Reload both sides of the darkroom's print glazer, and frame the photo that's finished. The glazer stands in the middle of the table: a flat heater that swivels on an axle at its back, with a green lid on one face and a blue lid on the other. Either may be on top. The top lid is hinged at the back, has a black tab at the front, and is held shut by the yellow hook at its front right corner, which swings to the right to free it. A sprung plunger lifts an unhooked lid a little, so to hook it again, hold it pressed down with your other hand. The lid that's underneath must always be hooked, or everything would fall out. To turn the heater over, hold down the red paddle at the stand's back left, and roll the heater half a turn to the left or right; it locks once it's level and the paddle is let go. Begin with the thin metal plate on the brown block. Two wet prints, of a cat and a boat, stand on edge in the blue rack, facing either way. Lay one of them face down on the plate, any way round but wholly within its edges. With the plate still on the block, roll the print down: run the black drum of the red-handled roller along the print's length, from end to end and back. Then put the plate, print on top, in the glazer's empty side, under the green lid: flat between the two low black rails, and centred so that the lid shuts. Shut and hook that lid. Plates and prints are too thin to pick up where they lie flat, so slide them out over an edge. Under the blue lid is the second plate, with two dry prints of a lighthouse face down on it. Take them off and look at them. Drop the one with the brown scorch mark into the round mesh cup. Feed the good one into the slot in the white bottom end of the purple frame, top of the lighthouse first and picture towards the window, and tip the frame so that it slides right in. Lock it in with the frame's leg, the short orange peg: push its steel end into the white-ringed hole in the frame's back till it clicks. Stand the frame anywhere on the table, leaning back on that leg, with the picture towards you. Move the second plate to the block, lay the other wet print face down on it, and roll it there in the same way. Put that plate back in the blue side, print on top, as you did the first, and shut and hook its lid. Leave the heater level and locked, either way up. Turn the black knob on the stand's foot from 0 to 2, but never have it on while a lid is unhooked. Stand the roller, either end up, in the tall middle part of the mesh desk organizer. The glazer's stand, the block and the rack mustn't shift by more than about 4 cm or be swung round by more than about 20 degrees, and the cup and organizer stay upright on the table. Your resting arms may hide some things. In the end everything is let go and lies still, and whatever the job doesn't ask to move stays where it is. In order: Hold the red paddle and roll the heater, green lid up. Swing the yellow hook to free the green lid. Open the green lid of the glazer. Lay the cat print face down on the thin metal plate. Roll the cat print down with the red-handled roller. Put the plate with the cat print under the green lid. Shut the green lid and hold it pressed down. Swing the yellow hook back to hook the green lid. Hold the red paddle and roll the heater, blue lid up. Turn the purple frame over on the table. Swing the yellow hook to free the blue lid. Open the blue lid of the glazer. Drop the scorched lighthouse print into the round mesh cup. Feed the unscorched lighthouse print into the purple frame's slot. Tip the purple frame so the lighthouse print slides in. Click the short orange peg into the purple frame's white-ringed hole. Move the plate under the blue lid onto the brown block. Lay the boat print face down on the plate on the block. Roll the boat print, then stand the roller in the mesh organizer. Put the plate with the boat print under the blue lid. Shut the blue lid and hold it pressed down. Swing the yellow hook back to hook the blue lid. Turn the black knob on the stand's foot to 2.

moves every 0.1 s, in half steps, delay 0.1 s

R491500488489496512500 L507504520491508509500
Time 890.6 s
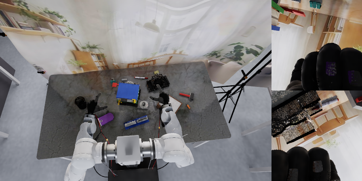C562 R540818411420535549451508413095e574787280 L427813390574549546459478589092e402784260

R483500477480494524500 L514508542482514517500
R481498472477492526500 L514504553481516522500
R479500471476492528500 L515504552482518520500
R481498472477492526500 L515506552482518520500
R481500472477492526500 L516506554481518522500
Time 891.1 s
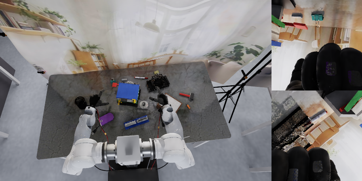C562 R534818405410523536459478412095e574786277 L430816401569567525475490596092e398784274

R483500473476492528500 L516506554480518521500
R483500473476492528500 L516504554480516521500
R483500473477492526500 L516504554481516522500
R481500472475492525500 L518504555482518520500
R483500473475494525500 L518506555481518519500
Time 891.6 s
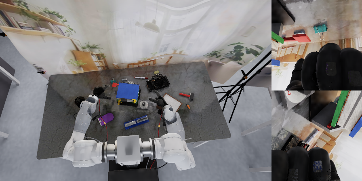C562 R529818397404506526475450417095e574786276 L435819414557582501491505599092e396781296

R482498474477494526500 L518506555480518521500
R483500477474494527500 L518506555480516521500
R484502480474494527500 L518506555481516519500
R485500485474494527500 L513502534489510512500
R485498485472494526500 L504498514
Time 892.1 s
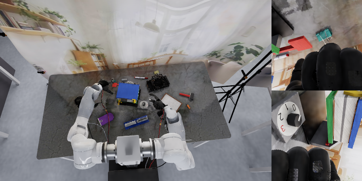C562 R524818391403487521495428431095e574786276 L439821426542589481502521598092e401776315

R486498488473494524500
R485498490473496524500
R486498492473496524500
R486498492473494524500
R488498496471496523500
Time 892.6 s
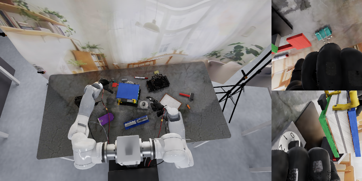C562 R520818388407471521515414451095e573787279 L439821426542589480502521598092e402775317

R488498498470496522500
R488496498471496523500
R488496498471496523500
R488498498469496524500
R487498500471494525500
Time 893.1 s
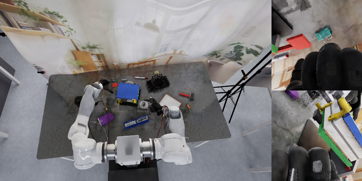C562 R517817387413459528536409477095e572788284 L439821426542589480502521598092e402775317

R487498500471494523500
R487498500470496522500
R491498500483498514500
R496500500
hold
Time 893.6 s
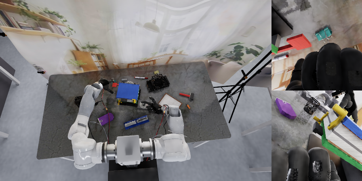C562 R515817387419452534549413494095e570788288 L439821426542589480502521598092e402775317

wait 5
R473512504 L504524502
R451522507 L505542503
R456520506 L504538500
R465512506 L501528498
R467508507 L500524500
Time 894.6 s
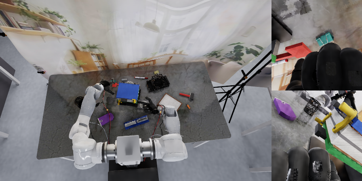C562 R507820388419451534550414494095e566790290 L439827426541589480502521598092e403776318

R466504504 L501522498
R473504504 L501518498
R483504502 L501512498
R493502501 L501514498
L501516498
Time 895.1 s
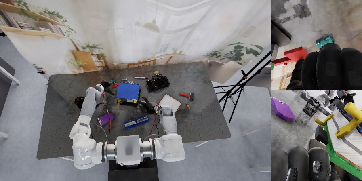C562 R501820389419451534550414494095e563791291 L439831426542589480502521598092e404776318

Re512496502 L501518498
Re512496502 L501518498
R503504499 L501518498
L500514500
L498508499
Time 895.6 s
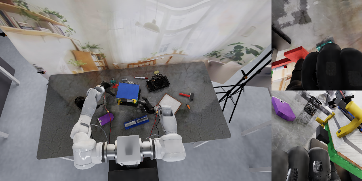C562 R501821388419452534549413494095e563791291 L439835426542589480502521598092e405777318

hold
hold
hold
hold
R504484500
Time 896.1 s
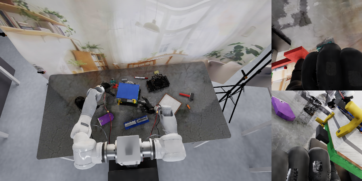C562 R501821389419452534549413494095e564790291 L439835426542589480502521598092e406777318

R507470499
R511448497502500496500
R512434495504502493500
R512438495506502494500
R497440494514498487500
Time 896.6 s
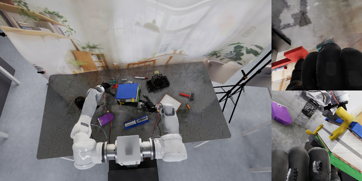C562 R503809388418454533546412492095e567790289 L439835426542589480502521598092e406777318

R484438491520496476500e530490496
R471436491523492474500e533488506
R464444487526488473500
R456456490526488473500
R449460493526488473500
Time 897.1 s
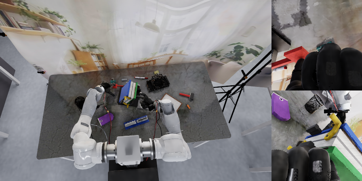C562 R497796387407470521525406476095e571788290 L439835426542589480502521598092e405777318

R442470494528490474500
R439476494528492474500
R432488495527496476500e498498529 L500478500
R426494494527500476500e488500526 L500456500
R425510491527504476500 L503440504
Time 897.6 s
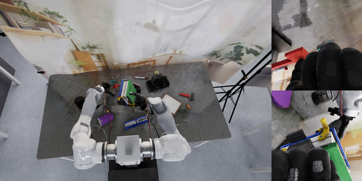C562 R482792387401490513503411454095e569788295 L439833425541589479502523597092e405776318

R424516493526510478500 L501434507
R425526491523512478500 L501434507
R431532490520510479500 L501436507
R452524488509504487500 L502454508
R462526491507504490500 L502474508
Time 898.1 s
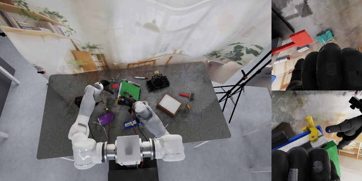C562 R467797387403505522482424438095e559791296 L439821425541589479502522597092e402775317

R469528499511508488500 L502488505
R472524494506504489500 L502490505
R476524494505504491500 L500490504
R481522497505504491500 L500490504
R482522495504504493500 L500492504
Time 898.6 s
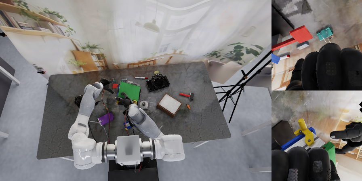C562 R462802387405512529471432433095e554792295 L439820425541589479502522598092e402775318

R488516496 L501496503
R490516497
R492516498499502497500
R490518497
R490518497500502496500
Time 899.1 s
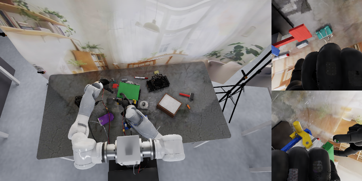C562 R460804387406513531469433432095e551793294 L439819425541589480502521598092e402775318

R492518498
R495510497
R498504499
hold
hold
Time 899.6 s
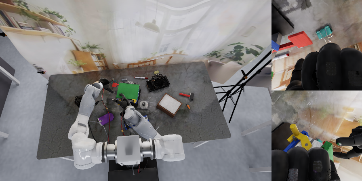C562 R458806387406515531467434432095e551793294 L439819426541589480502521598092e401776315

R522474496 L519468481514502492494
R545446493 L538438459528504486494
R560448494504502500500 L538438450528504486491
R564470491505502498500 L535448453525504488494
R559488488504500497500 L528454461521502491500
R546498491513500493490 L528458461522502489494
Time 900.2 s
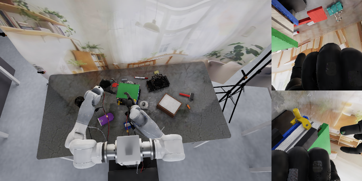C562 R471797385407515532466436431095e559791292 L448804416552586499505498600079e397780303

R536506492520502488490 L532458458525504488493
R524512490515502490500 L524470463518504492500
R519514490520500488495 L526478460521502491494
R525516491529500484495 L531480455530502487494
R527524487528500481493e525490466 L538498448531504485492
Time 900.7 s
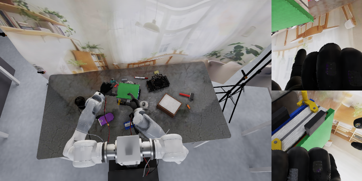C562 R479798384409517537459457420080e568789287 L456794407561577517506473596067e396783289

R526528487528500481494e521492466 L533512447530504487494
R524526486527500480492 L532532449528504486492
R521526486526500478494 L532546449528504486494
R516518488523498478491 L527560453526504487492
R512516491519496481494 L523560458522504489495
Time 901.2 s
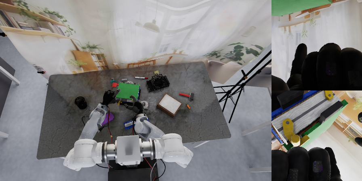C562 R484802382413523543454487412064e573787282 L463798396571560537504445583051e400786276

R508512493515498485500 L517550468516502491500
R506510494512498486493 L515540476511502492494
R505506496509498487493 L513534480510502494493
R504504497508498489500 L512530482509502496500
R504502497507498492500 L510526485506500497500
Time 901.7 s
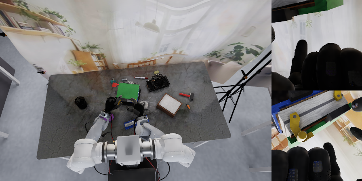C562 R486803381415528544455502411054e576785283 L467806390575550543501433575042e404788274

R504504497506498494500 L509520487506500497500
R503502499506500494500 L509518487506502497500
R503502499506500494500 L508520489505502498500
L506514494
R504504497512498486492 L504508497
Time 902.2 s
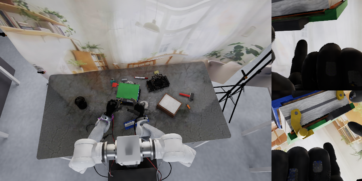C562 R486804380416530545456508411054e578785284 L468810388576546546500429571042e406789274

R507506495521496475492 L504504497
R507508495511496483500 L504504497
R503506499
hold
hold
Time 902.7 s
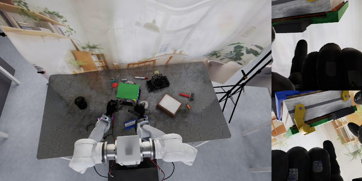C562 R487804380418535546459521411046e579784285 L468810388576546545500430571042e407789275

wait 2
R505520512 L502500513
R511538522 L506502526
R510528519 L505500521
R513520509 L505502521
R517522502 L505504528
R528522499 L506500531
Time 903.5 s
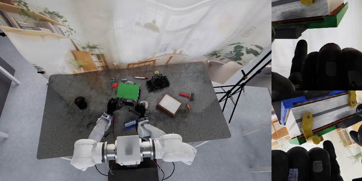C562 R489810382418535545460521411046e579784286 L469811392576546546500429571042e409790278

R529514497 L506500526
R526508498 L505502521
R517506498 L503498515
R514506499 L501496507
R514506499 L499496502
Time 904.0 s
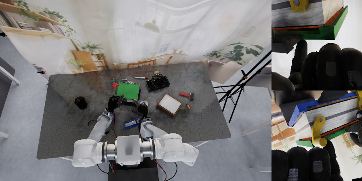C562 R494813382418535545460520411046e582783284 L470811397576546545500430571042e411791283

R517508498
R517508498
R517510498
R512508499
R507506499
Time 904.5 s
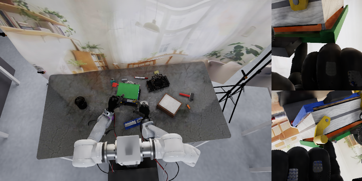C562 R497814381418535545460521411046e583781283 L470811397576546545500430571042e411791283

R503504499
R503504499
R503504499
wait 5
R511472476 L501480503496500500500
R521444452 L501460503493500501500
R540450456 L503440504490500501500
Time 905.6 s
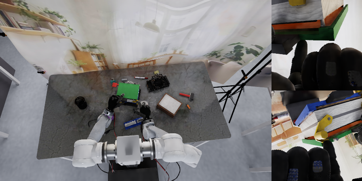C562 R500810377419536546459521411046e587778281 L470808398576548544500432573042e409790282

R557472470 L505434507486500501500
R566484479 L504432509486500501500
R546492482500496491500 L507430517486500501494
R530500482498492483500 L507428524485502503494
R518502487497492485500 L505434523489502503500
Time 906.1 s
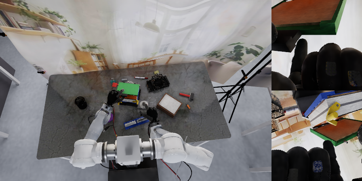C562 R512807371419540543462521410046e598767278 L472793402575556535502445584036e406789282

R507506490496492482500 L505438532489500503500
R499512490497490476500 L508442541485500503500
R495510493498490478500 L509442539488500501500
R494510494497488480500 L510446544488500501494
R493512492496488478500 L512450554484500500494
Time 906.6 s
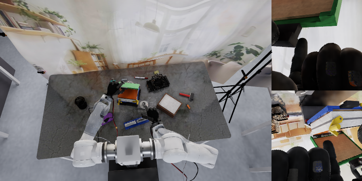C562 R513810369425555536473524407046e603762280 L473781409574561528503456590035e407788292

R495510493498490478500 L510454553487498502500
R494510494496490478500 L510464558487498502500
R494512494495488475500 L512472566483500502500
R494506494497488480500 L512476559486500501500
R494508494497490480495 L511480560487500502500
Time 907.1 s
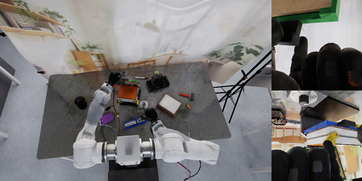C562 R512815367436573525488523403046e605759286 L475772425572566518503470595030e413784311

R495512493497488476495 L514488567483500502500
R492508493497490480500 L512490561486500501500
R494508494497490480500 L512496561486500501500
R492512493496488478500 L514506567482500504500
R494510494497490480500e496506507 L513504559485500503500
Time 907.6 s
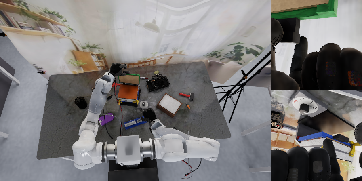C562 R512820364451586516502520402042e605758290 L478771441571570508504484599030e418776325

R492510493496488478500e493510510 L510500533493500501500
R490516490495486472500 L506502510
R489518492494484469500 L504504500
R487516491494484469500 L505504498
R490504497498490483500 L505502498
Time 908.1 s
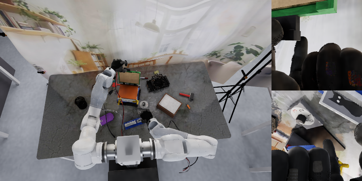C562 R512826361475597506518511402042e603760293 L478771445571570507504487599030e421772331

R488504496499492486500 L504502500
R492512493497490480500
R489510494496490482500
R494502499499494490500
R494502499500494491495
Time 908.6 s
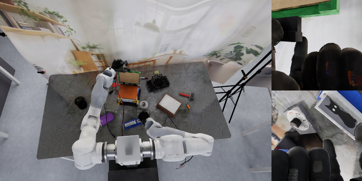C562 R510828360487599502526505404042e601764297 L479771445571570506504487599030e421772331

R495508497499492486495
R493510496498492483500
R492508498498492483500
R494504499499496493500
R495498502
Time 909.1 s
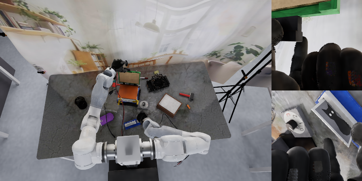C562 R510831359500600499532500405037e598766299 L479771445571570506504487599030e421772331

R499496502
R499498502
hold
R497498501
hold
R498518512500500500484 L494472494
R497536523500500500484 L488442489
R499532518 L485444494
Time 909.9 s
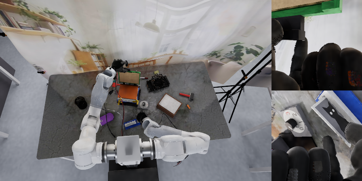C562 R509834361499600500532501405020e597767300 L479767443571571505505489599030e420772331

R499524506 L463468484
R497522501 L447490471
R501524498 L443494471
R501514498 L468496483
R501506498500500500490 L474496486
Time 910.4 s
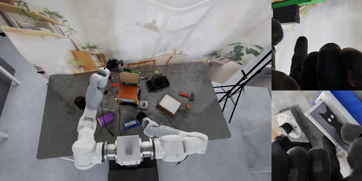C562 R509839362500600500532500405020e595769300 L470762439571570506504487599030e415773328

R498502499500500500490 L473496483
L467496485
L475496487
L481498490
L482498490
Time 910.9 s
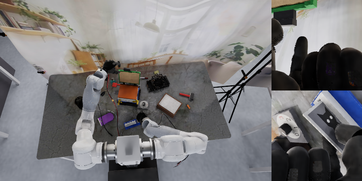C562 R509839362499600500532500405010e595769300 L465761435571570506504487599030e411774325

L481498492
L481498492
L482498490
L488498493
R500500500500500500491 L492498498
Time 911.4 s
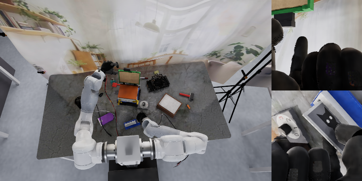C562 R509839362499600500532500405010e595769300 L462761433571570506504487599030e410774324

R500500500500500500491 L494500499
L494500499
L496500500
L496500500
hold
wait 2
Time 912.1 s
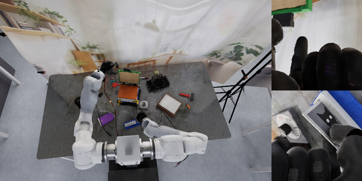C562 R509839362499600500532500405000e595769300 L461761433571570506504487599030e409775322

hold
R500482500 L486522483510500499500
R500466500 L471544469517500498500
R498456504 L465562463517500498500
R509452509504498502500 L466560461517500498500
R520446513508498502500 L466560461517500498500
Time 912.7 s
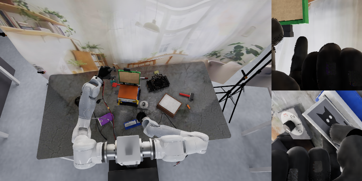C562 R509833361500600500532500405000e597767300 L456768428572568514504475597030e405780312

R527444517510500503500 L465560463517500498500
R539456524515498506500 L465560463517500498500
R555468532520498509500 L466560461517498498500
R568480530519500506500 L466562461515498497500
R571482529518500505500 L466562461515500497500
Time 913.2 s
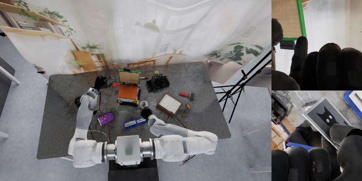C562 R518822367494599513533514407000e605756298 L448781418574562526503458591030e401785295

R571482529518498505500 L463564464515500497500
R571482532520498504500 L463564464515498497500
R571486532520498504500 L463564464515498497500
R571492532519500506500 L464564462517500498500
R571494532519500506500 L463562464517500498500
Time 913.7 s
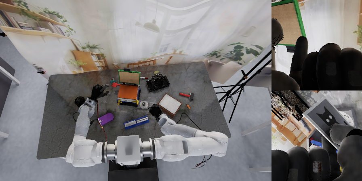C562 R534818375486594530534533412000e612742294 L440794409575554537502442582030e399786285

R571498532519498506500 L479542480507498499500
R573500533519498506500 L495522493
R571502532519500503500
R571506532520500504500
R570508534521500507500
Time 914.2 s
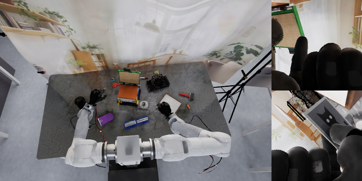C562 R552817384479585548532552421000e613738292 L436801406575552540501438579030e399786282

R567510532518500505500
R543506521512500504500
R533506518510500503500
R530504516510500503500
R534504516510500503500
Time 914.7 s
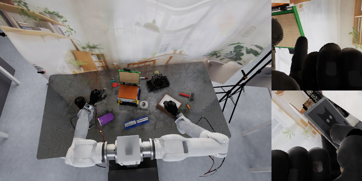C562 R564818389475578557530562428000e612742292 L436801406575552540501438579030e399786282

R526502514507500504500
R523502512505500503500
R517500511505500503500
R515500510505500503500
R513498509
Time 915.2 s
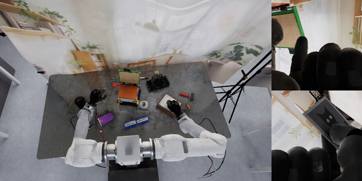C562 R569819391473575561529567431000e611746292 L436801406575552540501438579030e399786282

R515498510506500501500
R513496509506500501500e494516494
R508498507
R504498502
hold
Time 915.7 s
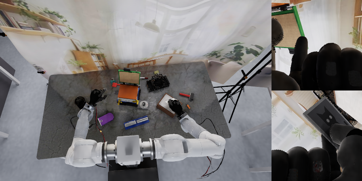C562 R571819393472573563529569433000e610749292 L436801406575552540501438579030e399786282

hold
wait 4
R500520500
R499540502497500501500
R501538503
R501522503
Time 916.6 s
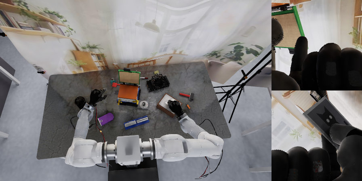C562 R571825393472573562529568433000e608752292 L436801406575552540501438579030e399786282

R502510501500500500514
R500504500500500500509
hold
hold
hold
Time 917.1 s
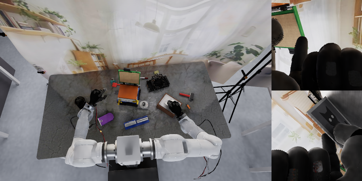C562 R571826393472573562529568433007e607754292 L436801406575552540501438579030e399786282

hold
R500500500500500500508
R500500500500500500508
R502500501500500500505
hold
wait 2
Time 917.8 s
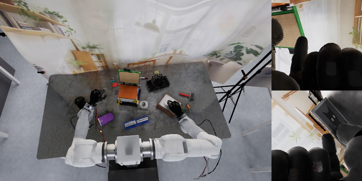C562 R571826393472573562529568433013e608753292 L436801406575552540501438579030e399786282

hold
R507502483
R513504468
R518508458
R518510458
R515500467488500496500
R514490478478500490500
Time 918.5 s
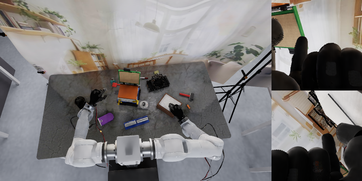C562 R574827385472575560529566431013e610748290 L436801406575552540501438579030e399786282

R509478487473500487507
R505474491469500486507
R502472492467498485507
R503468495469498486505
R502466496469498486507
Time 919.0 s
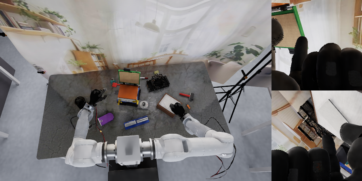C562 R577822382483592536536540416022e614729291 L436801406575552540501438579030e399786282

R504466497469498486505
R504466500472498485506
R504466500472500485505
R502466501469500486507
R502466501470498484505
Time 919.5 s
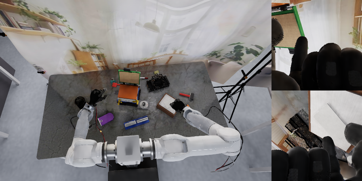C562 R578816380496600506539507408031e615715292 L436801406575552540501438579030e399786282

R502474505487498491500
R498486508
R500498500
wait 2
R518504521499514493500
R537510545500526487500
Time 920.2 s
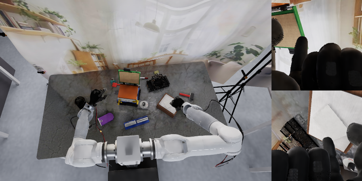C562 R580814381503600499537499407032e614715292 L436801405575552540501438579030e399786282

R541510559504528484500
R541510559504528484500
R539514558502528483500
R539520558504528484500
R520512538504518493500
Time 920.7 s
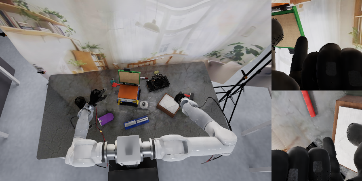C562 R591819395519598499512496401032e614731294 L436801405575552540501438579030e399786282

R520518534502518492500
R535530544502522488500
R523526537502518492500
R522530535502518492500
R527536538501520489500
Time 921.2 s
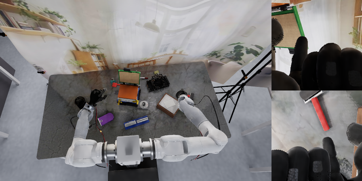C562 R598824404527596497496498400032e609746299 L436801405575552540501438579030e399786282

R525540534500518491500
R512520520500510496500
R512516516500510496500
R516516518501510494500
R512520516500510496500
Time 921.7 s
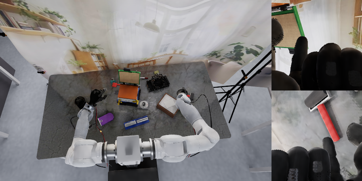C562 R603831410532594494484499401032e604756304 L436801405575552540501438579030e399786282

R510516515500508496500
R509512512500506496500
R509510509502506496500
R509510509502506496500
R509512509
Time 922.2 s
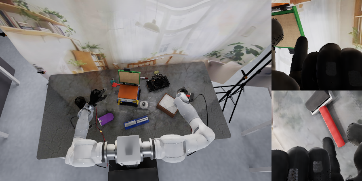C562 R605834412535593493479500402032e600760307 L436801405575552540501438579030e399786282

R509510509499504497500
R506506506
hold
hold
hold
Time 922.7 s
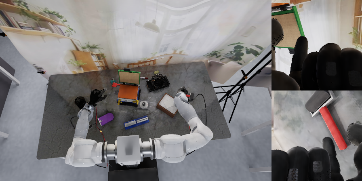C562 R606836414536593492477500403032e598762310 L436801405575552540501438579030e399786282

hold
R518514521500506500500
R532526538500510500500
R533528540500510500500
R519516524500506500500
R511516517500504500500
R511522517500504500500
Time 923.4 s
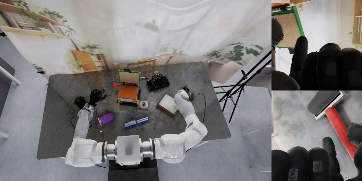C562 R612841421536593489471500404032e592765317 L436801405575552540501438579030e399786282

R512524516
R508514511
R504512505
R501514503
R500518500
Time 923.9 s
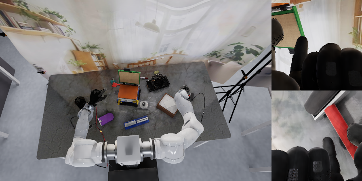C562 R614846423536593488470500405032e588766320 L436801405575552540501438579030e399786282

R499516502
R500512500
R500508500500502500481
R500506500500502500481
R499506502500500500478
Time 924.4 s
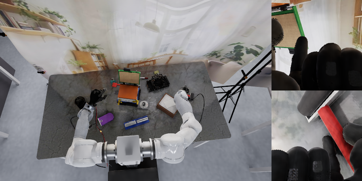C562 R614849423535593488469500405016e586767322 L436801405575552540501438579030e399786282

R500506500500500500486
R498504499500500500488
R498504499500500500488
R498504499500500500488
R499504497
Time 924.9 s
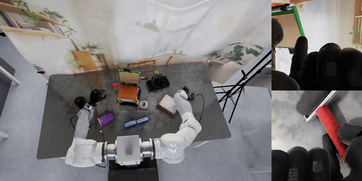C562 R614849423536593488468500405015e587766321 L436801405575552540501438579030e399786282

R499504497
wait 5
R496460495
R492418493499498502490
R469404490502488508490
R446418478504482514490
R438444467501480514490
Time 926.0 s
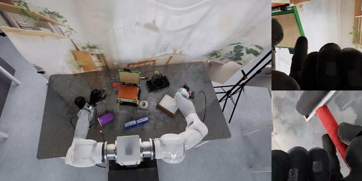C562 R609836420532594489473498404015e594762316 L436801405575552540501438579030e399786282

R442458469501482512490
R447462471501484512490
R445462470502484513490
R445462470502484513490
R445464472501484512490
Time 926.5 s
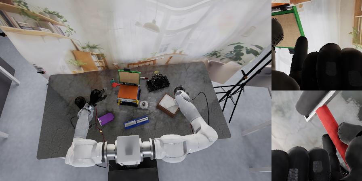C562 R592826411520598494490496401015e604755305 L436801405575552540501438579030e399786282

R443468471501482512490
R441470470501482514490
R444472470501482514490
R444476470502482513490
R442480469502482513490e510484481
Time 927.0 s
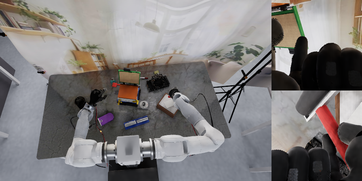C562 R576821403508600496507495400015e609748299 L436801405575552540501438579030e399786282

R440484468500484513490e508488481
R439486469500484513490
R439486469501482514490
R443488471501482514490
R467492482501490507490
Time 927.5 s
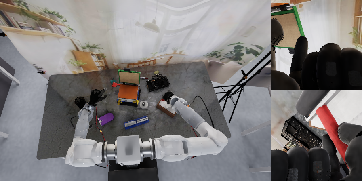C562 R560818394495600496523497403015e611745296 L436801405575552540501438579030e399786282

R474492486502492505490
R471492487501492507490
R471492487501492507490
R476492489502494505490
R481494492501494503490
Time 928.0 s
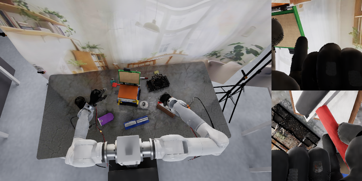C562 R554818391490599496529499404015e611743295 L436801405575552540501438579030e399786282

R485494494501496503490
R486494497501496503490
R486494497501496503490
R487494495501496503490
R486494497501496503490
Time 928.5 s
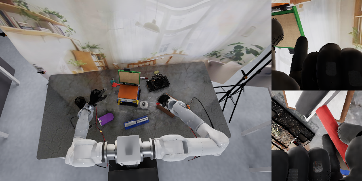C562 R550817389488599495533499406015e611743295 L436801405575552540501438579030e399786282

R492496498
R497494501
R498494504
R500494504
R500494504
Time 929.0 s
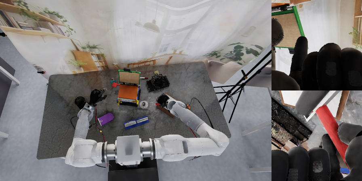C562 R549817388487599495534499406015e611744295 L436801405575552540501438579030e399786282

R500494504
R501496503
R501496503
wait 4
R498522499
R498544499501500498490
R497540496
R497520496
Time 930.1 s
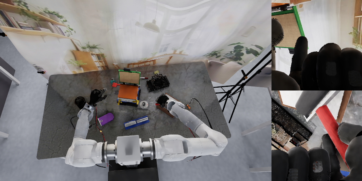C562 R549822388488599495534500406015e610746295 L436801405575552540501438579030e399786282

R500508500
R500508500
R498512499
R498514499
R499514497
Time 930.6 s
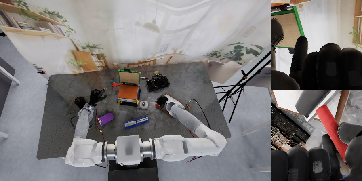C562 R549824389488599496534500406015e610748295 L436801405575552540501438579030e399786282

R499516497
R497512496
R496508495
R496506495
R496506495
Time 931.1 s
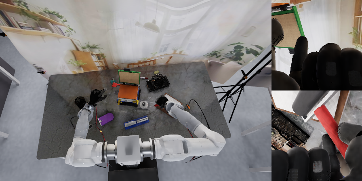C562 R548825389488599496534500406015e609749295 L436801405575552540501438579030e399786282

R515506501
R535508510
R549508515
R550506516
R549506515
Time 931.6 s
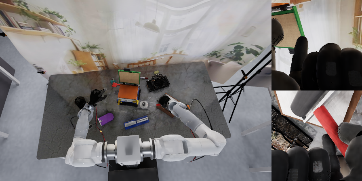C562 R554826391488599496534500406015e610748295 L436801405575552540501438579030e399786282

R549506515
R549504515
R549504515
R532504508
R514504503
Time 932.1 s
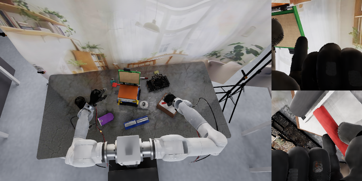C562 R566826395488599496534500406015e610746295 L436801405575552540501438579030e399786282

R501504498
R501504498
R482506490
R463506484
R450506480
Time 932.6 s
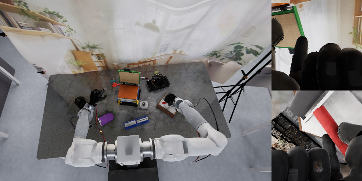C562 R563826394488599496533500406015e610746295 L436801405575552540501438579030e399786282

R451506478
R454506480
R460506481
R468506483
R482506488
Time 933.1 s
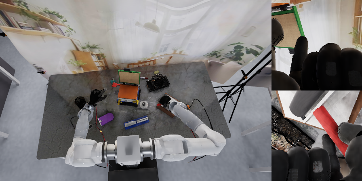C562 R553826391488599496534501406015e609748295 L436801405575552540501438579030e399786282

R485506490
R485508490
R483508489
R483506489
R485506490
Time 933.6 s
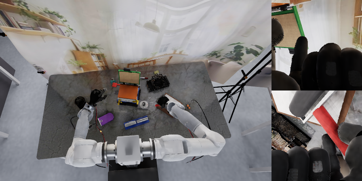C562 R550826389488599496534500406015e609749295 L436801405575552540501438579030e399786282

R483506489
R489506492
R494506494
R498508495
R500506496
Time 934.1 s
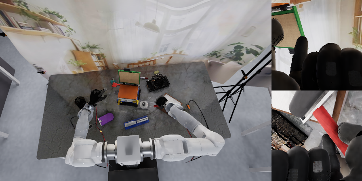C562 R547826388488599496534500406015e609750295 L436801405575552540501438579030e399786282

R500506496
R500506496
R499506497
R501504498
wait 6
R506494501
R512486504
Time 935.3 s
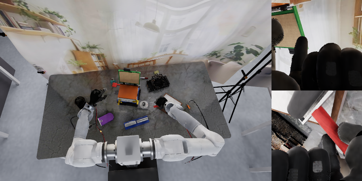C562 R547827388488599495534500406015e609750295 L436801405575552540501438579030e399786282

R513456509501504498490
R512428516504506497490
R529448530505510496490
R552482539504514493490
R564500541502516492490
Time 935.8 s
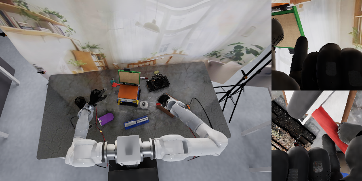C562 R555820391492600495527498404015e611745295 L436801405575552540501438579030e399786282

R540496531503510495490
R539498533505512496490
R548502537503514495490
R563504543502518492490
R539498533503510495490
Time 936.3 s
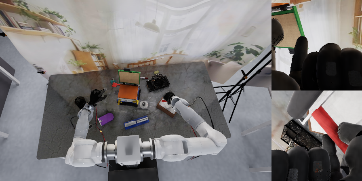C562 R568822399497600496515496401015e610747297 L436801405575552540501438579030e399786282

R537502532505510496490
R548508537504514493490
R561512542502518492490
R537504529502510496490
R535508528502510496490
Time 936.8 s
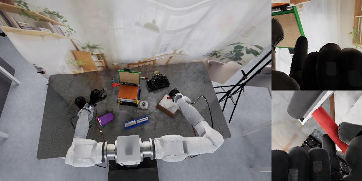C562 R580825406503600497504497400015e607752299 L436801405575552540501438579030e399786282

R546516536503512495490
R558522540504516493490
R535510528503510495490
R530512528502510496490
R544520535503512495490
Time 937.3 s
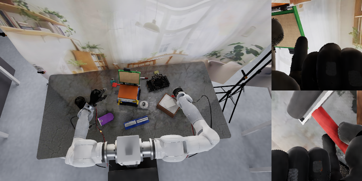C562 R591830412508600497495497400015e604756303 L436801405575552540501438579030e399786282

R556528539504516493490
R533514527502510496490
R530514528502510496490
R544520535503512495490
R552528538503514495490
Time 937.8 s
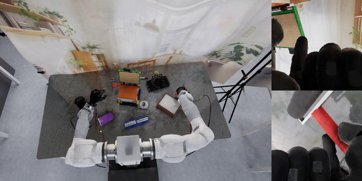C562 R603838419513599496484498401015e598761309 L436801405575552540501438579030e399786282

R534516530504510497490
R523514524504508497490
R523518524502508496490
R524518522502508496490
R518512521504506497490
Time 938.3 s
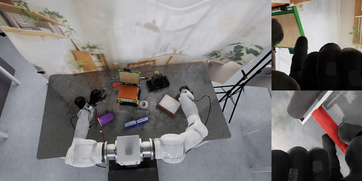C562 R611844423516599495476499403015e593764316 L436801405575552540501438579030e399786282

R510504515
R501506510
R500508509
R498510508
R499508506
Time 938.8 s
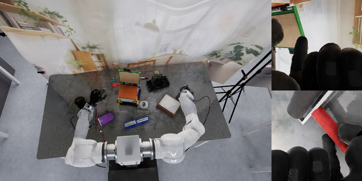C562 R612848424517598495474499403015e589766319 L436801405575552540501438579030e399786282

R499508506
R497506505
R497502505
R495500504
R496498503500498500514
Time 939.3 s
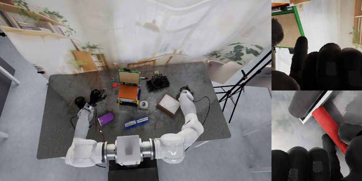C562 R613849425517598496474501403015e588766320 L436801405575552540501438579030e399786282

R496498503500498500506
R496496503500498500520
R498492504502500501517
R498494504502500501508
R501496503
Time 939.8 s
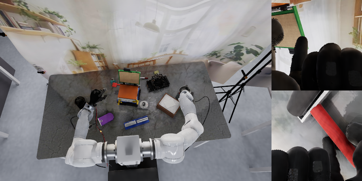C562 R611849425517599496475500403031e589766320 L436801405575552540501438579030e399786282

R504496502
R502496501
R502496501
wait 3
R501462498501502503500
R501424494502502508500
R505434482509502521500
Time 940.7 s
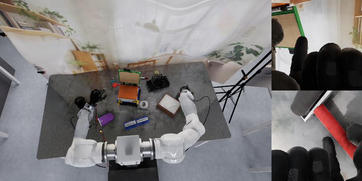C562 R612841424513599496473500404031e592764316 L436801405575552540501438579030e399786282

R508468468512504529500
R512490457510506533506
R510490456511506533506
R512488457513506534505
R513492455511506533500
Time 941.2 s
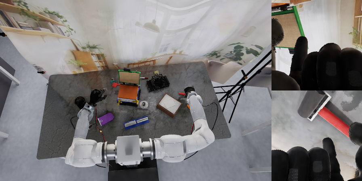C562 R613835416482598509468502405036e601760304 L436801405575552540501438579030e399786282

R512492457511508533500
R512492457511508533500
R512492457511506533506
R513492455511506533506
R513494455511508533505
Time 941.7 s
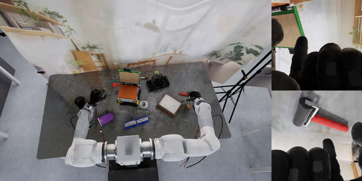C562 R614831407452585522462502408041e605758294 L436801405575552540501438579030e399786282

R513494455509508534500
R512494457509508534500
R513492459510510533500
R508494461509512534505
R503496461507512533505
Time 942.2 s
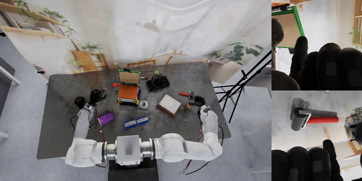C562 R616827398430563534454497411046e606758286 L436801405575552540501438579030e399786282

R502496462505512532506
R501494464505512532500
R498494465504514534500
R496494466502514533500
R492494468501514532505
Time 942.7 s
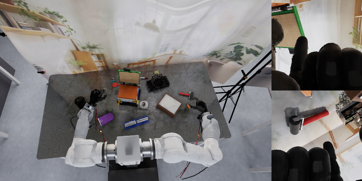C562 R616824390420537547446487417050e604759279 L436801405575552540501438579030e399786282

R491494470498516533505
R488494471498516533506
R486494472496516532500e489504458
R483494473495518531505
R484490475496518532500
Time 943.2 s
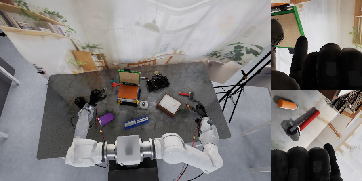C562 R614821384421514559440468427059e603759270 L436801405575552540501438579030e399786282

R481490476494518533505
R480492478492520532500
R477490479492518532500
R476490480492518532500
R475490484490518531506
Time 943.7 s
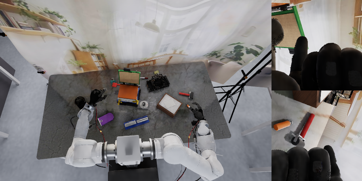C562 R610818379431495573441445441063e600757260 L436801405575552540501438579030e399786282

R473488487488518530506
R471486491487518529506
R467486494487518529500
R463488496485516528505
R462488500483516527500
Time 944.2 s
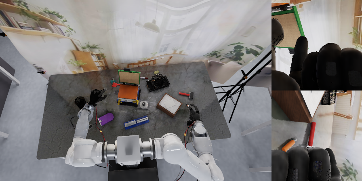C562 R603816378447489584450423459072e598756253 L436801405575552540501438579030e399786282

R460484503481516526505
R456484506481516526500
R453484511481514526506
R449484514479514527505
R449480518478512524506
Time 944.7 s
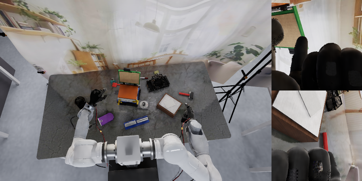C562 R592814378463496593468407483080e595758252 L436801405575552540501438579030e399786282

R447480522479512525500
R470484518490508515500e481536515
R471486516491506513500e480536516
R471492512485508515500
R466486516488506514500
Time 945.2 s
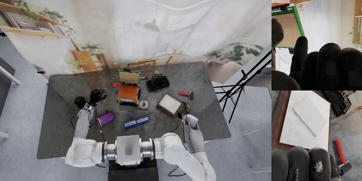C562 R583811381471506595483401501083e592765256 L436801405575552540501438579030e399786282

R481490510493504508500
R484492509496504507507
R485496508493504510507e513496518
R482494508493504508500e521490520
R487496507494504503500
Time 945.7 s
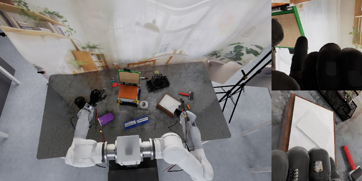C562 R578810383474510596491401508089e592768260 L436801405575552540501438579030e399786282

R484498505494502506500
R485496506493502508500
R488496505494504506500e513494518
R494496506e512492511
hold
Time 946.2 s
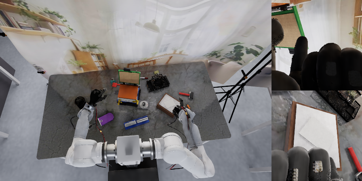C562 R575809384476513596497401513090e594768265 L436801405575552540501438579030e399786282

hold
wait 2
R477506517
R453512536
R442512544
R443512546
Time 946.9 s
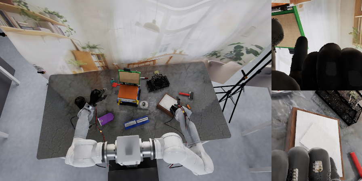C562 R568811389476514596497401514090e593771271 L436801405575552540501438579030e399786282

R440512547
R441512546
R441512546
R440514547
R445512543
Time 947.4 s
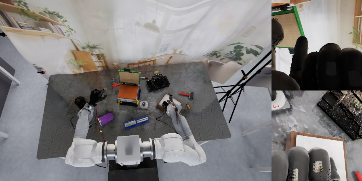C562 R554815400476514596496401513090e588778283 L436801405575552540501438579030e399786282

R466520525
R487530511
R496522503
R498508499
R512508486
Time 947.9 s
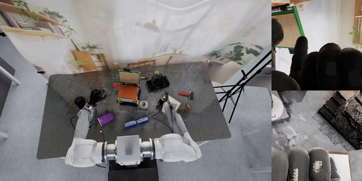C562 R550818404476512596497401512090e585780287 L436801405575552540501438579030e399786282

R524508477
R534508471
R537510470
R537510470
R537508470
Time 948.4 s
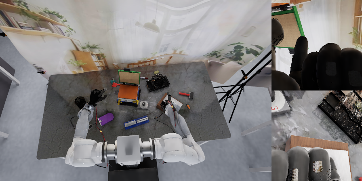C562 R556818400476512596497401512089e588778283 L436801405575552540501438579030e399786282

R523508478
R511510488
R504508493
R504508493
R503494495
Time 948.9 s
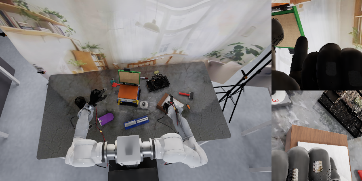C562 R559818397476512596497401512090e590775278 L436801405575552540501438579030e399786282

R503480495
R525478479
R549484465
R557494458
R558498456
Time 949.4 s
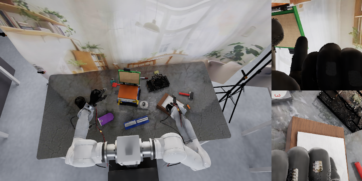C562 R567815391476513596497401513090e593771272 L436801405575552540501438579030e399786282

R559498454
R559500454
R559500454
R561500454
R559502454
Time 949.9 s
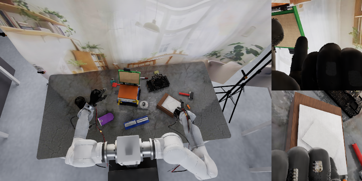C562 R579814381476513596497401513090e596764261 L436801405575552540501438579030e399786282

R560510457500500500494
R565516460500502500494
R554516468
R538536489504502500471
R528554506511502501471e504504509
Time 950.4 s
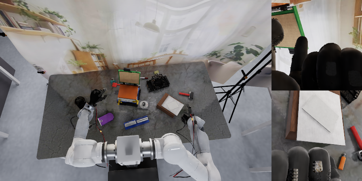C562 R593818373476511596497401510067e596759253 L436801405575552540501438579030e399786282

R525562509510504503491
R514540508
R511530508504500502471
R510526510506500501471
R512530507506502501491
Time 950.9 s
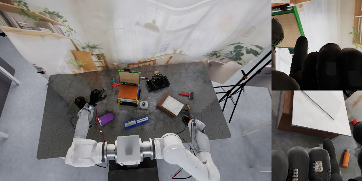C562 R598829375477505597499400505025e596761256 L436801405575552540501438579030e399786282

R510524507
R508518507504500502500
R506512506
R506512506503502499500
R506512506504502500500
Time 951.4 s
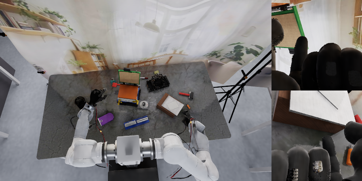C562 R600834376478502598499400502025e596763258 L436801405575552540501438579030e399786282

R503512506
R503512504
R501504503
hold
hold
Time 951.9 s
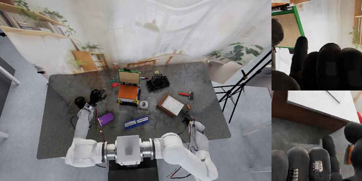C562 R600836376479501598500400501025e595763259 L436801405575552540501438579030e399786282

hold
hold
R482456495494498499530
R465414490488496498530
R453390490487494495540
R455390487488494493532
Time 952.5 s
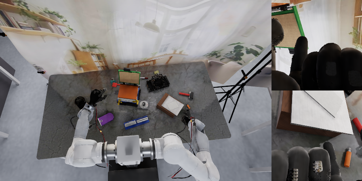C562 R595824374478509597499400509068e596761257 L436801405575552540501438579030e399786282

R448426508493496496521
R440464531496498498510
R443484533
R442488539
R440498543
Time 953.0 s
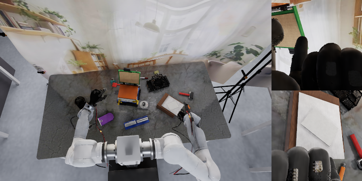C562 R583814379477514596497401514090e597762259 L436801405575552540501438579030e399786282

R435498549
R458498532
R458498532
R450502539
R436500547
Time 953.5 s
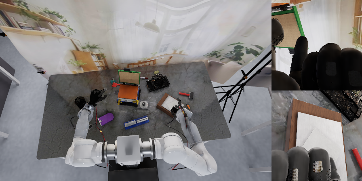C562 R570815388477514596496401514090e596767270 L436801405575552540501438579030e399786282

R458498532
R458500532
R451504540
R439500546
R461512531
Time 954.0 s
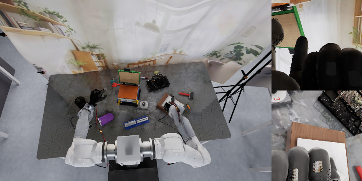C562 R558816398476514596497401514090e593773280 L436801405575552540501438579030e399786282

R482526516
R496522503
R498506499
R505504491
R513504484
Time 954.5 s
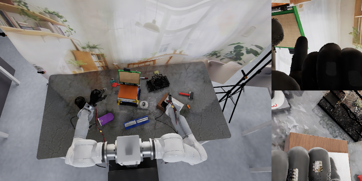C562 R556818400476513596497401512090e591776283 L436801405575552540501438579030e399786282

R519506481
R522506480
R515506485
R507506490
R504506493
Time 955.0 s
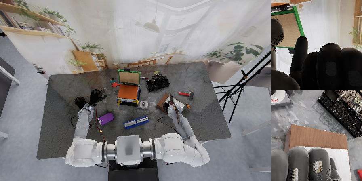C562 R560818397476513596497401512090e592774280 L436801405575552540501438579030e399786282

R504506493
R503492495
R503478495
R525478479
R549484465
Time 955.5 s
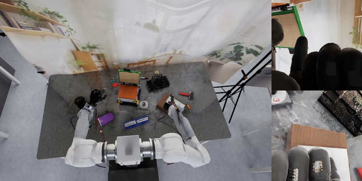C562 R561815395476513596498401513090e594772277 L436801405575552540501438579030e399786282

R556496455
R557500454
R558502452
R558504452
R558504452
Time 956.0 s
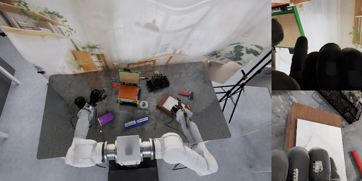C562 R575814385476513596498401513090e598764266 L436801405575552540501438579030e399786282

R560502453
R559502454
R561510455498500499494
R564518457501502498494
R553518465
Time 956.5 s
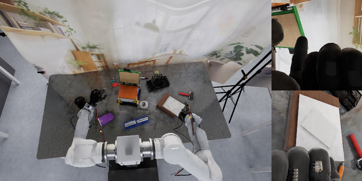C562 R588814376475512596497401512087e598758256 L436801405575552540501438579030e399786282

R537540486504502502471
R528558506508502502471
R525564509507502504491
R512538507
R512530507504502502471
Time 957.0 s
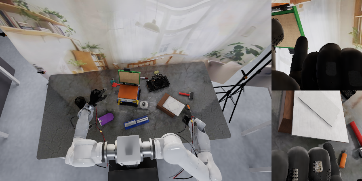C562 R597825374477507597498400507055e597759255 L436801405575552540501438579030e399786282

R511530508506502501471
R511532506504502500491
R509526505504500502500
R507520504
R507516504502502501500
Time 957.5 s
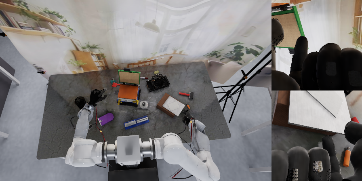C562 R599832376478502597500400503026e596761258 L436801405575552540501438579030e399786282

R506512506
R504512505503500499500
R505514503
R504514502502500501500
R502508501
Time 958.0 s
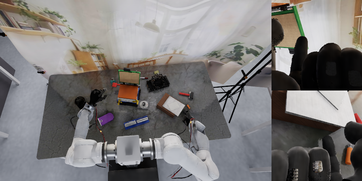C562 R601836377478501598500400501026e596763259 L436801405575552540501438579030e399786282

R500502500
hold
hold
R488498509
R480498516
R476498519
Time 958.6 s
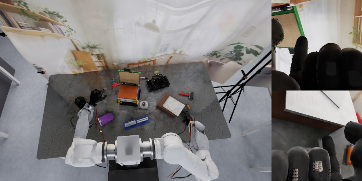C562 R600836377478501598500400501026e596763260 L436801405575552540501438579030e399786282

R486498513
R488498509
R488500509
R485500510
R485498510
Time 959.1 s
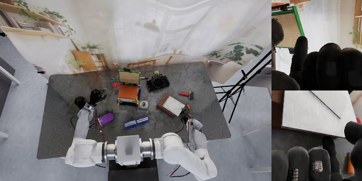C562 R597836381478500598499400500026e595765262 L436801405575552540501438579030e399786282

R485498510
R486498508
R491500504502498501487
R495500502502498501487
R500500500500500500495
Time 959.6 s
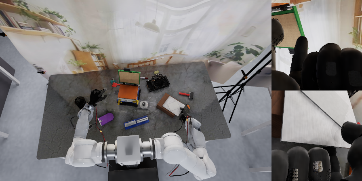C562 R594836382478500597500400500017e595766263 L436801405575552540501438579030e399786282

hold
hold
hold
R500500500500500500487
R500500500500500500487
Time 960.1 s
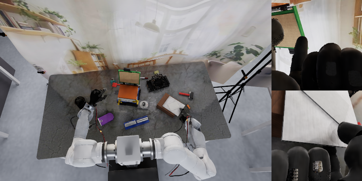C562 R594836382478500597500400500002e595766262 L436801405575552540501438579030e399786282

hold
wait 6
R500470500
R500442500
R468430512502492501500
R436438522502486501500
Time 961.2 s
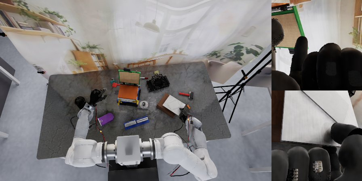C562 R592828383476500597500400501002e596765262 L436801405575552540501438579030e399786282

R425448525504484502500
R430456524504486502500
R434464521501486503500
R456474515501490503500
R456472517504492502500e493514512
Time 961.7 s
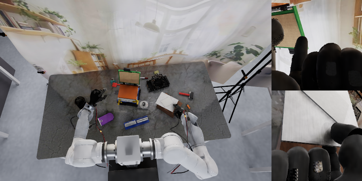C562 R577819387466499594502400500002e597765264 L436801405575552540501438579030e399786282

R447470519502490501500e493516517
R433462523504486502500
R456472517504492502500
R455474516504492502500
R445470518501488503500
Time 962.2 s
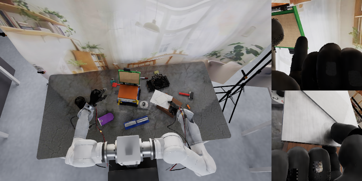C562 R565813391458498591503400499002e596767269 L436801405575552540501438579030e399786282

R431462522503486504500
R458470518502492501500
R456472515502492501500
R445468518502488501500
R431462522503486504500e509498546
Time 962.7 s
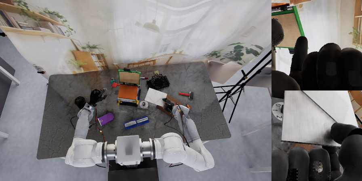C562 R551806395450498586505400500002e596769276 L436801405575552540501438579030e399786282

R456472517504492502500e513490534
R456476517503492499500
R444478520502488501500
R432470525504486502500
R433480527502490501500
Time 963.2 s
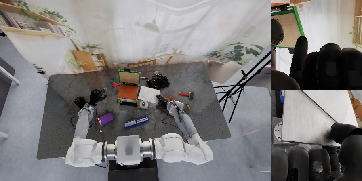C562 R537800399442496581505400499002e596771286 L436801405575552540501438579030e399786282

R429490530502492501500e484514559
R430496528502492501500e485510558
R435506528502492496500
R435516531500494496500
R436520529499494497500
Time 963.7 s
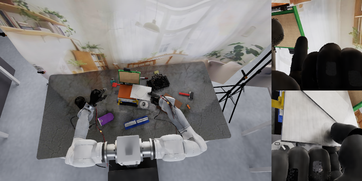C562 R521801406437498577503400500002e590775298 L436801405575552540501438579030e399786282

R457510520
R468510517
R470512518502498496500e489500528
R469512515e489498528
R474508513
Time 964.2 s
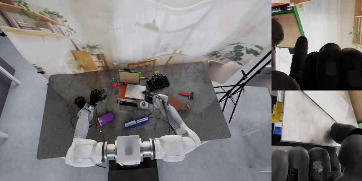C562 R512805410435499576502400500002e584778305 L436801405575552540501438579030e399786282

R480508512
R482506508500498500500
R486504508
R486502508
R486504508501500498500
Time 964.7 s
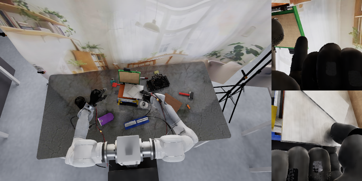C562 R508807412434499575501400500002e581778308 L436801405575552540501438579030e399786282

R485504506e498496517
R491500504e502492513
hold
R503498504
hold
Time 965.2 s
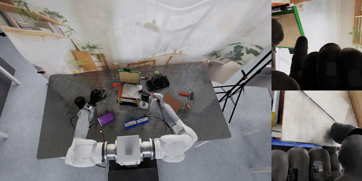C562 R506808413434499575500400499001e581778310 L436801405575552540501438579030e399786282

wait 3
R496516503503502504500
R493530505503504506500
R494532499
R495520497
R496516498
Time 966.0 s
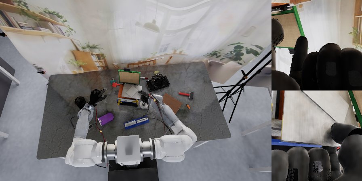C562 R506812414436496576503400498001e580779309 L436801405575552540501438579030e399786282

R498520499
R498516499
R498508499
R496502498500498500514
R498502499500498500513
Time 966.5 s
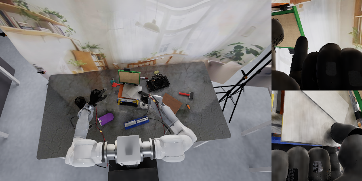C562 R505814414435496576503400498003e580779309 L436801405575552540501438579030e399786282

R498500499501500498507
hold
hold
hold
R500500500500500500514
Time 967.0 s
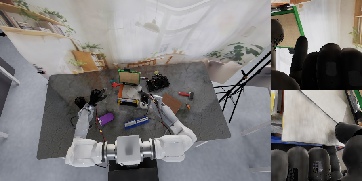C562 R505815414435497576502400498010e580779309 L436801405575552540501438579030e399786282

R500500500500500500514
R500500500500500500507
hold
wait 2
R511500497
R521500495
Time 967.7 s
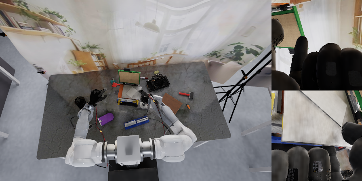C562 R505814413435496576503400497023e580779309 L436801405575552540501438579030e399786282

R524502497
R520502497
R518500496
R517500498
R517500498
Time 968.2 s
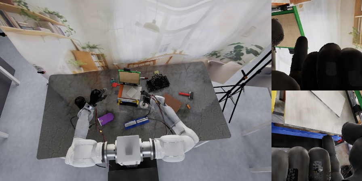C562 R510815413435496576502400497023e583778307 L436801405575552540501438579030e399786282

R515500497
R510500499
R504500500
hold
hold
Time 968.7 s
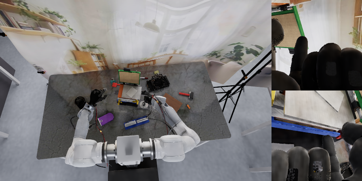C562 R512815412435496576502400497023e585777306 L436801405575552540501438579030e399786282

R510478490
R516454479
R508466486
R495488497
R481502501
R470500504
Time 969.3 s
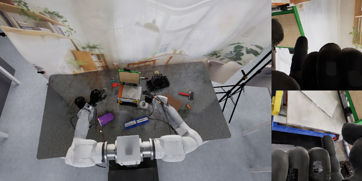C562 R512809410435497576502400498023e586776305 L436801405575552540501438579030e399786282

R468500505
R474500506
R478500504
R487500502
R489500503
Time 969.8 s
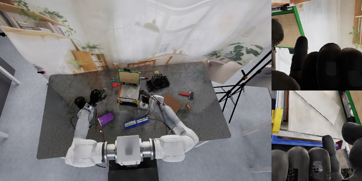C562 R506809411435496576503400498023e582778307 L436801405575552540501438579030e399786282

R489500503
R485500503
R485500503
R487500502
R494500503
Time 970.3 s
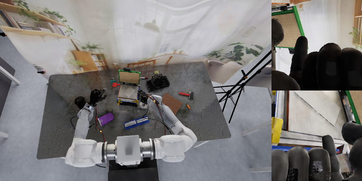C562 R503809411435496576503400498023e580779308 L436801405575552540501438579030e399786282

hold
hold
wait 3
R520504488 L512474511496500500500
R539506478 L526450523491500500500
R552510471 L532430529493502501500
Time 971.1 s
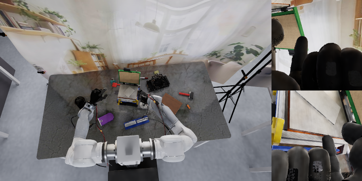C562 R506809410435496576502400497023e582779306 L438798407575554537501442581030e399786283

R531506480 L519452519
R507514463500498500506 L517454518497500501500
R490518442502496501506 L523450524490498501500
R490530426 L532428529493500501500
R493522451 L520450518
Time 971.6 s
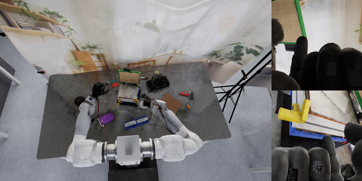C562 R509813399435495576502400496027e588777298 L445785413575558533502449586030e400786288

R491520450498496499506 L520454518497500501500
R488518441501496498506 L525450525490500501500
R485526426500494500500 L535428528493502501500
R490518451 L523452517
R487504457504490502512e508494473 L526458519495500502500
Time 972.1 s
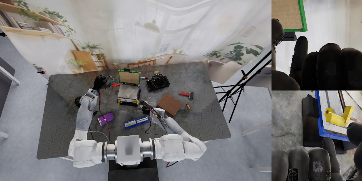C562 R507817388433496574502400495032e591775291 L449774418574560530503453588030e402785296

R478488452511486501512e513488471 L532456529487500502500
R475490445510484503506 L538438530491502500500
R484496466505490503500 L542448536490500501500
R496502486 L550460543486500501500
R500500496 L547468539487502502500
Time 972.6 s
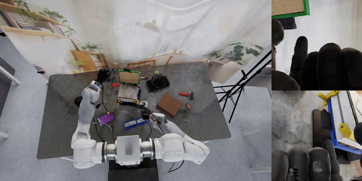C562 R503816379426490567504401489043e594773286 L459763427573565522503465594030e406782309

L546482541487502502500
L549494547483500502500
L552500546483500502500
L533496527490500501500
L526500523492500502500
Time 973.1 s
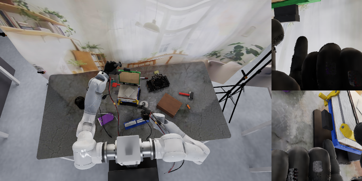C562 R503815378426490567504401489043e594773286 L470761436572568514504476597030e414776323

L525506525490500501500
L529504522491502500500
L522502519493500501500
L516502516
L516502513495500502500
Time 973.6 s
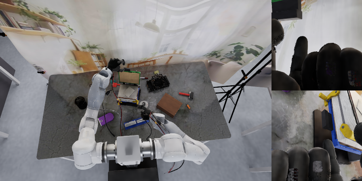C562 R503815378426490567504401489043e594773286 L475762441571570509504483598030e418773329

L512504511
L512502511496500500500
L512502511
L513502509496500500500
L508502507
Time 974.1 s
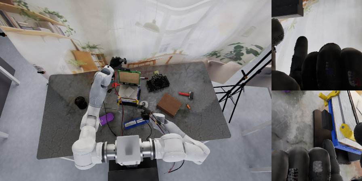C562 R503815378426490567504401489043e594773286 L478762444571570507504486599030e420770332

L504500502
hold
hold
L504518497
L507536495
L507546490
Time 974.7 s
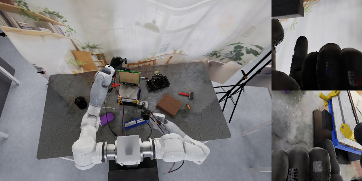C562 R503815378426490567504401489043e594773286 L478765444571570507504486599030e421771331

L503544490
L497524464509502500500
L490508438516500500500
L490502438514500499500
L490508438514500499500
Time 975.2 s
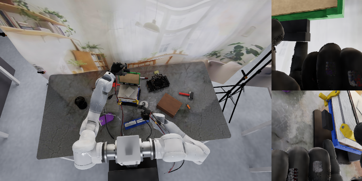C562 R503815378426490567504401489043e594773286 L478770434572569512504479598030e417779321

L486510433517500498500
L488514441513500498500
L488522443514500499500
L486526438517500498500
L488530443513500498500
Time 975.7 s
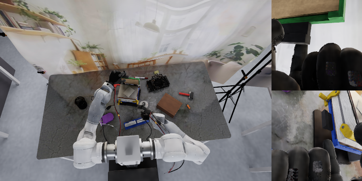C562 R503815378426490567504401489043e594773286 L476773420573565522503464593030e412786305

L490536447514500499500
L489544444517500498500
L490546451513500498500
L490550456513500498506
L490556456517500498506
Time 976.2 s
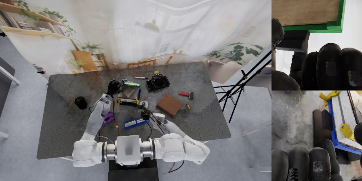C562 R503815378426490567504401489043e594773286 L474781409574559530502452588030e408789290

L491558461512500499500
L493566467510500499500
L494568469514500499500
L494568474510500499500
L494564481510500499506
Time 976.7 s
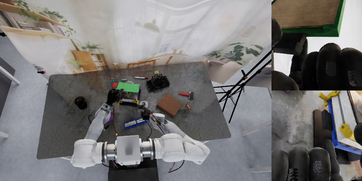C562 R503815378426490567504401489043e594773286 L471796400576552539501439579032e408790280

L496562486514500499506
L499548490507500499500
L500540496504500500500
L498534499510500499500
L500532500
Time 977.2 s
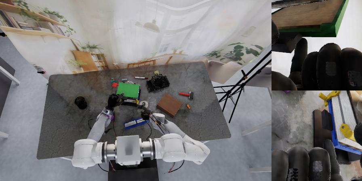C562 R503815378426490567504401489043e594773286 L471806397576547544500431572037e410790280

R501498510 L501528498503500499500
R503494520 L504522497
R504492522 L504526497503500499500
R502494517 L501516498
R502496513 L502514496
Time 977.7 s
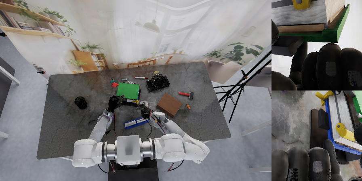C562 R503814381426490567504401489043e594773288 L471812397577545545500429571037e412791282

R503496515 L504512497
R502496517 L505514496
R502494517 L506516494502500501500
R501494514 L507516492
R501496510 L506514494
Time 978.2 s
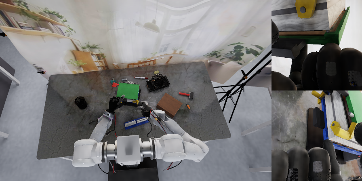C562 R504813384426490567504401489043e593773289 L471814396577544547499428569037e413791283

R502500505 L504508497
L502506496
L502506496
L502506496
L502506496
L502506496
L501506498
L501504498
L501504498
L503504499
L503504499
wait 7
R496488500
R490478501
R487470502
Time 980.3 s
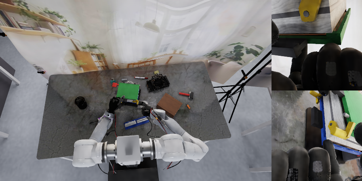C562 R503812385426490567504401490043e593774290 L472814396577544547499428569037e413791283

R487470502
R485474503
R480472503
R478474504
R476476503
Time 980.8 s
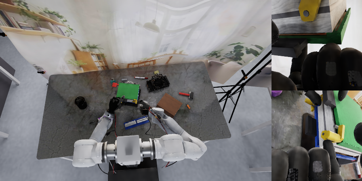C562 R500807386426490567503401490043e591775292 L472814396577544547499428569037e413791283

R483486502
R491492500
R496494500
R496494500
R496494498
R496494498
R496494500
R496496500
R496496498
R496496498
R496496498
R496496498
R496496498
R520506484 L488496475
R546514470502498505500 L477490451
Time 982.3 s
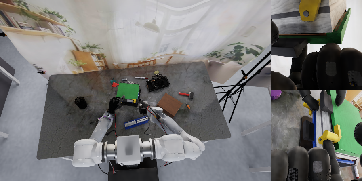C562 R499804385426489567505401489044e591775292 L472814394577544546500428570038e412791281

R550522470 L473488453
R542542489502500508515 L464480462496498503505
R523544503507496524515 L454474464491498504505
R527558510505496525521 L454462498482496508508
R527560513505496525516 L460446535474496513507
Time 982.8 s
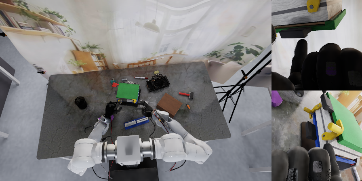C562 R505809383427471562523404483065e596771286 L463814385574554541503437578044e404787271

R519544506501498514507 L476444537487498507500
R517544507501500514515 L476444539487498507508
R512540511507496524514 L471450550475496512508
R514542508503498515506 L474442543489496508500
R497536510499500506506 L476450544487498507508
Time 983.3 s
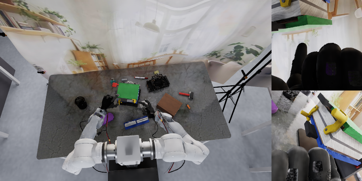C562 R508817385432455558542412480085e592775287 L457804394567567531506454588054e397784275

R475526509501500507506 L471464553473496513507
R456522510 L462462566474496515510
R445518509 L467472566474496513508
R465512506 L464496567474496515511
R490510501 L467508564474496515508
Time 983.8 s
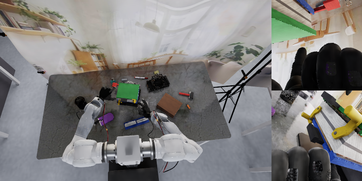C562 R497819388435451557546414479090e586780289 L449805407556582510507484598070e396783288

R504512500 L482500542485498508500
R507512499 L485508540486498504508
R507512499 L482528545480498507508
R507512499 L483524543482498508500
R503508499 L482520545483498507507
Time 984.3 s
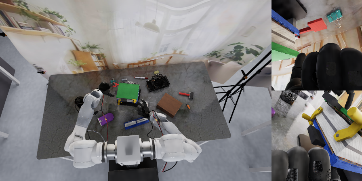C562 R497820388434451557546414479090e585780289 L444813416548587494506504600080e398780303

R503506499 L481530549479496509507
R503504499 L482526545482496508500
L490530535488498505500
L491538529492498502500
L496530520493498501500
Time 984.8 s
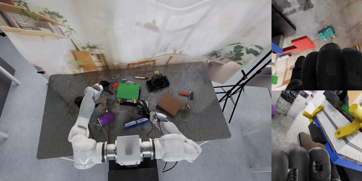C562 R497821388434452558545413479090e585780289 L439825424542589480503521598086e402777315

L501522514
L505518512
L506520506
L504508505
L504504505
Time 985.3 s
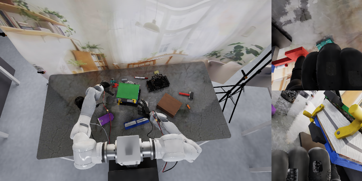C562 R498821388434452558545413479090e585780289 L439832425541589479502522597086e405777318

L503506506
L504508505
L504506505
L503506506
L503506506
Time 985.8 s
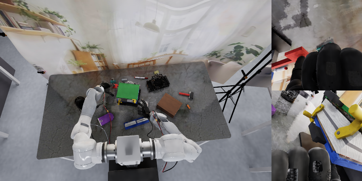C562 R498821388434452558545413479090e585780289 L439836425542588479502522597087e406777318

L503500506
L503494506
L503492506
L503492506
L503492506
L503494504
L503494504
L503496504
L501496503
hold
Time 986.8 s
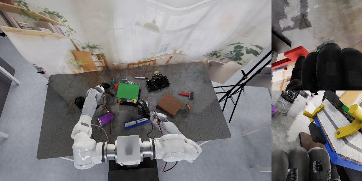C562 R498821388434452558545413479090e585780290 L439836426542588479502522598087e406777318

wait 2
R504486500500496500500
R510470499500492500500
R521448502502480501500
R529436505503468499500
R527430510509468491500
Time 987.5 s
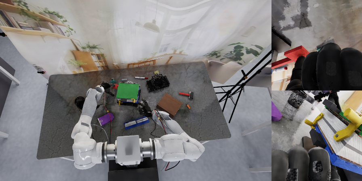C562 R501814386426453548547413488090e590775292 L439836426542588479502522598087e406777319

R515430510512470486500
R493432505518476480500
R480434503522484476500
R465438497525488475500
R457444495525488475500
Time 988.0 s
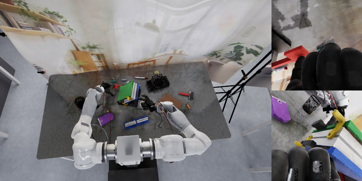C562 R500800387410465527531407482090e596768300 L439836426542588479502522598087e406777318

R450452496527488476500
R446456496527488476500
R441466495526490478500 L500478500
R434472496528492479500e469522529 L500456500
R429486496528498479500e461530526 L500444500
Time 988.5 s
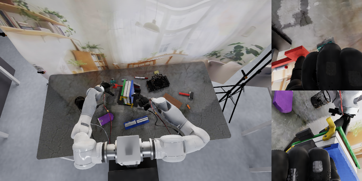C562 R488793386402484513510408462090e593769306 L439832426542588479503522597087e406777318

R425492496528502479500 L500444500
R424504493526506478500 L499442502
R422510492525510479500 L499442502
R425522491522512480500 L498464504
R431528492519510481500 L500486504
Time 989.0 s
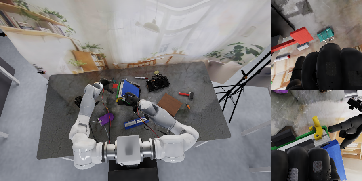C562 R472796387402502521486420441090e581777312 L439819426542588479503521598087e403776318

R452520492510504490500e460514519
R463520493507504490500e469506520
R469522499512506486500
R472518496507504490500
R477516497506504494500
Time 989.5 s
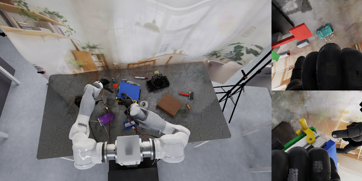C562 R463801387404510527474429435090e571781315 L439819426542588479503521598087e403776318

R482516499507504492500
R483516498504504493500e485500515
R488510496e495494518
R490510497502500496500
R489512499
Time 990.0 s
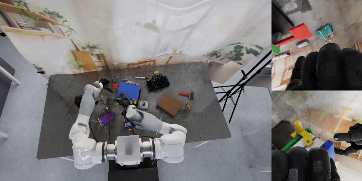C562 R461804387406514531469433433090e567782317 L439819426542588480502521598087e403776318

R488514498501502498500
R488510501
R488506501503502499500e492496511
R494504499e498494512
R496502498
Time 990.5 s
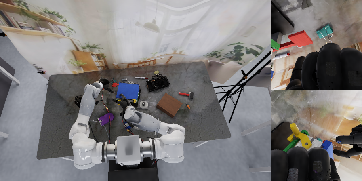C562 R459806387407515532466435432090e566782318 L439819426542588480502521598087e402776317

hold
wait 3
R516480495 L484492475499500488500
R535458494 L468482451496498478500
R539450499 L459484450497496480500
R545460497503500499500 L462484452498496478500
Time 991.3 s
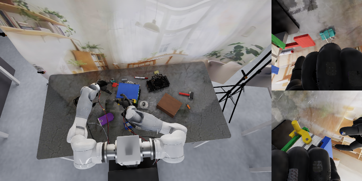C562 R463801386406515532466434433090e570780318 L435817419552582479504523597087e398777311

R555474491504496497500e563466502 L462482445498498474500
R552482492504496497500e561462506 L459486450497498480500
R526490494511490492500 L461486450497496480500
R503498490515484490500 L464480444495496475500
R497504489512486491500 L461486450495496479500
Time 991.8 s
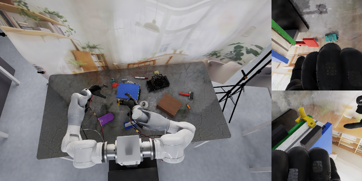C562 R472799383405519526468439427090e580773319 L427812405570567477507525597087e391778298

R493506492513484489500 L460486451497498480500
R488508489515480485500e511468533 L460482444497498476500
R490508493514484487500e508468532 L461486450497496480500
R489506494514482487500 L461488450497496480500
R489510492515480485500 L462482443497498476500
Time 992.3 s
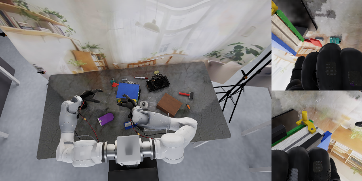C562 R469801380405526515474449418090e583768324 L419808394582553478510526596087e387777287

R492508493514484487500 L461486450495496479500
R490510493513484489500 L461488450495496479500
R489510492514480487500 L460484444497496476500
R490510493514484487500 L461488450497496480500
R490510493514484487500 L461490450495496479500
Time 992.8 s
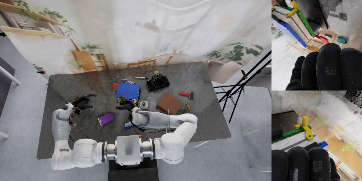C562 R467805378407537503483463409090e583763330 L410803380593531479513526596087e383774275

R488514489513480484500 L460484444495498475500
R489510492512482486500 L461490450495496479500
R488510493514484487500 L461490450496496482500
R485514490514482487500 L461484442496496478500
R487514491511484488500 L463490450495496479500
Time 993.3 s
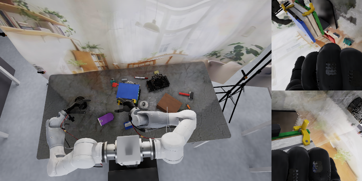C562 R464810375413549493494475403090e581758335 L401798366598509480517526595087e382771267

R485516490513480484500e481474531 L478500474496498491500
R482522488516476479500e476470537 L492502493
R482526488518474476500
R482528488518476476500 Le509510500
R482528488518476476500 Le511512501
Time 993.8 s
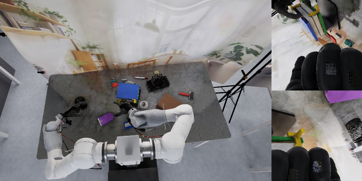C562 R461817371427566484509487401090e574753342 L399798363598505480518527595087e381770264

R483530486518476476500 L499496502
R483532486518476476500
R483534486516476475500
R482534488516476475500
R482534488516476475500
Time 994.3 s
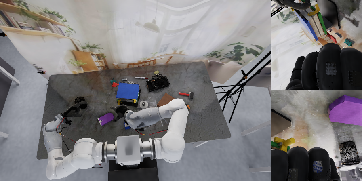C562 R457826367447583481528496404090e564748349 L398798363598505481517527595087e382771264

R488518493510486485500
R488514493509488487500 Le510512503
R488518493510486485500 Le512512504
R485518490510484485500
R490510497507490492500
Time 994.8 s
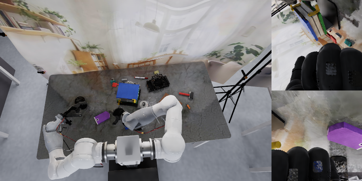C562 R454832364463591482539498408090e554744353 L399798363598505481517527595087e383772264

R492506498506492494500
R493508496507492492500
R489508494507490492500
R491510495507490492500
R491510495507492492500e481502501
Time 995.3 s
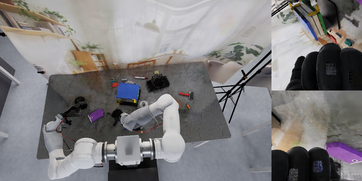C562 R453835364471594484545499411090e548743354 L399798363598505481517527595087e384772264

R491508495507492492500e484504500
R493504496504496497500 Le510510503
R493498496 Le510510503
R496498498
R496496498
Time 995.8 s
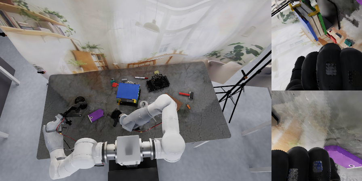C562 R453837363474596486548500412090e546743354 L399798363598505481517527595087e385773265

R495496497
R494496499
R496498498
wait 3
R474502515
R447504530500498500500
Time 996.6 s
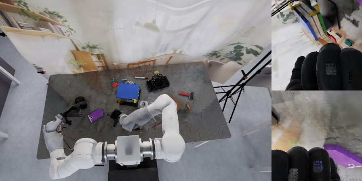C562 R451837364474596486549501413090e544744354 L399798363598505481517527595087e385774265

R437506541
R460506528
R460506528498500499500
R450510534498498499500
R438506544
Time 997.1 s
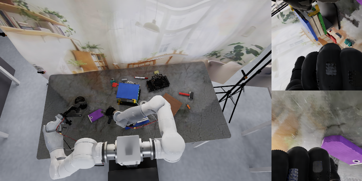C562 R437838372474595485551500414090e534745353 L399798363598505481517527595087e385774265

R462506527
R461506526500500500500
R452510531
R447506535500500500500
R461506526
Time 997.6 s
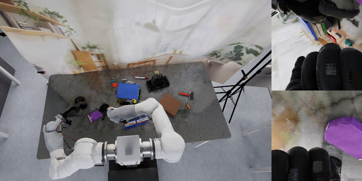C562 R424840379474595485552501414090e523749349 L399798363598505481517527595087e385774265

R476518519e477528479
R487528511e485534478
R493530505496500498500
R496518503
R500514504
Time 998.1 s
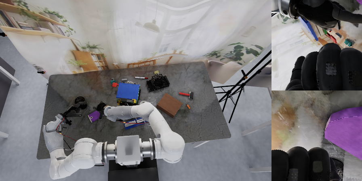C562 R420844382474595484552500415090e518754345 L399798363598505481517527595087e385774265

R504518502
R502518501
R502518501e500522487
R502516501e502522488
R504520497
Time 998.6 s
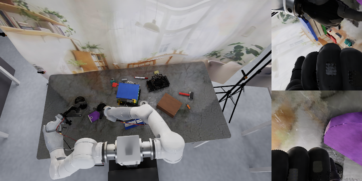C562 R420847382475596485553500415090e516757343 L399798363598505481517527595087e385774265

R505514503
R502506501500502500483
R500502500500500500483
R502502501500500500494
hold
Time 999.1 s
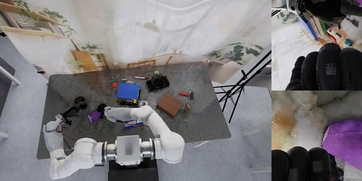C562 R420849382475595484552500414074e516759341 L399798363598505481517527595087e385774265

hold
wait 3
R500500500500500500460
R500500500500500500460
R503500499500500500460
R501500498500500500460
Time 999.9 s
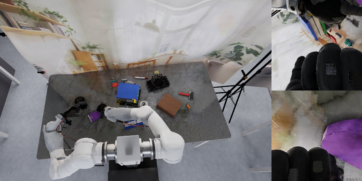C562 R420849382474595485552500414067e517758342 L399798363598505481517527595087e385774265

R500500500500500500460
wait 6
R505470498
R508442498499502502490
R503430499499502506490
R521442486494508515490
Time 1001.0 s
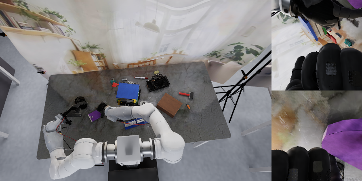C562 R422841382473595485551500414067e523755346 L399798363598505481517527595087e385774265

R544454474489514521490
R537472477490510518490
R536472476490510519490e574518502
R544466469487514525490
R539476474490512519490 Le509510505
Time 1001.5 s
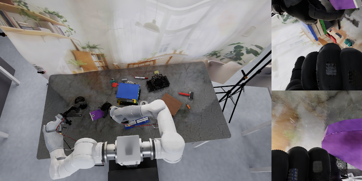C562 R432832376455587481541501409067e540755349 L399798363598505481517527595087e385774265

R538476473490510519490 Le509510505
R545466467488514526490
R541476475490512518490
R539476471488512518490
R544466469486516526490
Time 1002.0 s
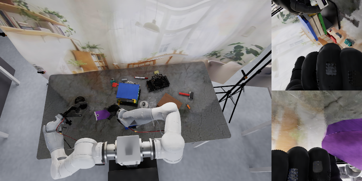C562 R441827371441578480532499405067e557759345 L399798363598505481517527595087e386775265

R548470469484518530490
R543474471484518530490
R531476476483518532490e555538441
R524478481483518532490e544538440
R514484487484520530490
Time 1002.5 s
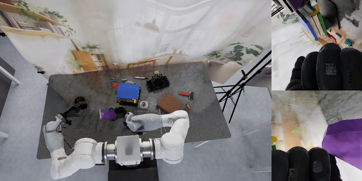C562 R451819364418555482517493402067e572767333 L399798363598505481517527595087e386775265

R506488489484520530490 Le509510505
R495492493484518530490 Le509510505
R491496500484518530490
R480502507484518530490
R469504511484518530490
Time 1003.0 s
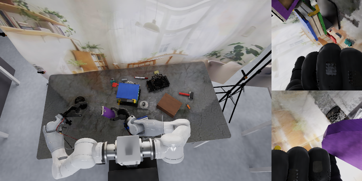C562 R450817364405529491504482402067e572776323 L399798363598505481517527595087e387776265

R460508515484516530490
R456510517486516531490
R455512521486518531490
R453512520484518530490
R456512519485516528490 L522518510492496502500
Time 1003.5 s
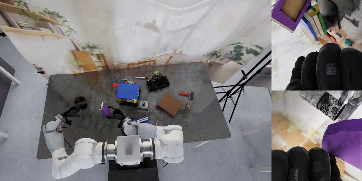C562 R440819368400504501498470405067e561784317 L399798363598505481517527595087e387776265

R462510516488514523490 L541532517485492503500
R472508514490512518490e451518473 L546530516485494503500
R484504509494508511490e472512480 L528516506492498502500
R487504507493506508490 L524512506495498502500
R486502508494506511490 L525518509492496502500
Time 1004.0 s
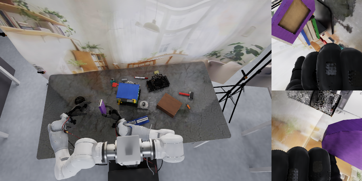C562 R433821371401488511494461408067e549789311 L406803367599507486511537592087e390778264

R485500508496506512490 L526518507491496500500
R489504508496506507490 L520512504494498499500
R492502507496504507490 L517512502495498502500
R493500505496504507490 L516510504
R493500505497504505490 L516510504496498500500
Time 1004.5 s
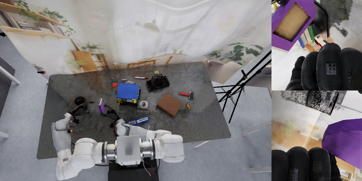C562 R430822372403481515494457410067e544789310 L410807368599507488508542591087e392779264

R493500505497504505490 L514510503
R493500505497504505490 L514508503496500500500
R495500504 L510506503
L506502501
hold
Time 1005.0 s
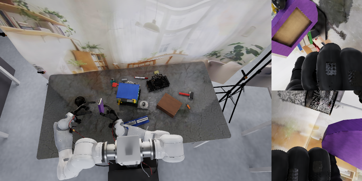C562 R428822373404479517494456410067e541790309 L412808369599507489507545589087e393780264

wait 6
L516516518502498501500
L528528533
L534526534503498499500
L519514524
L520508513
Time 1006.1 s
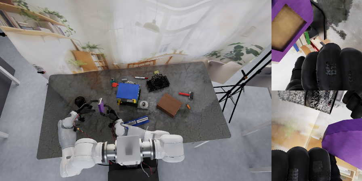C562 R428822373404478518494456411067e541790309 L418813375599508490505543590087e396783267

L522506510
L526506507
L517502507
L514500503
L513498500
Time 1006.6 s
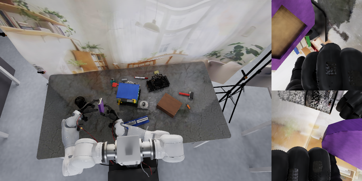C562 R428822373404478518494456411067e541790309 L422814377599508491505543590087e398784268

L516498500
L514498499
L514498499
L510500499
L504500500501500498485
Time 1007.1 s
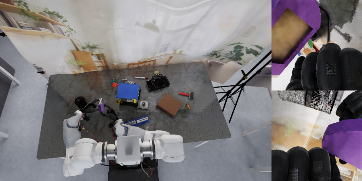C562 R428822373404478518494456411067e541790309 L426814376599508491505543590087e399785268

L502500501501500498485
L500500500500500500495
hold
hold
hold
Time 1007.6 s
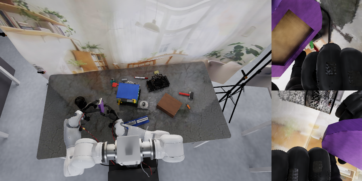C562 R428822373404478518494456411067e541790309 L426814376599507491505543590074e399785267

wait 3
L500500500500500500460
L500500500500500500460
L500500500500500500460
L500500500500500500460
L500500500500500500460
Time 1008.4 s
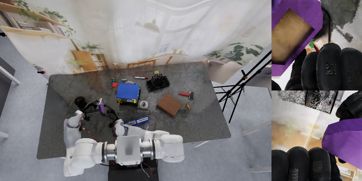C562 R428822373404479518493456411067e541790309 L426814376599507491505543590069e399785267

hold
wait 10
R500500500500500500523
R500500500500500500523
R500500500500500500518
hold
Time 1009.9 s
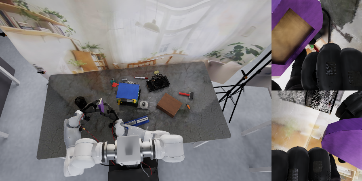C562 R428822373404478518493456411085e542790309 L426814376599507491505543590068e399785267

hold
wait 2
R530506496
R559510491501500498500
R552516492
R549496497506504489495 L488506498505504507490
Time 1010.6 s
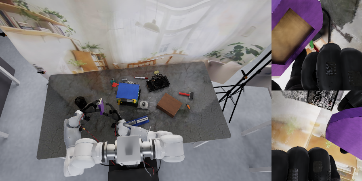C562 R436823373404479518493456410085e548790309 L426814376599507491505543590068e399784268

R555472500512506482495 L477510497509508516490
R545478501510504485500 L478508499508506515490
R542474502510504485494 L491508500509508516490
R552466505512506477494 L502512496513510523490
R545468506512506482500 L505510498510508519490
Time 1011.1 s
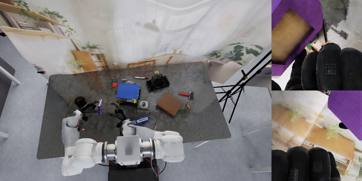C562 R448817374403494522481467407076e560788308 L423817376596524485505536593068e397783268

R545466506512506482495e539492491 L509508496512510520490
R556468505515508476494e544488490 L508512493516514525490
R547476505511506483500 L507506495511510517490
R547480505510506481495 L507508495510510519490
R557476508514508474495 L508512493515514526490
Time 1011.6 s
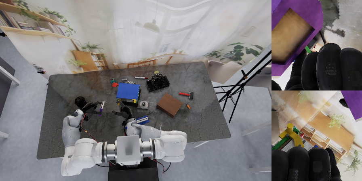C562 R460810375404508528471482406067e570785308 L424820375588543480508528596068e396783268

R542480507511506483500 L509508496511510517490
R545486506512506482494 L509508496511510517490
R560488507517508473494 L508514493515514526490
R543492505511504483500 L510506494509510516490
R543494505511504483494 L510506494510512515490
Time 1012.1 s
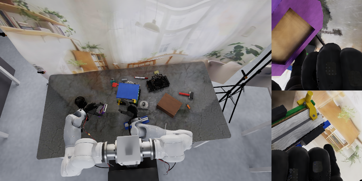C562 R473806378409521536463499407059e579780308 L426823373576561478513519597068e396783267

R560494507516508475494 L508514493516516525490
R571494511517510468492e539478487 L512514491519518528490
R570496509517510468494e535478485 L514512492517520527490e481486492
R544500503510506482500 L516514491518520526490e476482494
R516504500 L512516491517520527490
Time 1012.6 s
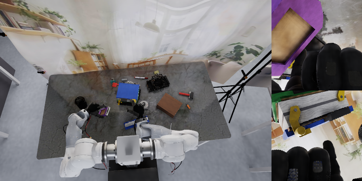C562 R486804380418534545459520411047e585776306 L427826372557579479523509597068e395782266

L515518490518522526490
L514514492518524526490
L513516489516524525490e470478500
L513516489517524523490e465474502
L511518488516524525490
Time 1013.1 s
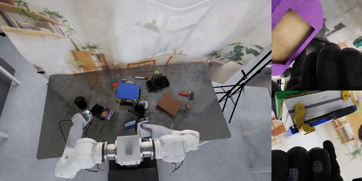C562 R487804380418535546459521411047e586776306 L429831371530594486542500591068e389778265

L513518489516524525490
L514516492519524524490
L515516490517524523490
L513516489516526525490
Re497506489 L512516491516526525490
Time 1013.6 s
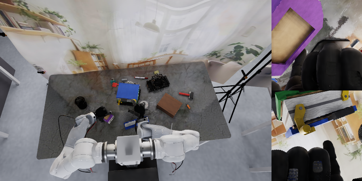C562 R487804379418535545459521411047e586776306 L431835369507600496559499581068e385774266

Re497506489 L511516492515522522490
L511520492513520518490
L510526494509514512490
L506528497506508506490
L502524496503504504490
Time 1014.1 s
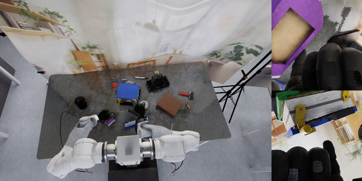C562 R488804379418535545459521411047e586776305 L433841367491599509572500570068e382772268

L501520498
L503516499
L503516499
L502516501
L502516501
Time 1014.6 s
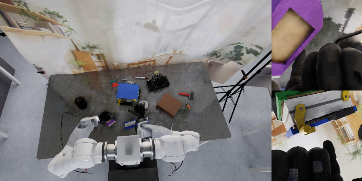C562 R487804379418535545459521411047e586776305 L433845367490599510572501569068e383773268

L500514500
L503508499
Re496506491
Re496506491
hold
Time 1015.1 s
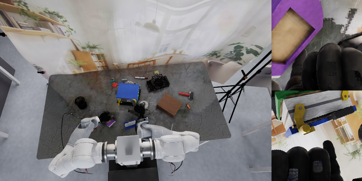C562 R487804379418535545460521411047e586776304 L433847367490599509572501569068e383773269

hold
L500500500500502500506
hold
hold
hold
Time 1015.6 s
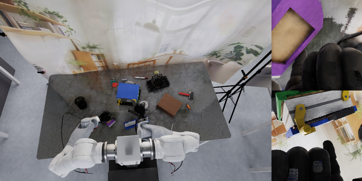C562 R488804379418535545459521411047e586777304 L434847367490599510573500569068e383774269

hold
L498502499500500500526
L500500500500500500526
L500500500500500500512
hold
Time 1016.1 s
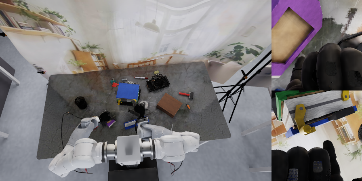C562 R487804379418535545459521411047e586777303 L434847367490599510573500569089e383773269

hold
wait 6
L504458502499498497500
L505418503500498496500
L516408516507496483495
L528426520508492473495
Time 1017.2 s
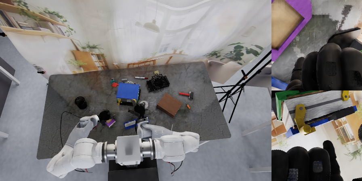C562 R487804379418535545459521411047e586777303 L435835368496599510571496570089e382772267

L534438521508490468493
L538436523510490465494
L535438524510490465493
L535442524509490466495
L537450524509488466493
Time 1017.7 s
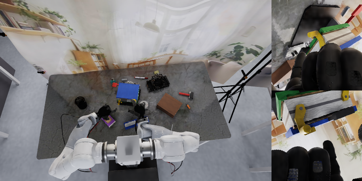C562 R487804379418535545459521411047e586777303 L445820373525595518560470574075e386775264

L537454524510488465495
L536464522508490464493
L533472523507490465495
L535480524507488465493
L538486523508490464495
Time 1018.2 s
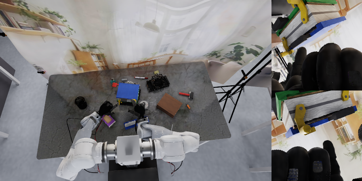C562 R487804379418535545459521411047e586777303 L454810379551581529540448576061e395781264

L539496521508490464493
L538502523507490465494
L536506522505490469493
L529504518505492473495
L524504515503494477500
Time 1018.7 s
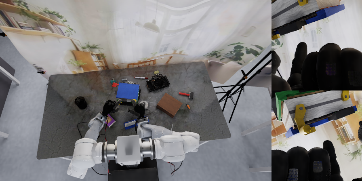C562 R487804379418535545459521411047e586777303 L463809384569561539517434573048e407788266

L513504509502496488500
L511502508503496490495
L511502508502496488495
L516504509502496488500
L514502508502496488500
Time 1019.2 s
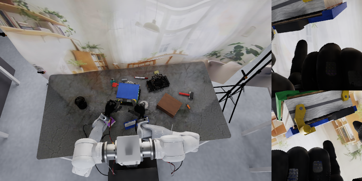C562 R487804379418535545459521411047e586777303 L466810386574552543507431572043e413790268

L514502508502496488500
L511502508501496489500
L508502507501498494500
L504500502
hold
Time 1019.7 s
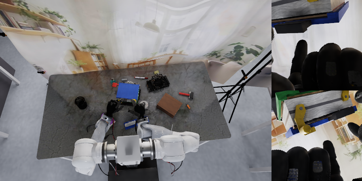C562 R487804379418535545459521411047e586777304 L468810388576546545501430571043e416792271

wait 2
R504518514 L504500514
R509536525 L505502528
R510528519 L505500521
R516520509 L505500521
R519522503 L508504527
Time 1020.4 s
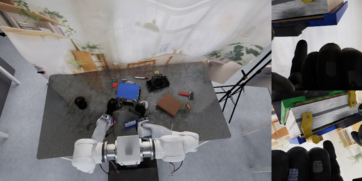C562 R489809382418534545460521411047e586777303 L469811392576546546500430571043e418792274

R527524501 L508502532
R530514498 L508502527
R529508497 L506502522
R519506499 L505500512
R514508499 L502498505
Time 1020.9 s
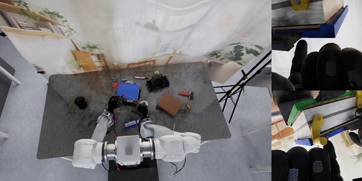C562 R494812382418535545460521411047e588776302 L470811397576546545500430571043e419793279

R514508499
R517510498
R517512498
R519512499
R513508500
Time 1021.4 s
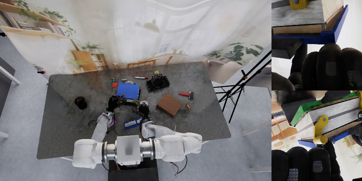C562 R497814381418534545460521411047e589775301 L470811398576546545500430571043e419793280

R509506500e500502491
R504504500e499504490
R504504500
hold
hold
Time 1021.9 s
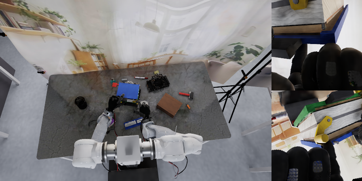C562 R498814381418535545460521411047e591774299 L471811398576546545500430571043e419793279

hold
R511474476 L499480502496500500500
R520444454 L501460503493500501500
R540450456 L500438504490500501500
R559472471 L500432509487500502500
R568486480499502502500 L500430509487500502500
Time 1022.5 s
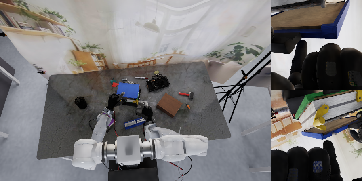C562 R505807374418535545460521411047e597768296 L472802399576551540501437578043e419793278

R551488486494502506500 L500430516486500504493
R536490492489502512500 L503428524485500503493
R525490495490502510500 L502432526487500502500
R513492500488504514506 L502434533489500503500
R504494505483506518506 L505436541486498504500
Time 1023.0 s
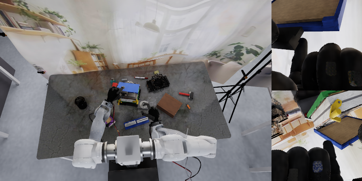C562 R514805372416532545456508411047e604759293 L473788404575559531503450587036e420793282

R501494507486504517500 L504440539490498501500
R501494507486502517500 L505444546488500501495
R503496506482504520500 L506452556483500502495
R502494505486504517500 L505454553487498502500
R501494507486504517507 L505462557487498502500
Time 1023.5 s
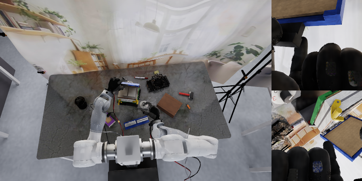C562 R515805374413524544452487413049e605758292 L475776416574564523504462592031e423791297

R501496507483504518507 L506470565485498503500
R501494507487504516500 L505472557487498502500
R501494507486504517505e501498489 L508480561487500502500
R501494507482504520500 L510488569483500502500
R502494505486504517500 L508488561485500503500
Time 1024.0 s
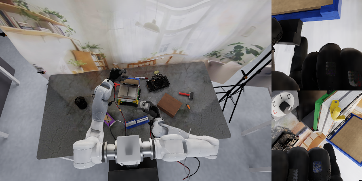C562 R516805376412517544453466419058e606757292 L477771431572568514504476597031e427784315

R501492507486504517500 L508494561485500503500
R499494511483504518500 L508502568483498502500
R499490511487504516500 L508502561485498503500
R497488514483506518507 L505500532492500502500
R495486518477506522507 L501500510
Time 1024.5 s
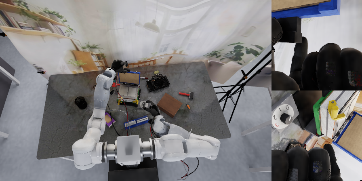C562 R516805378412510546456446428061e606757292 L479771445571571506504487599031e431775329

R491480525476506523507
R490478527478508524505
R488476530479508523506
R486476531477506522505
R484470534475508521506
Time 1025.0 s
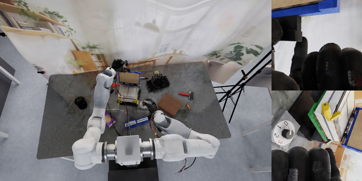C562 R513803383414504550466422448071e604759294 L479771445571571506504488599031e431774330

R482470538475508521505
R480468541477508522506
R481468544475510521505
R480466546473510520506e458544532
R477464547475510521505e456540540
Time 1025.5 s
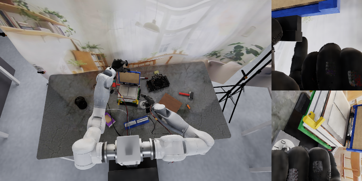C562 R508798391417503556479406474081e598766300 L479771445571571506504488599031e431774330

R481466544479510518506
R484472539481506515505
R487476532484506512500
R495484522493504505500e500488530
R494486515495502504500e508480527
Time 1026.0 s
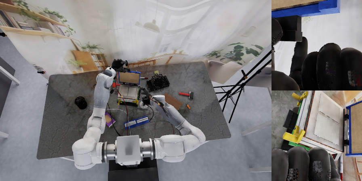C562 R503792398420502560491401492086e591771309 L479771445571571506504488599031e431774330

R495490513493502505500
R494490515493504505500
R494490515493504505500
R492490514493502505500e500486525
R494488515493502505500e503482524
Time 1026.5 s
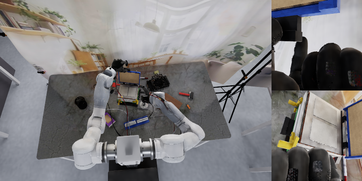C562 R502791401421503562495400499086e590769313 L479771445571571506504488599031e431774330

R498492512495502502500
R501496507
hold
hold
hold
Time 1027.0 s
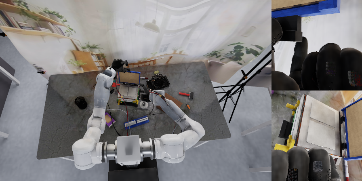C562 R501790403422504562497400502086e588768317 L479771445571571506504488599031e430774330

R472504505 L489478492
R441510512 L479454484
R428512511 L471438487505498498500
R433512511 L455458478
R439512512 L440480468
R439512512 L431492463499500497500
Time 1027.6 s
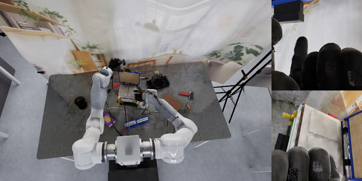C562 R486793405422504562497400503086e579772322 L472763439571570506505487599031e427776328

R462508507 L455492478
R486516501e497498505 L460504474499500493500
R501528503e506498497 L459518457497506485500
R502522501 L461538454494508474500
R503508499 L475550457492510468500
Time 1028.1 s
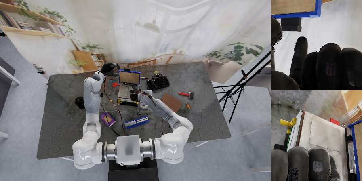C562 R481797406422504562497400502086e575773325 L462765429579561500509489599031e423781320

R515502497 L483558459491510466506
R527502496 L485560460490510465506
R534504496 L487558461487510466505
R535502494 L488554464486510467500
R535502494 L489548467486510467505
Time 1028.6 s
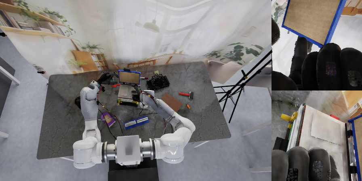C562 R487797406422503562497400502086e579772323 L461778418593533485518493598035e422787310

R535504494 L489544469483508468500
R523504495 L491538470480508469505
R511504497 L492534473478508470500
R504502497 L493530476477508471505
R504502497 L492524477475508471500
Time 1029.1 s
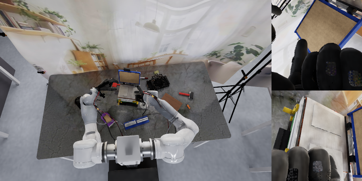C562 R491797405422504562497400502086e583770321 L459786410596502474526504596043e423788306

R504488497e512488504 L491520479474506472500
R504472497e511484508 L492518482473506474500
R531472497 L493514483474506477505
R560480494 L494512485476504478505
R565492494 L495508488483504482500
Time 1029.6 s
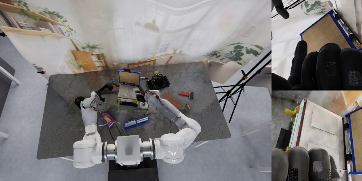C562 R497793404422504562497400503086e587767319 L458790405592474470535518592048e423789304

R559512500502500501491 L495508488479504480500
R561530506501500503491 L493504487474504477500
R545528506 L496506491483502486500
R525538516501502498472 L495504493486502488506
R513552526504500502472 L493500492480502482506
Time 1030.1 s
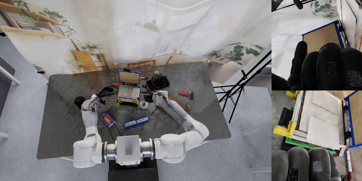C562 R508797405422502562498400501070e594764314 L457791402586457473541527587049e424790303

R514562524499500502492e494502506 L495502493479502484500
R514562524499500502473e493502510 L496500491481502485500
R516556529502500501472 L495494493482502483500
R515552526500502500492 L495496493483502486500
R508532515 L496498495489500492500
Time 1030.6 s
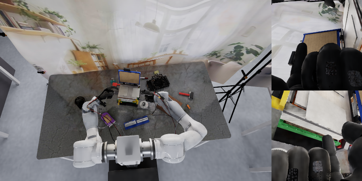C562 R512812412422500562500400500021e592765315 L457791400577439480549536580053e426791300

R502512508 L496494495484500487505
L495490493475502479505
L494488490468502478505
L494488490468502478500
L493486492468502478500
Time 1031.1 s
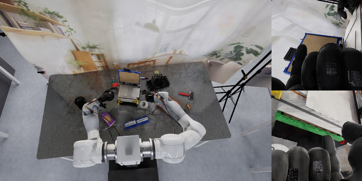C562 R512814413422501562500400501021e591766316 L456789398566425495557545569059e428792295

L493486492468502478500
L493486492470500479500
L493486492470500479500
L494490494482500488500e501502482
L494490494482500488506e500502484
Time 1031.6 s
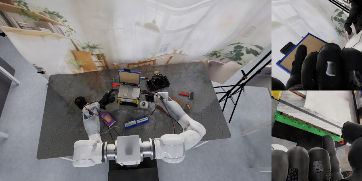C562 R512814413422500562500400500021e591766316 L455786396551415514566550556059e431794289

L497492494475502484506
L498492495483502489500
L496490495482500488500
L491488495474500481500
L494492494482500488500
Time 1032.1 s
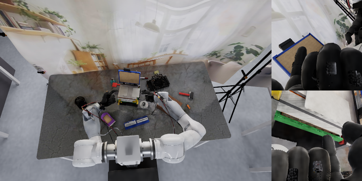C562 R512814413422500562500400500021e591766316 L454784395540414532575550544064e433794286

L496496498495500497500
L497498501
L497498501
L497498501
L497498501
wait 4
R486500501
R475500505500498500500
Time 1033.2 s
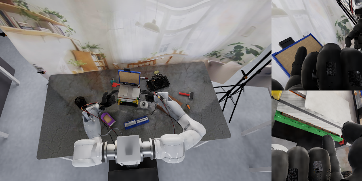C562 R511814413422500562500400500021e591766316 L454784394539414534575550542064e435794285

R472500505
R486500504
R490500501
R489502503
R485502503
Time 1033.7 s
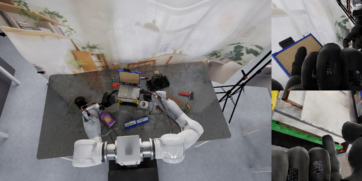C562 R506814414421500562500400500021e588768318 L454784394539414534575550542064e435794285

R486502501500498500500
R486502501
R487502502
R493500501500500500489
R500500500500500500489
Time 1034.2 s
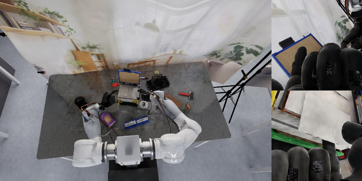C562 R503814415421500561500400500018e586769319 L454784394539414534575550542064e435794285

hold
hold
hold
hold
R500500500500500500489
R500500500500500500489
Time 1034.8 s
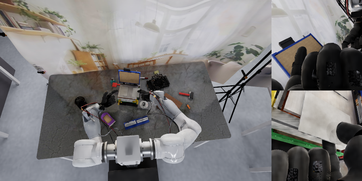C562 R503814415421500561500400500000e586769319 L454784394539414534575550542064e435794285

hold
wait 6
R503464499498500504500
R505428498494502506500
R501404503492504514500
R491402504489506521500
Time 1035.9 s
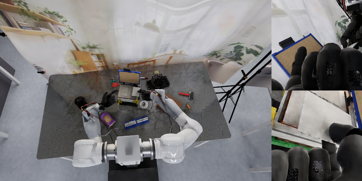C562 R503803414422498562506400505000e587767320 L454784394539414534575550542064e435794285

R488404505485508524500
R488404505485508524500
R486404504488508523500
R486404504488508523500
R491440504493504512500e506482515
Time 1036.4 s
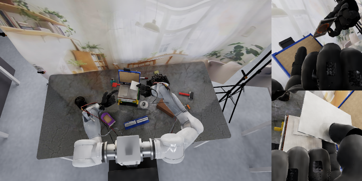C562 R500781414427492568528406519000e588764322 L454784394539414534575550542064e435794285

R499476506e505488507
hold
hold
hold
R484480482508508498500 L498500508503500511500
R470460468519514494500 L496500516505498523500
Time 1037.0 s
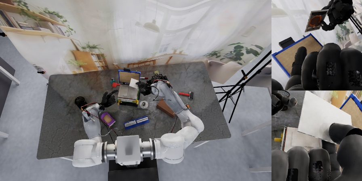C562 R499776414430491571529406516000e588763324 L453784395541415533574552543064e433794285

R465460460519510494500 L496500516505498523500
R466462459517510493500 L499498515505500523491
R464456458519514490500 L499500518505500528491
R461458458517510493500 L499498515505500523500
R456464460520512493500 L499498515506500526494
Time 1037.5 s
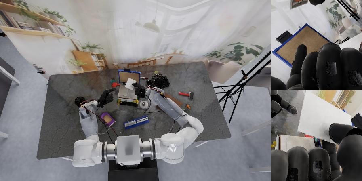C562 R491765405438482577523403496000e586766323 L452784399558425530560565546058e427793288

R455466462526518489500 L498502520510500533494
R441482461526514489500 L497498523510500535492
R441502470526512489500 L497498523508498536494
R445534484526512487500e451522515 L497498523510498537492e457490516
R447558494524514486500e448526508 L499498522510500537494e456488517
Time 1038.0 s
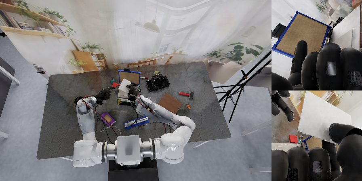C562 R481762400449468580509406467000e576771326 L450784405578444527537577552042e420792292

R465548497512508491500 L501500512505502521500
R470550500508504493500 L501498510505502516494
R474556513516508491500 L500502513505500521494
R468570512513508489500 L499500515505500523500
R478550506507504492500e468526483 L502498508504500514500
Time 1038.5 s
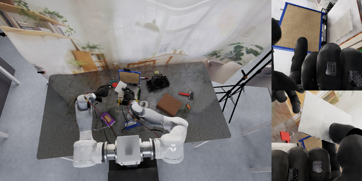C562 R474774402453461579498411454000e568776326 L449785408587458525523580555033e414790295

R484538505507504495500e471526478 L502500505503500511494
R487536507507506495500 L501504507502500513494
R485538506506504494500 L501502507502500513500
R486528504506502497500 L502500505501500510500
R489524503505502498500e478518481 L503500504501500507500
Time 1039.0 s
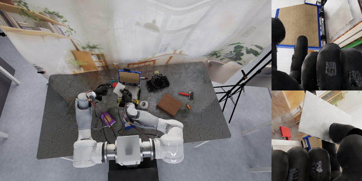C562 R470783405453457577491415447000e561780323 L449784410592468524513581557027e412789297

R492520502504502497500e478520477 L503502504502500505500
R494520503501504498500 L503502504502500505500
R494516503502504496500 L501502503
R494514503504502497500 L501500503502500505500
R495514502 L501502503501500507500
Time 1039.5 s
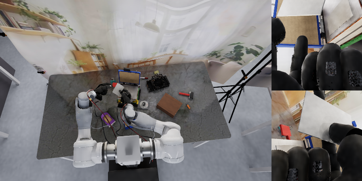C562 R469787406454456577488417445000e558783321 L449784411593471524510581558027e411788298

R496508500e488510484
R496502498e490510485
hold
hold
hold
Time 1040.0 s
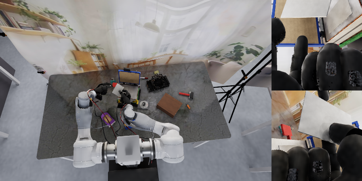C562 R468788406454455577488418445000e556784319 L449785411593473524508581558027e411788298

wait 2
L512506495
L523510492
L527512487
L518508492
L515506494
L515506494499502497500
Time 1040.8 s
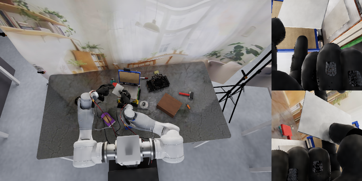C562 R468788406454455577488418445000e556784319 L453786410593474524508581558027e412789296

L515506492
L515506494
L515508492
L515506492
L511504497501500498487
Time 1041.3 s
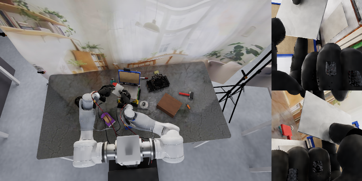C562 R468788406454455577488418445000e556784319 L456788408593473524509581558027e414790295

L505500498501500498487
hold
hold
hold
hold
L500500500500500500487
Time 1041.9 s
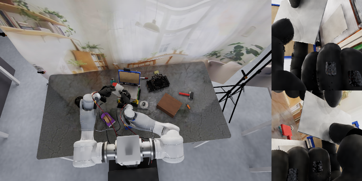C562 R468788406454455577488418445000e556784319 L457788408593472524509581558014e414790295

L500500500500500500487
hold
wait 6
R500500500501500498525
R500500500501500498525
R500500500500500500514
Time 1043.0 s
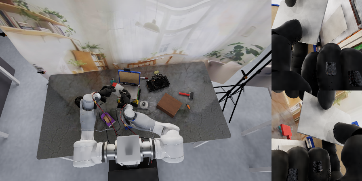C562 R468788406454455576488418444020e556784319 L457788408593472524509581558000e414790295

hold
hold
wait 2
R515506492 L474494513501502503500
R532510483 L447488526
R536512481 L437486532502500505500
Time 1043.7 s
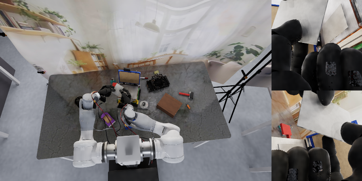C562 R471789404454455577488418444021e559784318 L453787410594473522510581558000e411789297

R527508487488492501512 L446496516501506519500
R523504495478486499512e540496481 L453506502503512531500
R524494502476482498517e539492487 L456510497506514535500
R522494505472482501513 L460512494506514535500
R522490510473482499517 L461514492505514537500
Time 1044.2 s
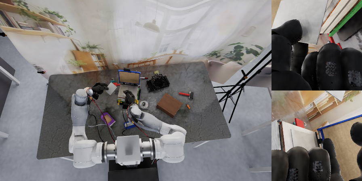C562 R475791402445469577492409458040e567783316 L442788411599492514497579561000e400783301

R521486511475482500513 L461512492505514537500
R521486511475482500518 L461512492505514537500
R520488513475482500513 L458512493505514537500
R519486515476482498517 L461512492505514537500
R522488514476482498513 L461510492505514537500
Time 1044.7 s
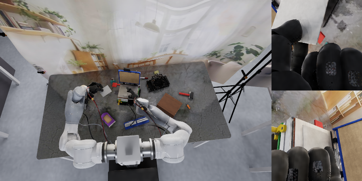C562 R479791403431489571498401483069e574777320 L432791409597525502480573566000e389774303

R523490517474484497517 L462510491505516537500
R524492518474484497513 L461510492506516535500
R516490516487490500506 L461510492506514535500
R513492514 L461510492505514537500
R503498504 L462510491505514537500
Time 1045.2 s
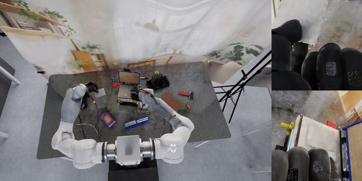C562 R483790405422503562498400502089e576772325 L420795407582557492466559573000e381766303

L462510491505514537500
L462510491505514537500
L464510492506516535500
Re510488507 L462512491506516535500
Re510488507 L462512491505514537500
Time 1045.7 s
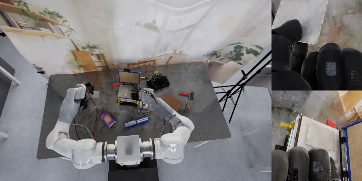C562 R482789405422503562498400502089e577771326 L411798405557581486460542581000e376761302

L462512491505514537500
L465510490504514534500
L462512491504514534500
L462512491506514535500
L462512491505514537500
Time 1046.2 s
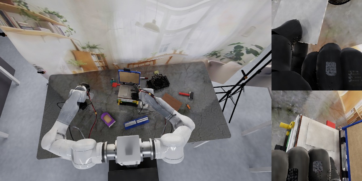C562 R483789405422503562498400502089e577770326 L400800404527595486459524588000e372756300

L463514489503516536500
L464516487504516534500
Re508490507 L461514488504514534500
Re508488507 L464516487503514536500
L463516489503514536500
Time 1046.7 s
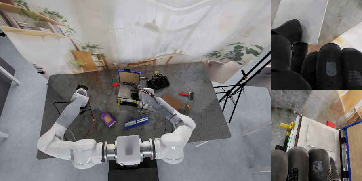C562 R483789405422503562498400502089e578769327 L390803402492599490466507594000e370753296

L480512491500508521500
L482512490502508517500
L476508494504510522500
L474512488502508522500
L486508492501504512500
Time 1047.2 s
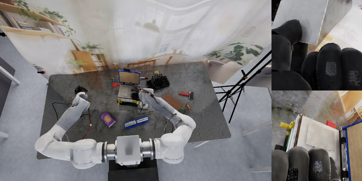C562 R483789405422503562498400502089e578769327 L385805400472596494473498596000e368751294

L489506494500504509500
L486504497501504512500
L485506494501504514500
L485508494501506514500
L485508494501506512500
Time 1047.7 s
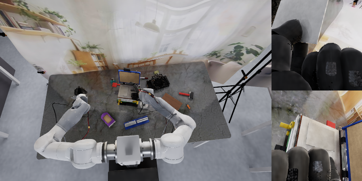C562 R483789405422503562498400502089e579769327 L382806400462592497478494597000e368750293

Re506490506 L487506495501504510500
Re506490506 L490504497501502507500
L495502497
L496500498
L496500498
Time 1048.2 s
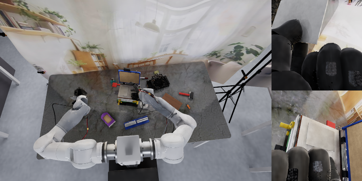C562 R483789405422503562498400502089e579768328 L380807399458591498480493598000e367750292

L496500498
L496500498
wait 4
L488516484
L475534471
L472542464
L477536467500500500500
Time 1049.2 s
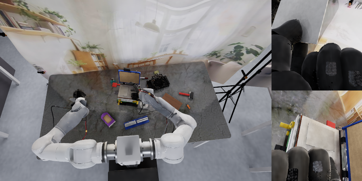C562 R483789405422503562498400502089e579768328 L377812395457590499480492598000e366748289

L480528473
L488518484
L492522485497500501500
L492524482
L490524481
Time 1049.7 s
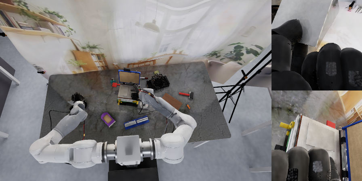C562 R483789405422503562498400502089e579768328 L373815391456590500480490598000e365746286

L492520485
L493518487
L493516487500500500500
L493514487
L493510492
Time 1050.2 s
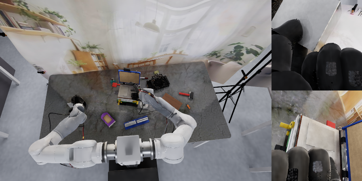C562 R483789405422503562498400502089e579768328 L372818389457590500480491598000e365745285

L495506497500498500515
L498502499500498500515
L500502500500500500509
hold
hold
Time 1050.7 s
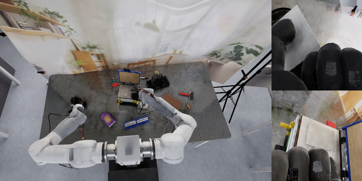C562 R483789405422503562498400502089e579768328 L371819388456590500480491598011e365745285

hold
hold
L500502500500500500517
L500502500500500500517
L500500500500500500507
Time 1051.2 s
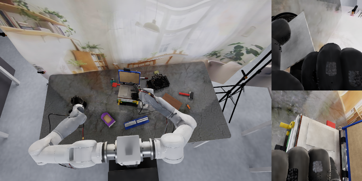C562 R483789405422503562498400502089e579768328 L371819388456590499480491598023e365745285

hold
hold
hold
hold
hold
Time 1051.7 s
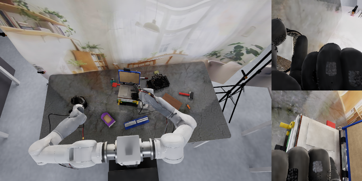C562 R483789405422503562498400502089e579768328 L371820388456590499480491598026e365745285

hold
hold
R472506505 L507484495500504500505
R442512510 L515470490499508497505
R432514508 L517464489499510497500
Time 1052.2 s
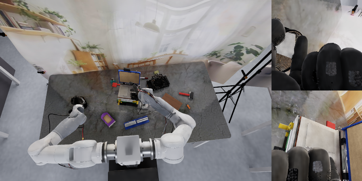C562 R480790406422503562498400502089e577768329 L372818387457590500481491598029e364743284

R431516510 L528484479497516496508
R432518513 L542508468495524493508
R442514510 L537516470494522494500
R472520505 L540518465494522494509
R492528502 L549520460493528492509
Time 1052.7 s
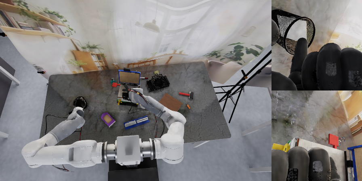C562 R464794409422503562498400502089e564771334 L380816382461592505498494600039e362735281

R500524500 L533518468494520494505
R499512497 L533518468494520494509
R501506498 L548520462494526490508
R501506498 L532516470494518494500
R516506495 L531516469494520494509
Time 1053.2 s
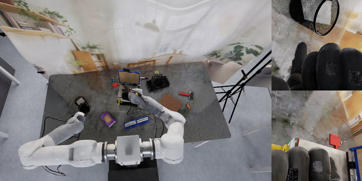C562 R464796409422502562498400502089e564771334 L391821373470595508519498598052e361728279

R531506494 L547518464493528492509
R525506495 L533518468494518494500
R528506495 L532516470496518495509
R533506493 L545520463495528493508
R527506496 L534516471494520494500
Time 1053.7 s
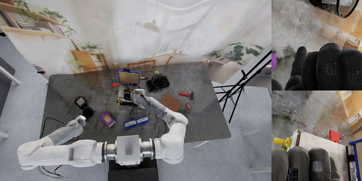C562 R470796408421502562499400501089e568771332 L403825366478597510541500591066e361727279

R528506495 L532516470494518494509
R534506491 L545518463495526493509
R528506495 L530518471494518494500
R528506495 L530518473495518493508
R533506493 L546520466496526491508
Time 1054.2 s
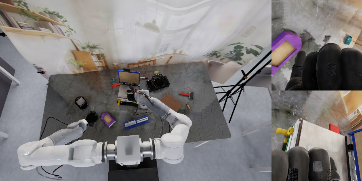C562 R476796407421502562499400501089e574770329 L411828359485598510557500582078e361727279

R527506496 L533518472494518494500
R528506495 L531518471494518494509
R533506493 L546518466496526491508
R527506496 L535516473497518494500
R528506495 L510508490
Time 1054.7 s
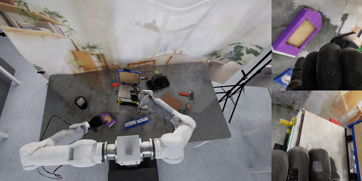C562 R483796406422502562498400501089e580769326 L422832351493599508572499569089e361731279

R536506492e520502479
R542506493e525500475
R542506493
R530506496
R515506497
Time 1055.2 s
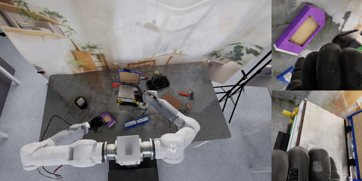C562 R491796405422502562498400501089e584768322 L422832351493599508572499569089e361731279

R505506496
R505506496
R504490497
R504474497
R531476497
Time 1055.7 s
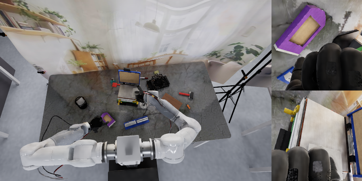C562 R492795404422504562498400503089e587767321 L422832351493599508572499569089e361731279

R560480494
R566492492
R560512498501502498489
R559528505502500501489
R540524506
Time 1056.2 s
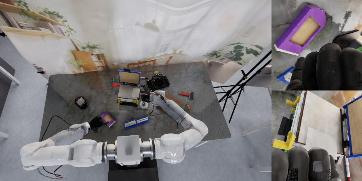C562 R505795404421502562499400501080e594763316 L422832351493599508572499569089e361731279

R525538516498502499472
R513548523502500501471
R513558523500500500491
R507536513
R505526512499502502472
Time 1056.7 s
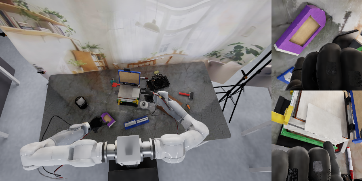C562 R510805408422502562499400501050e594763315 L422832351493599508572499569089e361731279

R505526512501500503472
R506530510500500500491
R506524510
R502516508
R502512508
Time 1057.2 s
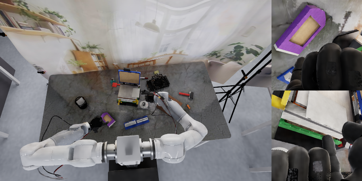C562 R511811411422501562499400501022e593765315 L422832351493599508572499569089e361731279

R502512508502500501500
R502512508
R501512507
R499508506
R498502504
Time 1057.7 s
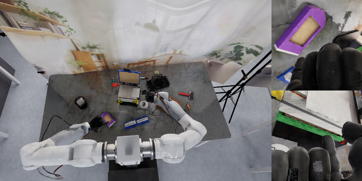C562 R512814412422501563499400501022e592765316 L422832351493599508572499569089e361731279

hold
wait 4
R485498503
R474498506501498503500
R472500505
R486502504
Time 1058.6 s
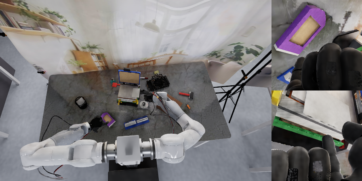C562 R508814413421499562501400500022e590767317 L422832351493599508572499569089e361731279

R489500503
R489500503501498498500
R485500503
R485502503
R486502501
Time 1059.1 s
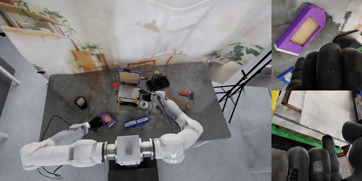C562 R505814414421499561501400499022e588767319 L422832351493599508572499569089e361731279

R489502503
R495502502498498499489
R497500501498498499489
hold
hold
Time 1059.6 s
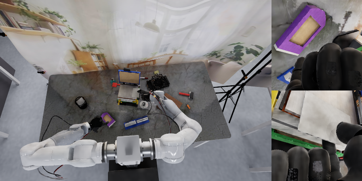C562 R503814414420500560500400500012e586768320 L422832351493599508572499569089e361731279

hold
hold
R501502498500500500489
R501502498500500500489
hold
hold
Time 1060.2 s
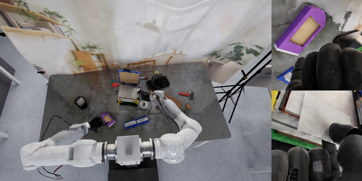C562 R503814414420500560500400500000e587768319 L422832351493599508572499569089e362734279

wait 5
R505480496500502504500 L516508525
R507458492498504508500 L533516548501500503500
R507448495499504511500 L539510562
R503456490498506517500 L538510564504500500492
R501470482497508523500 L538514564506500501492
R499482481496506520500 L534512555
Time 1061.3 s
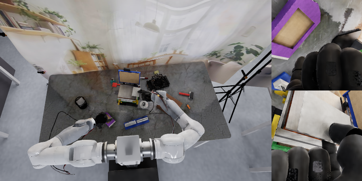C562 R503805411424491564514401503000e590767316 L431838363491599509573501569083e365746281

R498480478493508526500 L520520534
R497472476494510533500 L506532519
R499472472493512535500 L501542507
R498474470491512534500 L501544503
R498472470493510535500 L501526503502500501491
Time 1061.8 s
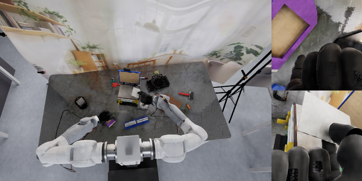C562 R503799405433477570538408506000e594768308 L433845367491599510572500569083e369756284

R497472471493510535500 L501510503502500501491
R497474471492512532500
R496474470493512535500 L498498504
R497472469493510535500 L499498502500500500460
R498474470491510534500 L499498502500500500460
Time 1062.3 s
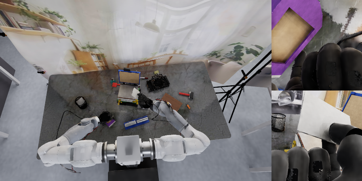C562 R501792398450464578565425507000e595769299 L433847367491599510573500569071e370758284

R496472470491510534500e493518455 L499500502500500500460
R496474470493512535500e488520455 L499500502502500501460
R496472470492512536500 L498500504502500501460
R496474470491510534500 L499498502
R496472470493510535500
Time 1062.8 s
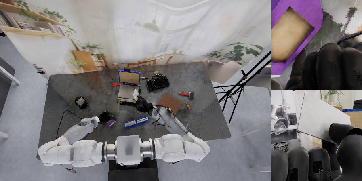C562 R500785390472457586587451504000e594773288 L433847367491599510573499569067e370758284

R496470470492512536500
R494472469492512536500
R494472469493510535500
R496472470490510535500
R496472470490512535500e467520452
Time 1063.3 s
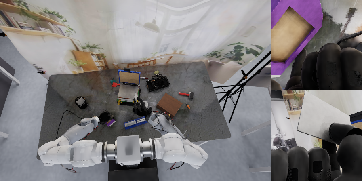C562 R499777382494458591598481498000e589776278 L433847367491599510573499569067e370758284

R495470472493512535500e462522452
R495472472492512536500
R496472470492512536500
R494472469492510536500
R495474472491510534500
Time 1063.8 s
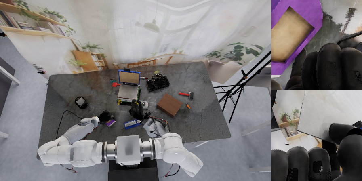C562 R498770375515466593599512488000e581780268 L433847367491599511573500569067e370757284

R496478478492508527500
R496482482495506522500
R499490490498504512500
R499492493497504510500
R499488493498504512500
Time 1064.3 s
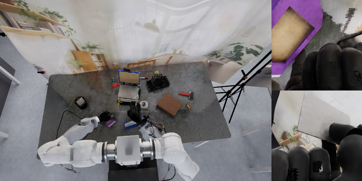C562 R497767371525473593595527483000e576781262 L433847367491599511573499569067e370757284

R499486490497504514500
R499488490497504514500
R499488490497504514500
R499490493497504510500
R499494497499502506500
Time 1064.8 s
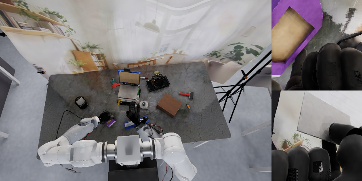C562 R497764368531479593590537478000e573782259 L433847367491599511573499569067e370757284

hold
hold
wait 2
R500494496498498508500 L500470500
R500488491496494516500 L502440501
R500484487497492519500 L502424505
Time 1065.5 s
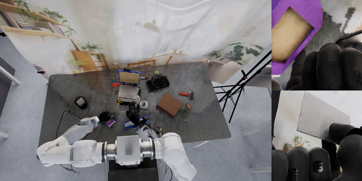C562 R497763368531483594588543479000e572782258 L433841367491599510572500569067e369755284

R500488491499496511500 L503452504
R499490490499496511500 L515454510499500493490
R499488488498494517500 L526446514496500486490
R499486486497492519500 L532434522498502483490
R497494494497494514500 L537440524497502480490
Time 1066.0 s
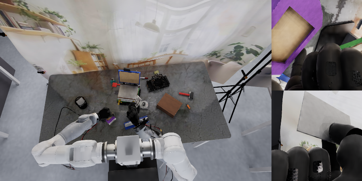C562 R497760365528489595582554483000e572781257 L438828369499600507572495569067e367750284

R496500500499496511500 L543446526498500478490
R494502503500496509500 L550446529497500476490
R495502504 L535464519499502486490
R494508511 L532464522499500486490
R490516518 L540456522495500479490
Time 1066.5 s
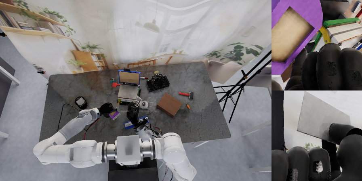C562 R496760366526491596579559484000e571782258 L448817373516599504571486569067e368752287

R489520521 L548446528497500476490
R491512513 L530466521499500486490
R495504504 L531466519499502486490
L539458524495500479490
L547446530495500475490
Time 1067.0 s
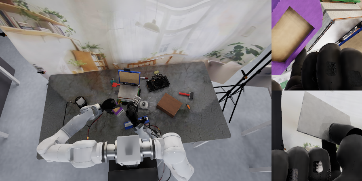C562 R494763368526491596579559484000e569784260 L458806378533594500568476569067e370757290

L530466521499500486490
L530466521499500486490
L540458522495500479490
L548448528497500476490
L530466521499500486490
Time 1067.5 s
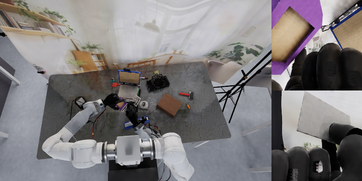C562 R494763368526491596579559485000e569784260 L468796383549587497563467570067e375762295

L531466519497502485490
L540456522495500479490
L545450527496500478490
L531466519497500485490
L524472518498500487490
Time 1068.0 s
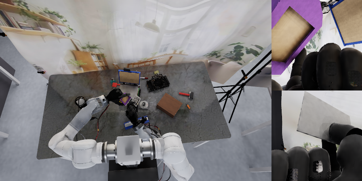C562 R494763368526491596579559485000e569784260 L477786388562578494558460571067e380767300

L525474516498500487490
L525474513499500488490
L518478512499500490490
L515482510498500492490
L510486510499500493490
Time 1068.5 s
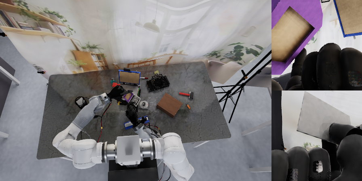C562 R494763368526491596579559485000e569784260 L482781390568572492554457572067e384770303

L510488507
L510488507500500496490
L511486508498500495490
L511486508498500495490
L506492506
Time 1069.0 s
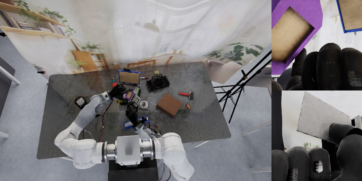C562 R494763368526491596579559485000e569784260 L485778392572569491552455572067e386771304

L503496504
L501498503
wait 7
R498494508486494508500
R495486513474486513500
R498484512486490508500
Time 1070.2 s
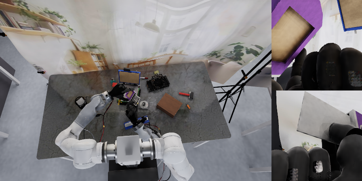C562 R493763370521502598577562482000e569784260 L485778392572569491552454572067e386771305

R499496511
R498506508
R498508508
R499510511e484506496
R498510508e483504493
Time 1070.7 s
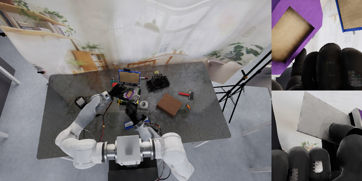C562 R492762372519502598576563484000e569784261 L485778393572569492552455573067e386771305

R502508505
R504506502
R504506502
R502506501
R502504501
R502504501
hold
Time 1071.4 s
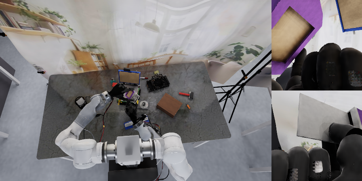C562 R492763372519503598576562483000e567785260 L485778392572569492552455573067e386771305

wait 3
R505492491
R510484482
R508484486
R503488495 L496504503
R501492498 L496504503
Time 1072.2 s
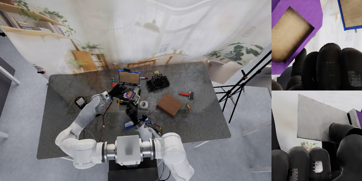C562 R493762370519504598577562482000e569783259 L485778392572569491552454572067e386771305

R499492497 L496504503
R499492497 L498502504
R501492498
R501494498
hold
hold
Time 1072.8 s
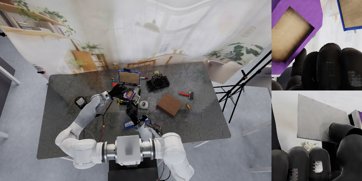C562 R494761370519503598577562483000e569783259 L485778392572569491552454572067e386771305

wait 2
R498500499493496505500
R497502501488492509500
R498500499486488508500
R498500499486488508500
R498502504493494505500e484500484
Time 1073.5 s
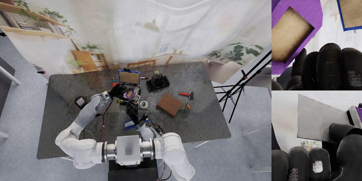C562 R493761370512514598573566482000e569783258 L485778392572569492552454572067e386771305

R495508509e468506483
R500508509
R498510508
R496512512
R495508509e472504489
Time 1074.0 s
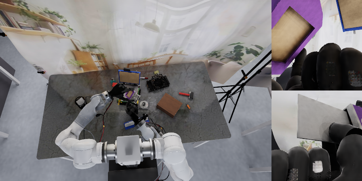C562 R492763372511515598573566482000e566783256 L485778392572569492552455572067e386771305

R497502505e475502487
hold
hold
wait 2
R504500502502494501500
R508498502504490502500
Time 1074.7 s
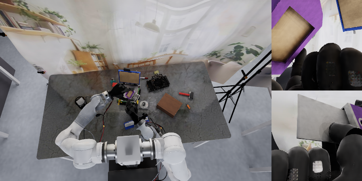C562 R492763372509515599573567483000e563784256 L485778392572569492552455572067e386771305

R506504506505496498500
R498508508506502497500e472506494
R493512510508506498500e457508488
R495514509510510499500
R496512507505508498500
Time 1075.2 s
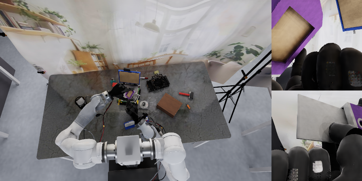C562 R491764373510507599574566488000e560785256 L485778392572569492552454572067e386771305

R496512507504506500500
R494512506507506499500
R494510506505506498500
R497506505e483502498
R499504502e488500496
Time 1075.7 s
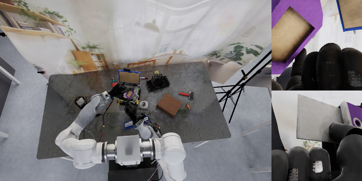C562 R490766375515502599574566487000e557786256 L485778392572569492552454572067e386771305

hold
hold
hold
hold
R500500500500500500514
R500500500500500500509
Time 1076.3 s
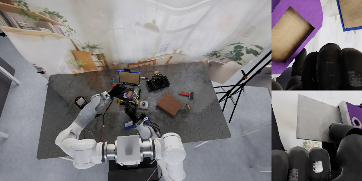C562 R490767375515502599574566487002e555786256 L485778392572569492552454572067e386771305

hold
hold
hold
hold
R500500500500500500507
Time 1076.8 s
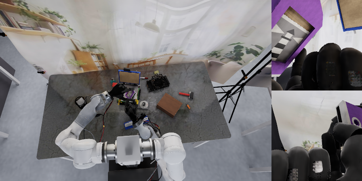C562 R490767375515502599574566487007e555786256 L485778392572569492552454572067e386771305

R500500500500500500507
hold
hold
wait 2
R492506473
R485512444
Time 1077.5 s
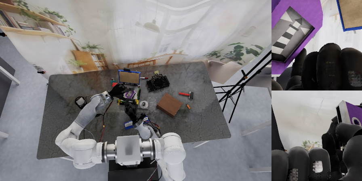C562 R490767373516501599574566487011e557785254 L485778392572569492552454572067e386771305

R510516448503498490500
R541516470508498481500
R559518496513500471500 L498504499486500492490
R559518509515500465500 L498506499472500485490
R559518516516500463500 L499510502467500482490
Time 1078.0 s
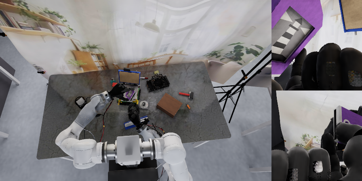C562 R498771367514491599585552492011e566780250 L485778392576563485550459577067e387772305

R559516516517498464500 L499508502467500482490
R558518518517498464500 L498510504466500484490
R558520518517500464500 L498510504466500484490
R558520518517500464505 L498506504482498490490
R560520519516500463505 L499504502
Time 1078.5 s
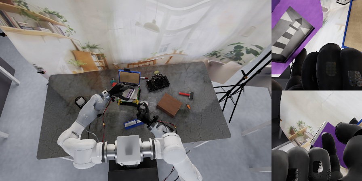C562 R513776371507473596597523499013e579776254 L485780392584545470545475586067e389773305

R560518519516500463500
R561518517517500464500
R559520516517498464500
R558520518515498465500
R558518518515500465500
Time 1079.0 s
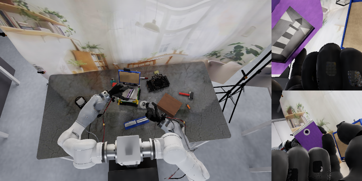C562 R527781375495459591600490502015e588771258 L485780392584545470544474586067e389774305

R557516517517500464500
R555518516516498466500
R555518516515498465500e540470526
R554516518515498465500e544464528
R551518514515496465500
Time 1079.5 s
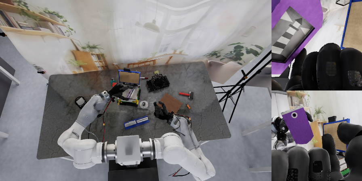C562 R540786378478450584591459500015e595766262 L485780392584545470544474586067e389774305

R551520514515496465505
R550518516515498465505
R549518515515498465500e531466523
R547516514515496465500e532464524
R546520511513494464500
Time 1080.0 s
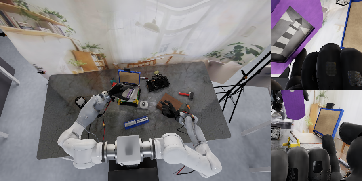C562 R552792381459450576573432495018e602759268 L485780392584545470544474586066e389774305

R545520513513496464500
R545520513513496464500
R543518512515496465500
R542520511513496464500
R540520510512496465500
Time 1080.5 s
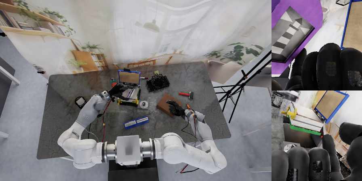C562 R563798384440458568547413488018e606753272 L485780392584545470544474586066e389774305

R540520510512494465500
R539520508512494465500
R538520509513494464500
R536520508511494463500
R536522508510494465505
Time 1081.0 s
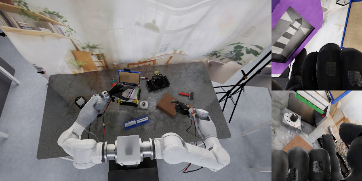C562 R573803386425473561518404479018e609748275 L485780392584545470544474586066e389774305

R535522507510494465505
R535524507510494465500
R533522506510492465500e504492505
R531522505510492465500e503492504
R530520507510494465500
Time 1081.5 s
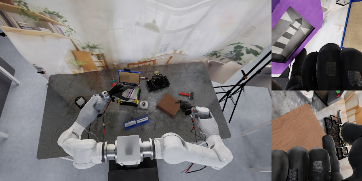C562 R582810388416494554488405470022e611744277 L485780392584545470544474586066e389774305

R530522507510492465500
R527522505510490465500
R528524504508492464500
R526524503507492465500
R522526501507490465500
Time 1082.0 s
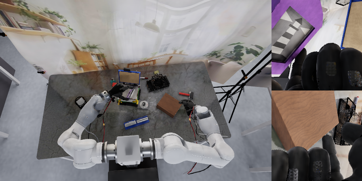C562 R590815389414516549462416461022e612741279 L485780392584545470544474586066e389774305

R521526502506490464500
R520526502506490464505
R518524501506490464505
R517524502506490464500
R517526502506490464500e500502509
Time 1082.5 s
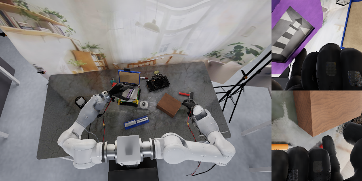C562 R597823390421544543439437452026e613738282 L485780392584545470544474586066e389774305

R517526502506490464500e499508506
R517524502507490465500
R517524502507490465500
R517526502505490466500
R516526504505490466500
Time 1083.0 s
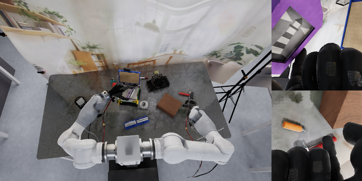C562 R602829390436566539427464442026e613740284 L485780392584545470544474586066e389774305

R518524505506492464500
R517522502505492469500
R512520502504492475500
R512518502504496480500
R505510503504498488500
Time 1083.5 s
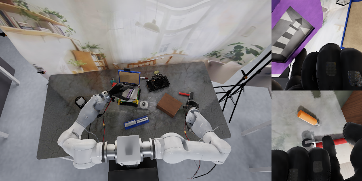C562 R607835390453580539424487436026e611744284 L485780392584545470544474586066e389774305

R505508503503498490500
R510508503502496488500
R509510500501496485500
R509510500502496483500
R506510501502498488500
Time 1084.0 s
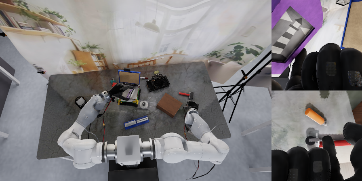C562 R609837391461584539426496433026e611747285 L485780392584545470544474586066e389774305

R504506502
hold
hold
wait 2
R516514509501500498493
R528526515501500498493
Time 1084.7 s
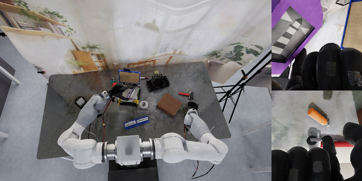C562 R611839391465585539426501433025e609750285 L485780392584545470544474586066e389774305

R530530516
R524522515
R518516512
R512510507
R505512503
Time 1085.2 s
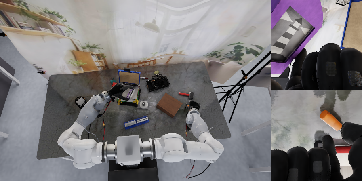C562 R616844394465585540426501433022e607755287 L485780392584545470544474586066e389774305

R501514503
R499516502
R500516500
R498516499
R497510501
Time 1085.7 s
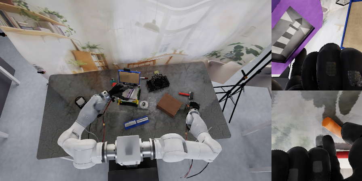C562 R617847394465585539426500433022e605758288 L485780392584545470544474586066e389774305

R499504502500500500495
R499500502500500500495
R500500500501500503492
R500500500501500503494
R500502500500500500491
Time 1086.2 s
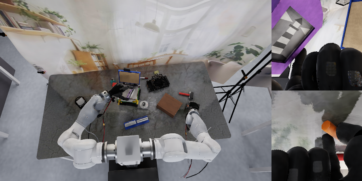C562 R616848395464585539426500433012e605759288 L485780392584545470544474586066e389774305

R500502500500500500491
R500500500500500500492
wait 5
R490474485500502500492
R482446470500506500492
R471458453500506500492
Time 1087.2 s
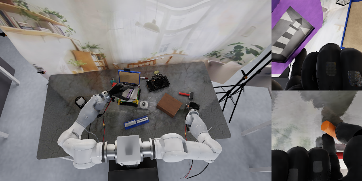C562 R616845393465585540424500435012e606757286 L485780392584545470544474586066e389774305

R463488439500508500492
R458506430497510501492
R458506430497510501492
R461502433500510500492
R459504432499510502492
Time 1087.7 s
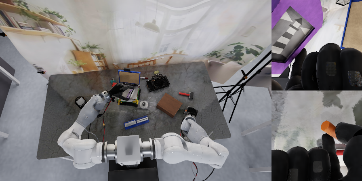C562 R608842378470585544418501442012e610749279 L485780392584545470544474586066e389774305

R459504432497510501492
R459502432497510501492
R459502432499512502492
R460504431499512502492e482512449
R460504431499512502492
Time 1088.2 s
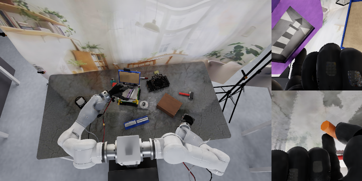C562 R597842360475585546412500452012e607748268 L485780392584545470544474586066e389774305

R461502433499512502492
R461500433499512502492
R465500438502510501492
R468502446500510500492
R475504457499508502492
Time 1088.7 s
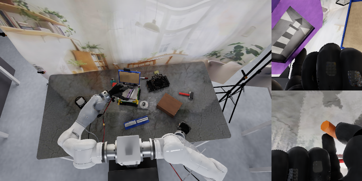C562 R589842345480585549408501461012e602751257 L485780392584545470544474586066e389774305

R480508469499506502492
R486514476
R488514480500504500492
R492510489
R497510496
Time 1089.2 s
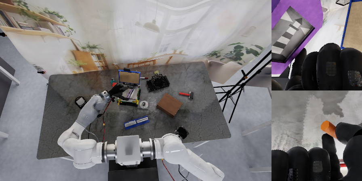C562 R585845339481585549407500464011e598754253 L485780392584545470544474586066e389774305

R499512502
R501514503
R499514502
R499514502
R499508502500500500514
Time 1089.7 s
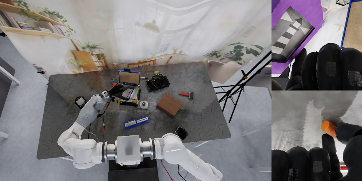C562 R585848338481585549407500464011e597756253 L485780392584545470544474586066e389774305

R501500503502500501506
R501498503502500501516
R502498501500500500513
R502498501500500500506
hold
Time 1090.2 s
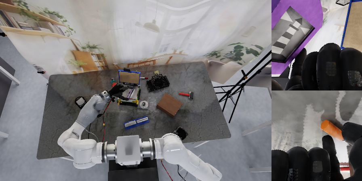C562 R585848339481585550407500464023e597756253 L485780392584545470544474586066e389774305

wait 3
R500470500502494496500
R498442499502488492500
R499458497505478487500
R501486494507468483500
R504504488505466482500
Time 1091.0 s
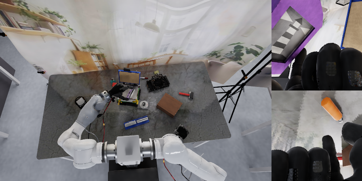C562 R585840339480584551413509451024e602749254 L485780392584545470544474586066e389774305

R504506488505466482500
R503504490506466481500
R504504488506466481500
R504504488505466482500
R506504489506466481500
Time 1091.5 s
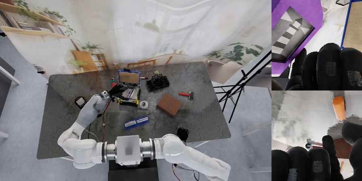C562 R585840338479584550432524431024e606744259 L485780392584545470544474586066e389774305

R505504491506466481500e507492508
R504506493506466481500e505494507
R508504493506468481500
R507502492505466482500
R506502494505466482500
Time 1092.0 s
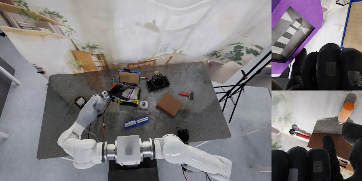C562 R586840336477585548465539415024e609742263 L485780392584545470544474586066e389774305

R505502496506466481500
R505502496505464482500
R506502497505464482500
R509500496505466482500
R506500497505466482500
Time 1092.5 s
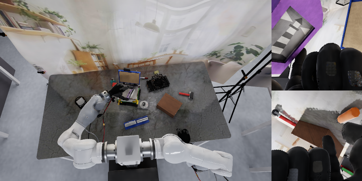C562 R586840335476586545496546411024e611740269 L485780392584545470544474586066e389774305

R506500497503466481500
R508500498503466481500
R508500498502464483500
R508500498501464482500
R507500499502466480500
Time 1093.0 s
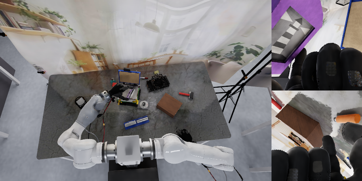C562 R587840333476589539534546418024e613737275 L485780392584545470544474586066e389774305

R507500499502466483500e505488516
R510500499501466482505e505488516
R511498501501466482505
R510498499499466481500
R509498500499466481500
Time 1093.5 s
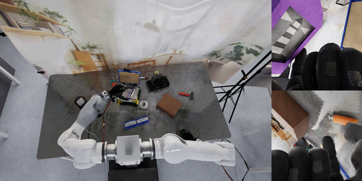C562 R588840332479592532565538434027e614733281 L485780392584545470544474586066e389774305

R509498500499466481500
R511498501499466481500
R511498501499466481500
R511498501499466481500
R509498500499466481500
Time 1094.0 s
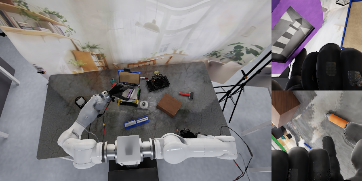C562 R589840331485596525588524458027e615727288 L485780392584545470544474586066e389774305

R508498502498466483500
R507496504498466483500
R506496506499466481500
R504496505499466481500
R504496505498466483500
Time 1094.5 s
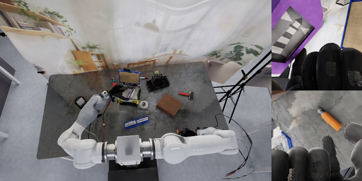C562 R591840330495598519599508488027e615723294 L485780392584545470544474586066e389774305

R505496503498466483500
R504496505501466482500
R502496505500480491500
R500498504
R500500500
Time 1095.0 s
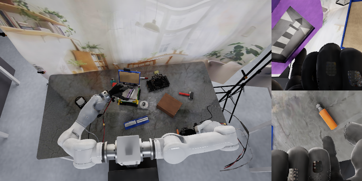C562 R592839330501598518600497509027e614720297 L485780392584545470544474586066e389774305

hold
hold
R485516506501500498491
R473526513501500498491
R464524519
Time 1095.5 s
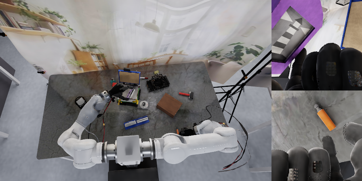C562 R590843330503599517599495510022e614723294 L485780392584545470544474586066e389774305

R468516521
R474512522
R484506516
R493508510
R499514502
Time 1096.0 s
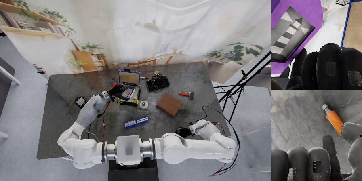C562 R585846334502598518599496509022e614734285 L485780392584545470544474586066e389774305

R497516501
R498514504
R500512504
R501510503
R499508502
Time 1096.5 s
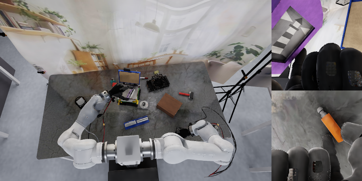C562 R585849333502598518599497510021e613739283 L485780392584545470544474586066e389774305

R499506502500502500489
R499506502500502500489
R503504504501502498488
R504504505501502498492
R504504505501502498493
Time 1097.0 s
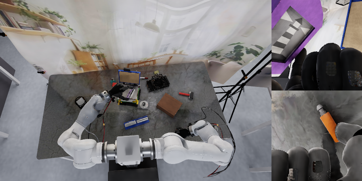C562 R584850333501599517600498510011e613739283 L485780392584545470544474586066e389774305

R504502505501502498493
R504502505501502498493
R504504505
R504504505
R506502506
R504502505
R504504505
R504504505
R504502505
R504502505
R504504505
R504504505
R504502505
R504502505
R503474506504502497493 L517504498500506509490
R500444509 L535510494499512518490
R496434500501496498493 L542508493498512520490
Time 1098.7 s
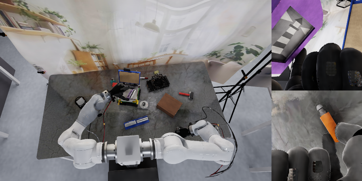C562 R585844336501598520600497506011e613733287 L488781391580550467549477584066e390773308

R472460501511490497493 L547512493498512524490
R456484506521486495493 L552514492501516528490
R459492505515492501493 L540506494501512519490
R456494522517494502493 L536506497500510516490
R446496537527494501493 L541514495499512522490
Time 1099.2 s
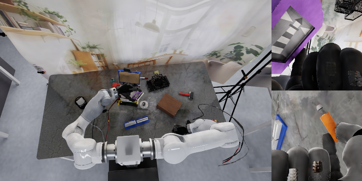C562 R577838339501594534599494512011e614718300 L499784390565564459561489578066e396772317

R446494532526496503493 L540508494499512518490
R447494530526494503493 L540508497498512520490
R442496537529494502493 L544514494498512524490
R448496533523498503493 L541508495501512519490
R447492535525498504493 L541510495500512521490
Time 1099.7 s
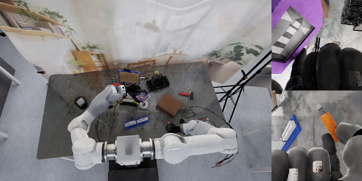C562 R564838347498584555598491516011e614725292 L510786388547574452570501571066e405769327

R442490544530494503493 L544514494500514525490
R450488539525498504493 L540508494501512519490
R457472541527500505493 L543510496499512522490
R459460542530498503493 L551518494498516529490
R471470525519498503493 L540508494499512518490
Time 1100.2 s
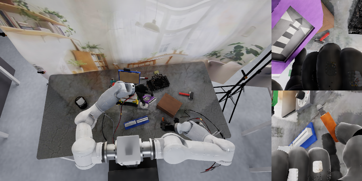C562 R554835356496570572598488517011e614735283 L519790386527581447576516563066e415764335

R486460517514500503493 L531508497500508516490
R496442520519502503493 L533514498500510521490
R492440514517500502493 L541510492500512521490
R491450500512498499493e483392620 L537510495500512521490
R509442509512508502493e476368644 L531510497499510518490
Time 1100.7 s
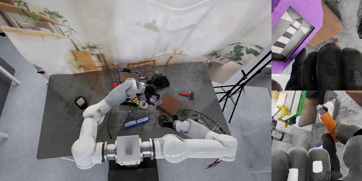C562 R551821362495556583598488514010e615727285 L530792384506584445578531555066e430758342

R501444510512504504493e472352678 L529508497499508515490
R500456504510502503493e466354689 L522508498500506513490
R503472504506502501493e466354702 L516506500500504509490
R495474504e462346721 L506504501
R493478505e463340732 L499504502
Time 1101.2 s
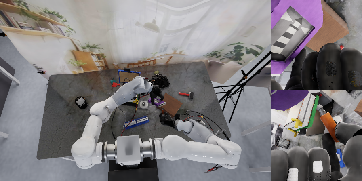C562 R551811364496550587599488511010e615725277 L535793384496583445577537551066e440753345

R492480507e460334742
R493484505e459330748
R494484503e457326752
R494484503e457320756
R494486503502500501493e454316762
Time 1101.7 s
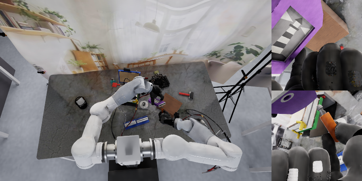C562 R549807365496550587599488511010e614725275 L535794384496583445577538551066e440753345

R495490502e455314764
R497494501e454314766
Re455314767
Re454314769
Re454314769
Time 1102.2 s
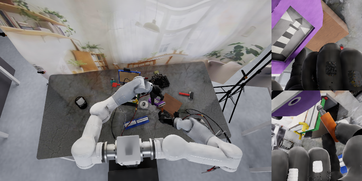C562 R549805365496549587599488511010e614725274 L535794384495583445577538551066e440753345

Re454314769
R492490498
R481480497499502502493
R475474496
R475474496498502504493e492522468
R486480501e492530468
R494482511
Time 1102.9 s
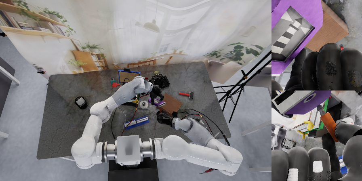C562 R544801364496551586599490510010e613727270 L535794384495583445577538551066e440753345

R499488511
R499492506
R499494506e491530479
R499494506e488536475
R499490511
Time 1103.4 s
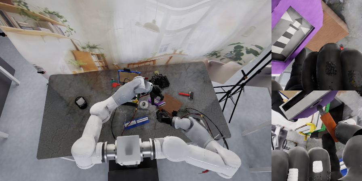C562 R544799365496551586599490510010e612731267 L535794384495583445577538551066e440753345

R500490509
R500496504
R501496503e497510494
Re497510494
R501498503
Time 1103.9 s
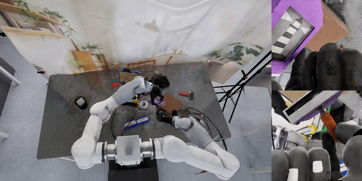C562 R544798366496551586599491510010e611734265 L535794384495583445577538551066e440753345

hold
hold
R500494504502500501493
R499490506503502504493
R500488509502504505493
R501490507501504507493
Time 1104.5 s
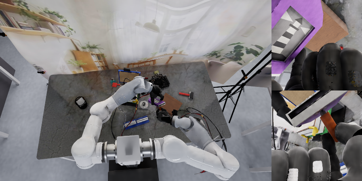C562 R544797367496550587599492509010e611734265 L535794384495583445577538551066e440753345

R500494504e495514493
Re495512493
hold
hold
hold
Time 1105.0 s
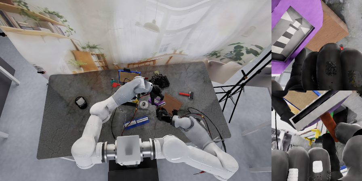C562 R544796368496550587600494508010e610736264 L535794384495583445577538551066e440753345

hold
R502500501500500500514
R502500501500500500507
hold
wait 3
R500500500500500500513
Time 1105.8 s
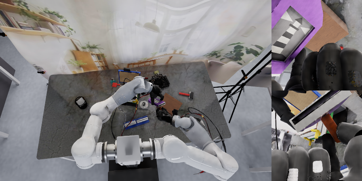C562 R544796368496549587600494508013e610736264 L535794384495583445577538551066e440753345

R500500500500500500513
R500500500500500500506
hold
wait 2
R501496469
R503494440
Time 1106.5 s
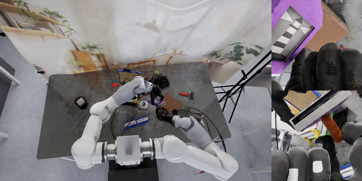C562 R544796366496549587600494508023e609736261 L535794384495583445577538551066e440752345

R501496453
R503506456500502500524e466512441 L495476518502502501490
R504512447500500500524e458516431 L490452535505502503490
R504514447499502502511 L490444544506500501490
R494504474495500504540 L465458527517504502490
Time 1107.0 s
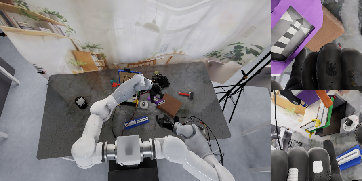C562 R545797353497548587600494507046e602738248 L533787389493585447578538551066e439750346

R483496493489500508540 L440472511527506508490
R485494503493498505521e494522499 L451482503521504507490
R473488524488498509508e508532527 L454484498522506505490
R462482545479500518500 L440482497527510508490
R466484538485496515500 L449486497521506507490
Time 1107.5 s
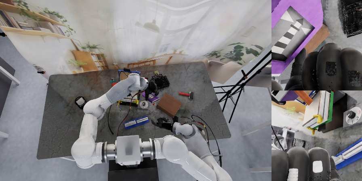C562 R540795356491559580600505507090e602741249 L520782390485594468578531554066e428748347

R478492524487498516500 L452486497521506507490
R483496518481502522500 L440484497527508508490
R489498512487500516500 L448488499521506507490
R493500510486502517500 L450488496521508507490
R491500509480504524500 L437488498529510509490
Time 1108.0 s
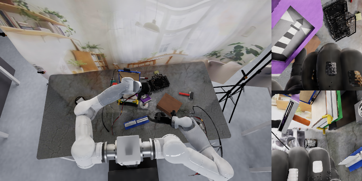C562 R536793361481567572597523504090e607743260 L507778390477597489580525555066e414749344

R493502508486502517500 L449490497522506505490
R493502508486502517500 L450498496521508507490
R491500509480502524500 L437500498529510509490
R494502506486500517500 L452502497519506506490
R494502506486502517500 L454508493519508506490
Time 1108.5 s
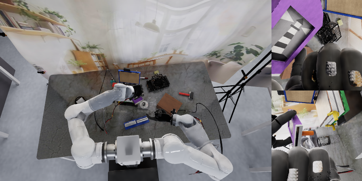C562 R534793363470572563591540497090e608745264 L493777390471595512582518554066e400749338

R492500507480504524500 L439512499527510508490
R495500504487500516500 L448514495519506506490
R495502504487500516500 L453520495518508505490
R494500506480502524500 L442524498526510507490
R496502503484500516500 L447526496519506508490
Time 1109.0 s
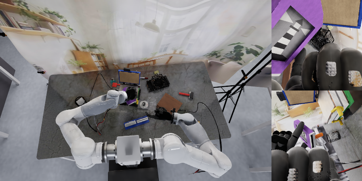C562 R533793364459573554583555489090e608747268 L481780391468588534585511551066e389750330

R496502503485500515500 L454530493517508507490
R496500503481500522500 L446534498524510506490
R496502503485500519500 L446538496519506506490
R498502504484502516500 L451542494517506507490
R497500501482500520500 L448544499521508507490
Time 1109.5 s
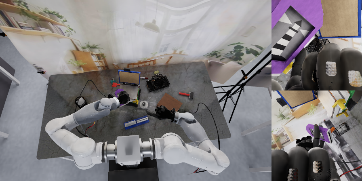C562 R532792365447572543573566480090e608750271 L469787391466577554588507547066e377749316

R497500501485500519500 L446548498519508506490
R499502502483500518500 L447552496518508505490
R500500500482500520500 L444556499519508506490
R500500500483500518500 L441562500519506508490
R498500499483500518500 L441562500519506508490
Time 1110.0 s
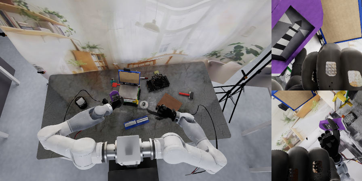C562 R532792365433567532559574468090e606754272 L455799391468560573592502539066e370747304

R497500501482500520500 L443562501521508507490
R497500501482500520500 L440562502520508509490
R497500501483500518500 L438564501519506508490
R500500500483500518500 L439562503521506507490
R500500500482500520500 L440562502520506509490
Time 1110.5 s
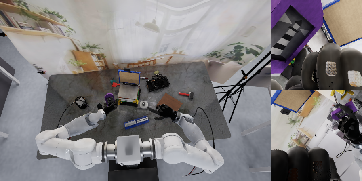C562 R532792365422559522546577456090e604758273 L442812392472541587595499531066e368748298

R498502499481500522500 L442562503519506508490
R498500499481500522500 L444562504519508506490
R498500499483500518500 L451556503517506507490
R498500499480500521500 L469548503505502503490
R498500499475498525500 L486540504
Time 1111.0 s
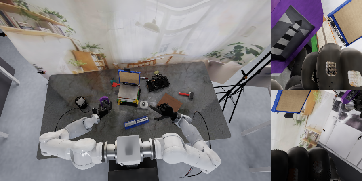C562 R532791365412545514530576443090e601762273 L431825393475526593597499526066e370753298

R498502499472498526500 L495536504496500500490
R500502500472500526500 L496536503
R498502499472498526500 L498520504
R499504497472498526500 L497508501
R499502497472498526500 L497502501500500500514
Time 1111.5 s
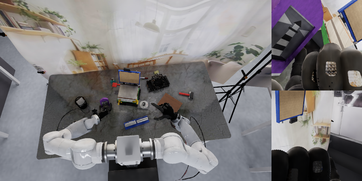C562 R532791366403524504514565425090e599765273 L431831393476528593597500526066e372756300

R497502496471498525500 L499500502500500500510
R497504496471496525500e508494507 L499500502500500500517
R498504495471496525500e510488510 L500500500500500500511
R498504495470494522500 L500500500500500500514
R497502494471494523500 L499500502500500500510
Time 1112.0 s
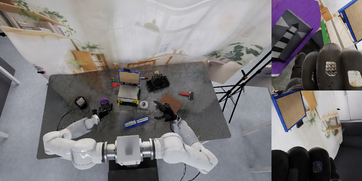C562 R533791366400501499501544410090e600764273 L431831393476528593597500526085e372756299

R496502495471496523500 L505490478500500500505
R496502495470496522500 L510480456
R494500494468496521500e523472517 L514476444
R494500494468496521500e526468519 L515476442
R491500495467494519500 L508486464
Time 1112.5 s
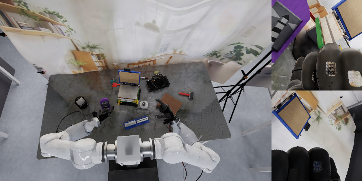C562 R533790366402479501495517402090e603760275 L433827384475528593597500526089e370753296

R492498498467494519500 L503496486
R491498500466496516500
R491498500466496516500
R491496500466496516500
R490498501465496515500
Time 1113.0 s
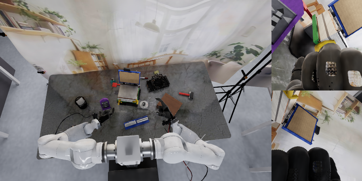C562 R533790368407464509496485401090e608752279 L434826383476528593597500525089e369751294

R486498504466498513500
R484498505466498513500
R480498507466500513500
R478500511467502511500
R474502513467504511500 Le499494511
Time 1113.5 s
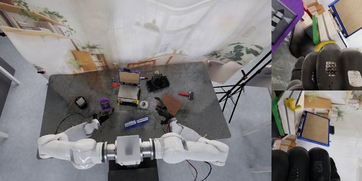C562 R530791371413458524498454411090e611746283 L433826383476528593597500525089e368751294

R472504514467504511500 Le499494511
R467506519465506510500
R465506522466506509500
R462502525467508510500
R461502526467510510500
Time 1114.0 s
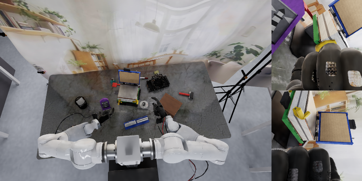C562 R523794377418462544497427432090e610748285 L433826383476528593597500525089e368751295

R455498533466510509500
R450494537466508509500
R445484543468508508500
R442480548469508506500
R438474551469508506500
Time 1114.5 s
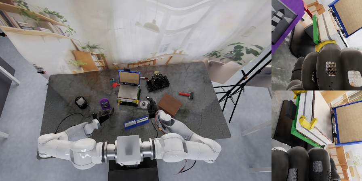C562 R511796386425477562496408461090e602761289 L433826382476528593597500525089e368751295

R439470553472506505500
R456472540482504504500
R457474541483504502500e437550550
R453482541477504501500e426550558
R454472543482504504500 Le500494509
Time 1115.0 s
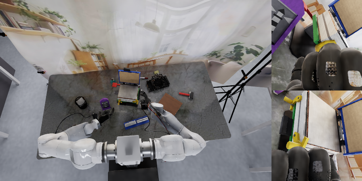C562 R499793395428492569496401485090e588775301 L433826382476528593597500525089e368750295

R473478529492502502500 Le501494512
R479486523492502502500
R478494520488502501500
R475490521490502501500
R480490516493502501500
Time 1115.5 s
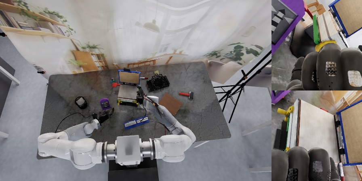C562 R493790401430498572497400495090e578779311 L433826383475528593597500526089e368750296

R483492514493502501500
R487494511493500501500e495488531
R487496511496500500500e502484530
R492496511496502498500
R490496510494502499500
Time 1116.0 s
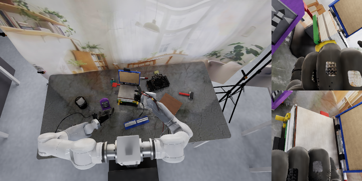C562 R490789404431502572497400500090e574778317 L433826382476528593597500525089e368750297

R492496507
R495498504e508486514
Re513486509
hold
hold
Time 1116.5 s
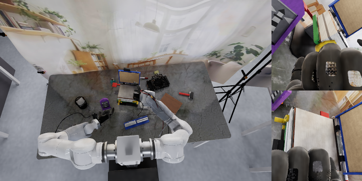C562 R489788405431503573497400502090e573777321 L433826382476528593597500525089e368748296

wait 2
R480510503 L496472500
R462520507 L494442499
R449524506 L488424501
R469514503e489494517 L494450503
R474514502e496492516 L494452503501500498500
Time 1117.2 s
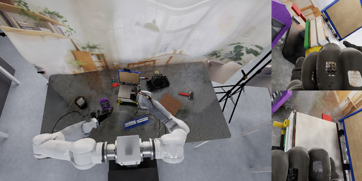C562 R481792406431503573498400503090e569778323 L433815382476528593597499525089e365742293

R476518507 L492440502
R472520505 L488432505501498498500
R483522502 L493446508496498491500
R493524501 L497458510491498484500
R500516500 L499472515488498475500
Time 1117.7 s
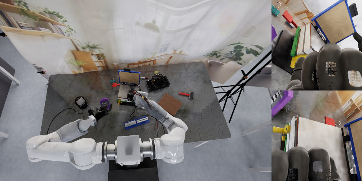C562 R477797408431503573498400502090e568777324 L431803383477535591596493527089e363736289

R498506499 L499486518487498470500
R514506496 L497496519487498470500
R529506493e532488495 L499498518487498470500
R541506492e541486491 L499500518485498469500
R543506496 L501498519485498469500
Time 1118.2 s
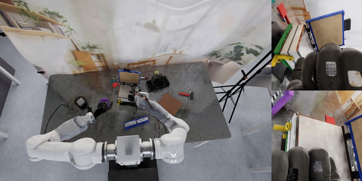C562 R481797407431502573498400502090e571776323 L432801386489554584590469532089e363737290

R541506495 L500498521487498470500
R541506492 L500498521487500470500
R528506495 L499500518484500471500
R513506498 L498498520484498471500
R505506498 L499498518485498469500
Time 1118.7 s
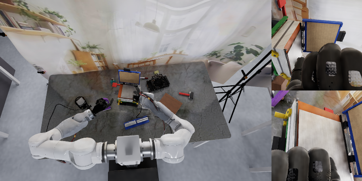C562 R488797406431502573498400502090e577775321 L433801391506567574577449539089e364740293

R505506498 L499500518485498469500
R505492498 L500504516484498471500
R504478497 L500502516484498471500e509524505
R532478495 L501502514487498474500e508524502
R560482494e555470482 L498502512489498478500
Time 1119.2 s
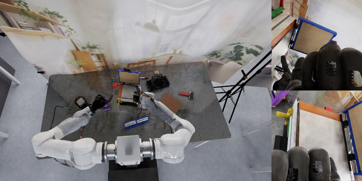C562 R490794405431503572498400503090e580773320 L434801395524572565560436549089e366744296

R577492492e565466472 L499502511489498478500
R549496494 L498502508495500488500
R546502495 L501502507495500488500
R557506492 L500502509490498481500
R571510495 L500502509488498480500
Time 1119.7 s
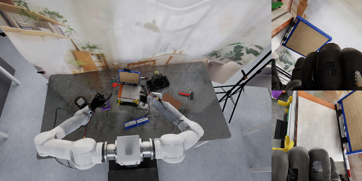C562 R503793404431503572498400502090e589769315 L434801397534572560549432554089e367747297

R546534507500502500466 L500502509490500481500
R525556521502502501466 L501500512490500481500
R516572525499504502489 L501502512488498480500
R514570524499504502471 L499500511490498481500
R511560522499502502469 L500502509492500482500
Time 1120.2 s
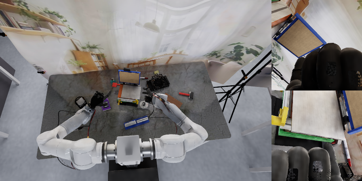C562 R512805409433501574499400500039e593767311 L435801399548570552534430562089e369750298

R509550516500502500490 L498502508494500485500
R508538515 L499502506494498490500
R503532511499502502500 L498500504495498493500
R502522508 L499500502498500495500
R501508503 L501500507493500483500
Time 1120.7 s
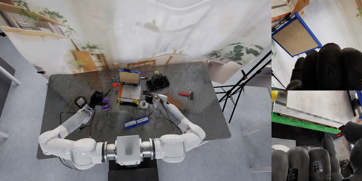C562 R514814412434500575500400501025e591769311 L435801400554568550527430566089e370752299

L501500514486498472500
L500500516484498471500
L501500514484498471500
L499500511490498481500
L501500510492500482500
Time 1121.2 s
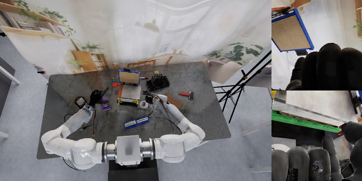C562 R514815412434500575500400501025e590770311 L436801404569559542510435575089e372755301

L500500513487498473500
L499502511490498481500
L498502504498500495500
hold
hold
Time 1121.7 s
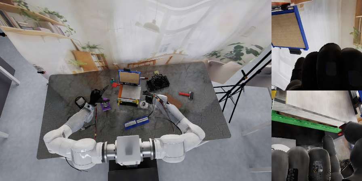C562 R514815412434500575500400501025e590770311 L436801405576552540501438579089e374757302

hold
hold
R485500503
R471500507502498501500
R467500507
R482502504
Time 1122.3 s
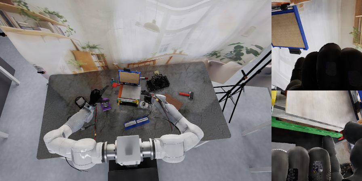C562 R510815413433500574501400500025e588771313 L436801405576552540501438579089e374757302

R486500504
R486500504
R484500505
R485502503
R486500504
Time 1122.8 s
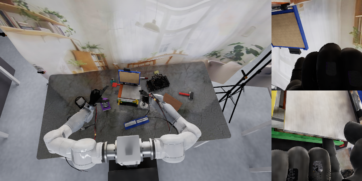C562 R506815413433499574501400500025e586772314 L436801405576552540501438579089e374757302

R486500504
R491500504500498500500
R496502503500498500488
R500500500500500500488
hold
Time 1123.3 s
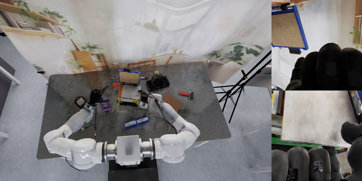C562 R504815414433499574500400500017e584773315 L436801405576552540501438579089e374757302

hold
hold
hold
R500502500498500499486
R500502500498500499486
hold
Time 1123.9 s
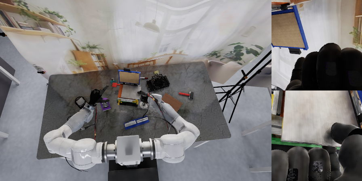C562 R504815414433500574500400500002e584773315 L436801405576552540501438579089e374757302

hold
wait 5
R500470500
R500442500
R525440491504504502500
R552458480505508503500
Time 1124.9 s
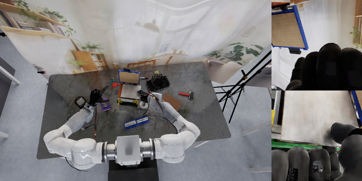C562 R505807413433500574501400500002e587771314 L436801405576552540501438579089e374757302

R555482475504508502500
R554488472502508501500
R558488468503510504500
R566488465504510502500
R541494475
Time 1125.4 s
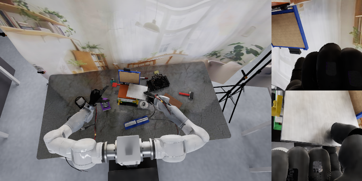C562 R518804407439497579503400498002e596766306 L436801405576552540501438579089e374757302

R542494477500506500500e524482463
R554488472503510504500e534470455
R568490466503512504500
R540498476
R541502479500506500500
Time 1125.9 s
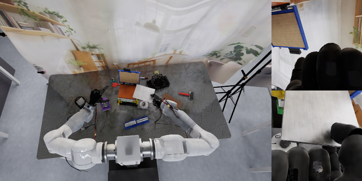C562 R531802401445495584504400497002e605757296 L436801405576552540501438579089e374757302

R555498475501508503500
R568502471500510500500
R568510471499510497500
R568516471499508497500
R565518472498508499500
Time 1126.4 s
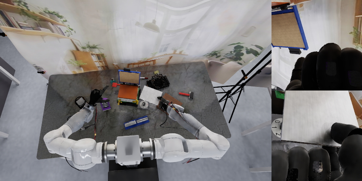C562 R547803394453494588506400496002e612740291 L436801405576552540501438579089e374757302

R566522474499508497500
R567528477499508497500
R566530479497508496500
R565534481496508495500
R564538482496508495500
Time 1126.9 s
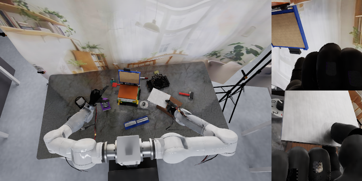C562 R563808390461495592505400496002e615723293 L436801405576552540501438579089e374757302

R566538483497508496500
R540524490
R541524491499506497500
R551528489498508499500
R565538485496510498500
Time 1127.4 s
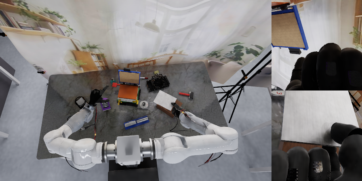C562 R577816387467497594503400498002e615720294 L436801405576552540501438579089e374757302

R541522491
R541522492499506497500
R550528491499506497500
R559534487499508497500
R540524490
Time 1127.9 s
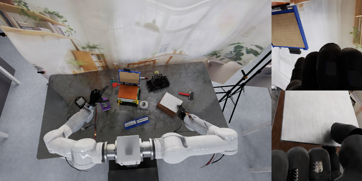C562 R590823384473499596501400499002e615722293 L436801405576552540501438579089e374757302

R532518492500504500500
R531516494500504500500
R531518494498504499500
R523514495498504499500
R518510496
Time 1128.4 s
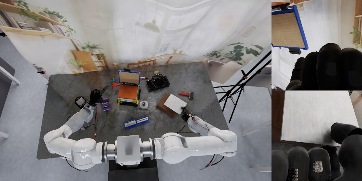C562 R597827383477500597501400500001e615725292 L436801406576552540501438579089e374757302

R514508496
R511508497500502500500
R511506497
R511506497
R513506498500502500500
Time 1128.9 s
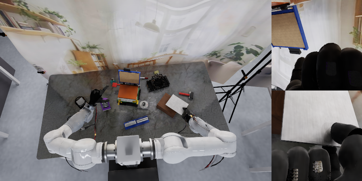C562 R601829382479500598501400500001e615726291 L436801406576552540501438579089e374757302

R505506498
hold
hold
hold
hold
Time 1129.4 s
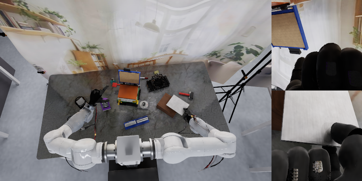C562 R602830382479500598501400500001e615729290 L436801406576552540501438579089e374757302

R479506500502498501500
R461514501503496504500
R455516503503498506500
R463512505503500506500
R480508503
R492508502
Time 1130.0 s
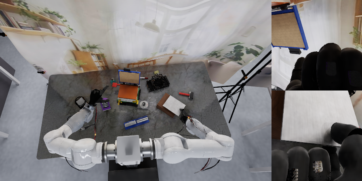C562 R594834382478498597504400499001e614735287 L436801406576552540501438579089e374757302

R499514502
R500520500
R500512500
hold
R501504498498500499514
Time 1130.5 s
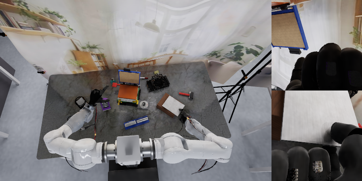C562 R594836382478497597504400498001e613738286 L436801406576552540501438579089e374757302

R499504497498500499513
R499502497500500500507
hold
hold
hold
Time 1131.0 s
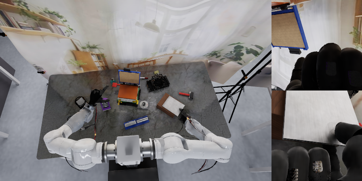C562 R594836382478498597504400498010e613738286 L436801406576552540501438579089e374757302

R500500500500500500514
R500500500500500500514
R500500500500500500507
hold
hold
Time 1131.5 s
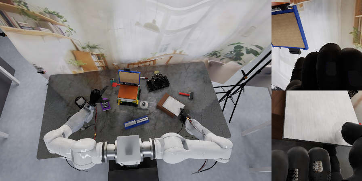C562 R594836382478498597504400498023e613738286 L436801406576552540501438579089e374757302

hold
R508500493
R516500488
R521500486
R517500489
R516502491
R515502490
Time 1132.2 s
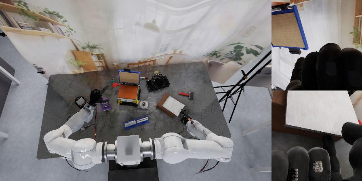C562 R597836379477497597504400498023e614736286 L436801406576552540501438578089e374757302

R515500490
R514500492
R510500494
R506500497
R503500499
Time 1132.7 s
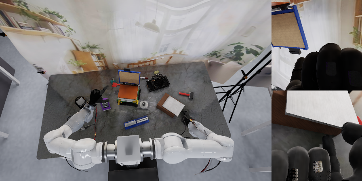C562 R599836378478497597504400498023e614734287 L436801406576552540501438578089e374757302

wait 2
R500490484506484501500
R496478466512470502500
R501480455512464499500
R499482452512464499500
R501480455512466499500
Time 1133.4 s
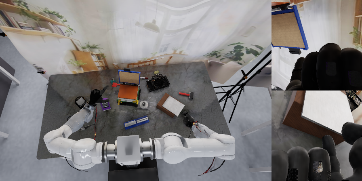C562 R597831371455487588508401489023e615730288 L436801406576552540501438578089e374757302

R500482454511466501500
R501480457512464502500
R501478457513464500500
R501478460513466500500
R499478461513466500500
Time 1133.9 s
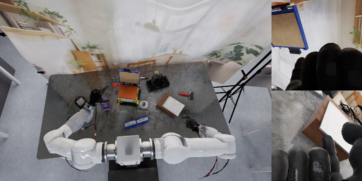C562 R596825359429476566515403481023e615730288 L436801406576552540501438578089e374757302

R497480464515468501500
R495478468516468500500
R493478471516468500500
R490478472517468498500
R487480474519468499500
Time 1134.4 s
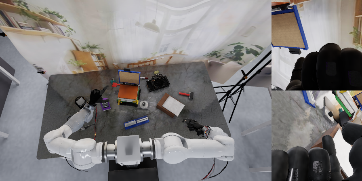C562 R593819349412469537522406474023e614733287 L436801406576552540501438578089e374757302

R486482476519468499500
R483482482520470497500
R480482482521470495500
R476484482521468495505
R473486483521470495505
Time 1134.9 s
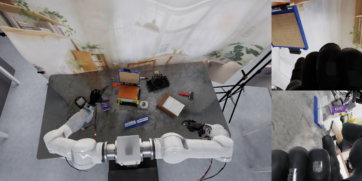C562 R588815342405469504528410466025e614735287 L436801406576552540501438578089e374757302

R471486487522470494500
R468486483522468494500
R467486489523470495500
R465490490524472493500
R461490492525472491500
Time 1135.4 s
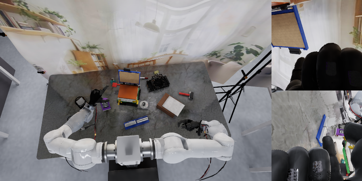C562 R580813337406477473533416457026e614733289 L436801406576552540501438578089e374757302

R459490491523472492500
R456492492524472493500
R455494494527472492500
R452494497526474489500
R449494497526476489500
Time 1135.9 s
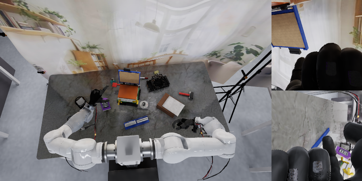C562 R570813335415496447537423447026e615727291 L436801406576552540501438578089e374757302

R447494496526476489500
R446498498526478487500
R444498499526480487500
R441498500526480487500
R440500502526480485500
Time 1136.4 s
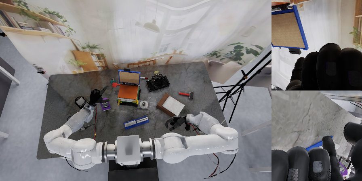C562 R557814334428521434538432437026e615719294 L436801406576552540501438578089e374757302

R438502505528482486500
R434502508528484486500
R433504507526486485500
R431504510529486484500
R427504513530488482500
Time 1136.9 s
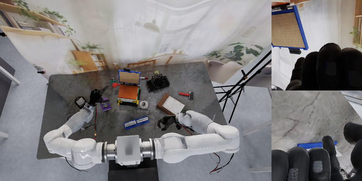C562 R543817336444549433537442427026e614719294 L436801406576552540501438578089e374757302

R422504514529490484505
R420506513529490484505
R421506516531492485500
R418506517531494485500
R443500512520496493500
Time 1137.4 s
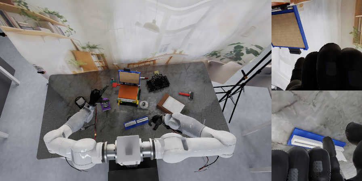C562 R526821340462575446533457416030e613734290 L436801406576552540501438578089e374757302

R440500511517498493500e476590478
R439512519525496484500e463612480
R438500510518498496500
R440502511519498494500
R439514517526496482500
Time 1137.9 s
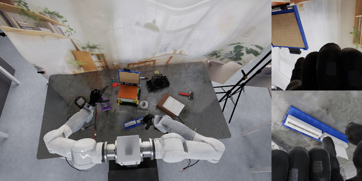C562 R515824344472588461531469410030e606756287 L436801406576552540501438578089e374757302

R440504506517496493500
R437502507517498493500
R438512519527498483500
R440508506515496492500
R445510504514496492500
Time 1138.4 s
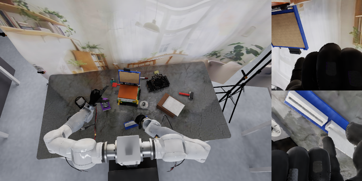C562 R500826346483596476531482407030e594773289 L436801406576552540501438578089e374757302

R453512515521498486500
R444510506516496491500
R467506502509498496500
R473504504509498496500
R475506509511498492500
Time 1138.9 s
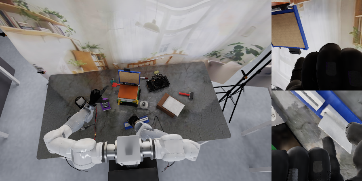C562 R492829349493599490531493405030e583781291 L436801406576552540501438578089e374757302

R472506505508498493500
R478504504507500495500
R482502504506500497500
R482502504505500498500
R484502505506500497500
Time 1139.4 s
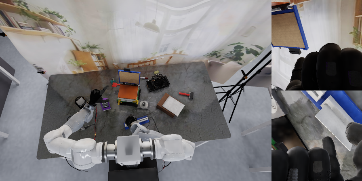C562 R487830350498600497531498405030e578784292 L436801406576552540501438578089e374757302

R484502505506498497500
R486502504
R494500503
R498498504
R498498504
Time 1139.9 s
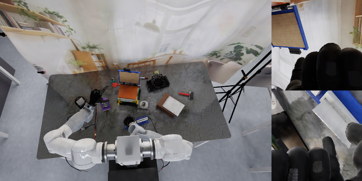C562 R485831351499600499532500405030e575786293 L436801406576552540501438578089e374757302

R498498504
R498498504
R499498502
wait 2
R496510507501502498487
R493520512501502498487
R493524512500502500495
R497520510
R499514506
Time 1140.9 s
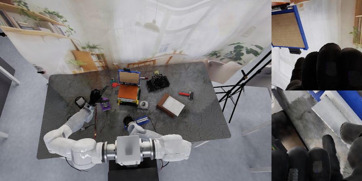C562 R484834353500600500531500405020e573787294 L436801406576552540501438578089e374757302

R499512502
R500512500
R500516500
R501518498
R500514496
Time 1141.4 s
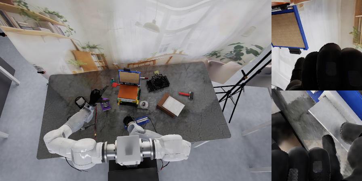C562 R483837354500600501531501405020e573787294 L436801406576552540501438578089e374757302

R500508496500500500490
R499504497500500500490
hold
hold
hold
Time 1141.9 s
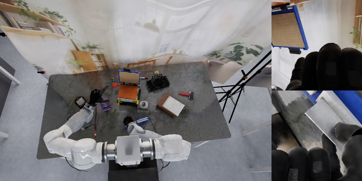C562 R483838354500600501531501405009e573787293 L436801406576552540501438578089e374757302

hold
R501500498500500500492
R501500498500500500492
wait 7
R500474500
R500446500
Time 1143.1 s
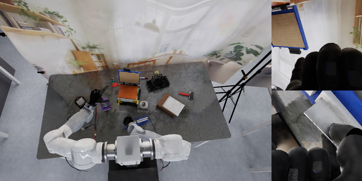C562 R484837353501600500531500405000e574786294 L436801405576552540501438578089e374757302

R521432511496498498500
R545430522495496497500
R563450532494494494500
R568472530495494493500
R574486531493494492500
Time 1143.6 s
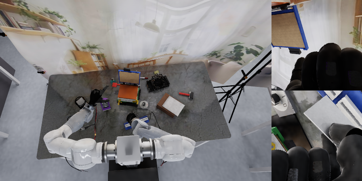C562 R494825356505600494535492407000e581782297 L436801405576552540501438578090e374757302

R549490522496496495500
R551486528498498495500
R558488522492494493500
R573486533493494492500
R549488527498496495500
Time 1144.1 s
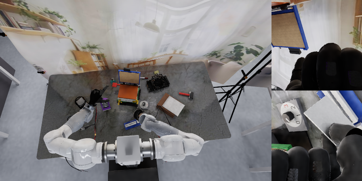C562 R509823360510598486539483410000e591773299 L436801405576552540501438578090e374757302

R549488527497498494500
R558490522491496495500
R574486536493496492500
R554490527497498494500
R551490528496500495500
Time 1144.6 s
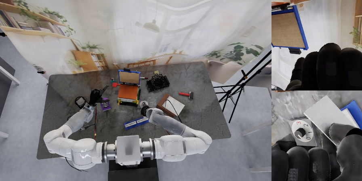C562 R523821366516597481541476412000e599765300 L436801405576552540501438578090e374757302

R559494525488498496500
R573492537490500493500
R550492529496500495500
R549492527495500497500
R558494527488500496500
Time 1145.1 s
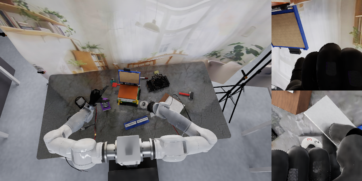C562 R534820370520594473542467415000e603759302 L436801405576552540501438578090e374757302

R575492538489502494500e507484508
R550492529493502496500
R549494527493504496500
R557496529488504496500
R571494536487506495500
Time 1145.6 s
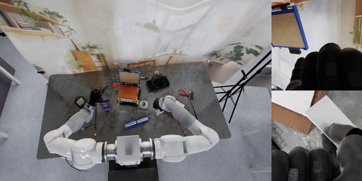C562 R550820376523590463540456419000e604755304 L436801405576552540501438578090e374757302

R548494528492504498500
R548494528492504498500
R557494529488504498500
R567494536488506496500
R544496528492504498500
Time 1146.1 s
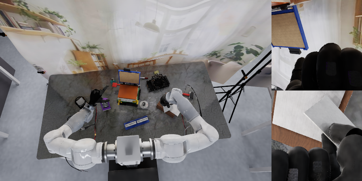C562 R565819383525585453536447423000e604754308 L436801405576552540501438578090e374757302

R535496524494504499500
R532496520494502499500
R533496518494502499500
R524498515494502499500
R518498512
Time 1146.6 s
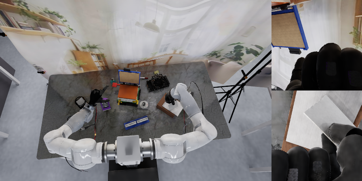C562 R574819387525581447533442426000e602753312 L436801405576552540501438578090e374757302

R512498511497502501500e501484514
R511498508e503482515
R515496510496502498500
R515496510
R511498508497500501500
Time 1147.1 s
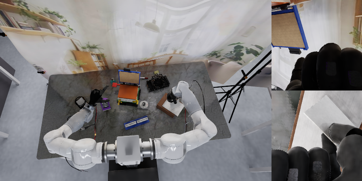C562 R577818389525579445531439427000e602752315 L436801405576552540501438578090e374757302

R506498506
R500498504e503488506
Re504488505
hold
hold
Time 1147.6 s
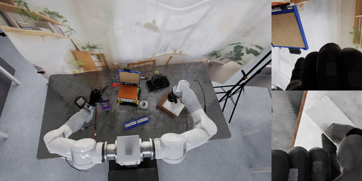C562 R578818390526579444532439428000e601751316 L436801405576552540501438578090e374757302

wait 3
R498522504497502496500
R497544505496506495500
R495540502496504498500
R498528499
R501514498498500499514
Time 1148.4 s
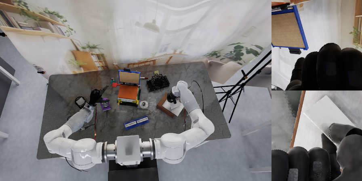C562 R578825391525578442529437428000e599753318 L436801405576552540501438578090e374757302

R499506497498500499509e503492504
Re504492502
hold
hold
hold
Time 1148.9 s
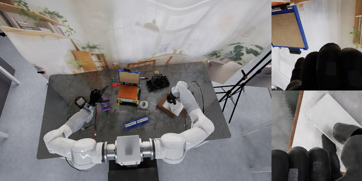C562 R577826391525577442529437428007e599753318 L436801405576552540501438578090e374757302

R501500498501500498508
R501502498500500500508
R501502498500498500505
hold
hold
hold
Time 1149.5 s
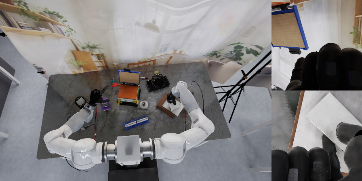C562 R578826391526577442529437428013e599753319 L436801405576552540501438578090e374757302

R494502515
R488504530
R481504540
R481504540
R491486525500500500508
R500466509500500500508e508472511
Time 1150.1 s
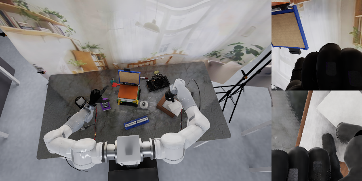C562 R575826397526577442529436429016e596753323 L436801405576552540501438578090e374757302

R514438492500500500517e532456492
R528416479501500498515
R520444488504500497507
R507480499
hold
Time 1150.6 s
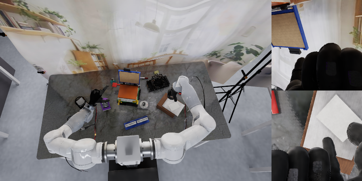C562 R578814395526577442529437428032e600747321 L436801405576552540501438578090e374757302

hold
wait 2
R516512513512508495500
R531524523524516490500
R536530522526518489500
R534532521524518490500
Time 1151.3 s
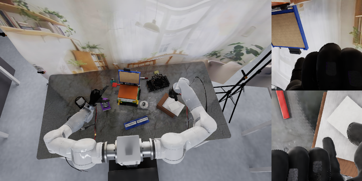C562 R583818399526584451518446417032e602748318 L436801405576552540501438578090e374757302

R534532521524518490500
R534532521526518489500
R534534521526518489500
R534534521525518488500
R534534521525518488500
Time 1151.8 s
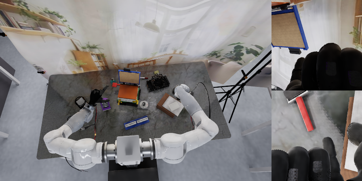C562 R591824406528590467500466406032e603749314 L436801405576552540501438578090e374757302

R534536521525518488500
R518526510512510495500
R514524508511508497500
R519520515517510493500
R521524511515512492500
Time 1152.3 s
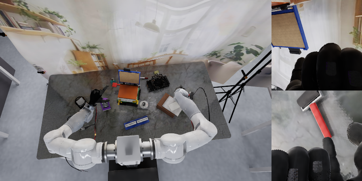C562 R599830412532593482485486402032e602753312 L436801405576552540501438578090e374757302

R509518505506506497500
R507514504505504498500
R510512507508506498500
R511514506506506497500
R508514507506504497500
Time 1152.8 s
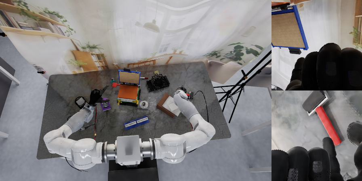C562 R602833414534593487479494402032e601756312 L436801405576552540501438578090e374757302

R508512507506506497500
R509512505506506497500
R507510504505504498500
R504508502
R500504500
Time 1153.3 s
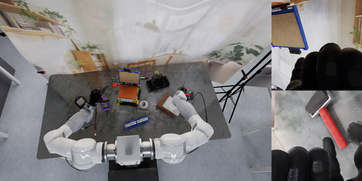C562 R604835415536593491475500403032e599758313 L436801405576552540501438578090e374757302

hold
hold
R516516520
R532530538500502500500
R539530542
R522516526
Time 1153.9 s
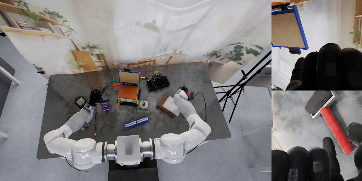C562 R608839420536593491475500403032e596760316 L436801405576552540501438578090e374757302

R515516519
R512522520
R514524517500502500500
R511516513
R505514507
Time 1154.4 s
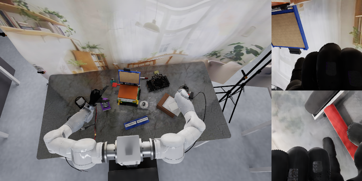C562 R612844424536593491474500403032e590762322 L436801405576552540501438578090e374757302

R501514503
R499516502
R499514502
R499512502
R499508502500500500481
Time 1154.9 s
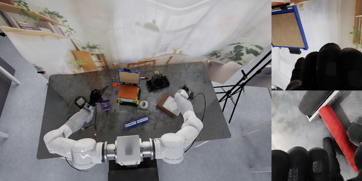C562 R613848425536593491474500403032e588764324 L436801405576552540501438578090e374757302

R499506502500500500481
R500506500500500500478
R499504502500500500486
R500504500500500500489
R498504499500500500489
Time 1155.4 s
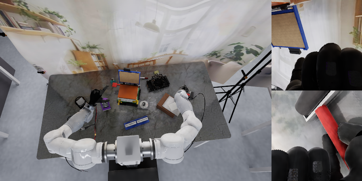C562 R613849425536593491474501403015e586764324 L436801405576552540501438578090e374757302

R498502499498500499489
hold
hold
R498504499
hold
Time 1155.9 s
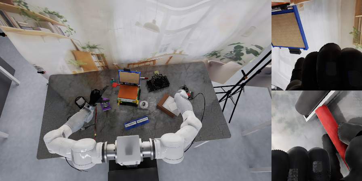C562 R613849425536593491474501404015e587764324 L436801405576552540501438578090e374757302

hold
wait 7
R496460495
R492418493499498502490
R475406484502490508490
R455420466503482515490
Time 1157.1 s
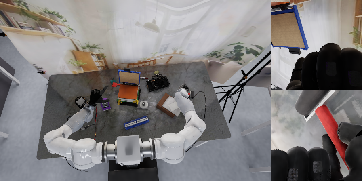C562 R610838423534594491476499403015e594760319 L436801405576552540501438578090e374757302

R448446454501478514490
R454458455501480512490
R454466459500482513490
R454464459500482513490
R454464459501482512490
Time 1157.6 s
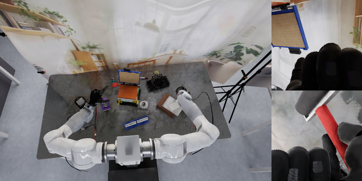C562 R597828412522597495494496400015e606749307 L436801405576552540501438578090e374757302

R454466459501482512490
R452472458500482513490
R450474457500480513490
R454476459500482513490
R452478458500482513490
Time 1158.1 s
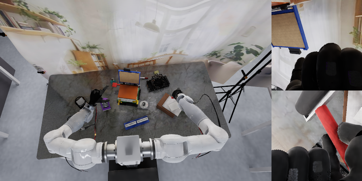C562 R584822401510599496511495401015e611739300 L436801405576552540501438578090e374757302

R451482455500480513490
R451484455500482513490
R451490455498482512490
R450492454500480513490
R454494459500482513490
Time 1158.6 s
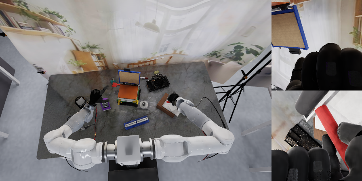C562 R570818390498600497528498404015e614731295 L436801405576552540501438578090e374757302

R474496472499490506490
R477496479499492506490
R475494479501492507490
R476496480499492506490
R482496483500492504490
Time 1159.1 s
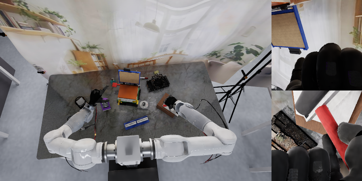C562 R563818384492600495537499407015e614727294 L436801405576552540501438578090e374757302

R486496488500494504490
R490496490
R489496492501496503490
R489496492501496503490
R490496493501496503490
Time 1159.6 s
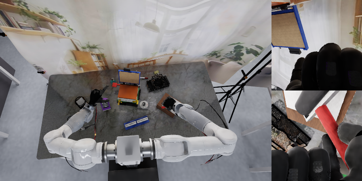C562 R560818381489599494541499409015e615726293 L436801405576552540501438578090e374757302

R490496493501496503490
R495496497
hold
hold
hold
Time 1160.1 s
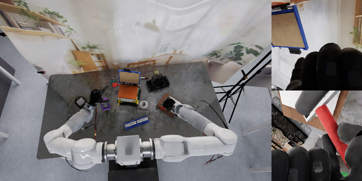C562 R559817380488599494542500409015e615727293 L436801405576552540501438578090e374757302

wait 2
R500520500
R498540499501500498490
R497536496
R496518498
R502508501
R502506501
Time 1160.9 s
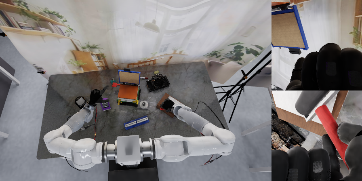C562 R558823380488599495543500410015e614730294 L436801405576552540501438578090e374757302

R500510500
R498512499
R499514497
R499514497
R497512496
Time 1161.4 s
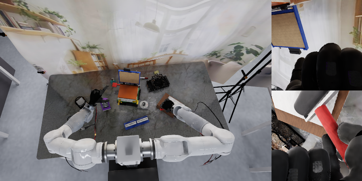C562 R558825380489599495543500409015e614731294 L436801405576552540501438578090e374757302

R497508496
R497506496
R497504496
R514504503
R532506513
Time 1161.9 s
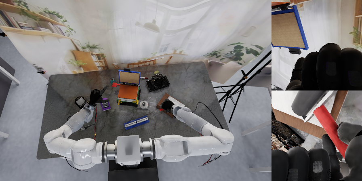C562 R558825380488599495543501410015e614732295 L436801405576552540501438578090e374757302

R546506520
R549504522
R548502521
R546504520
R545504522
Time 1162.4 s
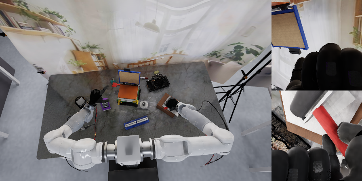C562 R569826385488599495543500410015e614732295 L436801405576552540501438578090e374757302

R545504522
R529502513
R511502506
hold
hold
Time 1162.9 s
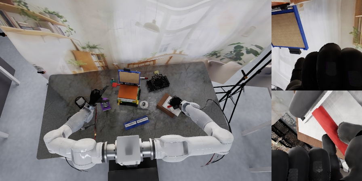C562 R575826387489599495542500409015e614733295 L436801405576552540501438578090e374757302

R481502492
R464502483
R453502477
R454504475
R458504477
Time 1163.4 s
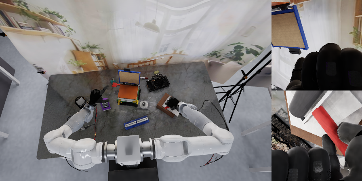C562 R568826385489599495542500409015e614733295 L436801405576552540501438578090e374757302

R463504480
R471504482
R483504489
R487504491
R487504491
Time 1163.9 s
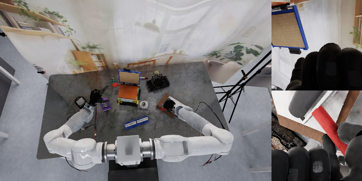C562 R561827381489599495542501409015e614733295 L436801405576552540501438578090e374757302

R483504489
R485504490
R485504490
R485504490
R489504492
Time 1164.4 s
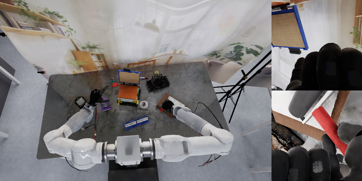C562 R558827380488599495542501409015e614733295 L436801405576552540501438578090e374757302

R497504494
R500506496
R500506496
R500504496
R499504497
R499504497
hold
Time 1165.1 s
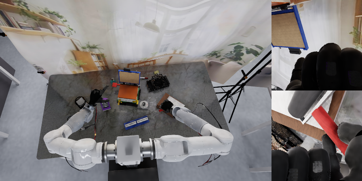C562 R557827379488599495542500409015e614733295 L436801405576552540501438578090e374757302

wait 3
R506494501
R512488504
R504454509504504502490
R492422514504506505490
R490434535507514513490
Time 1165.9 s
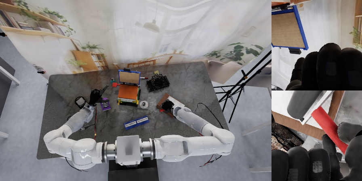C562 R557821379487599494540500408015e614731294 L436801405576552540501438578090e374757302

R494464553509522521490
R495482559509528525490
R496484562509528525490
R496484562509526525490
R497482560509528525490
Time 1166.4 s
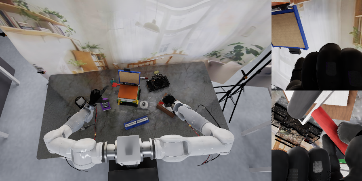C562 R556816392466594505516511402015e613733295 L436801405576552540501438578090e374757302

R497482560508528523490
R495482559508528523490
R494480561509528525490
R496480562509528525490
R496482562509528525490
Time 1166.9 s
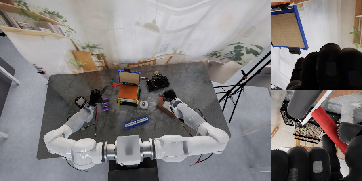C562 R556813405450584520487516402015e611743298 L436801405576552540501438578090e374757302

R496480562509528525490
R497480560509528525490
R497478560510528524490
R497480560510528524490e468558512
R494480561509528525490e463560514
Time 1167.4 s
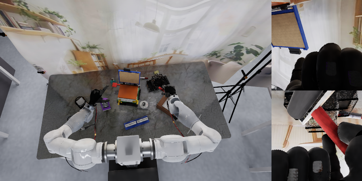C562 R555810420441570539460516410015e604755302 L436801405576552540501438578090e374757302

R497482560508530527490
R498482558509528525490
R497478560509528525490
R499478561509530525490
R499478561509530525490
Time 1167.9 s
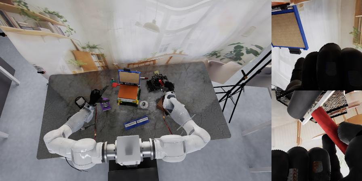C562 R554808433439554558436509424015e593768307 L436801405576552540501438578090e374757302

R499478561509528525490
R499478561509528525490
R499478561506530526490
R500478559506530526490
R499476561509530525490
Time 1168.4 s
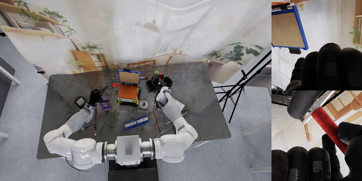C562 R553806446445539573419497441015e580776315 L436801405576552540501438578090e374757302

R501482537506518515490
R501484532504514514490
R507486538506518515490
R500484538507520517490
R499486522503512511490
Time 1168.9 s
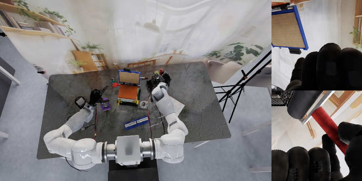C562 R552804456454527584411485456015e566779323 L436801405576552540501438578090e374757302

R503486520503508506490
R507488520503510506490
R503488520504510509490
R501488519504510509490
R504488518503510506490
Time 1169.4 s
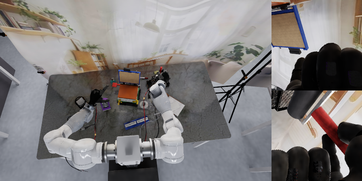C562 R552803460459523588409480463015e560778327 L436801405576552540501438578090e374757302

R503488520503508506490
R504488518503508506490
R503488511502506505490
R503490506
R505492503
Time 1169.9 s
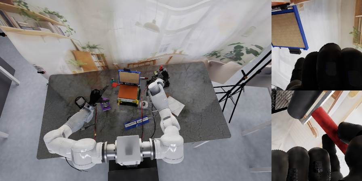C562 R552802462462521590409477467015e556777330 L436801405576552540501438578090e374757302

R504492502
R504492502
R504494502
R504494502
R502496501
R502496501
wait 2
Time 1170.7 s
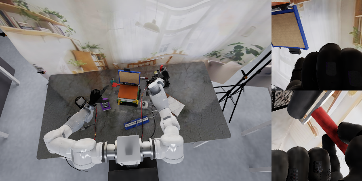C562 R552802463462520590409477467015e555777330 L436801405576552540501438578090e374757302

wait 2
R496524498
R493550496504500500490
R496568495
R498570495
R501542498
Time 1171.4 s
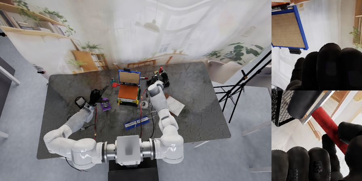C562 R552812462462518591409477467015e552777331 L436801405576552540501438578090e374757302

R498532499
R497530501
R498534499
R499522497
R498516499
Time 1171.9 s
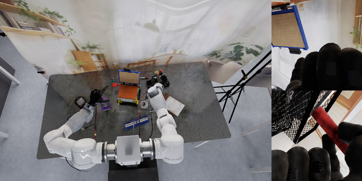C562 R552819462463519591409477467015e549776333 L436801405576552540501438578090e374757302

R498516499
R498518499
R498516499
R496516498
R498516499
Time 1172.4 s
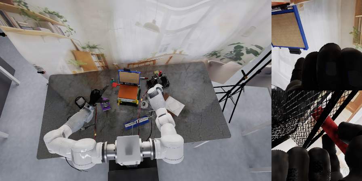C562 R552822462462518591409477467015e547774335 L436801405576552540501438578090e374757302

R498512499
R497504501
hold
R497500501498500499514
hold
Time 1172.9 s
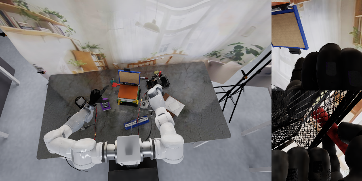C562 R552824462463519591408477467015e546773336 L436801405576552540501438578090e374757302

hold
R498500499500498500493
R498502499500500500492
R501504498
R501504498
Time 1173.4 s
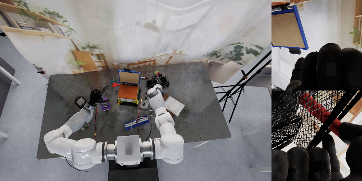C562 R552824462463519591408477467017e546773336 L436801405576552540501438578090e374757302

hold
hold
R500500500500500500515
R500500500500500500515
R500500500500500500507
hold
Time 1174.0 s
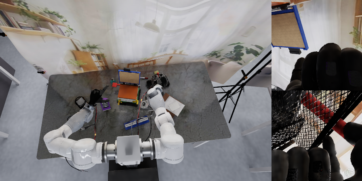C562 R552824462463519591408477467027e547774335 L436801405576552540501438578090e374757302

hold
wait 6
R511478479
R513470471502498501500
R521452448
R527466433504490502500
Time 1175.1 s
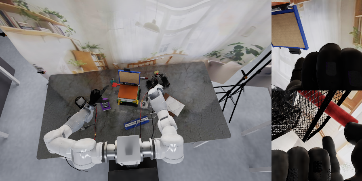C562 R554818456462519591409477467027e555779326 L436801405576552540501438578090e374757302

R532474429510484503500
R537490427510484503500
R534492430509482505500
R535490430509482505500
R535490430510484503500
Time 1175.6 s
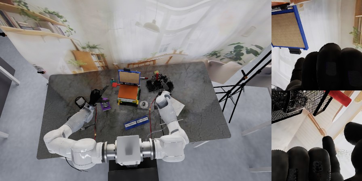C562 R562812440448508585416477451027e572784306 L436801405576552540501438578090e374757302

R534492430511482506500
R534496430510482510500
R533498434509484509500
R537502436504490514500
R543504437499494518500
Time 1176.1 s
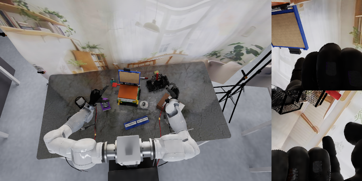C562 R569809424437495577426475438027e584781290 L436801405576552540501438578090e374757302

R545504438499494518500
R547504439498496520500e518484442
R549506440495498522500e514484441
R549506438494498524500
R552508442494500524500
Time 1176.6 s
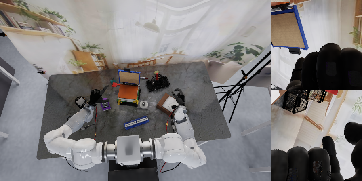C562 R579809411436484575434461436027e589777277 L436801405576552540501438578090e374757302

R556510444492502523500
R545510454492502519500
R546510457491504520500
R553512453488506526500
R542510464490504518500
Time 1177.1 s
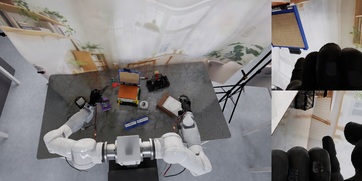C562 R593812398443475579444441441027e592771267 L436801405576552540501438578090e374757302

R542512464489504517500
R549512456483506523500
R541512463486504517500
R539510462486504517500
R547514455481506522500
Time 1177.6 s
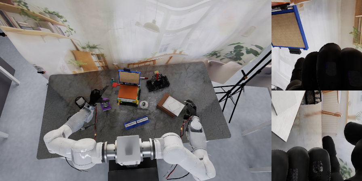C562 R603815389451475584454425451027e594766260 L436801405576552540501438578090e374757302

R537512465488504514500
R526514473485506515500
R526522473479508523500
R515526476474510522500
R504528484474512522500
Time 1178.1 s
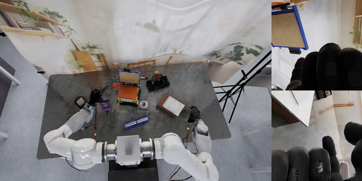C562 R610820381462483591467411469027e595763257 L436801405576552540501438578090e374757302

R485532490478510524500e489512499
R477536492479510525500
R472534496482510524500
R472530501486508522500
R475526500488506518500
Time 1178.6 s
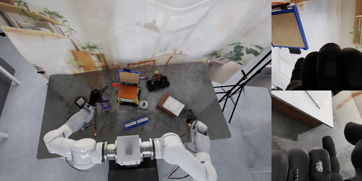C562 R605829379472494596485402489027e593765257 L436801405576552540501438578090e374757302

R487514500494504511500
R491512500496504507500
R489514499495504509500
R488516498493504510500
R492514498493504508500
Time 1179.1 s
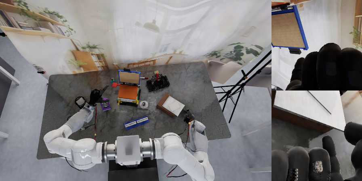C562 R602833378476497597493400495027e592767258 L436801405576552540501438578090e374757302

R491512500495502509500
R491512500495502509500
R492512498496504507500
R494508499497504505500
R496504498
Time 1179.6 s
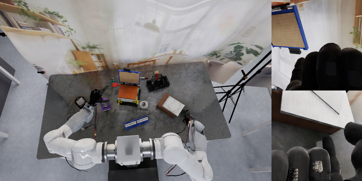C562 R600836378479500598500400500027e590769259 L436801405576552540501438578090e374757302

hold
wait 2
R489500508
R482500513
R478498515
R488500509
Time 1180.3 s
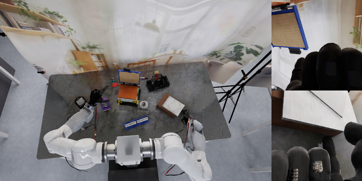C562 R597836380479500598500400500027e590770260 L436801405576552540501438578090e374757302

R489500508
R489500508
R485498510
R485498510
R485498510
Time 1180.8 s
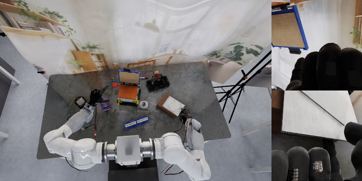C562 R595836382479500598500400500027e589771261 L436801405576552540501438578090e374757302

R492500507
R495500504500498500484
R497500501500498500484
R500500500500500500494
hold
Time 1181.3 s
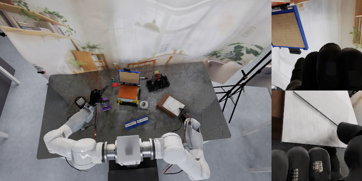C562 R593836382479500598500400500014e589772261 L436801405576552540501438578090e374757302

hold
hold
R500500500500500500487
R500500500500500500487
hold
hold
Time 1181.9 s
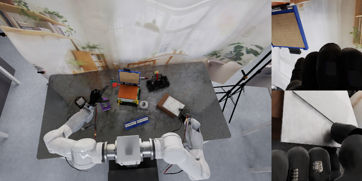C562 R594836382479500598500400500002e589772261 L436801405576552540501438578090e374757302

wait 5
R500470500
R500442500
R468430512503492499500
R437436520503486499500
R426448524504484502500
R430456524503486504500
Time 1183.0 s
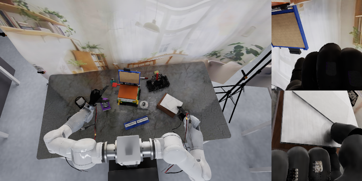C562 R584823385472500596501400500002e589771260 L436801405576552540501438578090e374757302

R435462524503486504500
R456472517504490502500
R456472517502492501500
R445470518502490501500
R430460524504486502500e519494528
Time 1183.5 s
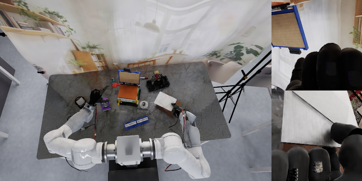C562 R571816389464499593502400500002e590772264 L436801405576552540501438578090e374757302

R456472515501490503500e524486522
R457472516502490501500
R447470519502490501500
R431462522504486502500
R455472516504490502500e517490527
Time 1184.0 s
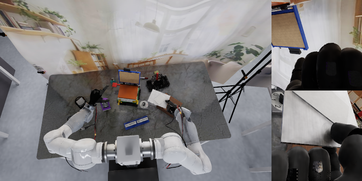C562 R558810393455498589504400500002e593772271 L436801405576552540501438578090e374757302

R456472517504490502500e522486530
R447470519502488501500
R434462521503486504500
R456470515504492502500
R455474516502492501500e510494535
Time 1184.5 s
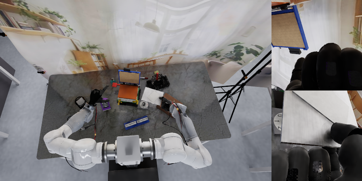C562 R546803397447496585505400499002e594772279 L436801405576552540501438578090e374757302

R441476520502490501500e510494549
R432470525503486499500
R431480526502488501500
R429490530502490501500
R433496527501492498500e481512556
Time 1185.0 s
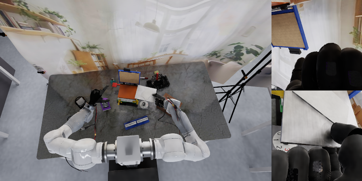C562 R530800402440497580506400500002e592774290 L436801405576552540501438578090e374757302

R435504528501492498500e481508556
R435514531502494496500
R440520531502494496500
R457510520
R466510516
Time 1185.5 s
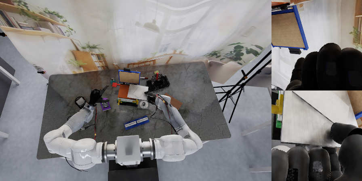C562 R517803408436498577503400500002e586777301 L436801405576552540501438578090e374757302

R468512517501498498500e487500529
R467512514e488498530
R474506513
R478506511500498500500
R482504508
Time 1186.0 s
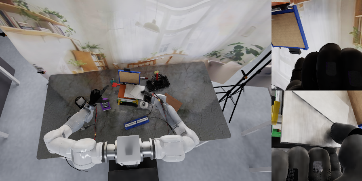C562 R510807411435499576502400500002e583778306 L436801405576552540501438578090e374757302

R485502508
R486502508501500498500
R486504508
R486504508e499494515
R491502504e504492514
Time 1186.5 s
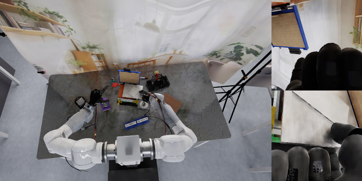C562 R507808413435499576501400500002e580779309 L436801405576552540501438578090e374757302

R496498503
hold
hold
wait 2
R494512503503500504500
R490528506505502507500
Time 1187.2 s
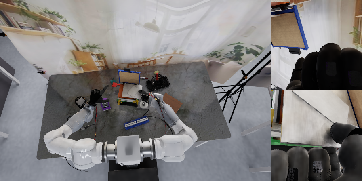C562 R506808413435497576502400498002e580778310 L436801405576552540501438578090e374757302

R495530502
R496522495
R498516499
R498520499
R498516499
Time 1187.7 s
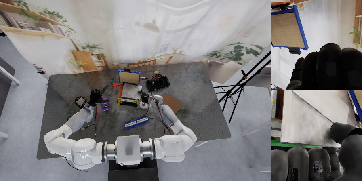C562 R505814414435495576504400497001e580779309 L436801405576552540501438578090e374757302

R498508499
R498502499500500500514
R498502499500500500513
R498502499500500500507
hold
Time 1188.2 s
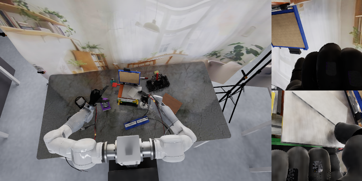C562 R505815414435495576504400497009e579779309 L436801405576552540501438578090e374757302

hold
hold
R501500498500500500514
R500500500500500500514
R500500500500500500507
hold
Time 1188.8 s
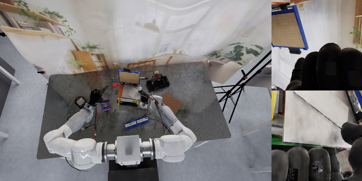C562 R505815414435496576504400498023e580779309 L436801405576552540501438578090e374757302

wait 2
R512498499
R522500498
R524500497
R519502494
R516500495
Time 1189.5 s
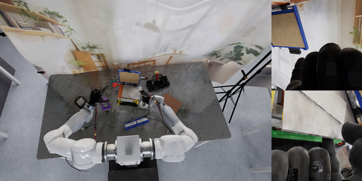C562 R508815413435495576504400497023e582778308 L436801405576552540501438578090e374757302

R515500497
R515500497
R514500496
R509502496
R504500497
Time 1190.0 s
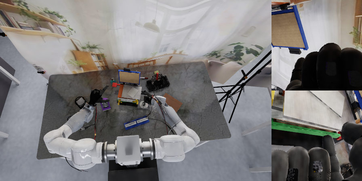C562 R512815413435495576504400497023e584777306 L436801405576552540501438578090e374757302

hold
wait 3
R510476490
R520452479
R511464488
R496488498
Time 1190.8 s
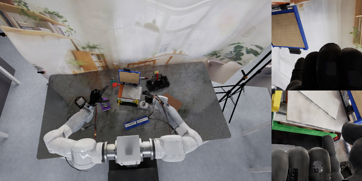C562 R514809410435495576504400498023e586776305 L436801405576552540501438578090e374757302

R478502502
R469502503
R468500505
R472498505
R477500505
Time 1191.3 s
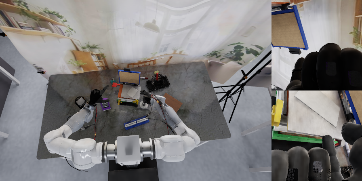C562 R508809411435496576504400498023e583778306 L436801405576552540501438578090e374757302

R486500504
R489500503
R489500503
R485500503
R485500503
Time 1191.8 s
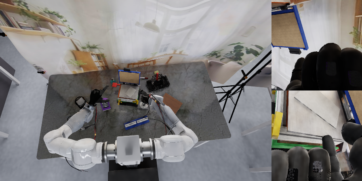C562 R505809411435495576504400498023e581779308 L436801405576552540501438578090e374757302

R486500504
R492500502
hold
hold
hold
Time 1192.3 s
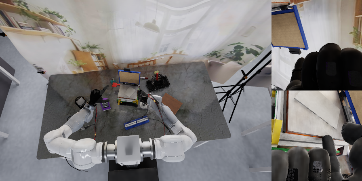C562 R503809411435495576504400498023e580779308 L436801405576552540501438578090e374757302

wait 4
R520506488 L514476512495500502493
R540512476 L529454527488500501493
R550514470 L533438532491500500500
R525518454501498498506 L531438531493500501493
R500522436501498498506 L530440528492500502493
R489528424 L531438531492500502500
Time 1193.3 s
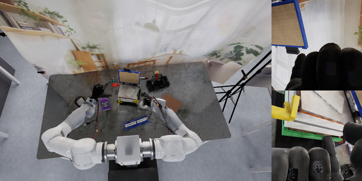C562 R509812403435495576503400496027e587777301 L444790412575557534502447585078e373753304

R491520450498496499500 L519458519
R491518450498496499507 L521458520496500500492
R489516440501496498506 L528454524490500501492
R486524424500494500500 L536436531491502500500
R479510430506488501512 L540438535491502500492
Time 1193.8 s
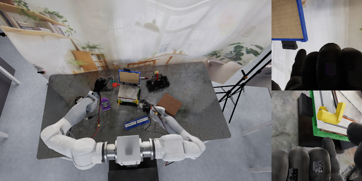C562 R507816389433495574502400495032e591775292 L450779418574561529503455589070e373751309

R474494434511482501512e519486465 L543442539490500501492
R476488444511482501505e515486472 L539448533490500501500
R488496468504492500500 L542452536488500501490e525504538
R497500489 L547460544486500501490e533506548
L542464541488500501500
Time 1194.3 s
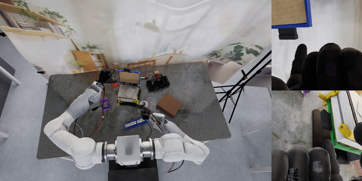C562 R503815379426490567503401489042e594773286 L461769427573566520504467594051e378749318

L542470543488500501489
L545478547486500501489
L544480544486500501500
L525488529492498502500
L522492523495498502488
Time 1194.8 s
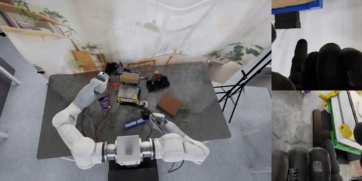C562 R503815379426490567503401489042e594773286 L470764437572568513504477597040e388748330

L522498523492500502488
L524494522493500501500
L519494519493500501500
L515498515495500502500
L511498513497500501500
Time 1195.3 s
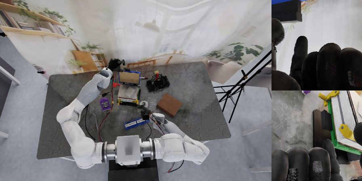C562 R503815378426490567503401489043e594773286 L475763441571570509504483598028e393747335

L510498510496500500500
L513498509
L513498509497500501500
L510500507496500503500
L504500505
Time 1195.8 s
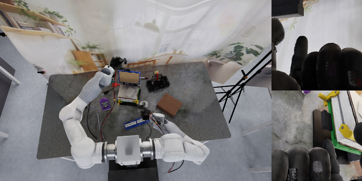C562 R503815378426490567503401489043e594773286 L478763444571570507504486599028e396746338

hold
hold
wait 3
L502518496
L506536494
L505546491
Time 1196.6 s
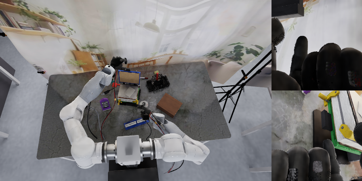C562 R503815378426490567503401489043e594773286 L478765444571571507504486599028e396746337

L503544490
L494524465508500498500
L489506440515500497500
L490502438513502498500
L494506435514502499500
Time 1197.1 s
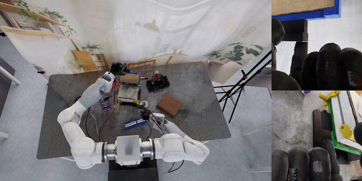C562 R503815378426490567503401489043e594773286 L477770435572569512504479598028e391751331

L490510431517500498500
L493514437513502498500
L492524439513502498500e472526451
L490528435518500496500e473530445
L490530442514500496500
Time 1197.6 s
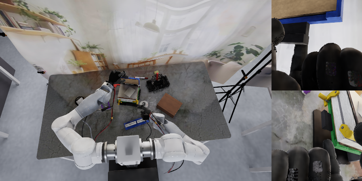C562 R503815378426490567503401489043e594773286 L475773420573564523503464593028e383755320

L491536445513500498500
L489542444517500498500
L491546450512502499500
L493552455512500499507
L493554455517500498507
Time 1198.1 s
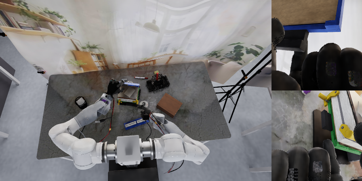C562 R503815378426490567503401489043e594773286 L473781408574559532502450587029e380760310

L492558459511500497500
L489564469511500497500
L490566472517500498500
L494564474512500499500
L495564479510500499506
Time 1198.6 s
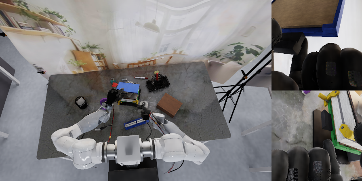C562 R503815378426490567503401489043e594773286 L471796400576552539501439579032e382767305

L497560485514500499506e533542486
L499546490507500499500e523530487
L495538497505498498500
L496532500510498499500
L497530496505500498500
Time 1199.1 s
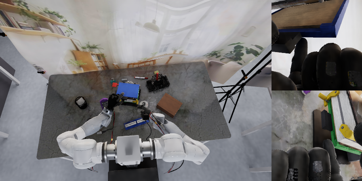C562 R503815378426490567503401489043e594773286 L471806398576547544500432573037e388773303

R503498511 L500526496504500500500
R504494518 L502524496
R505492523 L503526495503500499500
R502494517 L500516496
R501496514 L503514495
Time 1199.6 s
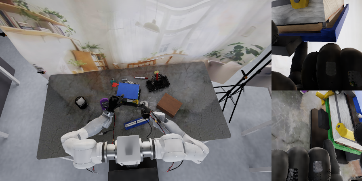C562 R503814381426490567503401489043e593773288 L471812397576546546500430571037e392776304

R502494513 L503512495
R503494515 L504514493503500499500
R504494518 L505516491
R502494517 L505518491
R501494510 L504512493
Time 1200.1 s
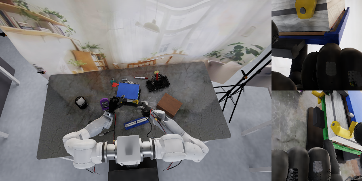C562 R504814384426490567503401489043e593774289 L471814397577544547499428570037e394778304

R500498504 L503508495
L503506495
L503506495
L501506494
L501506494
L502504496
L501504498
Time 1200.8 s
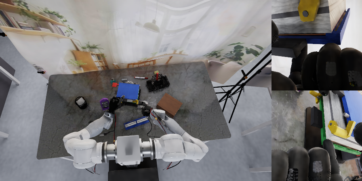C562 R504813385426490567503401489043e593774290 L472814396577544547499428570037e394778303

L501504498
L501504498
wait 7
R496490500
R492478502
R488472505
R486470504
R485474503
R480472503
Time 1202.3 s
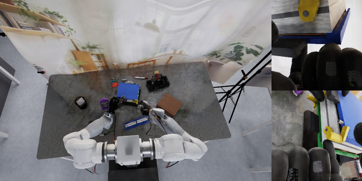C562 R501808385426491567503401489043e591775291 L472815396576544547499428570037e394778303

R479474505
R478476504
R486484501
R493492501
R496494500
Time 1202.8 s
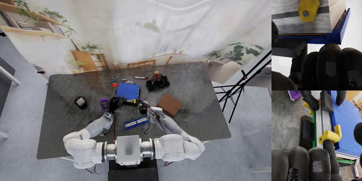C562 R498805386426491567502401489043e590776292 L471815396576544547499428570037e394778303

R496494500
R496494500
R496494500
R496494500
R496494500
R496496500
R496496500
R496496500
R496496498
R496496498
R520502484502498501500 L493498480
R545510467504496500500 L483492464
R558518463505496496500 L478488461
R553526470508492489500 L469482456500500500508
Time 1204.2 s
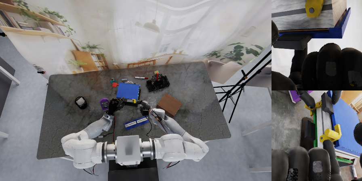C562 R502804383425488565505401486043e594772290 L470814391577545546500429570038e391777300

R541522475516486484500 L461478447503500499508
R533520481515488485500 L465480456
R531518480514486487500 L463462476501500498522
R535520478515484485500 L457440488501498498522
R536522481513488484500 L458438493503498499510
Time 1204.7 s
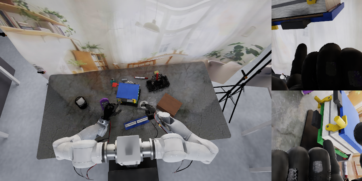C562 R511807377416486552497405470043e604760286 L460809380577546545500430571064e380769293

R533522481515488485500 L459436496503500499526
R532520479517484486500 L456432497503500499525
R534522480515486485500 L457432499505498498511
R539522478517484482500 L477456501e484478484
R543522475520480479500 L492478502
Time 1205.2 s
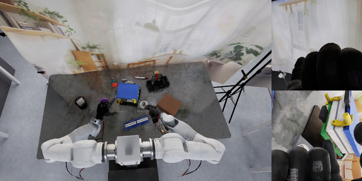C562 R517809373408489538492412454043e609750286 L452797378576546546500429570089e372759289

R545526476521478477500 L497486505
R542526477521478477500 L499486506
R537524482520480476500 L499486506
R536524483520480476500 L499486506
R533522486518478476500 L497490505
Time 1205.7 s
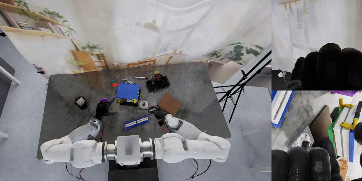C562 R525813368402501517488426434043e612741287 L452796378577545546500429570089e371759288

R531524489517478473500 L498494504
R526520494517480473500 L499496502
R524518497517480473500
R521518500516480470500
R519518503514480469500
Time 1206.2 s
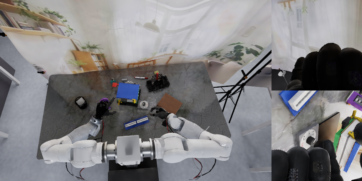C562 R530817366403523499486440421043e613738289 L452795378577545546500428570089e371759288

R513516505513480471500
R511514508514480469500
R508514511513482468500
R502514513513484468500
R499514515513486468500
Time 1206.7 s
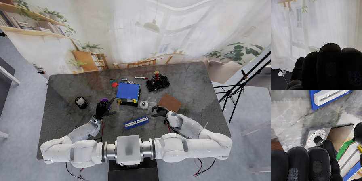C562 R532821367415551487486454412043e613740290 L452795378577545546500428570089e371759288

R495512518512488470500
R489512524512490470500
R486514526511492467500
R479512530511494467500
R473512533511496467500
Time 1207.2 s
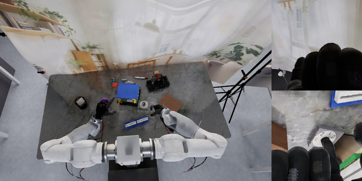C562 R530826372436575486483468407043e609750294 L452795378577545546500428570089e371759288

R469512536511498467500
R466512538511500467500
R461514543510502465500
R460516544510504465500
R459514542510504469496e435554558
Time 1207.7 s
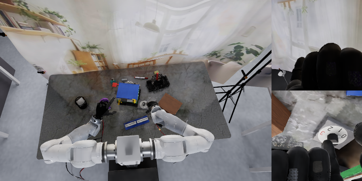C562 R522830382464593494474484405043e598764305 L452795378577545546500428570089e371759288

R468514535507502474500e439544545
R475516525504504480500
R489510517502502488500
R491508513503500490500
R496508516503502486500e468524505
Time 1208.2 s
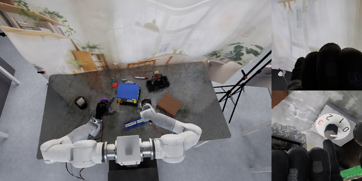C562 R516832388480598499471493405042e586772314 L452795378577545546500428570089e371759288

R491510513502502488500e465528502
R491512509502504492500
R497512510503502490500
R496510512501502489500
R496508512501502489500e471520498
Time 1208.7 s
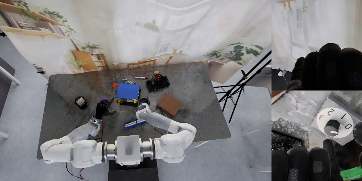C562 R514833391490599502469498405042e580776316 L452795378577545546500428570089e371759288

R498504508501502494500e477522488
R501508498
R507506499
R506504501
R506504501
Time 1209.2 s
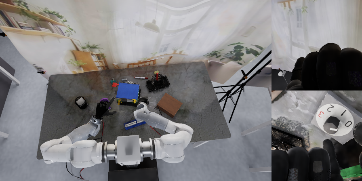C562 R513833392492600502468500405042e576778316 L452795378577545546500428570089e371759288

R507504499
R504504500
R504502500
hold
hold
hold
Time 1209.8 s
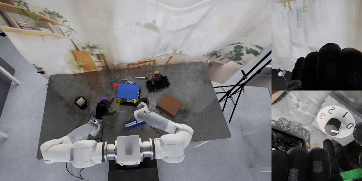C562 R513834392492600502468499405042e577778316 L452795378577545546500428570089e371759288

hold
R508518523501496498500
R517538544501492498500
R524538540500494500500
R514534521
R503538506
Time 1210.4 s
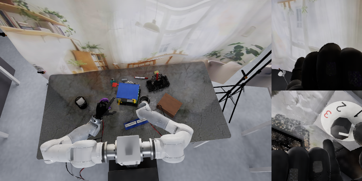C562 R517840399492600503473501404042e576778316 L452795378577545546500428570089e371759288

R499528497498500499486
R498512495498500499486
hold
hold
hold
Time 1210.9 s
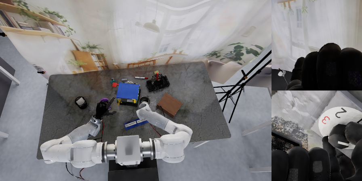C562 R516844399493600503473501404027e575779315 L452795378577545546500428570089e371759288

hold
R498500499499500502485
R500500500500500500485
R500500500500500500490
R500500500500500500490
R500500500500500500490
R500500500500486500490
R500500500500470500490
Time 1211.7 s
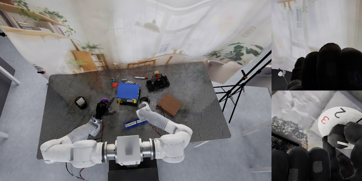C562 R516844399493600502476500403025e577778315 L452795378577545546500428570089e371759288

R502500501500462500490
R502500501500462500490
R502500501500462500490e530484491
R500500500500464500490e527484492
R500500500499464502490
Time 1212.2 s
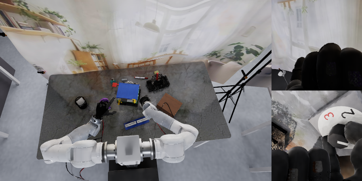C562 R516844399493600500510501401025e584774314 L452795378577545546500428570089e371759288

R502500501499462502490
R503500499500462500490
R503500499500464500490
R500500500498464499490
R502500501498464499490
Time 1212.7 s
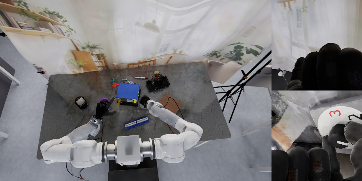C562 R516844399493600497543500410025e589769315 L452795378577545546500428570089e371759288

R502500501500462500490
R502500501500462500490
R502500501498462499490
R502500501498462499490
R501500503500464500490
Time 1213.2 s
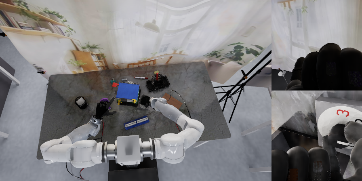C562 R516844399494600494572500430025e589765320 L452795378577545546500428570089e371759288

R503498504500464500490
R503500504498464499490
R503500504498464499490
R503500504501464498490
R503498504501464498490
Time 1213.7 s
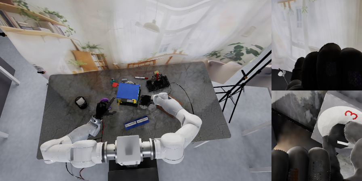C562 R515844399496600493591500458025e585761328 L452795378577545546500428570089e371759288

R501500503498464499490
R501500503498464499490
R503498504498464499490
R503498504499466497490
R503500504499480497490
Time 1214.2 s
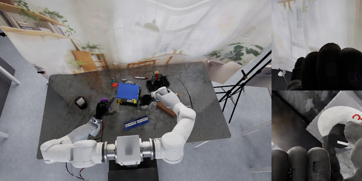C562 R515844399499600491600500490025e578758337 L452795378577545546500428570089e371759288

R503500504500494500490
R503500504500500500514
R503500504501500498505
hold
hold
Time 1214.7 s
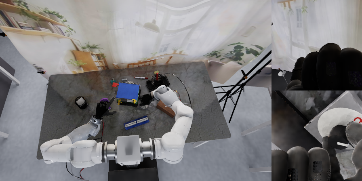C562 R516844399500600491600499493028e575757340 L452795378577545546500428570089e371759288

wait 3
R500500500500500500514
R500500500500500500514
R500500500500500500507
hold
hold
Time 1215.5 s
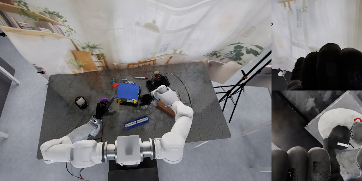C562 R516844399500600491600499493037e576756339 L452795378577545546500428570089e371759288

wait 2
R500480500
R500460500
R522446498501508503500
R545444493501516503500
R561448488500520500500
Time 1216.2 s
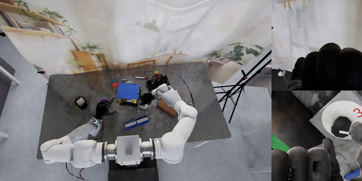C562 R520835399500600491599499487037e583753337 L451795378577545546500428570089e371759288

R559450484500518500500
R531470489501510503500
R509490496
R497500496
hold
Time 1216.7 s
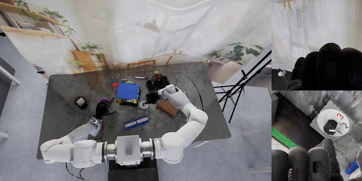C562 R528829397499600492598499479037e593750330 L451795378577545546500428570089e371759288

hold
hold
hold
hold
hold
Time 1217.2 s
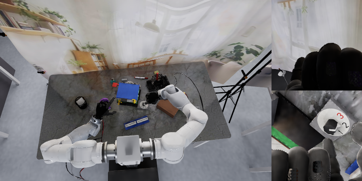C562 R527829397499600492598499479037e593750330 L451795378577545546500428570089e371759288

hold
hold
hold
hold
hold
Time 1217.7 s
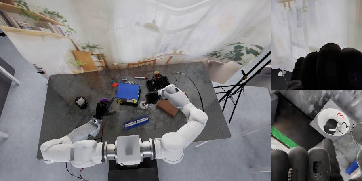C562 R527829397499600491598500479037e593750330 L451795378577545546500428570089e371759288

hold
hold
hold
hold
hold
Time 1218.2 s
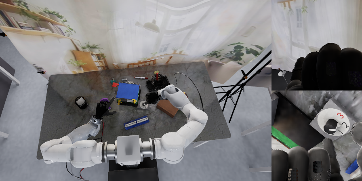C562 R527829397499600491598500479037e593750330 L451795378577545546500428570089e371759288

done
